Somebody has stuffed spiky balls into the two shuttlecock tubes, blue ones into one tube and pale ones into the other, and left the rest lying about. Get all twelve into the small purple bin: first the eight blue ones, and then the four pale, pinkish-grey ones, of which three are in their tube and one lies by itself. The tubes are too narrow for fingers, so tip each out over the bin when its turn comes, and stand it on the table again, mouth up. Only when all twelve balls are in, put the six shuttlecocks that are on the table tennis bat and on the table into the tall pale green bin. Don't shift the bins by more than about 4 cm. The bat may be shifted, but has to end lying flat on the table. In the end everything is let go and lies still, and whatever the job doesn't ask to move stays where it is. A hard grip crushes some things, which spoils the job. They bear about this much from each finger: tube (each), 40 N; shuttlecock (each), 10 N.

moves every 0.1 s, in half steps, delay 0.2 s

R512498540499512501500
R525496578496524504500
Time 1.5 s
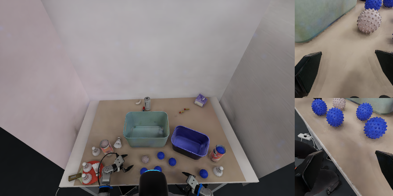C546 R541750310427538558562498579082e561723242 L460754342577537552555503417082e431732272

R519502599493526507500
R506510592488524508500
R499512555491514505500
R500510521491506502500
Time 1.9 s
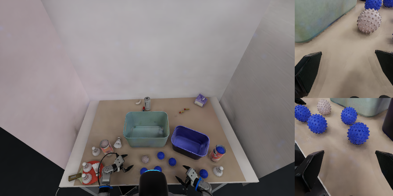C546 R543749323433536565569500572082e564726249 L460754342577537552555503417082e431732272

R503506503
hold
hold
R500496503
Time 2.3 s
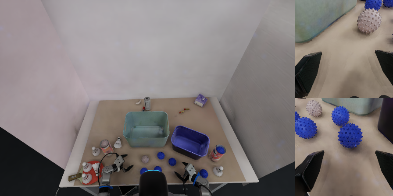C546 R543751328435538566572504569082e565728253 L460754342577537552555503417082e431732272

hold
R491504514
R479510527
R466518539
R460526545496500501500
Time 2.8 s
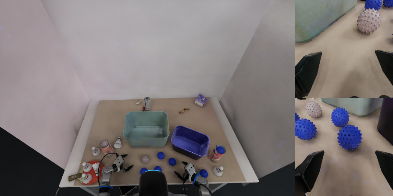C546 R542750329435537566572504569082e565729255 L460754342577537552555503417082e431732272

R461526541
R466526531494500500500
R476522519496500498460
R481516515496500498460
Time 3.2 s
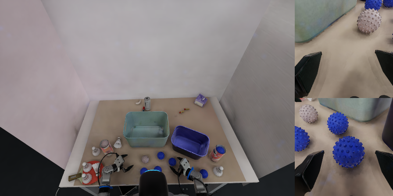C546 R535753337434537566572505569082e565732262 L460754342577537552555503417082e431732272

R488510508499500499471
R496506504499500499486
R497504500499500499486
R497504500499500499486
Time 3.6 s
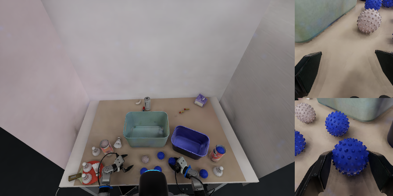C546 R532755340434538565572505569054e564734265 L460754342577537552555503417082e431732272

R497504500
R497504500
R497504500
R499504499
R499504499
R499504499
R499504499
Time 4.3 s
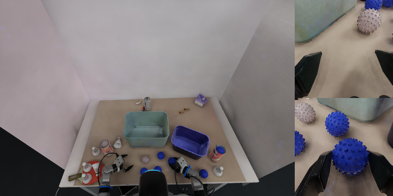C546 R532755340435538565572505569054e564734266 L460754342577537552555503417082e431732272

R499504499
hold
R487474501501490501490
R477444502504480502490
R464398505513468502490
R460362509518460502490
R471350518517466501490
R486352526516474499490
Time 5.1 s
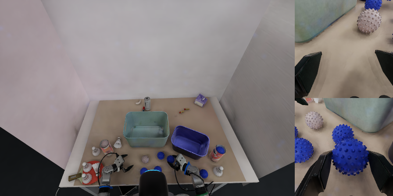C546 R529745341428537558563502578054e567731271 L460754342577537552555503417082e431732272

R519374550503500503490
R549394575494518505490
R579440593476542509490
R597478601463554510490
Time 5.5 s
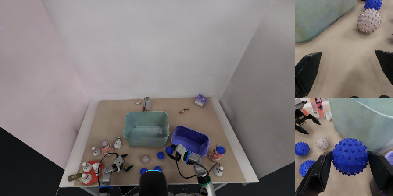C546 R527721348422535552554495584054e571721285 L460754342577537552555503417082e431732272

R603526590451560509490
R605552580449562506490
R602580561448562502490
R595592548448560499490
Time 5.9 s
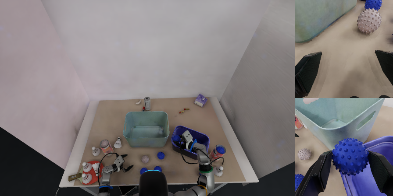C546 R544719366441547566579516559054e570712297 L460754342577537552555503417082e431732272

R587606527447556492490
R580612514448552488490
R561598501457540485490
R548578497467530484490
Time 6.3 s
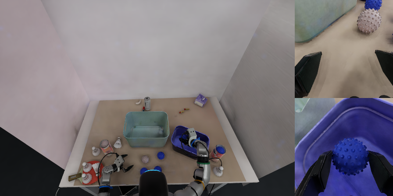C546 R556735372462568563593526527054e566709304 L460754342577537552555503417082e431732272

R533548494479520486490
R524530497488514490490
R513506502497506494515
R507494507501502499515
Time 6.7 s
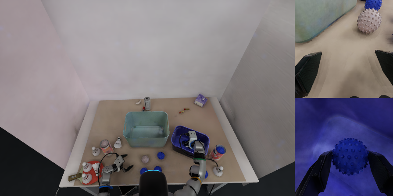C546 R564750370479583552598521505054e562709308 L460754342577537552555503417082e431732272

R501486510506500500512
R499484511
R498484513507498499500
R498484513506498500500
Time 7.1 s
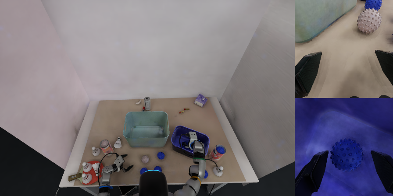C546 R565752369482585550598519502068e561709308 L460754342577537552555503417082e431732272

R498486510
R501494504
hold
hold
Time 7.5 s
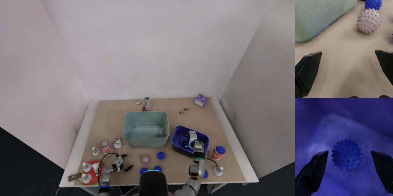C546 R565750370481583552598520503068e561709309 L460754342577537552555503417082e431732272

hold
hold
R494466500508492503500
R487432498518482508500
R469390487528466510513
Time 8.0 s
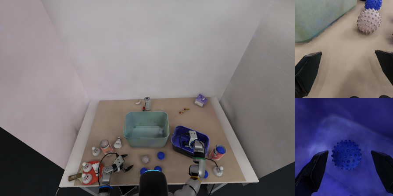C546 R565749370481583553598520504068e562708308 L460754342577537552555503417082e431732272

R450368478535454512513
R424372453535438506508
R407388433533428500500
R385420412524424497500
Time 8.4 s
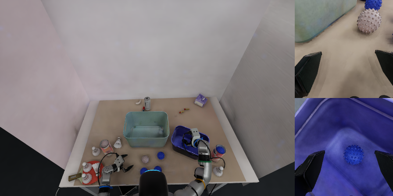C546 R562731368467573561594520526080e567705303 L460754342577537552555503417082e431732272

R377442404520424495500
R372476395510428496500
R378494395503436497500
R385526397494444500500
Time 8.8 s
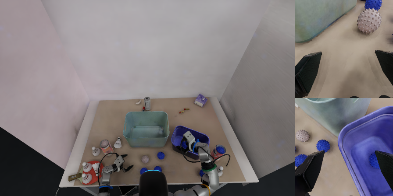C546 R544719353445567550574512566081e573703295 L460754342577537552555503417082e431732272

R393550400487452501500e497530500
R406578412482462501500e493540501
R413592419479468500500
R432588443482480501500
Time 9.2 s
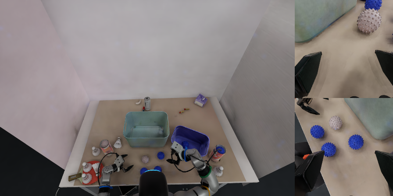C546 R524725336433569526548514587081e573708293 L460754342577537552555503417082e431732272

R454574464487490498500
R480544483494498497500
R495522494e502502496
R503506503e506492495
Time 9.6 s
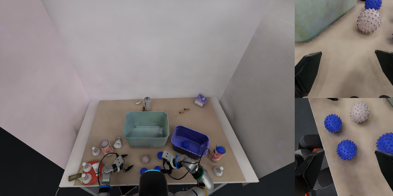C546 R512739326431571510536522591081e570715294 L460754342577537552555503417082e431732272

hold
hold
R500498503
R500498503
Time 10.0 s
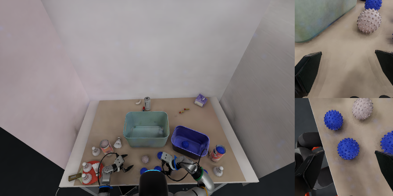C546 R512741325432572510536521591081e570715294 L460754342577537552555503417082e431732272

hold
hold
hold
hold
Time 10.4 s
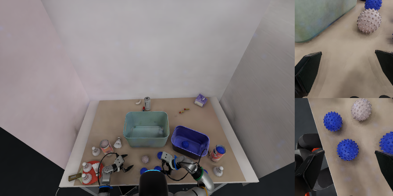C546 R512740326431572511537521591081e570715294 L460754342577537552555503417082e431732272

hold
R494518497
R486536494499500496500
R476556495
R471564494500502494500
R476560497502504493500
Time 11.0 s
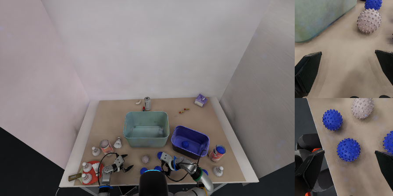C546 R510745325432572510537523590081e569719294 L460754342577537552555503417082e431732272

R477550499503504494500e489520499
R486536499504502496460e496508498
R487528498501500499460
R492514497500498500472
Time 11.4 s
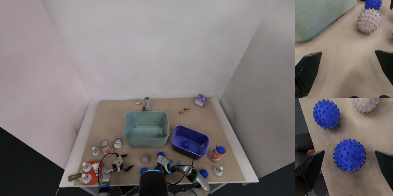C546 R507754325434574512540521589074e566723294 L460754342577537552555503417082e431732272

R493508498501498499488
R494506497501498499488
R496506496501500499488
R496506496
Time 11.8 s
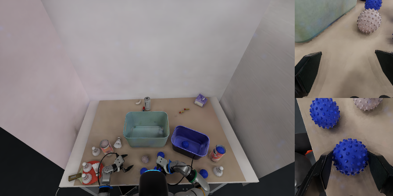C546 R506755325434574512540521589052e566723293 L460754342577537552555503417082e431732272

R496506496
R496506496
R496506496
R496506496
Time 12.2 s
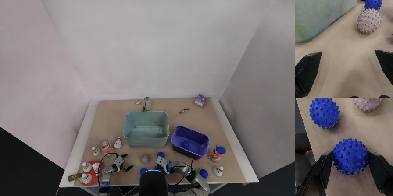C546 R506755325434574513540520589052e566723293 L460754342577537552555503417082e431732272

R496506496
R497506497
R497506497
R496506496
R509478510504508504490
R526452525508518509490
R550412546518530514490
R558384555526536520490
R569372561533542519490
R572370564536544516490
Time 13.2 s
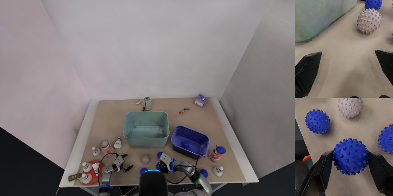C546 R513745332434569530554517582051e570720290 L460754342577537552555503417082e431732272

R583378568536548513490e525458474
R592386571533552513490e522460477
R602404580526560514490
R608416586520566517490
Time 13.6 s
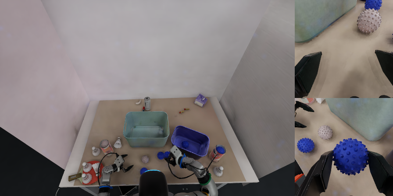C546 R525727341440557556572507569051e573716287 L460754342577537552555503417082e431732272

R620458588505572517490
R625488587493574520490
R619530578476574522490
R610556567466570522490
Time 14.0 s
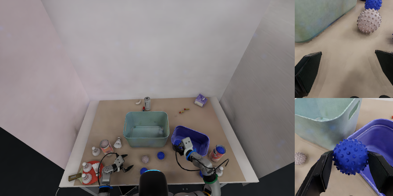C546 R547716358467547582594511531051e574712287 L460754342577537552555503417082e431732272

R595580551456566523490
R587592540451564520490
R573602520447562522490e462508559
R565608506445560520490e458506560
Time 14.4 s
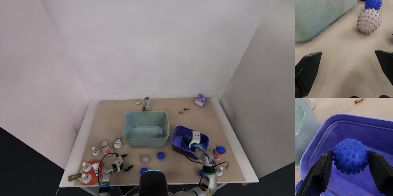C546 R563725368491560579597525492051e571712294 L460754342577537552555503417082e431732272

R550600490450550516490
R547580484456546511490
R529556484470534506490
R519540488477524502490
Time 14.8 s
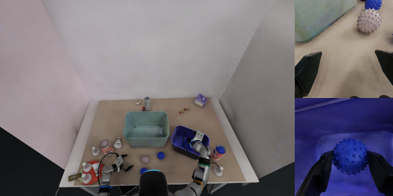C546 R573745368506584554582527449051e565713303 L460754342577537552555503417082e431732272

R510522491487510498518
R504506499494504497518
R503490506502500496513
R501490507
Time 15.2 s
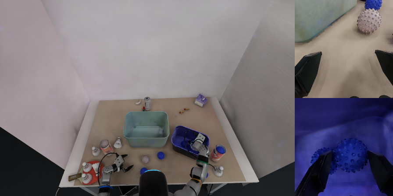C546 R575751366509589544575523438061e563712306 L460754342577537552555503417082e431732272

R500488508
R500488508
R500490506
R500494503
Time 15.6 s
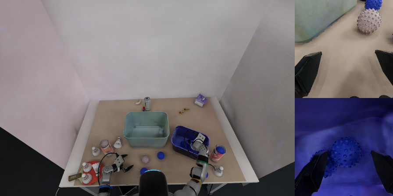C546 R575750366510589544575522438068e563712306 L460754342577537552555503417082e431732272

R500494503
R500496503
hold
hold
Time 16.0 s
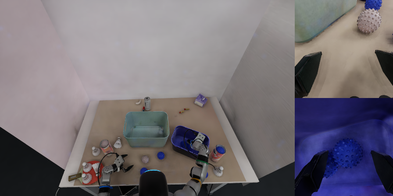C546 R575750366511589545576522438068e563712306 L460754342577537552555503417082e431732272

hold
hold
R494480508512486495500
R488460516520472490500
R472432523532452482512
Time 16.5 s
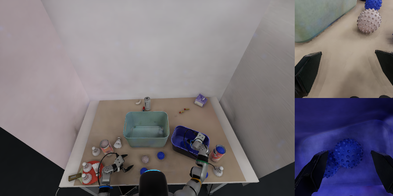C546 R575749367511588546576523439068e563711306 L460754342577537552555503417082e431732272

R461420522537442475512
R446416512537434472509
R433416501537430472500
R419424485533428470500
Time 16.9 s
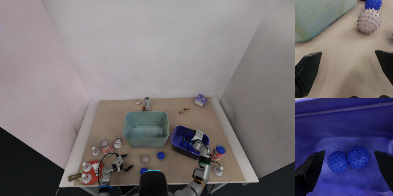C546 R570735371503575566593522471080e567710302 L460754342577537552555503417082e431732272

R408430473530428470500
R390440457524428470500
R382448445518428470500
R373468429513428472500
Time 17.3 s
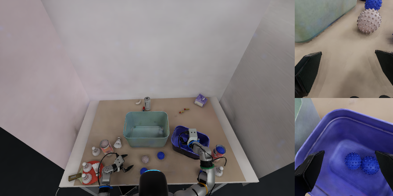C546 R557724368486564576599510511081e571707298 L460754342577537552555503417082e431732272

R369482422507428475500e508472490
R371512420497434479500e500478503
R373536423490440480500
R391582442474458486500
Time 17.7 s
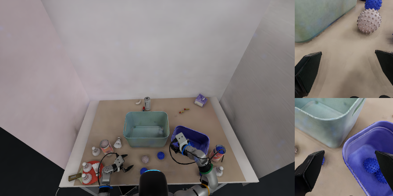C546 R536718357464562570585491552081e572704296 L460754342577537552555503417082e431732272

R417612459465474486500
R456610481468492489500e474526531
R482590498476504489500e481518520
R498550507489508494500
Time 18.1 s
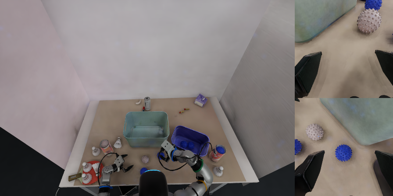C546 R517731347454574549567493574081e568705302 L460754342577537552555503417082e431732272

R498522510496506498500
R502502509
R501496510
R501496510
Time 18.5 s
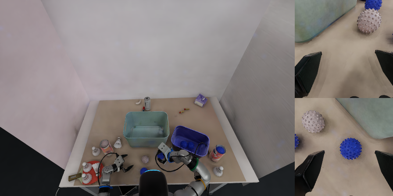C546 R515740346458580543568496574081e566707304 L460754342577537552555503417082e431732272

R501496510
R500496506
R500496503
hold
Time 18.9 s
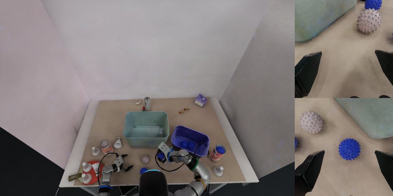C546 R515740347458580544568496573081e566707304 L460754342577537552555503417082e431732272

hold
hold
hold
R498520504499502499500
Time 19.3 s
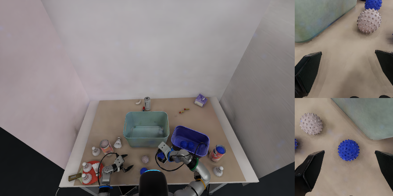C546 R515739347458579544569496572081e566708304 L460754342577537552555503417082e431732272

R495536510496504498500
R495560515496506496500
R495572515495506494500
R495568515496504493500
R497556514499502493500
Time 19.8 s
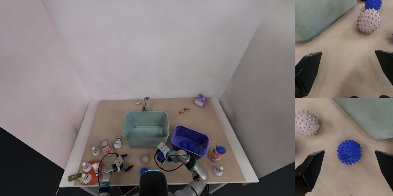C546 R514746348460581543571497571081e564711305 L460754342577537552555503417082e431732272

R498540510500502494460
R500532506500500497460
R500516503501500499472
R501510501501500499488
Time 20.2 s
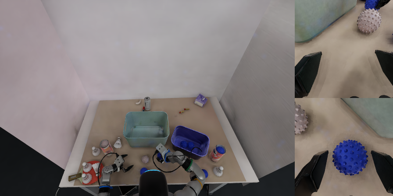C546 R513755350463582543572496569060e562715305 L460754342577537552555503417082e431732272

R500510497500500497488
R500510497500500497488
R502510496
R502508496
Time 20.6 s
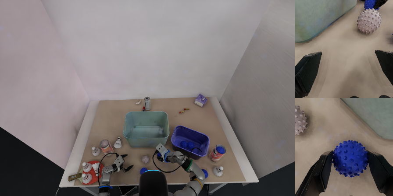C546 R513755351462582543572497569052e561716305 L460754342577537552555503417082e431732272

R502508496
R502510496
R502510496
R502510496
R502508496
R502508496
R502508496
R505478493500492497490
R508448490501486499490
R513402488506480500490
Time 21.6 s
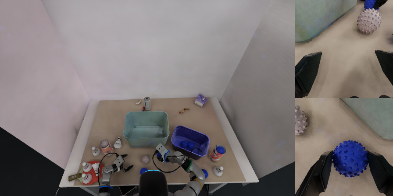C546 R513755351462581544572496569052e562715305 L460754342577537552555503417082e431732272

R512370486510478505490
R530362494511490506490
R544368501510500508490
R571390525508522512490
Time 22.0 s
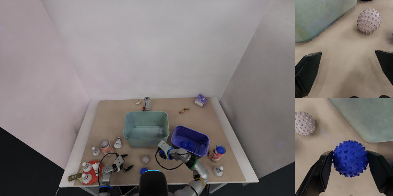C546 R517738351459579545566493574052e565706305 L460754342577537552555503417082e431732272

R591408544506538513490
R609448566501554513490e511462482
R618474579497562511490e499470496
R618526579487564506490
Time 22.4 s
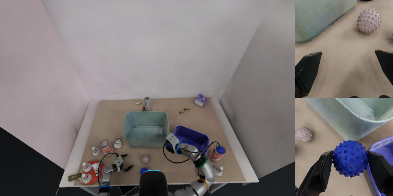C546 R531718357462574556579494561052e568696302 L460754342577537552555503417082e431732272

R613562573479564500490
R596592561476556495490
R584602554479550489490
R562592538485538487490
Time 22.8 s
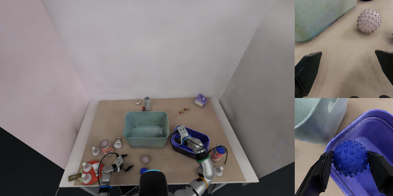C546 R546724369478578559594502534052e566695304 L460754342577537552555503417082e431732272

R544580528488528487490
R530554516492518488490
R522538510496512490490
R515518505499506493517
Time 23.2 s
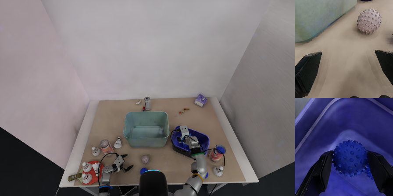C546 R555741375495584554599499512052e560699310 L460754342577537552555503417082e431732272

R508506503500502494517
R506502500499500496513
R503500500
R503498500
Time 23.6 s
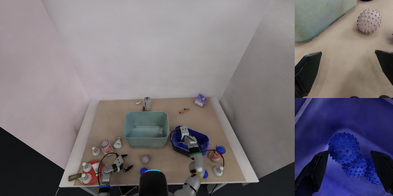C546 R557743376498584553600497509067e559700311 L460754342577537552555503417082e431732272

R503496500
hold
R501496501
R501496501
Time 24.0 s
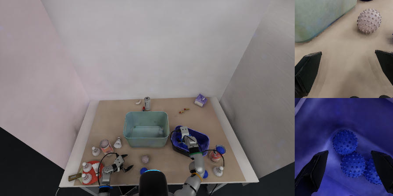C546 R557744376499585553600496509068e559700312 L460754342577537552555503417082e431732272

hold
hold
hold
hold
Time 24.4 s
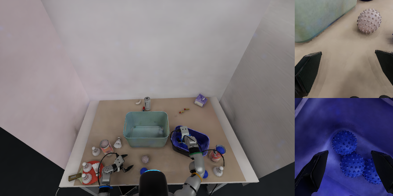C546 R557743376499585553599495509068e559700311 L460754342577537552555503417082e431732272

R498470491503494506500
R497442481506488513500
R476406462512476519513
R451388450516464523513
R412396436513448520508
R387418430511438517500
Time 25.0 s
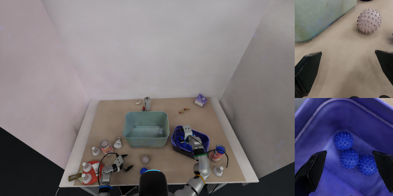C546 R557729371488580558598501519080e565695306 L460754342577537552555503417082e431732272

R366452421505432512500
R365472417502432509500
R361498413498432507500
R368514409495434507500
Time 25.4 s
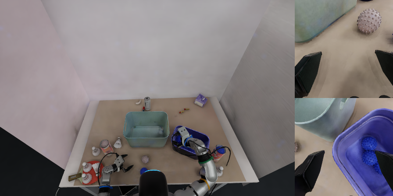C546 R540718361464576554587506549081e569692301 L460754342577537552555503417082e431732272

R376530408493438507500
R378538408491440508500
R385550410488446511500
R390558411487452512500e479536527
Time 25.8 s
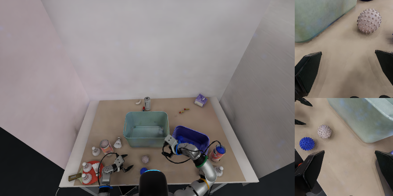C546 R515722344443576531557510581081e568695303 L460754342577537552555503417082e431732272

R399572416485462511500e473546530
R403578420484468509500
R424572440487480506500
R445558463491490502500
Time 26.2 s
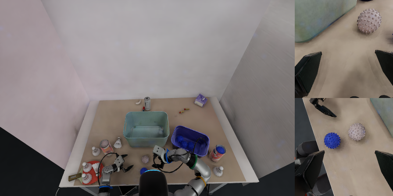C546 R497734329434574509533519592081e564701307 L460754342577537552555503417082e431732272

R474534486
R489516494
R497504500
R499502499
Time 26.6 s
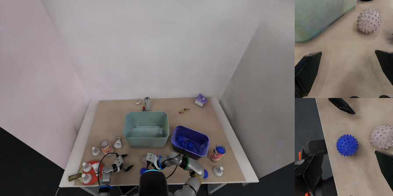C546 R490741324433574503528522594081e559707310 L460754342577537552555503417082e431732272

hold
hold
hold
hold
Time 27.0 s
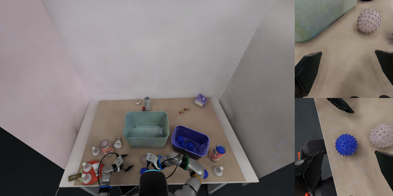C546 R491741324433575503529522593081e559708310 L460754342577537552555503417082e431732272

hold
hold
hold
hold
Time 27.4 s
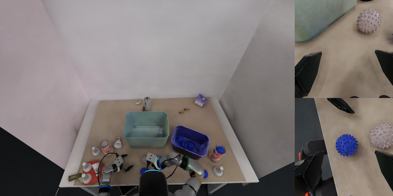C546 R490741324433574503529522593081e559708310 L460754342577537552555503417082e431732272

R490518498
R482534495502498496500
R472554493503498494500
R468564494503500492500
R470560497503502494500
R477552502503502494500
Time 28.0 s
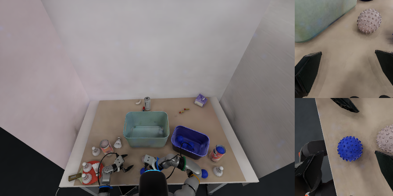C546 R486747322433574502528523593081e556712311 L460754342577537552555503417082e431732272

R488538505504502496460
R490530504504502496460
R496518501503500497472
R499510499503500497488
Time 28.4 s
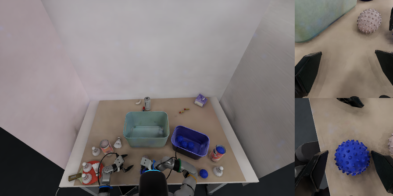C546 R482755322435576503529521593060e552717311 L460754342577537552555503417082e431732272

R503510497502500496488
R503508497500498497488
R503508497
R503508494
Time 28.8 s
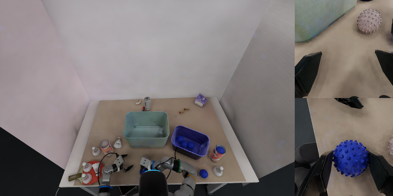C546 R481755323434575504529521593052e551718311 L460754342577537552555503417082e431732272

R503508497
R503508497
R503508497
R503508497
R503508497
R503508497
R503508497
R525486513500502494490
R545464529502506493490
R575430550503512492490
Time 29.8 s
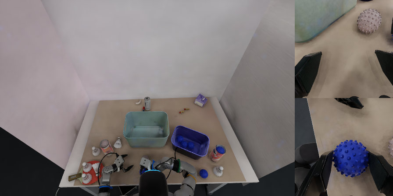C546 R481755323434575504529521593052e552717311 L460754342577537552555503417082e431732272

R582406561504516496490
R595398565506524495490
R596400567507530496490
R600402566510538496490
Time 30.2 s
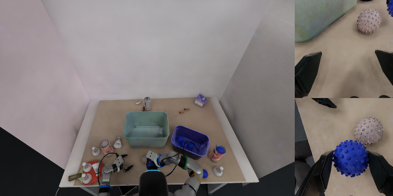C546 R495744332440579513539516591052e559707310 L460754342577537552555503417082e431732272

R604404567511542498490
R609410566508548500490
R614414569508554503490
R623430572507564507490
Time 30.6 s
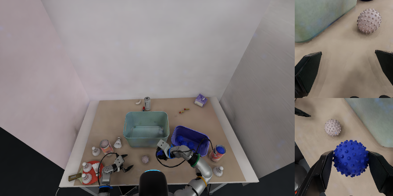C546 R513728344448579531560509580052e566696305 L460754342577537552555503417082e431732272

R628444575504570510490
R634482573495576510490
R638510569488580508490
R642554549477580505490
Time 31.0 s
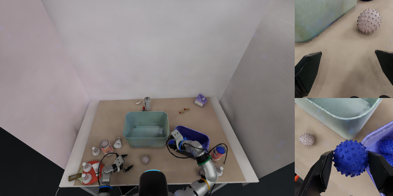C546 R534718357460577551585509552052e568691301 L460754342577537552555503417082e431732272

R632578532469578504490
R623594507462574500490
R614602488456572497490
R592588470459558494490
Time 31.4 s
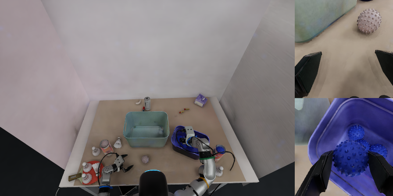C546 R556727365484583553599515507052e567692303 L460754342577537552555503417082e431732272

R573574461462548494490
R551544464475532493490
R534532469479522495490
R519512483490510498518
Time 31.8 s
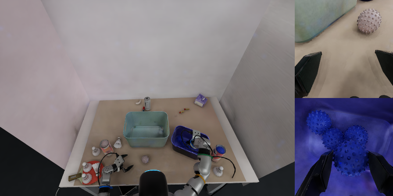C546 R570742361500594535595511471052e563695308 L460754342577537552555503417082e431732272

R510504491496506498518
R509496498500502497513
R501494501
R503494500
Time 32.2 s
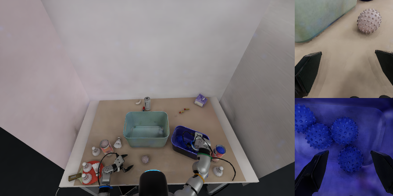C546 R573745358504596528593507463068e562696309 L460754342577537552555503417082e431732272

R503494500
R501496501
hold
hold
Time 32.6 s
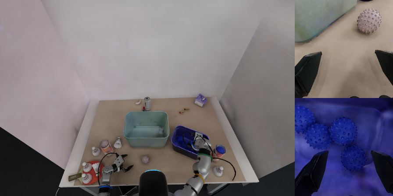C546 R573745358504596529593507463068e562696309 L460754342577537552555503417082e431732272

hold
hold
R501480510515494502500
R499460520529488506500
R490430534551478505513
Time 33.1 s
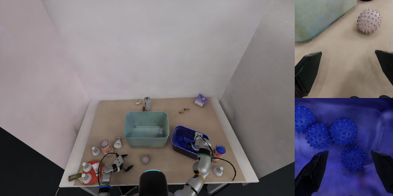C546 R574744358504595530593507464068e563696308 L460754342577537552555503417082e431732272

R478412544565472503513
R478406536572472499508
R476404530575474499500e541516420
R484412515567480499500e532512422
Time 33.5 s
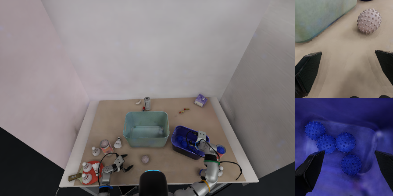C546 R576733362500581558596515479080e571696296 L460754342577537552555503417082e431732272

R491406508562484500500
R509402495554492497500
R508420485541492501500
R508432473530492503500e507500448
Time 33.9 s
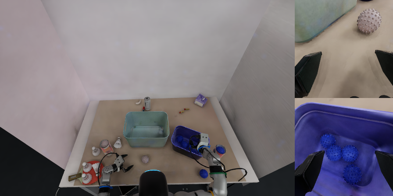C546 R576727361496564576598518491081e576697284 L460754342577537552555503417082e431732272

R510426469525492504500e510540458
R524430446513496499500
R538462417493500493500
R533510391473500494500
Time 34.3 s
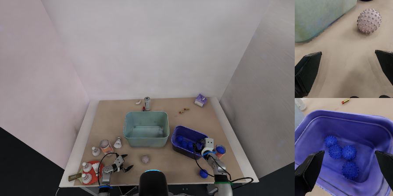C546 R579720353491555583598522496081e578697273 L460754342577537552555503417082e431732272

R526538379463500498500
R519576388455502495500
R514596403454502491500
R509590430464502490500
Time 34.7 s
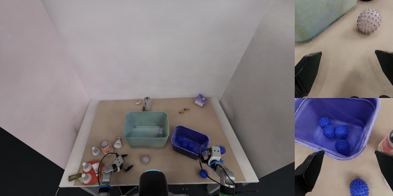C546 R584727334491571570598520492081e578702265 L460754342577537552555503417082e431732272

R507576445471502492500
R506544468482502495500e498490483
R507522480490502495500e498484489
R506504495
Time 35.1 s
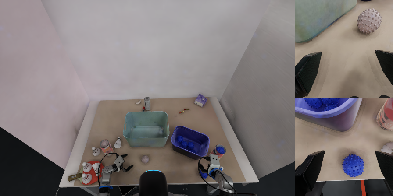C546 R584739325494581558598515489081e577704261 L460754342577537552555503417082e431732272

R503496500
R504498496
R504500496
R504498496
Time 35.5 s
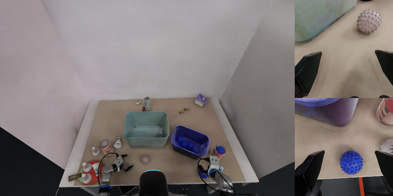C546 R584741324495583556598513489081e577703260 L460754342577537552555503417082e431732272

R503498497
hold
hold
hold
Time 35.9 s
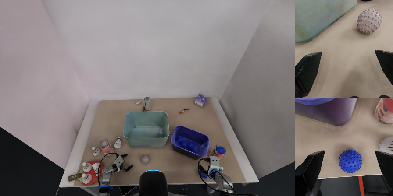C546 R585741323496583556598513488081e577703260 L460754342577537552555503417082e431732272

hold
R499518496497500497500
R498536491496498496500
R496558487493498493500
R499568484493498493500
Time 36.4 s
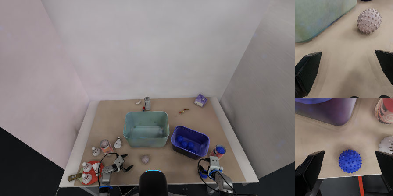C546 R585742323497583555599512488081e577703259 L460754342577537552555503417082e431732272

R498562486495500494500
R496550490496500496500
R495536494497500497460
R496528496497500497460
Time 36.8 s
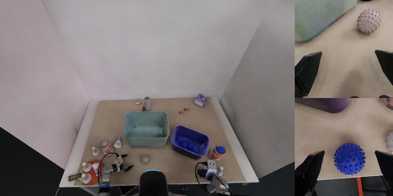C546 R584752320499585553599509488081e576707257 L460754342577537552555503417082e431732272

R499516499499500499472
R499510499499498499489
R499508499500498500489
R499508499500500500489
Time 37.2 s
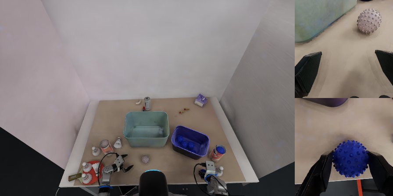C546 R583755320500585552599508488051e576708257 L460754342577537552555503417082e431732272

R499508499
R497508497
R497508497
R499508496
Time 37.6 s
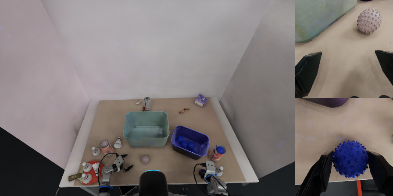C546 R583756320500585552599508488051e576708257 L460754342577537552555503417082e431732272

R499508496
R497508497
R497508497
R497508497
R497508497
R512476508506504495490
R526444517513508488490
R542396532531518483490
R546364539543522482490
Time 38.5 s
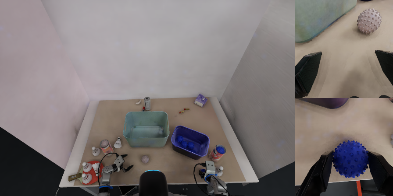C546 R586753321504584555599505485051e576708256 L460754342577537552555503417082e431732272

R543352547561524487490
R536350551573524494490
R510366580576522504490
R488382603576516509490
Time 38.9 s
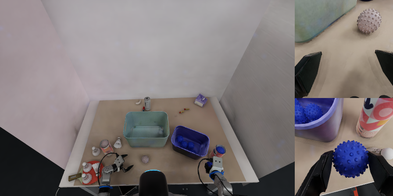C546 R592733327517566573597503475051e575709256 L460754342577537552555503417082e431732272

R459432624553512519490
R444476632530512527490
R439528629496514531490
R443568619470520533490
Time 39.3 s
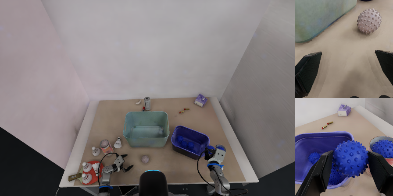C546 R590713346523532592593521469051e575715265 L460754342577537552555503417082e431732272

R460614587445528531490e471506629
R474648561429536529490e452520625
R487648525427534523490
R497622503434530517490
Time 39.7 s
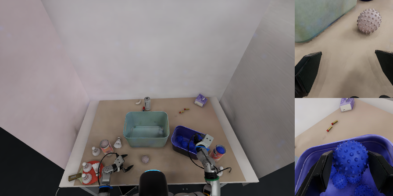C546 R580721367526548584582535454051e573714287 L460754342577537552555503417082e431732272

R502584490453522511490
R496556493466514507490
R494524497483506502518e478506526
R491504502494500500518e482508516
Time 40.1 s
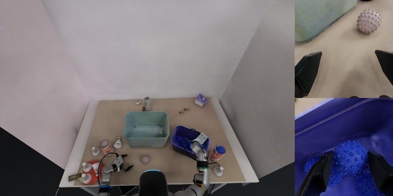C546 R580741368532576556568523430051e566716299 L460754342577537552555503417082e431732272

R496496504499498496513
R504486504503498494500
R495490507
R494488508
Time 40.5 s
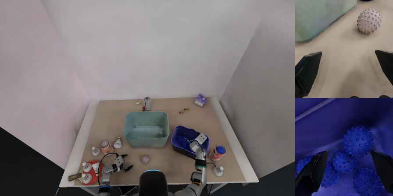C546 R579744367532580550565520427068e564718301 L460754342577537552555503417082e431732272

R494488508
R495492507
R498496504
R499498501
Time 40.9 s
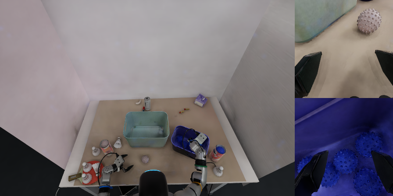C546 R579743367532579552567520428068e564717302 L460754342577537552555503417082e431732272

hold
hold
hold
hold
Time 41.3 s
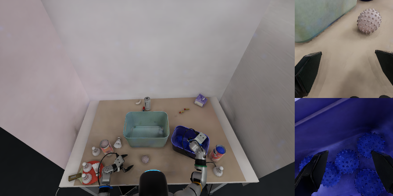C546 R579743368532579552567520429068e564717302 L460754342577537552555503417082e431732272

R501472504512490489500
R501444510524478478500
R500404503538464465513
R500382494547456460513
R517370463546458453508e539496430
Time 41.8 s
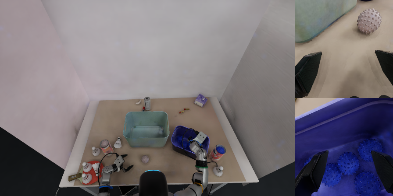C546 R579735369534569564576520438073e567717297 L460754342577537552555503417082e431732272

R533370438542464451500e539492415
R565398411531480453500
R590418399521492454500
R602462399510506469500
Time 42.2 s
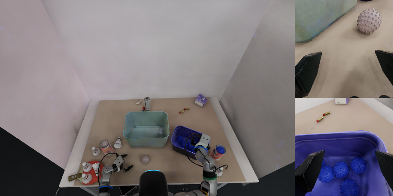C546 R583719361532546583591509459081e573716286 L460754342577537552555503417082e431732272

R614488402504514478500
R597516431503514492500
R578534458504512499500
R549522482504508502500
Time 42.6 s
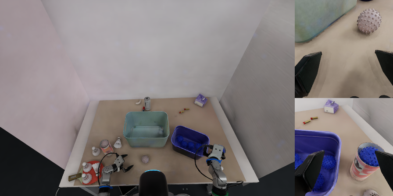C546 R599716345539538584591495459081e576716270 L460754342577537552555503417082e431732272

R530514489501508501500
R513506494
R510506493
R509506492
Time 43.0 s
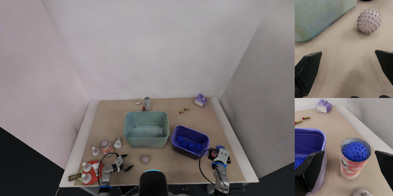C546 R606719342542536583590497457081e575717266 L460754342577537552555503417082e431732272

R509506492
R509504492
R506500495
R504500496
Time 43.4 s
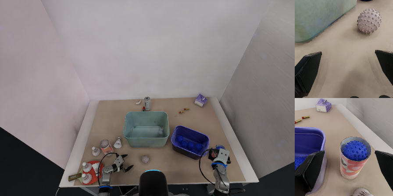C546 R606719342542537583590497456081e575717266 L460754342577537552555503417082e431732272

hold
hold
hold
hold
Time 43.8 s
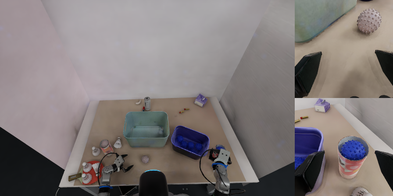C546 R607719341543537583589497455081e575718266 L460754342577537552555503417082e431732272

R508514506501500501500
R516526512503502503500
R526546520503504503500
R526556525503504503500
R523558525
R517554525500502500500
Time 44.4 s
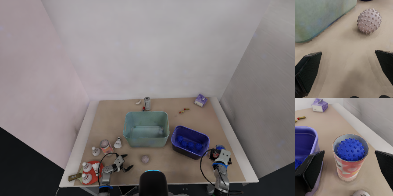C546 R611726343544536582588500453081e574720267 L460754342577537552555503417082e431732272

R510544520
R506540519
R501530516
R499524514500496497500
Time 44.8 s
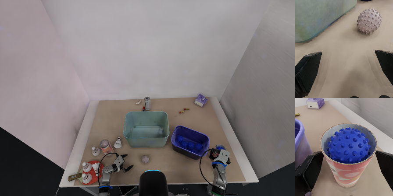C546 R613733346545536581587501451081e573722270 L460754342577537552555503417082e431732272

R495512510500496497472
R495504507500496497472
R495498507500498500483
R497498506500498500486
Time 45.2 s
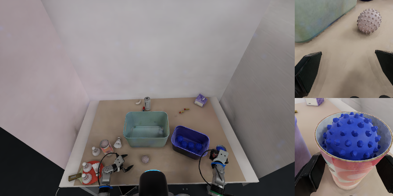C546 R614737348545536582588500452069e572723271 L460754342577537552555503417082e431732272

R496498504500498500486
R496498504499498499486
R496498504
R496498504
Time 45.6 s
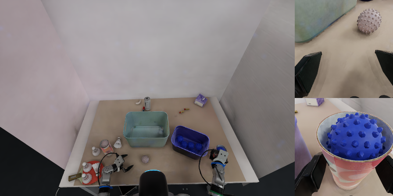C546 R614737348545536582588500452067e572723271 L460754342577537552555503417082e431732272

R496498504
R497496503
R497498503
hold
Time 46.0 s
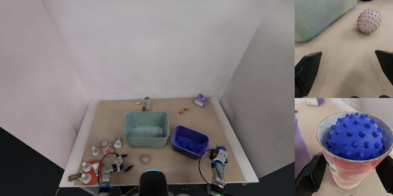C546 R614737348545536582588499452067e572723271 L460754342577537552555503417082e431732272

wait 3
R501482501503494500490
R503468503503490500490
R507442510505484493490
R509428513505480487490
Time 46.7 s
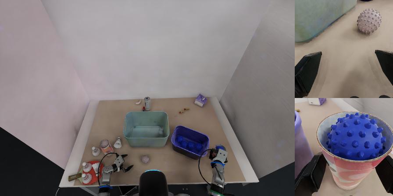C546 R613736349542536583589499455067e573722272 L460754342577537552555503417082e431732272

R501412531504470469490
R495398548508464452490
R480414556502462436490
R472442552495466432490
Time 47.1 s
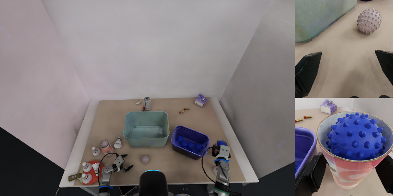C546 R612723353532530590595490470067e576715274 L460754342577537552555503417082e431732272

R464472546486468429490
R458484543484470428490
R457500536481474425490
R456506532479476427490
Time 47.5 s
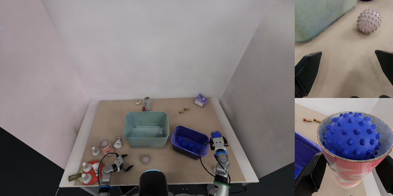C546 R605712364519523596585448495067e577708279 L460754342577537552555503417082e431732272

R461508525481478425490
R465504521484480426490
R472506514486482429490
R477504513489482432490
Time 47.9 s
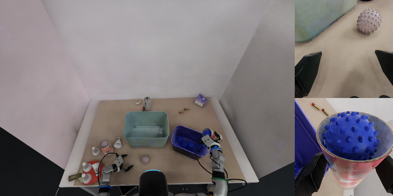C546 R598713368515527595559421513067e577705282 L460754342577537552555503417082e431732272

R483502511492484437490
R484498509493486439490
R487498509494488443490
R487494509496488445490
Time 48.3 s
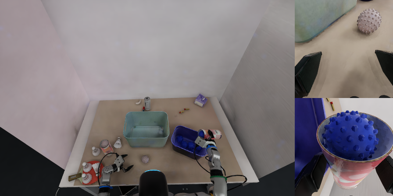C546 R593716370515529594522406526067e577702283 L460754342577537552555503417082e431732272

R491494508498488445490
R492492510498488445490
R494488511501488445490
R494484511503488446490
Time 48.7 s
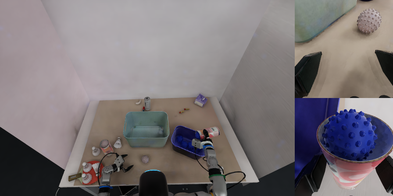C546 R589717372515529594488406531067e577701283 L460754342577537552555503417082e431732272

R494484511503488446490
R494480511504488445490
R494478511505488444490
R495478510505488444490
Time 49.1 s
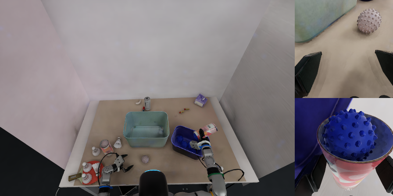C546 R587716374514526595457415530067e577700284 L460754342577537552555503417082e431732272

R497474511507490445490
R497472511508490444490
R494474511508490444490
R494474511508490447490
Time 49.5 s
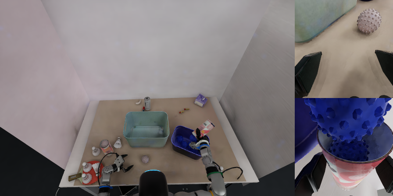C546 R584714375513520597427436523067e576699286 L460754342577537552555503417082e431732272

R497478508508492455490
R498482507507494464490
R503486506507498478490
R504484504508500490490
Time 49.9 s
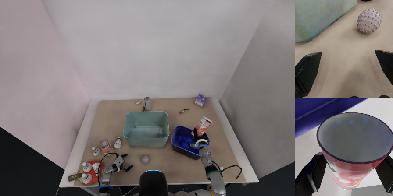C546 R582712377511515598411458517067e576699286 L460754342577537552555503417082e431732272

R506486503506502497490
R506488503
R506488503
R508488503
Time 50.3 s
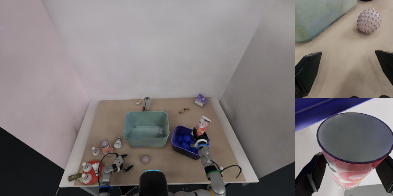C546 R581712377511514598409462516067e576699286 L460754342577537552555503417082e431732272

R507490502
R506492500
R501492501
R501496501
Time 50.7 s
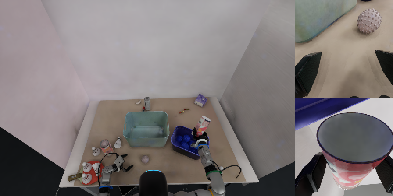C546 R582711377512513598409462516067e576699287 L460754342577537552555503417082e431732272

hold
hold
hold
hold
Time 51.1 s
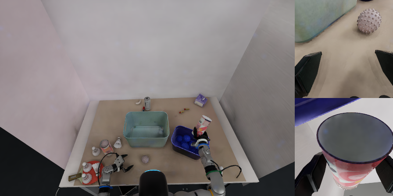C546 R582710377512512599409462516067e576699287 L460754342577537552555503417082e431732272

R511496501502508517490
R526492498504518534490
R543490496507528558490
R554490494509534570490
R559496490508536577490
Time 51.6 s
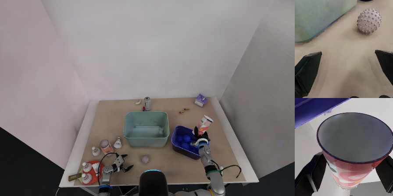C546 R584709377516512598415451520067e576700287 L460754342577537552555503417082e431732272

R559498487508534580490
R556500484509532581490
R553504481509532581490
R551508478509530581490
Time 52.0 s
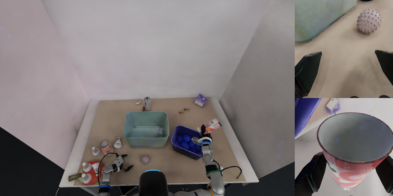C546 R593707376529517594449419530067e576701288 L460754342577537552555503417082e431732272

R549512477509528581490
R545514472509526584490
R543516469509524584490
R538520468512522584490e500516497
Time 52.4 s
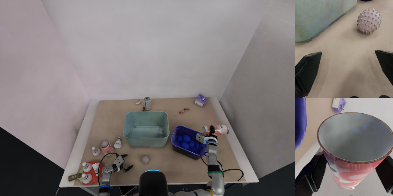C546 R602708373536527589497405530067e576702288 L460754342577537552555503417082e431732272

R534522469513520583490e499518499
R530524467515518581490
R529520466516516580490
R521530467516514583490
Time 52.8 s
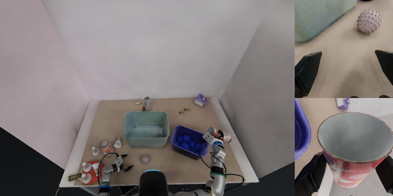C546 R610712366532539586553417518067e576704287 L460754342577537552555503417082e431732272

R517534468519514583490
R511542468519512583490
R507546469520510582490
R503554470522510577490
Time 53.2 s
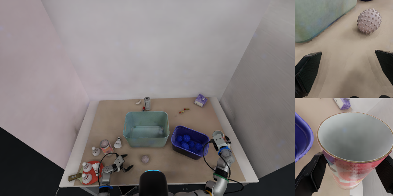C546 R614717361522542588584446505067e576706287 L460754342577537552555503417082e431732272

R500564473523510576490
R497562481517508555490
R495550488513506535490
R493538495506502513490
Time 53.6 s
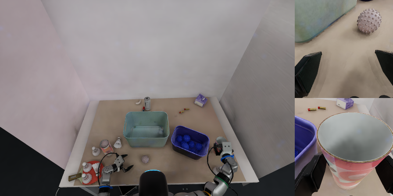C546 R615729356510538592599496491067e575711286 L460754342577537552555503417082e431732272

R494532500
R496524501500500497490
R496522501
R494512503497496494515
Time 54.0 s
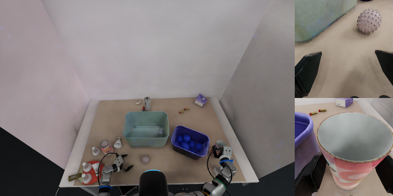C546 R615735355510535593599504488067e574715286 L460754342577537552555503417082e431732272

R493502504499496493515
R494502503497496494511
R491500502497494494500
R494500503
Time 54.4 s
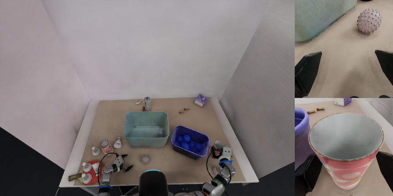C546 R615737355511535593599502487080e573716286 L460754342577537552555503417082e431732272

R494500503
R494498503
R497496500
hold
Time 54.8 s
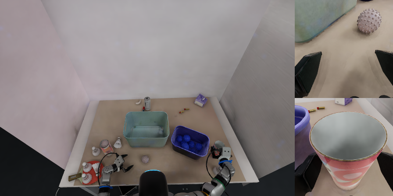C546 R614737355510536593599501488080e573716286 L460754342577537552555503417082e431732272

hold
hold
hold
R499484501
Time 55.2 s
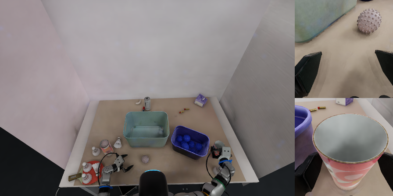C546 R614737355510536593599500489080e574715286 L460754342577537552555503417082e431732272

R496466504501496501500
R496442504503496500500
R498430504506496500500
R488422505507494499500
R484424504504492499500
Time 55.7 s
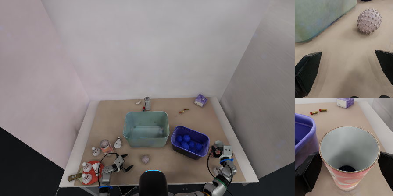C546 R614731355509536593600500491080e575713285 L460754342577537552555503417082e431732272

R444422510502474496500
R410424514496460493500
R370444518490446492500
R355466516486442494500
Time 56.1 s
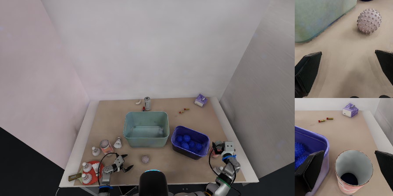C546 R609717357501534594600497500080e576708284 L460754342577537552555503417082e431732272

R374486510489450497500
R401492504492462497500
R446496500496480498500
R477494502500492500500
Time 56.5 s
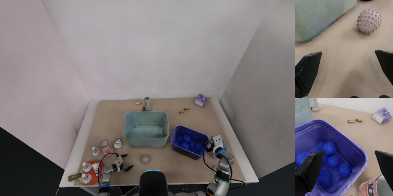C546 R585712359471542586594494534080e577705284 L460754342577537552555503417082e431732272

R499492501
R501492501
R501492501
R503492500
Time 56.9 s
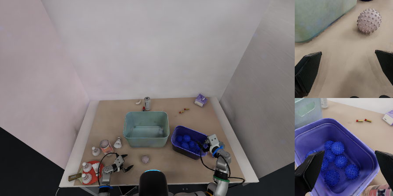C546 R582712359468543584592494538080e577705284 L460754342577537552555503417082e431732272

R503494500
R503496500
hold
hold
hold
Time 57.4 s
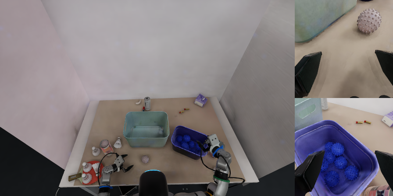C546 R582711359468542585592494538080e577705284 L460754342577537552555503417082e431732272

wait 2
R463498498497490497500
R427494497494480497500
R376494488492466497500
R352498483489460497500
R336506474487456495500
R336514468485456495500
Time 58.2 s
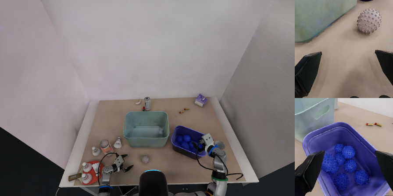C546 R569710358458545579587494549080e576705285 L460754342577537552555503417082e431732272

R339532460482456495500
R343542459479456495500
R348560455475458493500
R353570455472458490500
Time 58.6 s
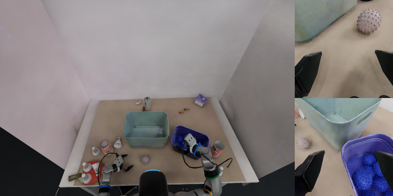C546 R540711353440550562570496571080e574707290 L460754342577537552555503417082e431732272

R362586455470460484500
R369594460471460480500
R380606466473466476500e438518562
R389612474476470473500e432514556
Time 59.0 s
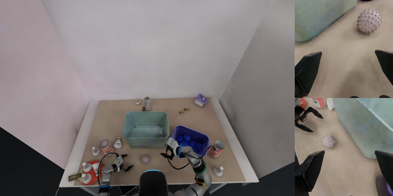C546 R511723345429561534547506588080e565711303 L460754342577537552555503417082e431732272

R414600483481480476500
R435582491487486482500
R470546503498496489500
R486518505500498494500
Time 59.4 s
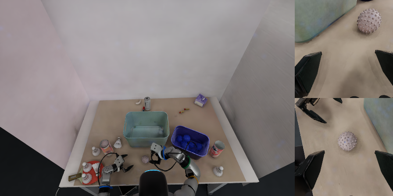C546 R496738341433572516535512593080e556714310 L460754342577537552555503417082e431732272

R496502504
R494498503
R494496503
R496496501
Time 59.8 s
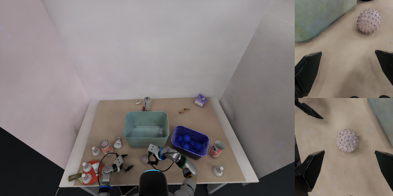C546 R494743342436575515535512593080e553716312 L460754342577537552555503417082e431732272

R496496501
R497496500
hold
hold
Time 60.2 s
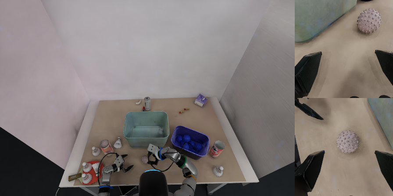C546 R493742342435575515535511593080e553715312 L460754342577537552555503417082e431732272

hold
R489516502500498497500
R479530503
R466550507500498494500
R463560510500500494500
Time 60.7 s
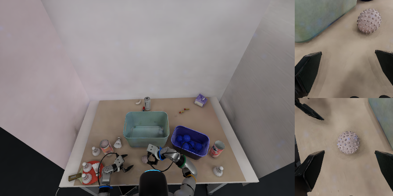C546 R492743342436575514534511594080e552716312 L460754342577537552555503417082e431732272

R469562507499502493500
R477554507
R484538506500502497460
R488530505501502499460
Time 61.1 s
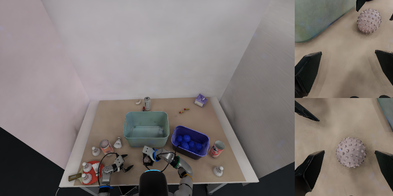C546 R485753343438577514533510594080e546719313 L460754342577537552555503417082e431732272

R494518503500502500472
R497512500500500500488
R500512500499500499488
R500512497499500499488
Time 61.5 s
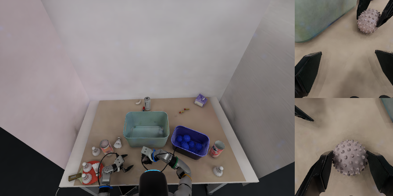C546 R484755344438577514533509594052e545720313 L460754342577537552555503417082e431732272

R500512497
R500512497
R500512497
R501512499
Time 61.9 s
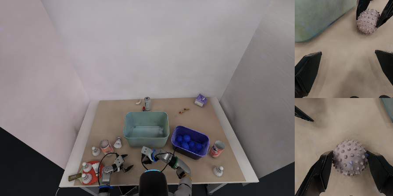C546 R484755344438577514533510594052e545720313 L460754342577537552555503417082e431732272

R501512499
R501512499
R503512497
R503510497
R500510497
R523486498
R547462501496498498490
R581426502492500500490
R591398501491502505490
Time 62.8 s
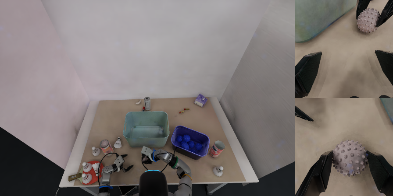C546 R486754344439578515534509594052e546719313 L460754342577537552555503417082e431732272

R599392502491512508490
R599392502491520511490
R601394513495532515490
R605396523499542517490
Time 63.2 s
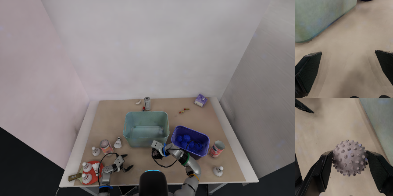C546 R504738347439578515539513591052e558708311 L460754342577537552555503417082e431732272

R611408539502552517490
R618416549506560516490
R626444564508568512490
R633464571508572509490e517476477
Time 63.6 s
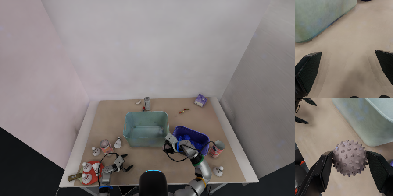C546 R523722351440573532561516578052e566700305 L460754342577537552555503417082e431732272

R640500573503576500490e508484488
R645524568496576493490
R639554552488572481490
R642570541482570471490
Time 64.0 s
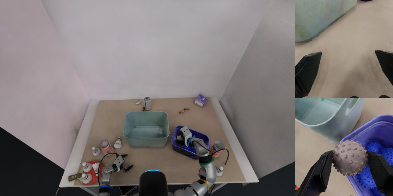C546 R546717363458570557587515546052e569696301 L460754342577537552555503417082e431732272

R637590516472562458490
R629602499466554450490
R601596484467538452490
R579580480471526456490
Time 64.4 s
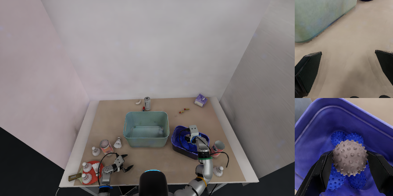C546 R569732370498583556600498507052e565698306 L460754342577537552555503417082e431732272

R553554481479516468490
R540544482483512475490
R529522487491506484517
R519512491495504491517
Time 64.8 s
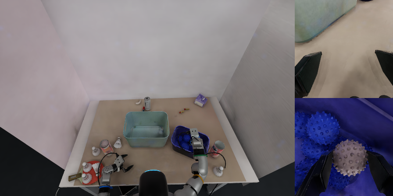C546 R577742367519588544598480498052e562700309 L460754342577537552555503417082e431732272

R510512491494502497513
R509506495
R509504495
R507502496
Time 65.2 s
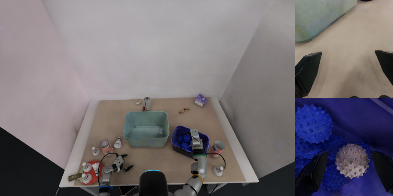C546 R579743367523588541597477496068e561701310 L460754342577537552555503417082e431732272

R504500499
R504500499
R504500499
hold
hold
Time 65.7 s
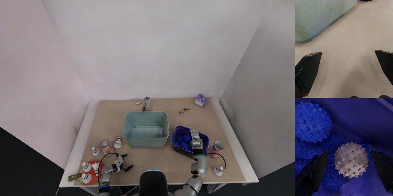C546 R580744366524588541597476496068e561701310 L460754342577537552555503417082e431732272

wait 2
R500474500499494499500 L484480504504486504500
R497450500499490499500 L467460508510472508500
R505418490496486498491 L441432510514452512500
R512408478492486500491 L423414511518438514500
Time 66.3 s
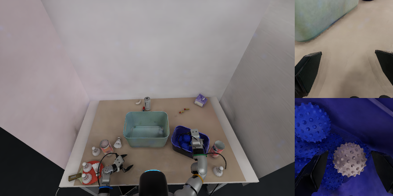C546 R580741367523588542597475498068e561699309 L458753342574538556559505419082e430732271

R536410451489496502485 L411412503518428511500
R559426428484510504489 L405416500520426507500
R580452403484524509494 L398430495518424499500
R586472395485534513500 L394440491516424496500
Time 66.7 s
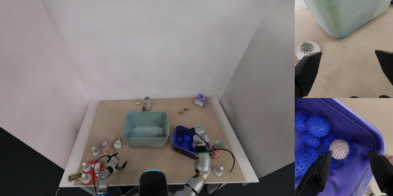C546 R583723363519588542597477504053e562688307 L445740343546536581583516447082e430730262

R592500387486542518500 L396458492512426489500
R587516391486544518500 L398472495509430483500
R579542396488542516500 L420490508507444480500
R571558400488542516500 L438504515505458482500
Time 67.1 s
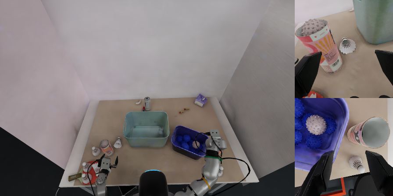C546 R600718342518593532597487481050e567683299 L425730343501525597599514495082e434734260

R545564424491532517500 L467512511501478489500
R526554452494522514500 L483514505497490494500
R510532478498510510500 L494510500
R503516492498504504500 L497506500
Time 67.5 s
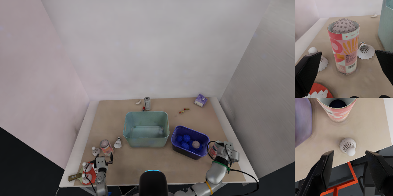C546 R610726329516596522593493464050e570686296 L418729345487522597599506512082e436737264

R500506500 L500504500
R499506499 L500504500
R500506497
R502506493
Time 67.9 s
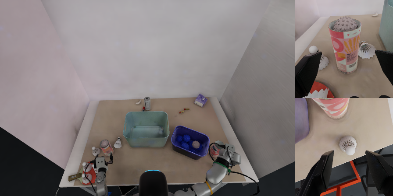C546 R610729327514596522592495462050e571687296 L418730345486523596599506513082e436737264

R502504496
hold
hold
hold
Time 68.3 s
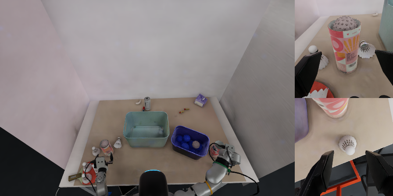C546 R610729327514597521592495461050e571688296 L418730345487524596599506512082e436737265

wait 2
L494510517497498494500
L491520535496498490500
L488530555494498487500
L486534562491498490500
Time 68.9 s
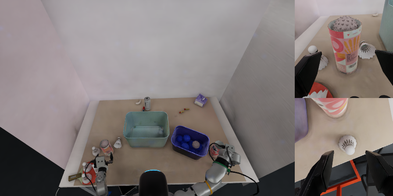C546 R610729327514597521592495461050e571688296 L418731348487524596599503513082e436737268

L486528556493498495500
L491524546493498498500
L494516535
L496508531497500503500
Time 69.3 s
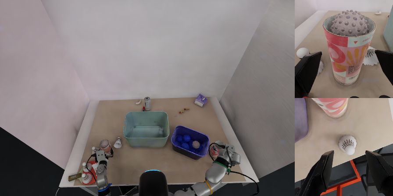C546 R610729327514597521592495461050e571688296 L416735357487529595599498514082e435736275

L496504517497500503471
L500498508500500503471
L500496503501500501482
L500494503501500501487
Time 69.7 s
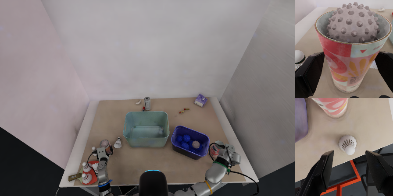C546 R610729327514597521592495461050e571688296 L415738361486531594599499515067e435735279

L500494503501500501487
L500496503501500501487
L500494500
L500494500
L500496500
L500496500
L501496501
L500496500
L500496500
L501496501
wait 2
L500484503
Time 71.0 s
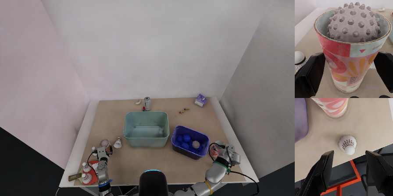C546 R610729327514597521592495461050e571688296 L415738361486531594599500515067e435735280

L500468506503502500490
L504444513504504502490
L510430520506506503490
L525408534510510508490
L533398543514512509490
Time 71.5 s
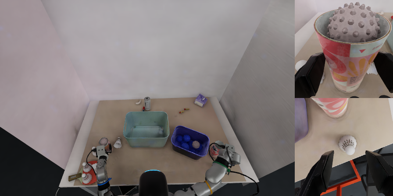C546 R610729327514597521592495461050e571688296 L415730363487528595599502513067e433733282

L547392549516514512490
L554396551516514512490
L561404550514514512490
L566406548514514512490
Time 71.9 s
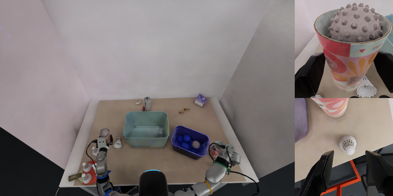C546 R610729327514597521592495461050e571688296 L421709371492516598599508507067e432725292

L576414547511518509490
L581418545511518509490
L596434543507522507490
L610446543503524506490
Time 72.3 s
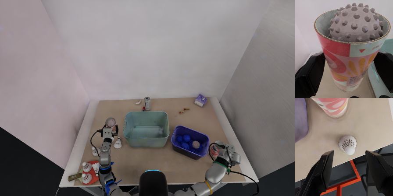C546 R610729327514597521592495461050e571688296 L434690379502504600599515497067e434716303

L624468541496528504490
L633480539491530505490
L636496533487530506490
L639502528484528509490
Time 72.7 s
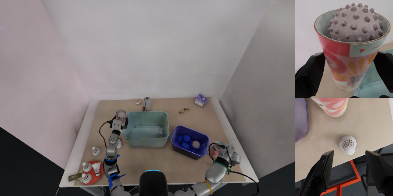C546 R610729327514597521592495461050e571688296 L454679386518501598597519482067e440707312

L639510522484526512490
L641516518485524516490
L640524511486522521490
L640524505488522522490
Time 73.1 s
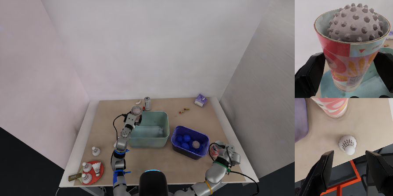C546 R610729327514597521592495461050e571688296 L478678390535509593591521464067e451700318

L637526497492518529490
L636530492494516532490
L634536484502514544490
L627540482509512551490
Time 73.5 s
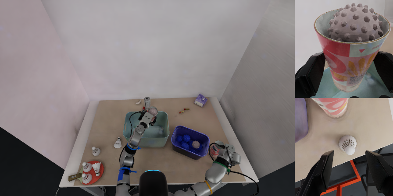C546 R610729327514597521592495461050e571688296 L503682390545521587581530451067e464694319

L616544479520510563490
L603546477529508571490
L575540481538506574490
L554532486542504573490
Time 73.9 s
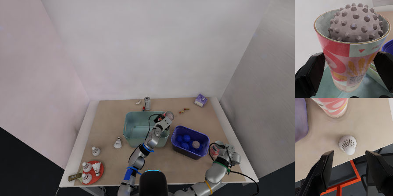C546 R610729327514597521592495461050e571688296 L528690385545530584560560447067e479690316

L536520492545502567490
L529516493544502563490
L517512495541500557490
L513512496538500554490
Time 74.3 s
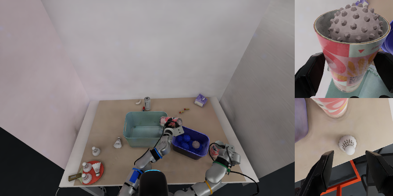C546 R610729327514597521592495461050e571688296 L537696382539528588532585459067e488690313

L509512498536500548490
L507514499532500547490
L503514500530500545490
L503514500529500544490
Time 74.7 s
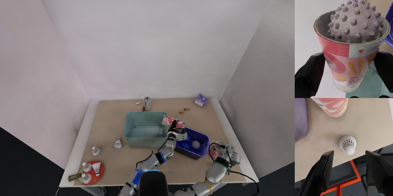C546 R610729327514597521592495461050e571688296 L541700380535520592501598478067e492694310

L500510500531500543490
L503508497532502541490
L504502496532502541490
L507498493534502540490
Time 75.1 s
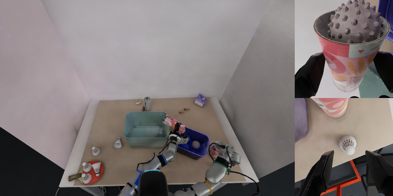C546 R610729327514597521592495461050e571688296 L542704380534516593480598490067e494696309

L509490492534504540490
L501484499535500538490
L500476500538500539490
L499472501539500537490
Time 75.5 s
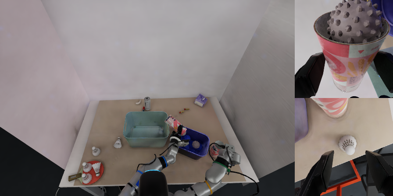C546 R610729327514597521592495461050e571688296 L545705378535509593459591507067e494699308

L491466505541498536490
L491468505539498534490
L490470504538496533490
L488470505538494533490
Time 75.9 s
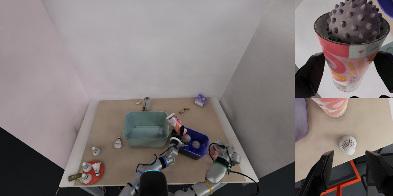C546 R610729327514597521592495461050e571688296 L546702377537497593440575526067e494700308

L487472504534494529490
L487474504529494523490
L490480504519494512490
L493482501513496505490
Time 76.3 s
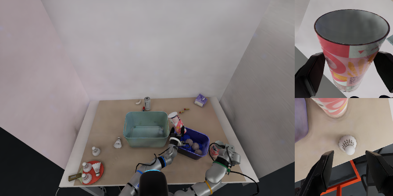C546 R610729327514597521592495461050e571688296 L545700378538490592429561536067e493700309

L491482505510494499490
L493482504508496500490
L493480504510496499490
L488482505507496499490
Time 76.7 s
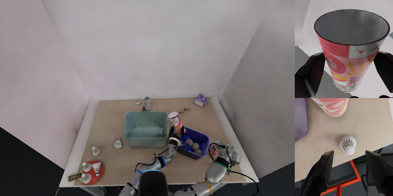C546 R610729327514597521592495461050e571688296 L545700378538488592427556538067e493701309

L496484501507498499490
L499488499
L501492499
L500496500
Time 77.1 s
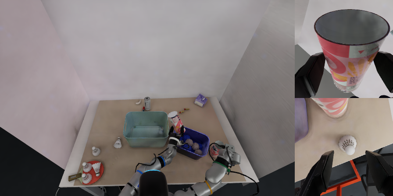C546 R610729327514597521592495461050e571688296 L544699378537486592426556538067e493701309

hold
hold
hold
hold
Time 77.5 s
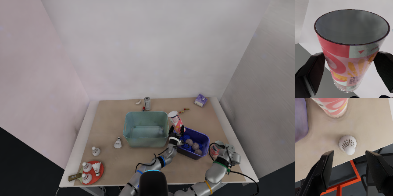C546 R610729327514597521592495461050e571688296 L544698378537485592426555539067e493700309

L509502492485502489490
L518502487470506482490
L525504474448510469490
L527506467434512463490
L529508452427516461490
L530508443424520461490
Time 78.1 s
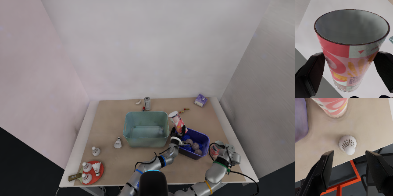C546 R610729327514597521592495461050e571688296 L547697375539500592436572527067e491695310

L523504436424522464490
L522500429424524464490
L515494421424526464490
L511492417425528465490
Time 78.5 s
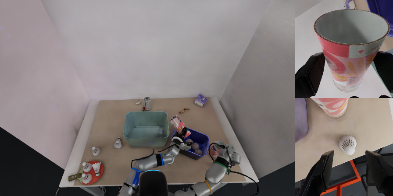C546 R610729327514597521592495461050e571688296 L549698368548526584452588501067e486689313

L501494415424530467490
L496492412424532467490
L483490413425532468490
L474490412425534468490
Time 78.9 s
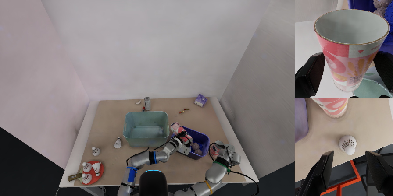C546 R610729327514597521592495461050e571688296 L549699357564548560466588467067e478688317

L461496419425532468490
L453498424425532468490
L434510439425524468490
L422518452427520467490
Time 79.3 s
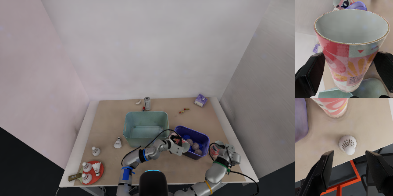C546 R610729327514597521592495461050e571688296 L541703344580556522472566430067e466696319

L409536469428508468490
L405546481429502467490
L403560494436490469490
L405566503443482470490
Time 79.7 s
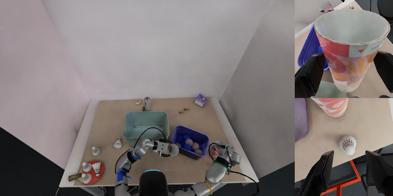C546 R610729327514597521592495461050e571688296 L524714341588547496480530407067e453710316

L425560509459480475490
L444550510471480477490
L469534507487486482490
L481526506495488488490
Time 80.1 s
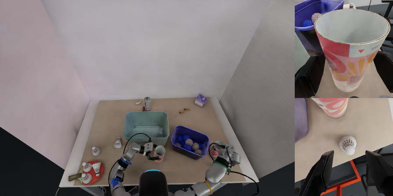C546 R610729327514597521592495461050e571688296 L511728342593536495494503400067e444721308

L494514503502494490490
L499516501505496493490
L503510497505498493490
L504506496504498496490
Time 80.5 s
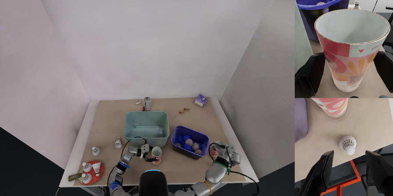C546 R610729327514597521592495461050e571688296 L507735343595532500501497400067e443726303

L506496495503500494515
L505496493502500496515
L505494493502502496512
L503488494503502494500
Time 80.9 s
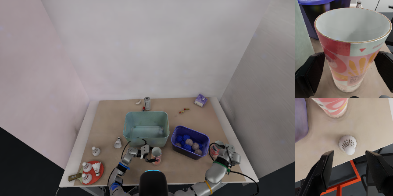C546 R610729327514597521592495461050e571688296 L507738344595532502503498400074e443727302

L505486493503502494500
L506484495503502494500
L504486496503502494500
L501490499
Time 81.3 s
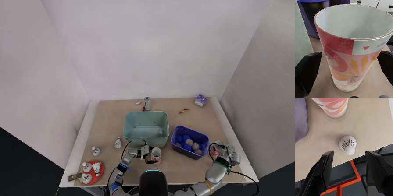C546 R610729327514597521592495461050e571688296 L507738343595532502503498400081e443728302

L501494499
L501496499
hold
hold
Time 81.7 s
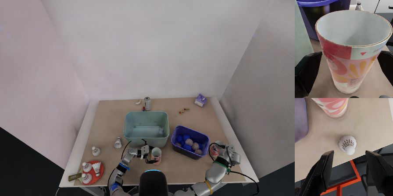C546 R610729327514597521592495461050e571688296 L507737343595530503503500400081e443728302

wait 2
R502516493497502503500
R503532486497504506500
R504554483495504507500
R502562485498504510500
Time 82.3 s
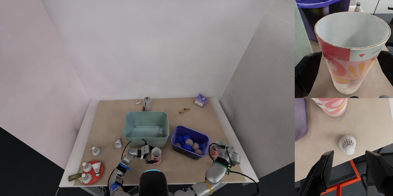C546 R611731326514597519592495461050e571689296 L507737343595530502502500400081e443728302

R500556492500502508495
R499546499503502506495
R500530500504502504495
R500524500504502504495
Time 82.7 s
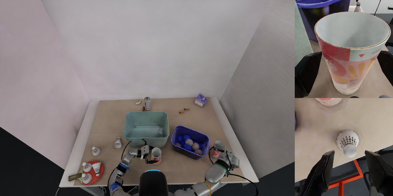C546 R611742323509598516591498459046e571694297 L507737343595530502502500400081e443728302

R501512501501500501495
R503504497500502500495
R503500497500502500495
R504498496500502500495
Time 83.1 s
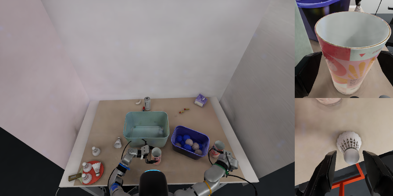C546 R610745324508598516591500460041e571695297 L507737343595530502503499400081e443728302

R506498495501502499495
R506498495500502497495
R500500497500500500495
R497502500499500501495
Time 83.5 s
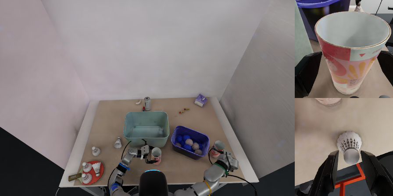C546 R611745323508598517591500459034e571696298 L507737343595530502503499400081e443728302

R500500497500502500495
R504500496499500499495
R500500500500500500495
R499502501500500500495
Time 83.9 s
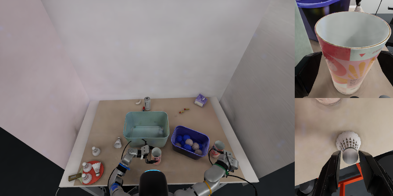C546 R611745323508598517591500459027e571695297 L507737343595530502503499400081e443728302

hold
hold
hold
hold
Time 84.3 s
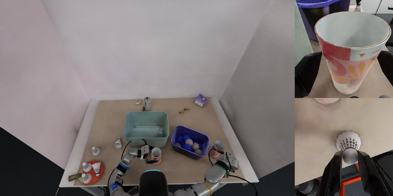C546 R611745323508598517591500459022e572695297 L507737343595530502503499400081e443728302

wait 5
R495484507500498500500 L482502498497494497500
R488468514500496500500 L463502498496488493500
R478438526499490496500 L444500495495482488500
R470420533499486493500 L434496493498480486500
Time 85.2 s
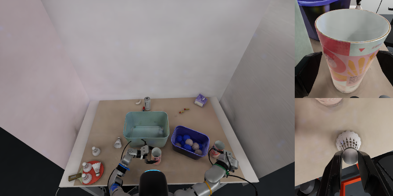C546 R610744324508598518591500459022e571694297 L506738343596529504505497400081e442728300

R462398545503478486500 L425496489498476486500
R458390549506472483500 L423496489499472484500
R451386559514462479500 L400496480499460484469
R446388563518458475500 L380498472498450483469
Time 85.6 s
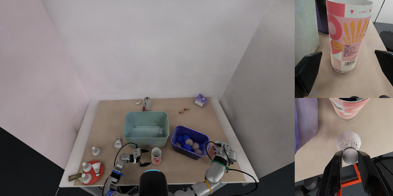C546 R604728332509597524595498468022e570687297 L494740341596522515518492402081e436731289

R433396569521450476500 L363498460501442486480
R424402571521448476500 L361496454505436490500
R429426559518456481500 L358498445504432499500
R437446549513462485500 L360496441504430504500
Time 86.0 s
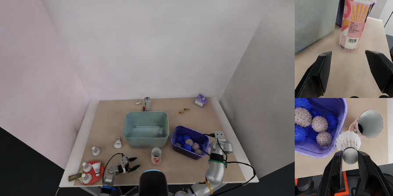C546 R595708343513591539599489491022e568679295 L472743334588516544546483413051e431731268

R459470529509476492500 L363498433502428509500
R476480519506486495500 L365502426501426513500
R488488511503492497500e493486498 L368504417498424518500
R490488509503496497500e493484498 L370506413493422520500
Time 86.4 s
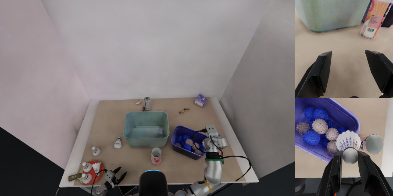C546 R587701349511588546598483508022e566677296 L448746322561518577579483442051e435726245

R488494508 L374508415495422521500
R493500507 L378512419493422522500
R494496505 L395514444493436520500
R496494504 L414518465492450515500
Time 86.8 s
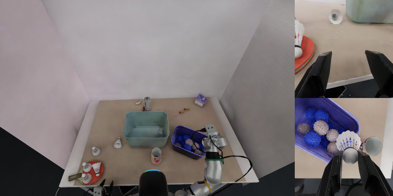C546 R586700350512587547598482509022e566675296 L426747308516523596598490486051e446721231

R497494503 L448514482494472511500
R499496501 L477512486494488505500
L492508488494496503500
L496506490494498503500
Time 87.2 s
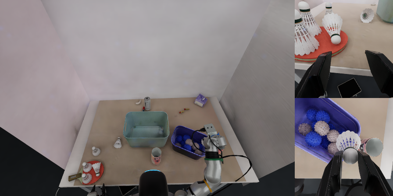C546 R586700350512587547598482510022e566675296 L413749304488524596599496513051e451722230

L496504490
L499504490
L499504493
L500502494
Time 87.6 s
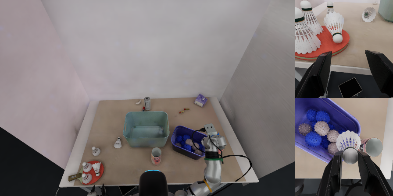C546 R586700350512587548598482510022e565675296 L412749303487525596599497514051e451722230

hold
hold
hold
hold
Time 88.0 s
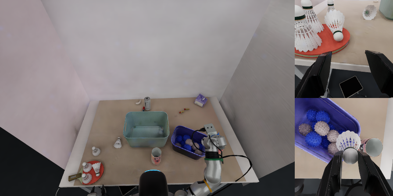C546 R585700350512587548598482510022e565675296 L412750302487526596599498514051e451722230

R474484516506486497500
R446470533509472495500
R404454552512456492500
R378450559512446489500
R364456562512444489500
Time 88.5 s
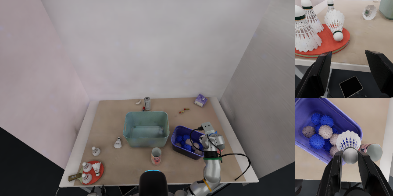C546 R580697354509585551596479518022e564674297 L412750302487526596599498514051e451722230

R360462560512444492500
R360474560512448492500
R361484559512452492500
R364504559510454491500
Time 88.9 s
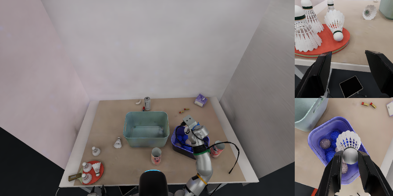C546 R556689365497582557582470548022e555670303 L412750302487526596599498514051e451721230

R365516560509456489500
R381544560509458489500
R394562562508462488500
R418592558506466486500
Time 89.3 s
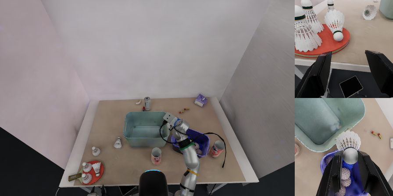C546 R530692376486580558562461568022e543672312 L412750302487526596599498514051e451721230

R435606556506470483500
R472618550509478483500
R479620546511478482500
R497600535511482485500
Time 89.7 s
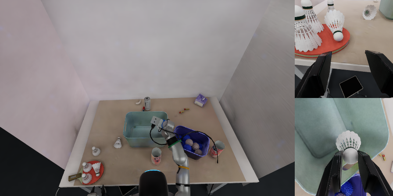C546 R514711385481581555541456579022e532682318 L412750302487526596599498514051e451721230

R499580528510484488500
R513552520510492491500
R511538515509494492500
R509516510506498495540
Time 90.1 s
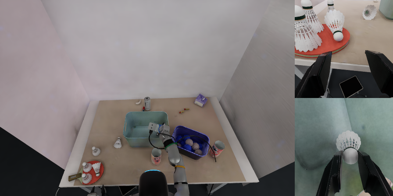C546 R511730390481581556528450582022e528693321 L412750302487526596599498514051e451721230

R507504505503500497540
R510496505503502497535
R514494503501502499515
R507496502500502497505
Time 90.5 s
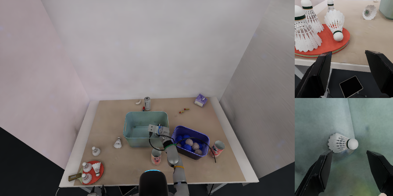C546 R511734391481580557525447581059e527696321 L412750302487526596599498514051e451721230

R507496502
R507496502
R506494503
R501494501
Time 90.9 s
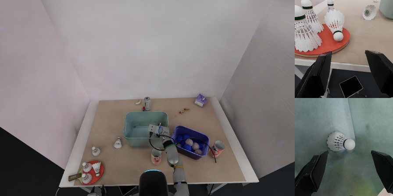C546 R512734391482580557526448581069e527696321 L412750302487526596599498514051e451721230

R501494501
hold
hold
hold
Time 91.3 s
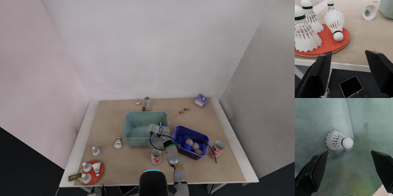C546 R513734392483580558525447581069e528695321 L412750302487526596599498514051e451722230

hold
R503466500503498500500 L486506521503498500495
R507432499504498502500 L475510541504494502495
R520394490504500504500 L463518563503490500495
R529380479502502509500 L460526572500488500500
R554382462497506511500 L468526569499492499495
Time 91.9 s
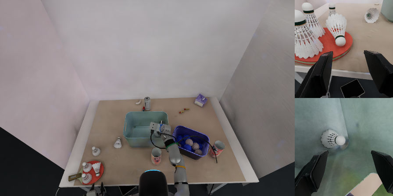C546 R514725392482578560525445579069e531691320 L410750307485523596599499515047e448724233

R566396448492508515500 L479526557497494497495
R588424436485512516500 L490522542496498498495
R597446431481514517500 L496518534496500498495
R607470427479518516500 L499512520497502500495
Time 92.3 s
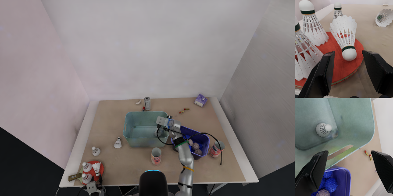C546 R527703386481577561534446577069e542680316 L405752319481522596598498520042e443730241

R610482427481520515500 L501508510499502499495
R588494439484516512500 L503504506500500500495
R560500453488512508500 L504500507500502500495
R529502476493506504500 L504498507500502500495
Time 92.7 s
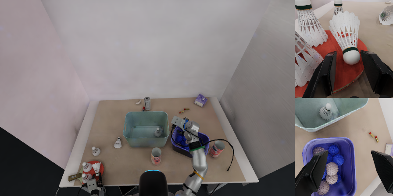C546 R548696374482581556549458577069e555676308 L404754321481524595598498520035e442731243

R509504489 L504498507501502499495
R497504500 L504498507501502499495
R496502501 L501498504501500499495
R496502501 L501500501500500500495
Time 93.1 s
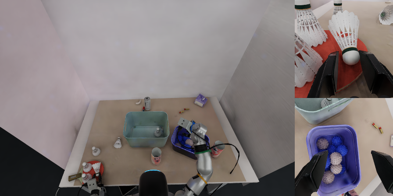C546 R554696369482583553553462576069e559675304 L404754322481524595598498520029e441731244

R496502501 L500500500500500500495
R496502501
hold
hold
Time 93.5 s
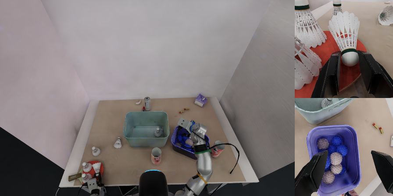C546 R553696369482583553553462576069e559675304 L404754322481524595598498520025e441731244

hold
hold
hold
L504490516503504503500
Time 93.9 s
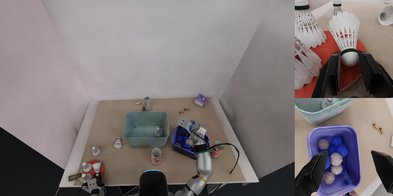C546 R553696369482583553553463576069e559675304 L404754322481524595598498520025e441731244

L508480530506510503500
L517462555510520508500
L524452570512526508500
L533440586512534513500
L538434592512536516500
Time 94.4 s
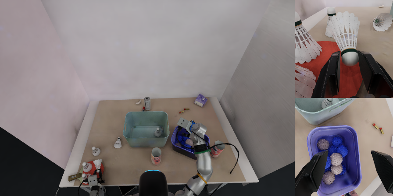C546 R553696369482583553553463576069e559675304 L406749329488519598599501512025e438731248

L535444577509532516500
L527460556505524512500
L513484526500512506500
L504494510
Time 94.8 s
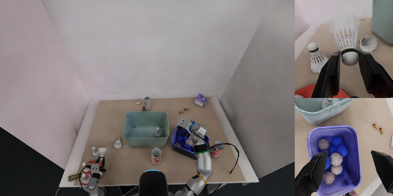C546 R553696369482583553553463576069e559675304 L412738344507510599599510492025e432731257

hold
hold
hold
hold
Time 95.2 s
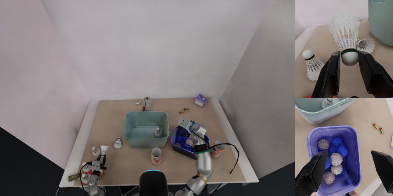C546 R553696369482583553553463576069e559675304 L414737346511511599599511488025e430730260

L512478525504510507500
L525458548508520512500
L543434574510530523500
L554424583510536529500
L564416588507538534500
L565418587505536536500
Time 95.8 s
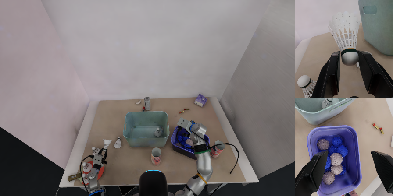C546 R553696369482583553553463576069e559675304 L419727356524506597594522476025e427727269

L571424581502532541500
L576430580499530544500
L583446576495528551500
L586460573489526556500
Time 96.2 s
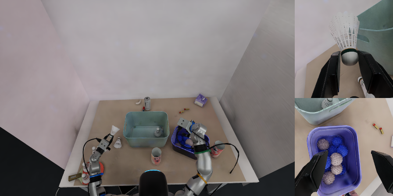C546 R553696369482583553553463576069e559675304 L434707373546509589576548456025e425716289

L589492568481520566500
L589514565477516573500
L582546558471512578500
L570558550469506579500
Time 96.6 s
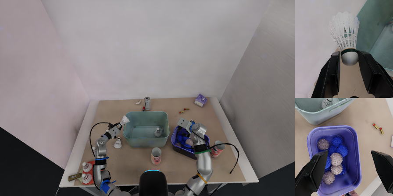C546 R553696369482583553553463576069e559675304 L451700385551531580547567443025e432704305

L555578537471504581500
L543588529474502581500
L526600520476502581500
L515604513479502581500
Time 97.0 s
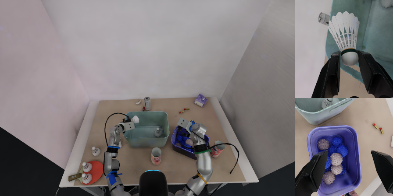C546 R553696369482583553553463576069e559675304 L462709392536561571516571431025e444696315

L501592504485504570500
L494574500490504560500
L492546500495506545500
L499534499497506535500
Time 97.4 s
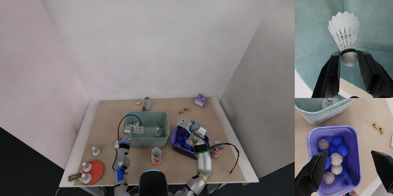C546 R553696369482583553553463576069e559675304 L465729393508580560485561422025e457696319

L494510503500502521540
L501494504504502513540
L504490504504502507534
L504484507504502504515
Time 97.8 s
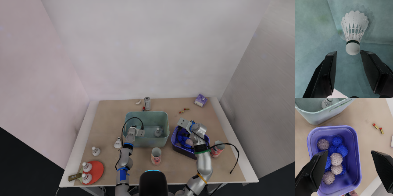C546 R553696369482583553553463576069e559675304 L464736392495582557474554420045e461698320

L503486506504502504505
L501486504
L503484506
L506492503
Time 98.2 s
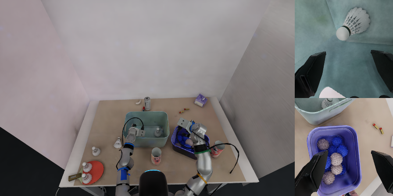C546 R553696369482583553553463576069e559675304 L464736392494582558473554420069e462698320

hold
L503496500
L503496500
L503496500
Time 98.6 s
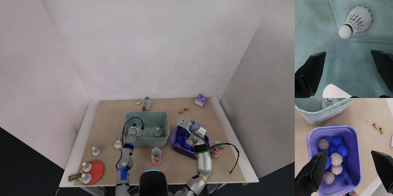C546 R553696369482583553553463576069e559675304 L464735393493581558472555421069e462697320

hold
L496504498
L496504498
Le506498500
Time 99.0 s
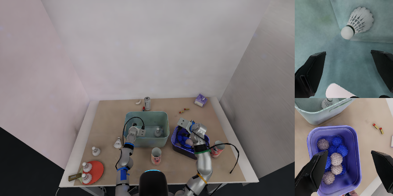C546 R553696369482583553553463576069e559675304 L465734393494580559471555422069e461697320

Le508496500
Le508496500
L504498502e511496501
L503494503e511496501
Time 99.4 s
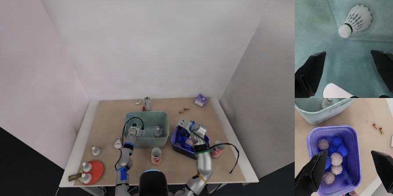C546 R553696369482583553553463576069e559675304 L464735392493581558471554421069e461698320

L501494501
hold
L503498500e508498500
Le508498500
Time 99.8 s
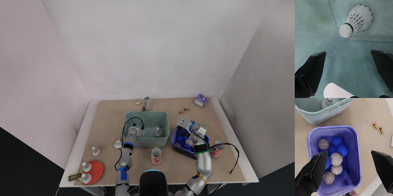C546 R553696369482583553553463576069e559675304 L464734393493581559471555422069e461697320

hold
hold
hold
hold
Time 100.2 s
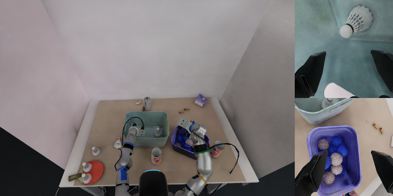C546 R553696369482583553553463576069e559675304 L464734393493581559472555421069e461697320

L497478506504490483500
L494454508509480468500
L487426509512470445500
L483410511513464434500
L485406508513464426500
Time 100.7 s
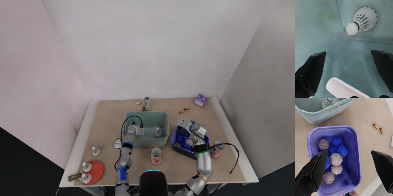C546 R553696369482583553553463576069e559675304 L463729394498579561484560422069e460695319

L481412503514464423500
L458422498511460423500
L461428495511464423500
L449444492509462424500
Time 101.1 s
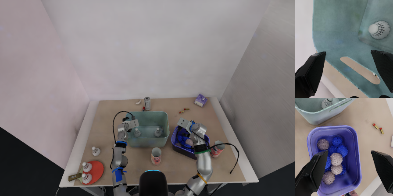C546 R553696369482583553553463576069e559675304 L457711395516569571534564431069e452690318

L440452490508460425500
L429474481502454428510
L420488478496452430510
L415520469489446437509
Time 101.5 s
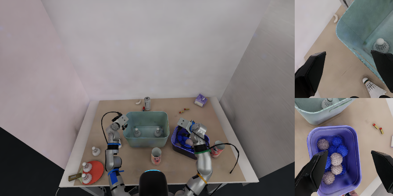C546 R553696369482583553553463576069e559675304 L448704394524557578569546445071e445690315

L417544465482444441500
L431586454467444452500
L454608450458446460500
L480632445450456475500
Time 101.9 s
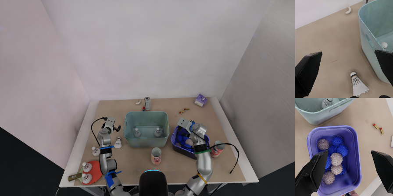C546 R553696369482583553553463576069e559675304 L431710388516558580596509475081e439694312

L503640446447464483500
L515614457458478492500
L513590467469486499500
L502550479484492501500
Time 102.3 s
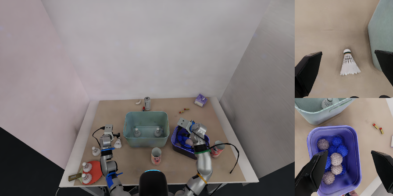C546 R553696369482583553553463576069e559675304 L429730380507576565600494496081e439699312

L502522490493498501500
L499502499
hold
hold
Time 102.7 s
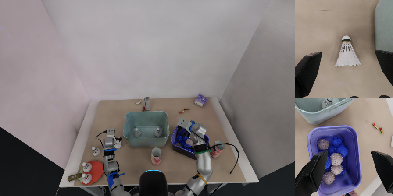C546 R553696369482583553553463576069e559675304 L430739377504582557600493502081e440702313

hold
hold
hold
hold
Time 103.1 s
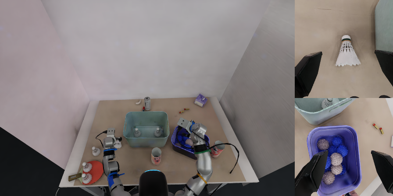C546 R553696369482583553553463576069e559675304 L431739376505582557600493502081e440702313

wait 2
L502520493494498503500
L505538487490498504500
L508558482486498505500
L508564479486498505500
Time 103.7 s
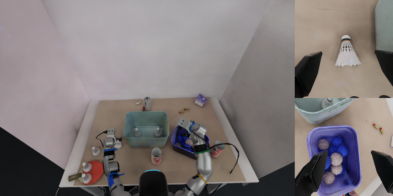C546 R553696369482583553553463576069e559675304 L431741376504583556600494502081e440703313

L505558482490498504500
L503546486
L502530493499500501495
L504522496500500500495
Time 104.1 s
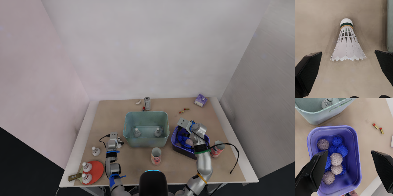C546 R553696369482583553553463576069e559675304 L432752372501587549600497503081e441708312

L504510499500500500495
L504506499499500499495
L504500502500500497495
L503500500500500497495
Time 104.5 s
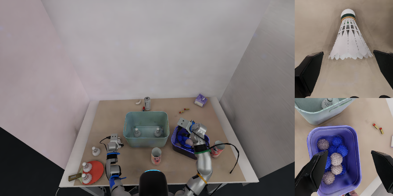C546 R553696369482583553553463576069e559675304 L432755371500587549600499503075e441711311

L503498503501500499495
L503500500500500500495
L503500500500500500495
L503500500499500499495
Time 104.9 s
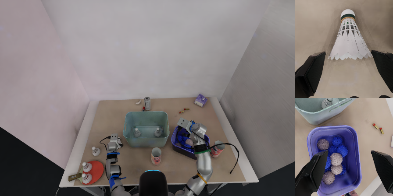C546 R553696369482583553553463576069e559675304 L432755371500587548600498503069e441711311

L503500500499500499495
L500502500499500499495
L501500501500500500495
hold
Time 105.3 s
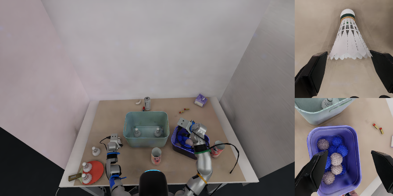C546 R553696369482583553553463576069e559675304 L432756371500588548600498503062e442711312

hold
hold
hold
hold
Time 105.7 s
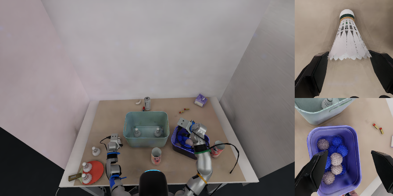C546 R553696369482583553553463576069e559675304 L432756372501588548600498503060e442711312

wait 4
L495480507504502502500
L491460514507504505500
L482420525515510511500
L473392533522514518500
L472394531520514522500
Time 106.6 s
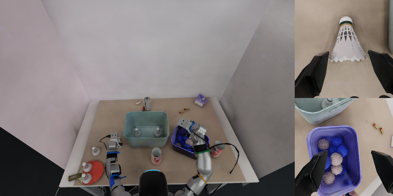C546 R553696369482583553553463576069e559675304 L432751374501586551600498501060e441708312

L482408527517514522500
L487450515509508513500
L486482502504502507500
L490500498
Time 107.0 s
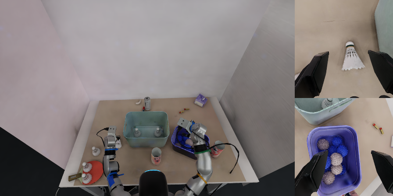C546 R553696369482583553553463576069e559675304 L429732380497579562599509493060e440701313

L492500500
L492500500
L490502498
L493502498
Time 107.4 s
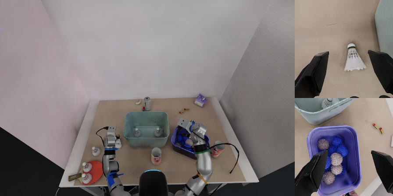C546 R553696369482583553553463576069e559675304 L429732380497578562599510492060e440700313

L496502498
hold
hold
hold
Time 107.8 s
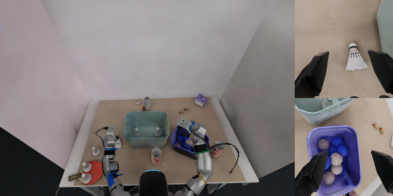C546 R553696369482583553553463576069e559675304 L428732379497579562599510493060e440700313

hold
hold
L506520495494498497518
L512540489489496491518
L519566480484494488512
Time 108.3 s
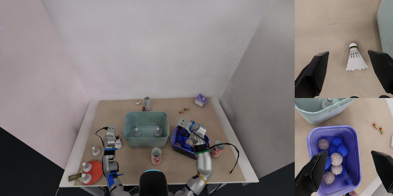C546 R553696369482583553553463576069e559675304 L428732379496579562599510493066e440701313

L525580471480492483500
L525580471481492485500
L526570479486494488500
L518558484490494492500
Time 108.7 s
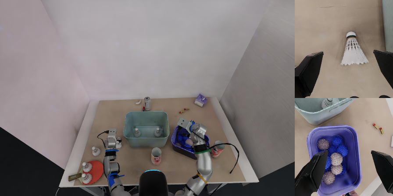C546 R553696369482583553553463576069e559675304 L430743375498584554600505497077e441705313

L512548486495496494500
L509530495499498496495
L509522498501498499495
L510510502501500499495
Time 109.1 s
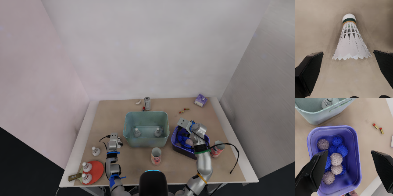C546 R553696369482583553553463576069e559675304 L431754372498588548600501501077e441710312

L510506502500502497495
L510502502500502497495
L510500502500502497495
L508498503501502499495
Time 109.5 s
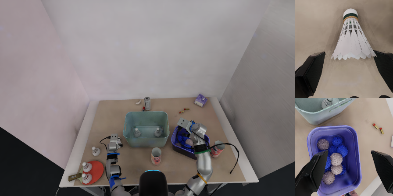C546 R553696369482583553553463576069e559675304 L431756371498588548600501502069e441712311

L510500502500502497495
L507500502500502500495
L506500500500502500495
L504500502500500500495
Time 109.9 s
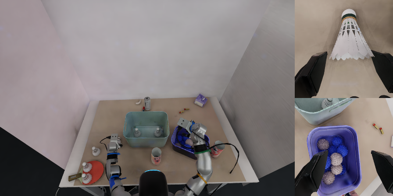C546 R553696369482583553553463576069e559675304 L431756371499587549600501502063e441712311

hold
hold
hold
hold
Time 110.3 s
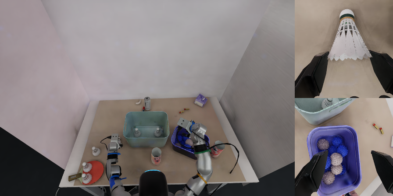C546 R553696369482583553553463576069e559675304 L432756372499587548600501501059e442712311

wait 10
L495478507504502502500
L491460514506504503500
L482418525514510509500
L473392533519512515500
L470396530520512519500
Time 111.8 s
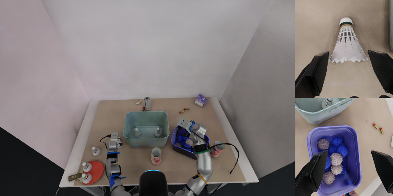C546 R553696369482583553553463576069e559675304 L432751374500586551600501499059e441709312

L482412527517514519500
L487454512508508512500
L488478505504504507500
L490500498
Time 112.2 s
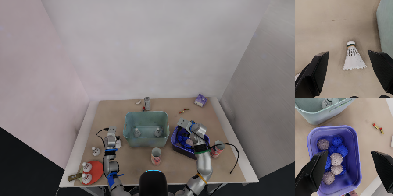C546 R553696369482583553553463576069e559675304 L429733379497579561599510492059e440701313

L490500498
L490500498
L490500498
L493500498
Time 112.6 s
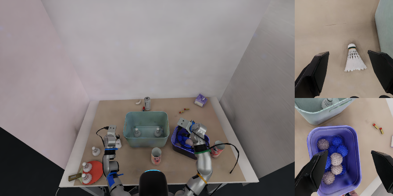C546 R553696369482583553553463576069e559675304 L429732380497578562599511491059e440700313

L496502498
hold
hold
hold
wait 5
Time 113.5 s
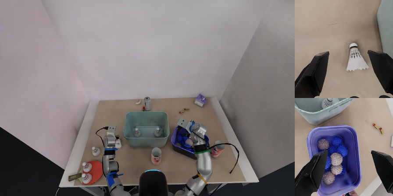C546 R553696369482583553553463576069e559675305 L428732380496578562599512491059e440700313

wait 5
L506520495496498496516
L510540488489496491516
L522562480485492487510
L531576475481492482500
L528580472482492484500
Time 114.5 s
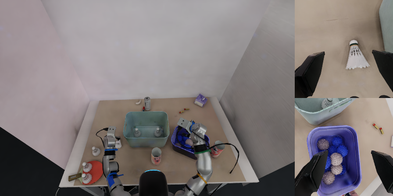C546 R553696369482583553553463576069e559675305 L428736378496581559599510493073e440702313

L525570477485492487500
L516558482490494492500
L512544489495496494500
L505532493499498496495
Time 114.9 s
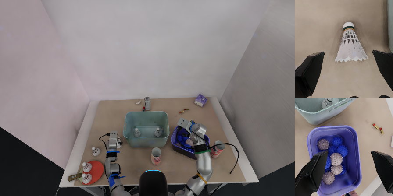C546 R553696369482583553553463576069e559675305 L431751373499587549600502499074e441708312

L508522500501500499495
L510512502501500499495
L511504503501502499495
L510500502502502496495
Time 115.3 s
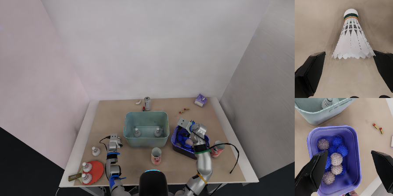C546 R553696369482583553553463576069e559675305 L430755371497588548600502502070e441711311

L510502502500502497495
L510502502500502497495
L510502502500502497495
L508500503500502497495
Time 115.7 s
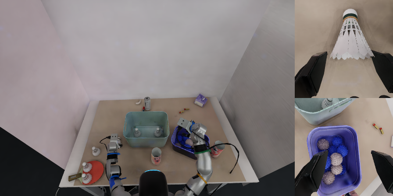C546 R553696369482583553553463576069e559675305 L431756371497587548600502502064e441712311

L507500502501502499495
L504500502500500500495
L503498503
hold
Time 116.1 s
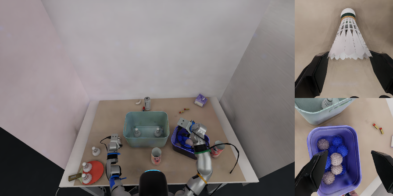C546 R553696369482583553553463576069e559675305 L432756372499587549600501501058e442712311

hold
hold
hold
hold
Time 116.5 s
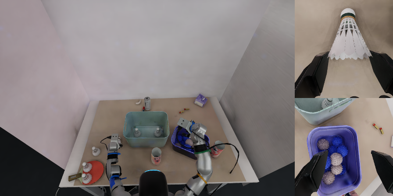C546 R553696369482583553553463576069e559675305 L432756372499587548600501501058e442711312

hold
L495478507504502502500
L491458514508504503500
L483420526514510509500
L476390536519514515500
L474394534520514519500
L476416524516512518500
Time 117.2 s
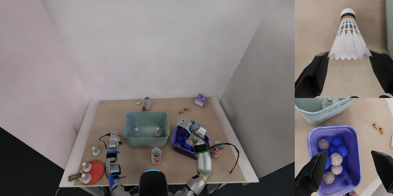C546 R553696369482583553553463576069e559675305 L431746376499584554600503497058e441708312

L487456512508508512500
L488478505504504507500
L490500498
L492500500
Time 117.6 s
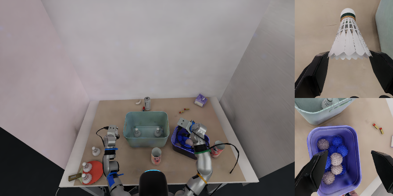C546 R553696369482583553553463576069e559675305 L429732380497578562599511491058e440700313

L492500497
L492500497
L496500498
L496502498
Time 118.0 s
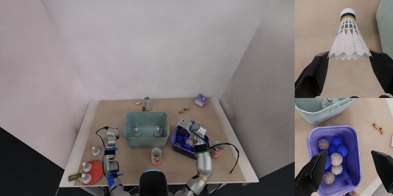C546 R553696369482583553553463576069e559675305 L429732380497578562599511491058e440700313

L496502498
L499502499
L499502499
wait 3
L499466511507506507500
L502432523515514516500
L514388539525528531500
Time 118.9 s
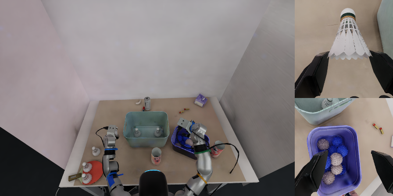C546 R553696369482583553553463576069e559675305 L428732380496578562599512491058e440699313

L527366548529538541500
L556368552527550551500
L575386550523554558500
L593436543510558561500
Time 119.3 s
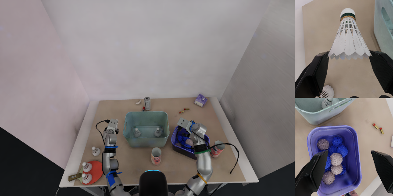C546 R553696369482583553553463576069e559675305 L431712387495567574592532478058e442693314

L606466539504560564500
L603508533496558564500
L598530527491556565500
L587558518485554567500
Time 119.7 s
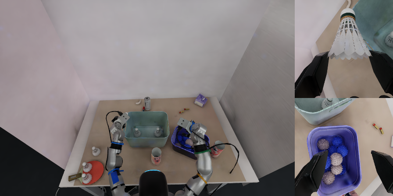C546 R553696369482583553553463576069e559675305 L447701394500561579563562453058e449687316

L576574512484552569500
L562590503481552568500
L554606497477550567500
L541598492480546559500
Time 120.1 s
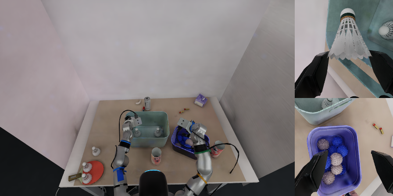C546 R553696369482583553553463576069e559675305 L464714397500569573510572432058e458690319

L533586489483540550500
L517560489488530538500
L517544492490522528500
L506522497495512515524
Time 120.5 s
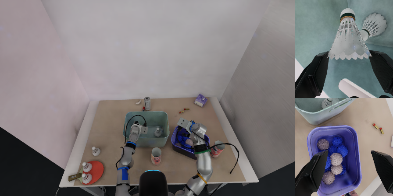C546 R553696369482583553553463576069e559675305 L471730395495576565470561427058e465695320

L501510499498504507524e504504499
L496498501501500501516e493500501
L501496501e492500500
hold
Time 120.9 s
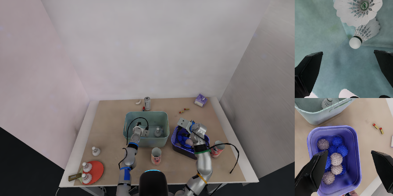C546 R553696369482583553553463576069e559675305 L472733395493577564463557427080e467697319

hold
hold
hold
hold
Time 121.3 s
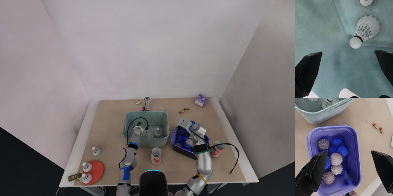C546 R553696369482583553553463576069e559675305 L472733395493577564463558427081e467697320

hold
hold
hold
hold
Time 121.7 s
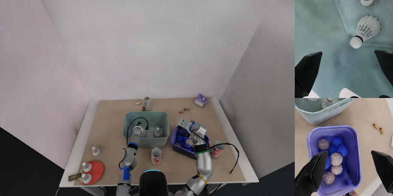C546 R553696369482583553553463576069e559675305 L472733395493577564463558427081e467697320

L488472505503490486500
L477444510508480471500
L463406510514470450500
L461384508517466436500
L456378497516464429500
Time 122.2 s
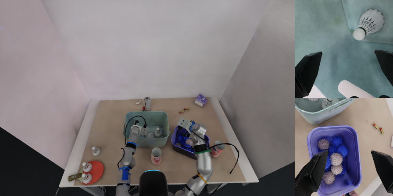C546 R553696369482583553553463576069e559675305 L467727396495575565475562426081e464695319

L460390485512466424500
L438400473509464424500
L429412464508464423500
L407442455505460428469
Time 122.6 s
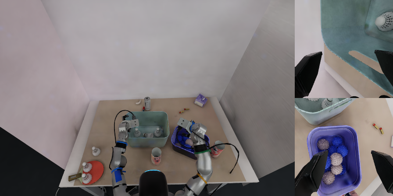C546 R553696369482583553553463576069e559675305 L455709395506569572519570431081e451690317

L392472450499458433469
L384500446496456442480
L384518446495454447500
L384536444494452454500
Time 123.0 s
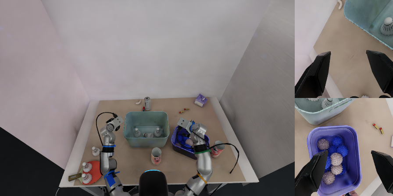C546 R553696369482583553553463576069e559675305 L435700387511564576562555445053e439689312

L387544444492452459500
L391554442492450461500
L390566441492448461500
L398584441492448464500
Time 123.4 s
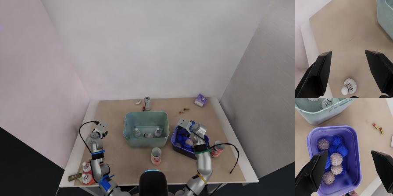C546 R553696369482583553553463576069e559675305 L413707376504566575588534466051e430692305

L409592445493450469500
L437584457494462476500
L457566471497472481500
L481536488499486490500
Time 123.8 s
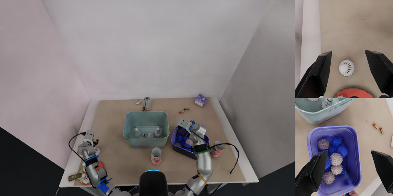C546 R553696369482583553553463576069e559675305 L396723366494571570599515494051e427696301

L496518498502496496500
L501506501
L504502504
L504500504
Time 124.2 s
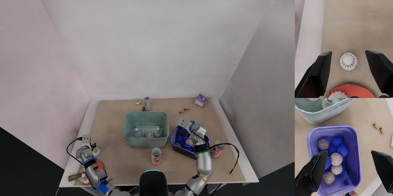C546 R553696369482583553553463576069e559675305 L391729363491573568600509503051e426698301

L504500504
L503500503
hold
hold
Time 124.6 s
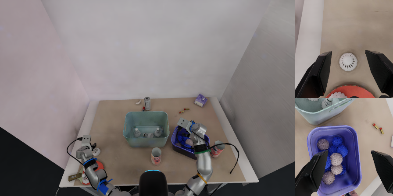C546 R553696369482583553553463576069e559675305 L392729363492572569600509503051e426698301

hold
hold
L499518499499498499500
L496536498499496496500
L493556498499494496500
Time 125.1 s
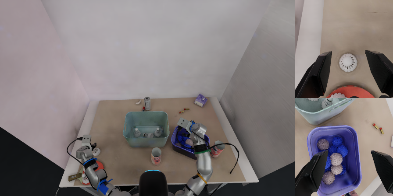C546 R553696369482583553553463576069e559675305 L392729363492572569600509502051e426698301

L492564497500492497500
L492558497501494499495
L494544500503496500495
L497526503503498500495
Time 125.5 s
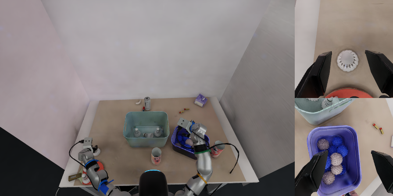C546 R553696369482583553553463576069e559675305 L391740362491573567600507505050e427702301

L496524498500498500495
L496512498500498500495
L497506500501498501495
L497498500500500503495
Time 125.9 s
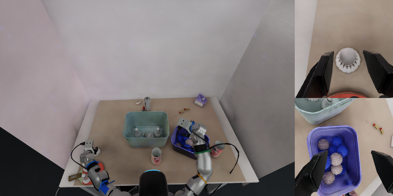C546 R553696369482583553553463576069e559675305 L391746362491573568600506507043e427704301

L500496503501500501495
L499494501500500500495
L497496500500500500495
L497498500500500503495
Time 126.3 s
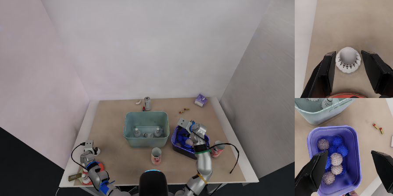C546 R553696369482583553553463576069e559675305 L391746363491572568600506507038e427705301

L497500497500500503495
L499498499500500503495
L499494501501500499495
L497498500501498499495
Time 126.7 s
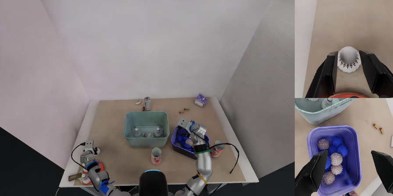C546 R553696369482583553553463576069e559675305 L391746362490573568600507506032e427705301

L497502497500500500495
L497502497499500501495
L500498500
hold
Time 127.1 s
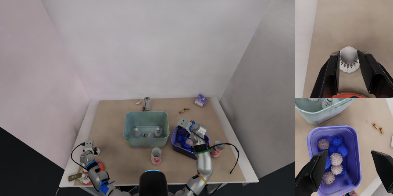C546 R553696369482583553553463576069e559675305 L391746362490572568600507507026e427705301

hold
hold
hold
hold
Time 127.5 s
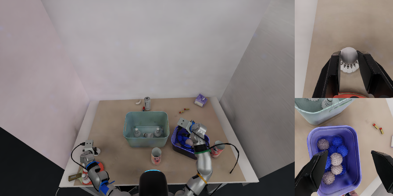C546 R553696369482583553553463576069e559675305 L391745362490572568600507507024e427705301

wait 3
L507490507500502500500
L516478515500506500500
L530458527501512501500
L540446532501516501500
L552426542504522504500
L560418545505526509500
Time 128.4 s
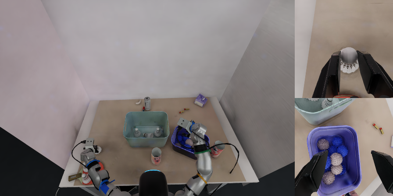C546 R553696369482583553553463576069e559675305 L394741366494571570600506503024e428703302

L554432535504522510500
L544450528502518509500
L528474515501510504500
L514488509500506503500
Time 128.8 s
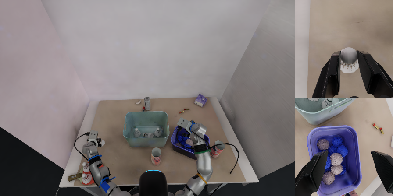C546 R553696369482583553553463576069e559675305 L403728372501569573599509490024e429698305

L508500503
L506500503
L507500505
L507500505
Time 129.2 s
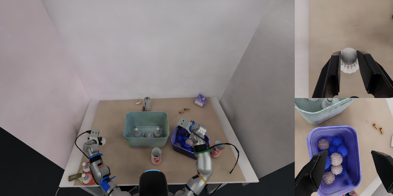C546 R553696369482583553553463576069e559675305 L404725373502569573599511488024e430697305

L504498504
L503498503
hold
hold
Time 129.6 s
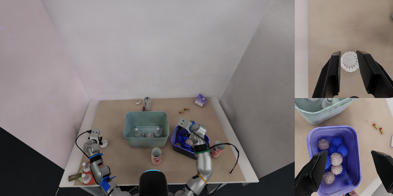C546 R553696369482583553553463576069e559675305 L405725374502569573599511487024e430697305

hold
hold
hold
hold
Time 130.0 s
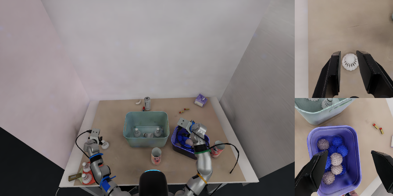C546 R553696369482583553553463576069e559675305 L405725374502569573598511487024e430697306

L501524504500498497520
L501544507500496494520
L502570509500492492513
L502578509502490490500
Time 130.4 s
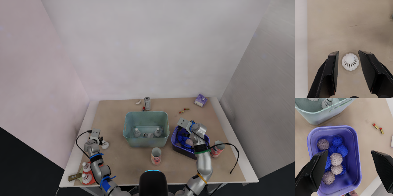C546 R553696369482583553553463576069e559675305 L405729374502569572599511487041e431699306

L501572507505492493496
L495558507506492497500
L494540505506494500495
L496528504506496500495
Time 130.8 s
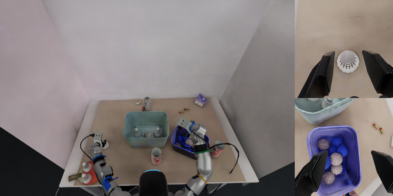C546 R553696369482583553553463576069e559675305 L406742375501569572599508492040e432704307

L496516501504498499495
L497506500503498500495
L500500500501498499495
L501494504501500499495
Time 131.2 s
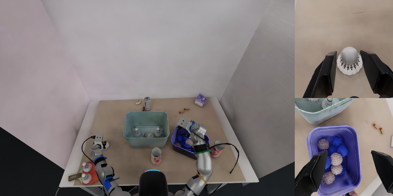C546 R553696369482583553553463576069e559675305 L405746376499568573599508493035e433705307

L497492503501500499495
L496498498500500500495
L497502497499500501495e496506496
L500498500501500501495
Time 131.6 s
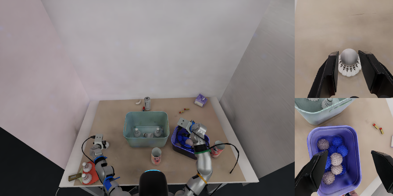C546 R553696369482583553553463576069e559675305 L405746376500567574600507494028e433705307

L500496500500500500495
L501498501
hold
hold
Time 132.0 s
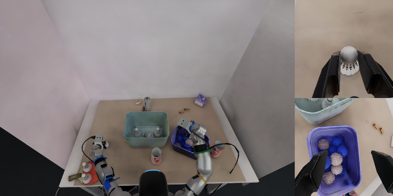C546 R553696369482583553553463576069e559675305 L405745376500567574600507494023e433706307

hold
L503498503
L503498503
Le496504496
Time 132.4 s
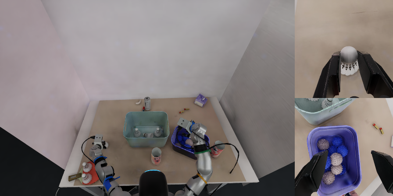C546 R553696369482583553553463576069e559675305 L405746376499568574599508494023e433705308

Le495506494
Le495506494
Le493506493
Le493506493
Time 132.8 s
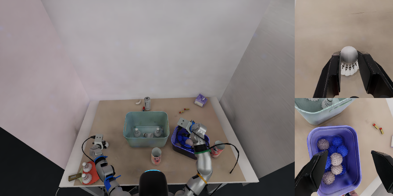C546 R553696369482583553553463576069e559675305 L405746376500567574599507493023e434705308

Le493506493
Le493506493
Le492504491
Le492504491
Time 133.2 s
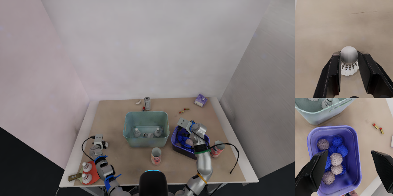C546 R553696369482583553553463576069e559675305 L405746376500568574599508494023e434705308

Le492504491
Le492504491
Le492504491
Le492504491
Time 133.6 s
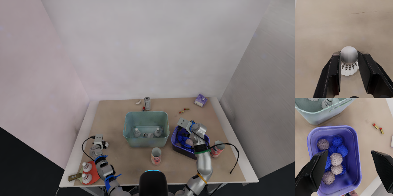C546 R553696369482583553553463576069e559675305 L405746376500568574599508493023e434705308

L510482508503504500500
L519462515503506500500
L538426527506514503500
L551404532504520504500
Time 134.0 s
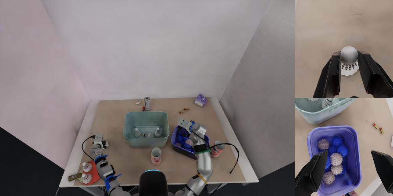C546 R553696369482583553553463576069e559675305 L406744377501567574599508492023e434704308

L551402532505522506500
L541422522504518507500
L517470504497510506500
L504490499
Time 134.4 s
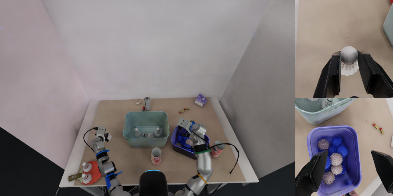C546 R553696369482583553553463576069e559675305 L415726383509562578598510481023e436699311

hold
L496506496e497508497
L496504498e496510498
hold
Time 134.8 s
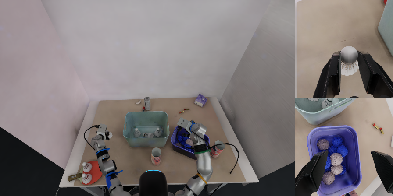C546 R553696369482583553553463576069e559675305 L417724384510564576597512477023e437696312

L499506499e497508497
L501502499e494512497
Le494510497
hold
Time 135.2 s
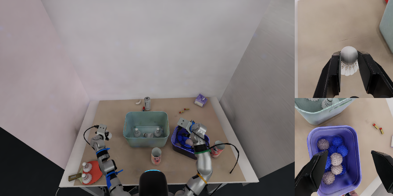C546 R553696369482583553553463576069e559675305 L416724383510564576597512478023e437696312

hold
hold
hold
L514474506504504502500
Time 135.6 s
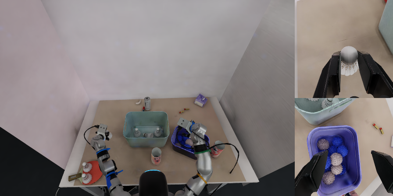C546 R553696369482583553553463576069e559675305 L417724383510564576597512477023e438696312

L531448513507512505500
L557412521511520512500
L574392525513526515500
L587386524515530519500
L591390520516530521500
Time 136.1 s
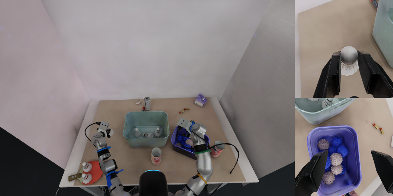C546 R553696369482583553553463576069e559675305 L425711387515559579593518469023e440692313

L604410516513532523500
L615416517514534525500
L628452516509536522500
L634484516505536520500
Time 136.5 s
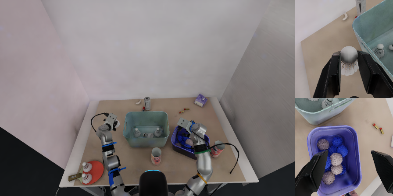C546 R553696369482583553553463576069e559675305 L442693390524553581583532454023e446686315

L624540514493534520500
L617568513489532521500
L596600510485526519500
L580620508482520519500
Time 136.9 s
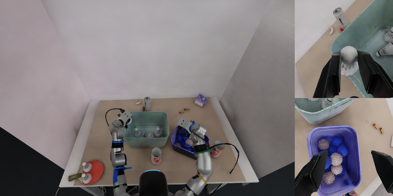C546 R553696369482583553553463576069e559675305 L463694393535556575569539439023e454686317

L564624502484516518500
L555622498486516518500
L541600495491512514500
L536578495494512511500
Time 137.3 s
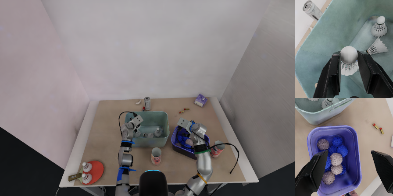C546 R553696369482583553553463576069e559675305 L477715393538567564557537427023e461691319

L520556495497508508500
L517540495498506507500
L509522498500504506532
L507506499501502504532
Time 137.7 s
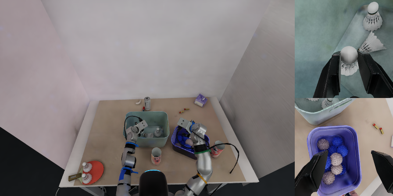C546 R553696369482583553553463576069e559675305 L482729392538572558551537422023e464696320

L506498500500502503521
L506498500501502501505
L504500499
L506496500
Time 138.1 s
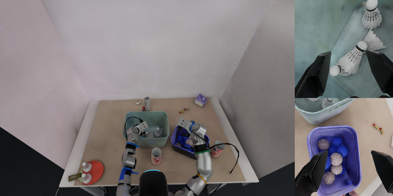C546 R553696369482583553553463576069e559675305 L483731392537573558550537422053e465698320

L503496500
hold
hold
hold
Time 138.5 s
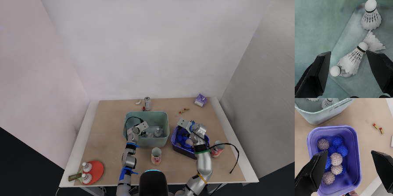C546 R553696369482583553553463576069e559675305 L483731392537572558549537421054e465698320

L501496501
hold
hold
hold
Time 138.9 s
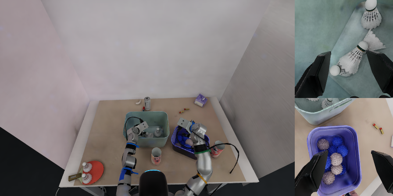C546 R553696369482583553553463576069e559675305 L483731392537572558549538421054e465698320

hold
L479476503502494493500
L457450509503486486500
L427418509507478475500
L411406503504474466500
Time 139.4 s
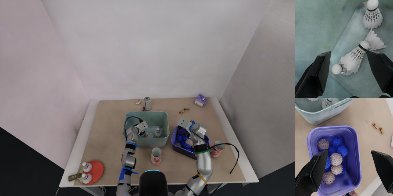C546 R553696369482583553553463576069e559675305 L480727393537571561552538424054e462697319

L394400494507472464500
L390412481503472462500
L383428469503472465500
L377448460500472465500
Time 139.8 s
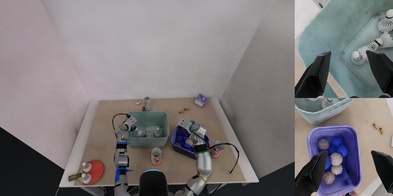C546 R553696369482583553553463576069e559675305 L461710393537561570571530436054e452694318

L372472449497472470496
L373486440494470476500
L374504433491470481500
L377510428489468485500
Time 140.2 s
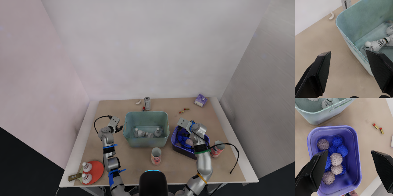C546 R553696369482583553553463576069e559675305 L440704386533557575584518449052e441694314

L381520422488468490500
L382524418486466494500
L388532413483464499500
L390534408482464501500
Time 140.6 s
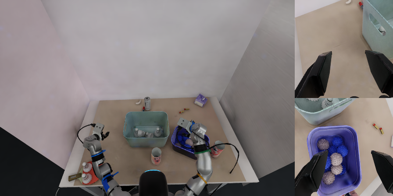C546 R553696369482583553553463576069e559675305 L418707373521561577594510467051e431696306

L396542403477462502500e458502436
L397544399476462503500e463498436
L414560397472466501500
L427570402469470499500
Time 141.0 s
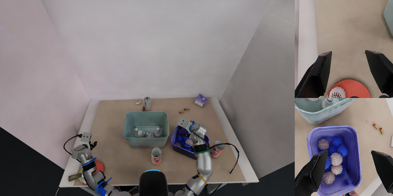C546 R553696369482583553553463576069e559675305 L398713357502570571599509488051e424698297

L446560420476478495500
L463550439483484494500
L480530464490490495500
L490510480497494497500
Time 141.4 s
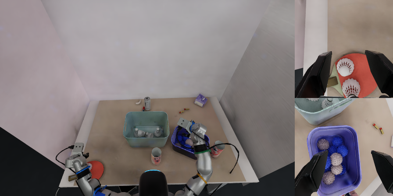C546 R553696369482583553553463576069e559675305 L386725342492582557600509502051e420699289

L493498490
L493498490
L493498490
L493498490
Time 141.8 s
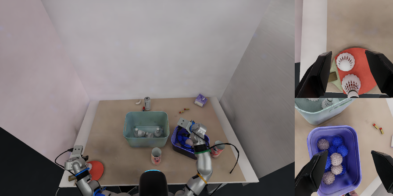C546 R553696369482583553553463576069e559675305 L385728339492583555600507504051e419700288

L495498494
L497498497
hold
hold
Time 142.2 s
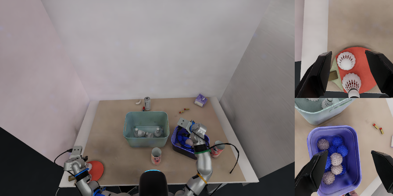C546 R553696369482583553553463576069e559675305 L384728338492583555600507505051e419700287

hold
L496518493496500498500
L496534487494500497500
L495554480492500497500
L497564481492500494500
L501556489496502496495
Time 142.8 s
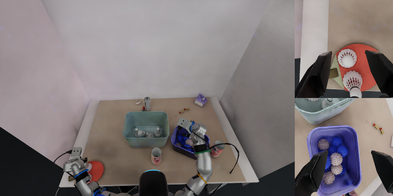C546 R553696369482583553553463576069e559675305 L383733335492586551600506506051e419702286

L500548492499500496495
L502536493499500496495
L504524499500502497495
L501514499500502500495
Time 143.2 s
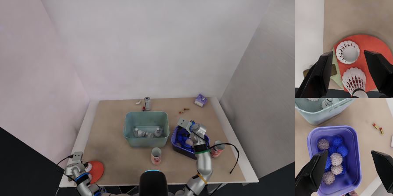C546 R553696369482583553553463576069e559675305 L383741333494587549600503506046e419706284

L501512499500502500495
L503504503501502499495
L504504504501502499495
L504504502500500500495
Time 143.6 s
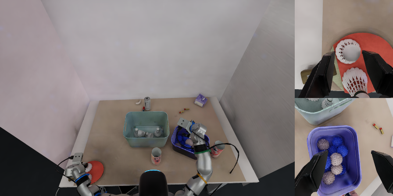C546 R553696369482583553553463576069e559675305 L383743332494587549600503505040e419707284

L504504502500500500495
L504502502500500500495
L501502501500500497495
L501500501500500500495
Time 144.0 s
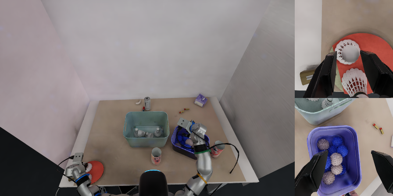C546 R553696369482583553553463576069e559675305 L383743332495587549600503505034e419707284

L500502500500500500495
L500500500499500501495
L500500500500500500495
L500500500500500500495
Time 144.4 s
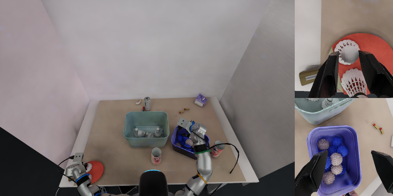C546 R553696369482583553553463576069e559675305 L383743332495587549600503505028e419707284

L499500499500500500495
hold
hold
hold
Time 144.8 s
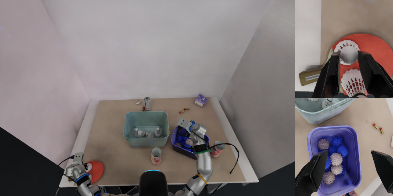C546 R553696369482583553553463576069e559675305 L383743333495587549600503505024e419707284

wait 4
L507490510503502500500
L515480522504506499500
L529460541510512499500
L539448551511516501500
L551434562517520504500
L560426572521524502500
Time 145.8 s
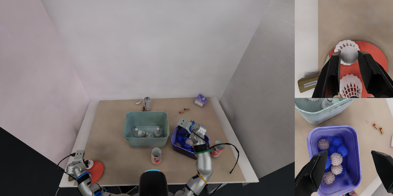C546 R553696369482583553553463576069e559675305 L387739337498585553600501501024e419706286

L554436559518522502500
L545454546514518501500
L526482522506510500500
L514492512503506500500
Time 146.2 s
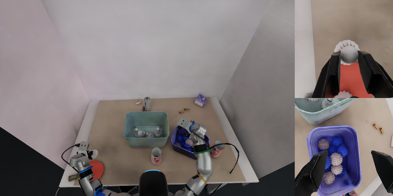C546 R553696369482583553553463576069e559675305 L396726349505577563599503488024e420703290

L507498505
L507498505
L506498503
L504498504
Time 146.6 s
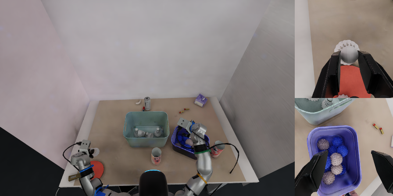C546 R553696369482583553553463576069e559675305 L397725350506577564599503486024e421703291

L504498504
hold
hold
hold
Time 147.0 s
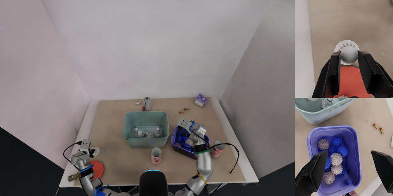C546 R553696369482583553553463576069e559675305 L398725351507576564599504485024e421703291

hold
L520480519507508502500
L543458539515516502500
L572430561524528505500
L587416572529534506500
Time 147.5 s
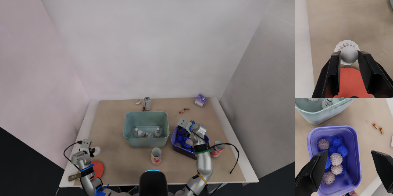C546 R553696369482583553553463576069e559675305 L401722354509574567598505482024e422702293

L600410574531538507500
L603414571532538509500
L610418567531538510500
L613422568531536513500e534474540
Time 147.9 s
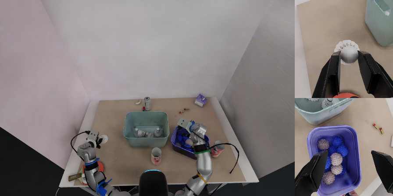C546 R553696369482583553553463576069e559675305 L415708365521562576593511465024e425699299

L622434565526536514500e539474543
L629446564523538514500
L637480562515538513500
L635502559511534517500
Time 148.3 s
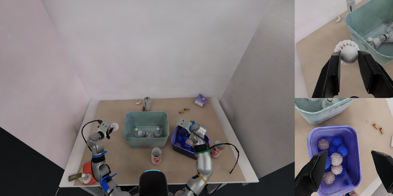C546 R553696369482583553553463576069e559675305 L436694377535549579582525448024e432695307

L629538556500528521500
L622560551496524525500
L611586542494520529500
L603598536494518532500
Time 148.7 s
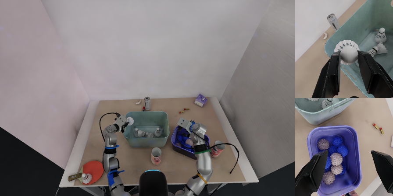C546 R553696369482583553553463576069e559675305 L461696387548550572566533433024e443693315

L596604526496518534500
L590610518496516534500
L569590510500514530500
L555570504503512524500
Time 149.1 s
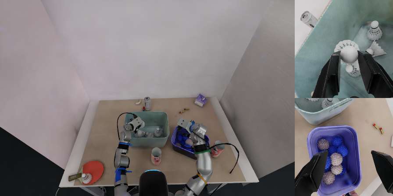C546 R553696369482583553553463576069e559675305 L480715393547562563551539423024e456696319

L534546502505508517500
L530530500505506514500
L517516501504504510531
L510506502503502506531
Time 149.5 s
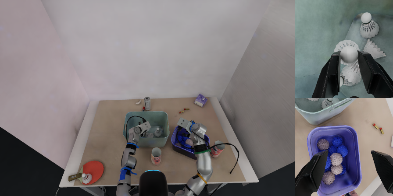C546 R553696369482583553553463576069e559675305 L489728393543568560541544420024e465698320

L503496503503502503521
L506490503504502502505
L507488502
L508488503
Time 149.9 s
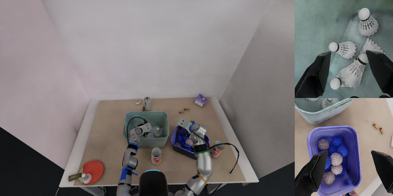C546 R553696369482583553553463576069e559675305 L490731393541569559540545420054e467698320

L504492502
hold
hold
hold
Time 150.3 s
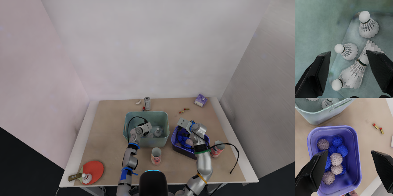C546 R553696369482583553553463576069e559675305 L491730393542568560539546420054e467698320

hold
hold
hold
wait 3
L483480499495488494500
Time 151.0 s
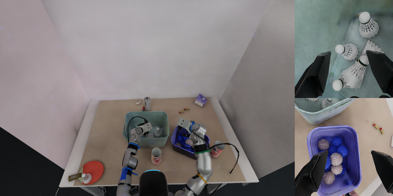C546 R553696369482583553553463576069e559675305 L491730393542568560539547421054e466698320

L466458498489476488500
L440434490483460481500
L430422480478452476500
L415412463480450478500
L409418448480450483500
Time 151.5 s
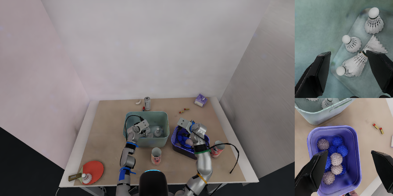C546 R553696369482583553553463576069e559675305 L482723392535570562554539426054e462696320

L395430438482452492500
L391442434483456502500
L380456436487462512500
L376468437489466518500
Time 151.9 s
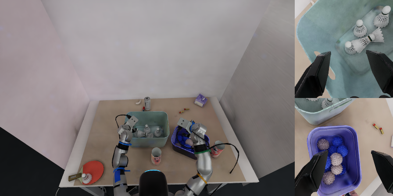C546 R553696369482583553553463576069e559675305 L464709384522575562577526442054e452691318

L371486442488470522496
L371498444486472523500
L371512444485470522500
L368520441486468521500
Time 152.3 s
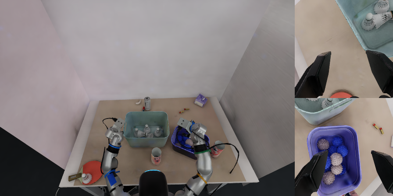C546 R553696369482583553553463576069e559675305 L437704372497581558585532459051e439686311

L371532436484466515500e451496455
L376536432484464509500e457496455
L390546421482462498500
L396552416482460492500
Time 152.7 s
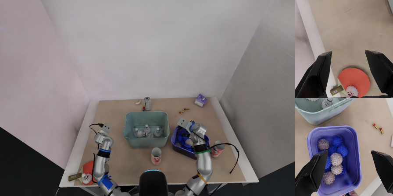C546 R553696369482583553553463576069e559675305 L413708360477585548588539474051e431686304

L405558405484456485500
L414560400484454479500
L431564395484452474500
L445568395483452469500
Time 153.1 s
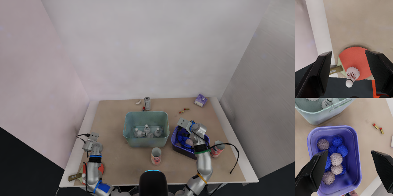C546 R553696369482583553553463576069e559675305 L398717346471590532594534490051e425687297

L467562414486462472500
L479550432490472477500
L492526464495484486500e496496490
L495510486500490492500e500492497
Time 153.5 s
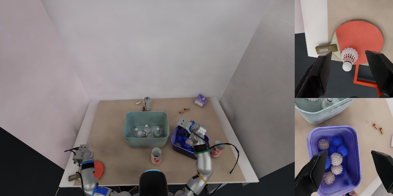C546 R553696369482583553553463576069e559675305 L389728329479597515597520510051e422689292

L497504494500494497500
L493506490
L495502494
L495500494
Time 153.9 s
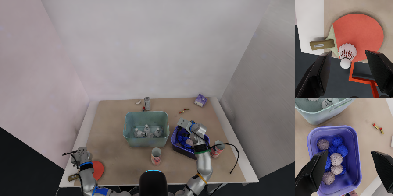C546 R553696369482583553553463576069e559675305 L389730326482598513598516513051e421689291

L496500496
hold
hold
hold
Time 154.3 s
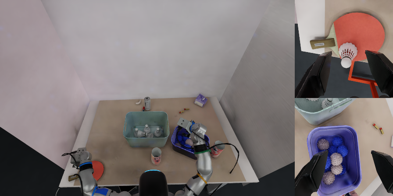C546 R553696369482583553553463576069e559675305 L388730326482598513598516515051e421689291

hold
L499514487496498496500
L498526474490496492500
L496540460486494491500
L498546456485492487500
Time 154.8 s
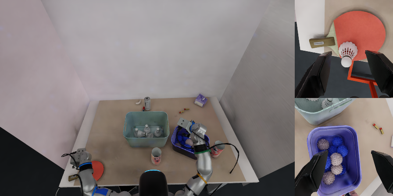C546 R553696369482583553553463576069e559675305 L388732324483598511598515516051e421689290

L499544460488494487495
L501536472492496488495
L506528483495500491495
L503520489496500496495
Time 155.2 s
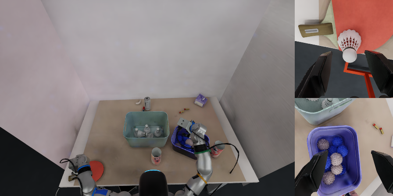C546 R553696369482583553553463576069e559675305 L387740316491600501598509519047e420692289

L503512494497500497495
L501506499499502499495
L501502501500502500495
L503502503500502500495
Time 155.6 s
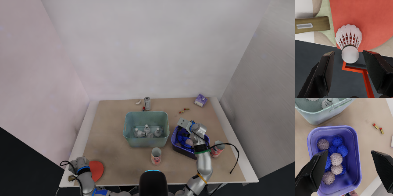C546 R553696369482583553553463576069e559675305 L387743314492600499598508520042e420693288

L503502500500500500495
L503502500499500499495
L503502500499500499495
L500500500500500500495
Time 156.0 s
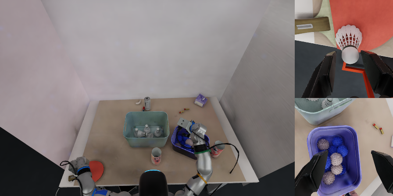C546 R553696369482583553553463576069e559675305 L388743314492600499598508520036e420693288

L497500500500500503495
L499500501501500501495
L500500500500500500495
L501500499500500497495
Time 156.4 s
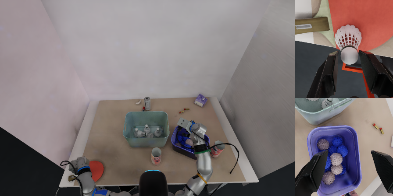C546 R553696369482583553553463576069e559675305 L388743314492600499598508520030e420693288

L501500499500500500495
L499498499500500500495
hold
hold
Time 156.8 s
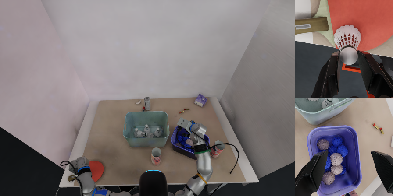C546 R553696369482583553553463576069e559675305 L388743314492600499598508520025e420693288

hold
hold
hold
hold
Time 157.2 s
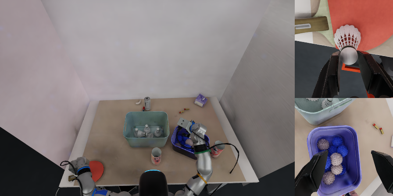C546 R553696369482583553553463576069e559675305 L388743314493600499598507520024e420693288

hold
L503488519507502502500
L510476537511504503500
L522454572522510504500
L535440595528516504500
L550430614532524506500
L558426620534528507500
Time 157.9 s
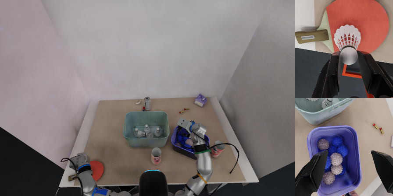C546 R553696369482583553553463576069e559675305 L390737323491599510598507517024e421691290

L555438599527526506500
L546450577521522505500
L525474539511512503500
L513490520504508502500
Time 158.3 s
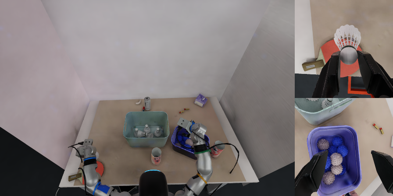C546 R553696369482583553553463576069e559675305 L399724342491595530600508504024e424688296

L507498507
L507498507
L508498506
L505498506
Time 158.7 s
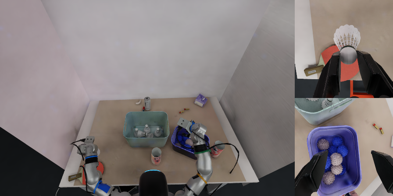C546 R553696369482583553553463576069e559675305 L401722345491594533600509501023e426687298

L505500506
L503500503
hold
hold
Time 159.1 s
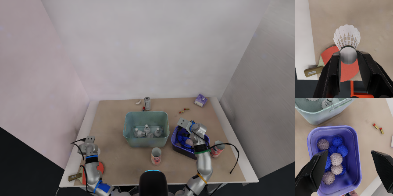C546 R553696369482583553553463576069e559675305 L401722345491594533600509500023e426687298

hold
L519480524507508502500
L535462547514518503500
L559438574522532510500
L574428584525540513500
L588420588526546517500
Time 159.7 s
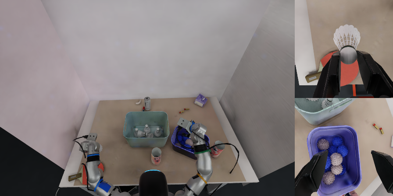C546 R553696369482583553553463576069e559675305 L406718351493592539599511493023e428685300

L595420587525550518500
L598424578524550521500
L604428576524552524500
L613442570524554527500
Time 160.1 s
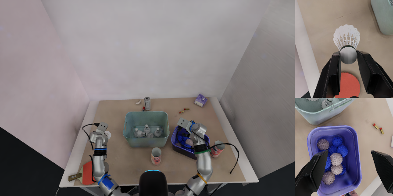C546 R553696369482583553553463576069e559675305 L424702368499583556590525464023e436681307

L621450571523556528500
L629480567518558529500
L633502566514560528500
L623540555510556526500
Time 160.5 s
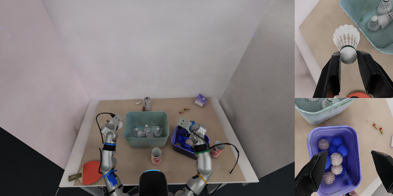C546 R553696369482583553553463576069e559675305 L446695381508576565568543441023e446679312

L619564551507554523500
L610582541508550520500
L608594532505548517500
L597600520505542514500
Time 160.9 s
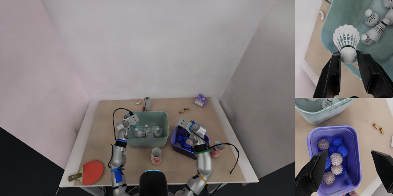C546 R553696369482583553553463576069e559675305 L465703389516575564542553426023e455682317

L596602510504542513500
L573586503504532510500
L558570498504526507500
L536546497504516504500
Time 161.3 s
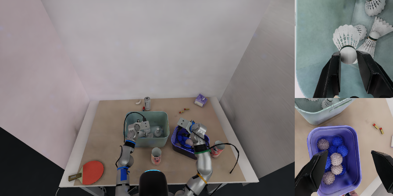C546 R553696369482583553553463576069e559675305 L483722392527576559517556419023e463691319

L530534497504512504500
L518514499503508503532
L516504499503506503532
L503498500501502501522
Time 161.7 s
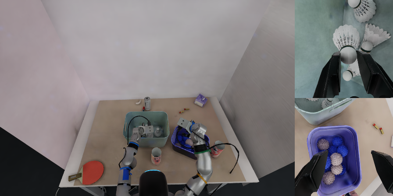C546 R553696369482583553553463576069e559675305 L489731391530576557508558419028e467696320

L501492501503502500505
L504492502
hold
hold
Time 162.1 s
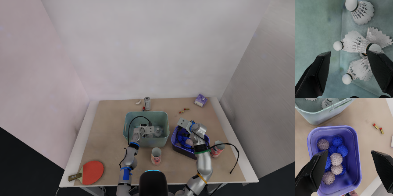C546 R553696369482583553553463576069e559675305 L490731391531576557506558419054e468696319

L503496500
L503496500
L503496500
hold
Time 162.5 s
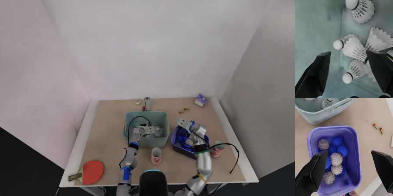C546 R553696369482583553553463576069e559675305 L490732391530576557506558419054e468696319

hold
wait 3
L497466511513502502500
L492430521525504501500
L486386529540504502500
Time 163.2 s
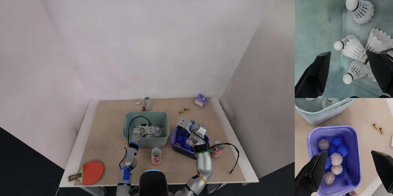C546 R553696369482583553553463576069e559675305 L490730392531575558506560420054e466695319

L486362529547502501500
L488376522541500498500
L488402514533500497500
L495448507517500498500
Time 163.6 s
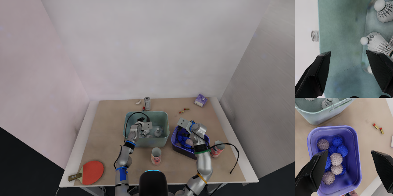C546 R553696369482583553553463576069e559675305 L486711397531561573505576435054e460691319

L500474503508500500500
L503494500
hold
hold
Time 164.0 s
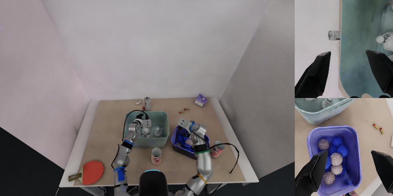C546 R553696369482583553553463576069e559675305 L485702398531553579506582443054e458689319

hold
hold
hold
hold
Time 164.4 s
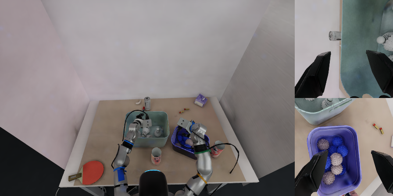C546 R553696369482583553553463576069e559675305 L486702398532552579505582443054e458689319

hold
hold
hold
hold
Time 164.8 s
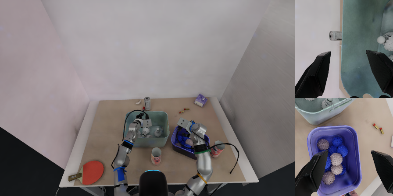C546 R553696369482583553553463576069e559675305 L486702398532552579506582444054e457689319

hold
hold
hold
hold
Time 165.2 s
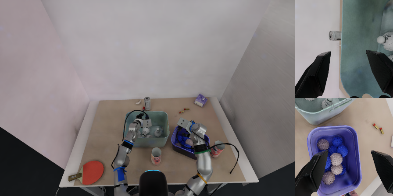C546 R553696369482583553553463576069e559675305 L486702398532552579506582443054e457689319

hold
hold
hold
hold
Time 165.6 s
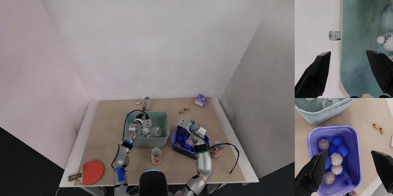C546 R553696369482583553553463576069e559675305 L486702398532552579506582443054e457689319

done
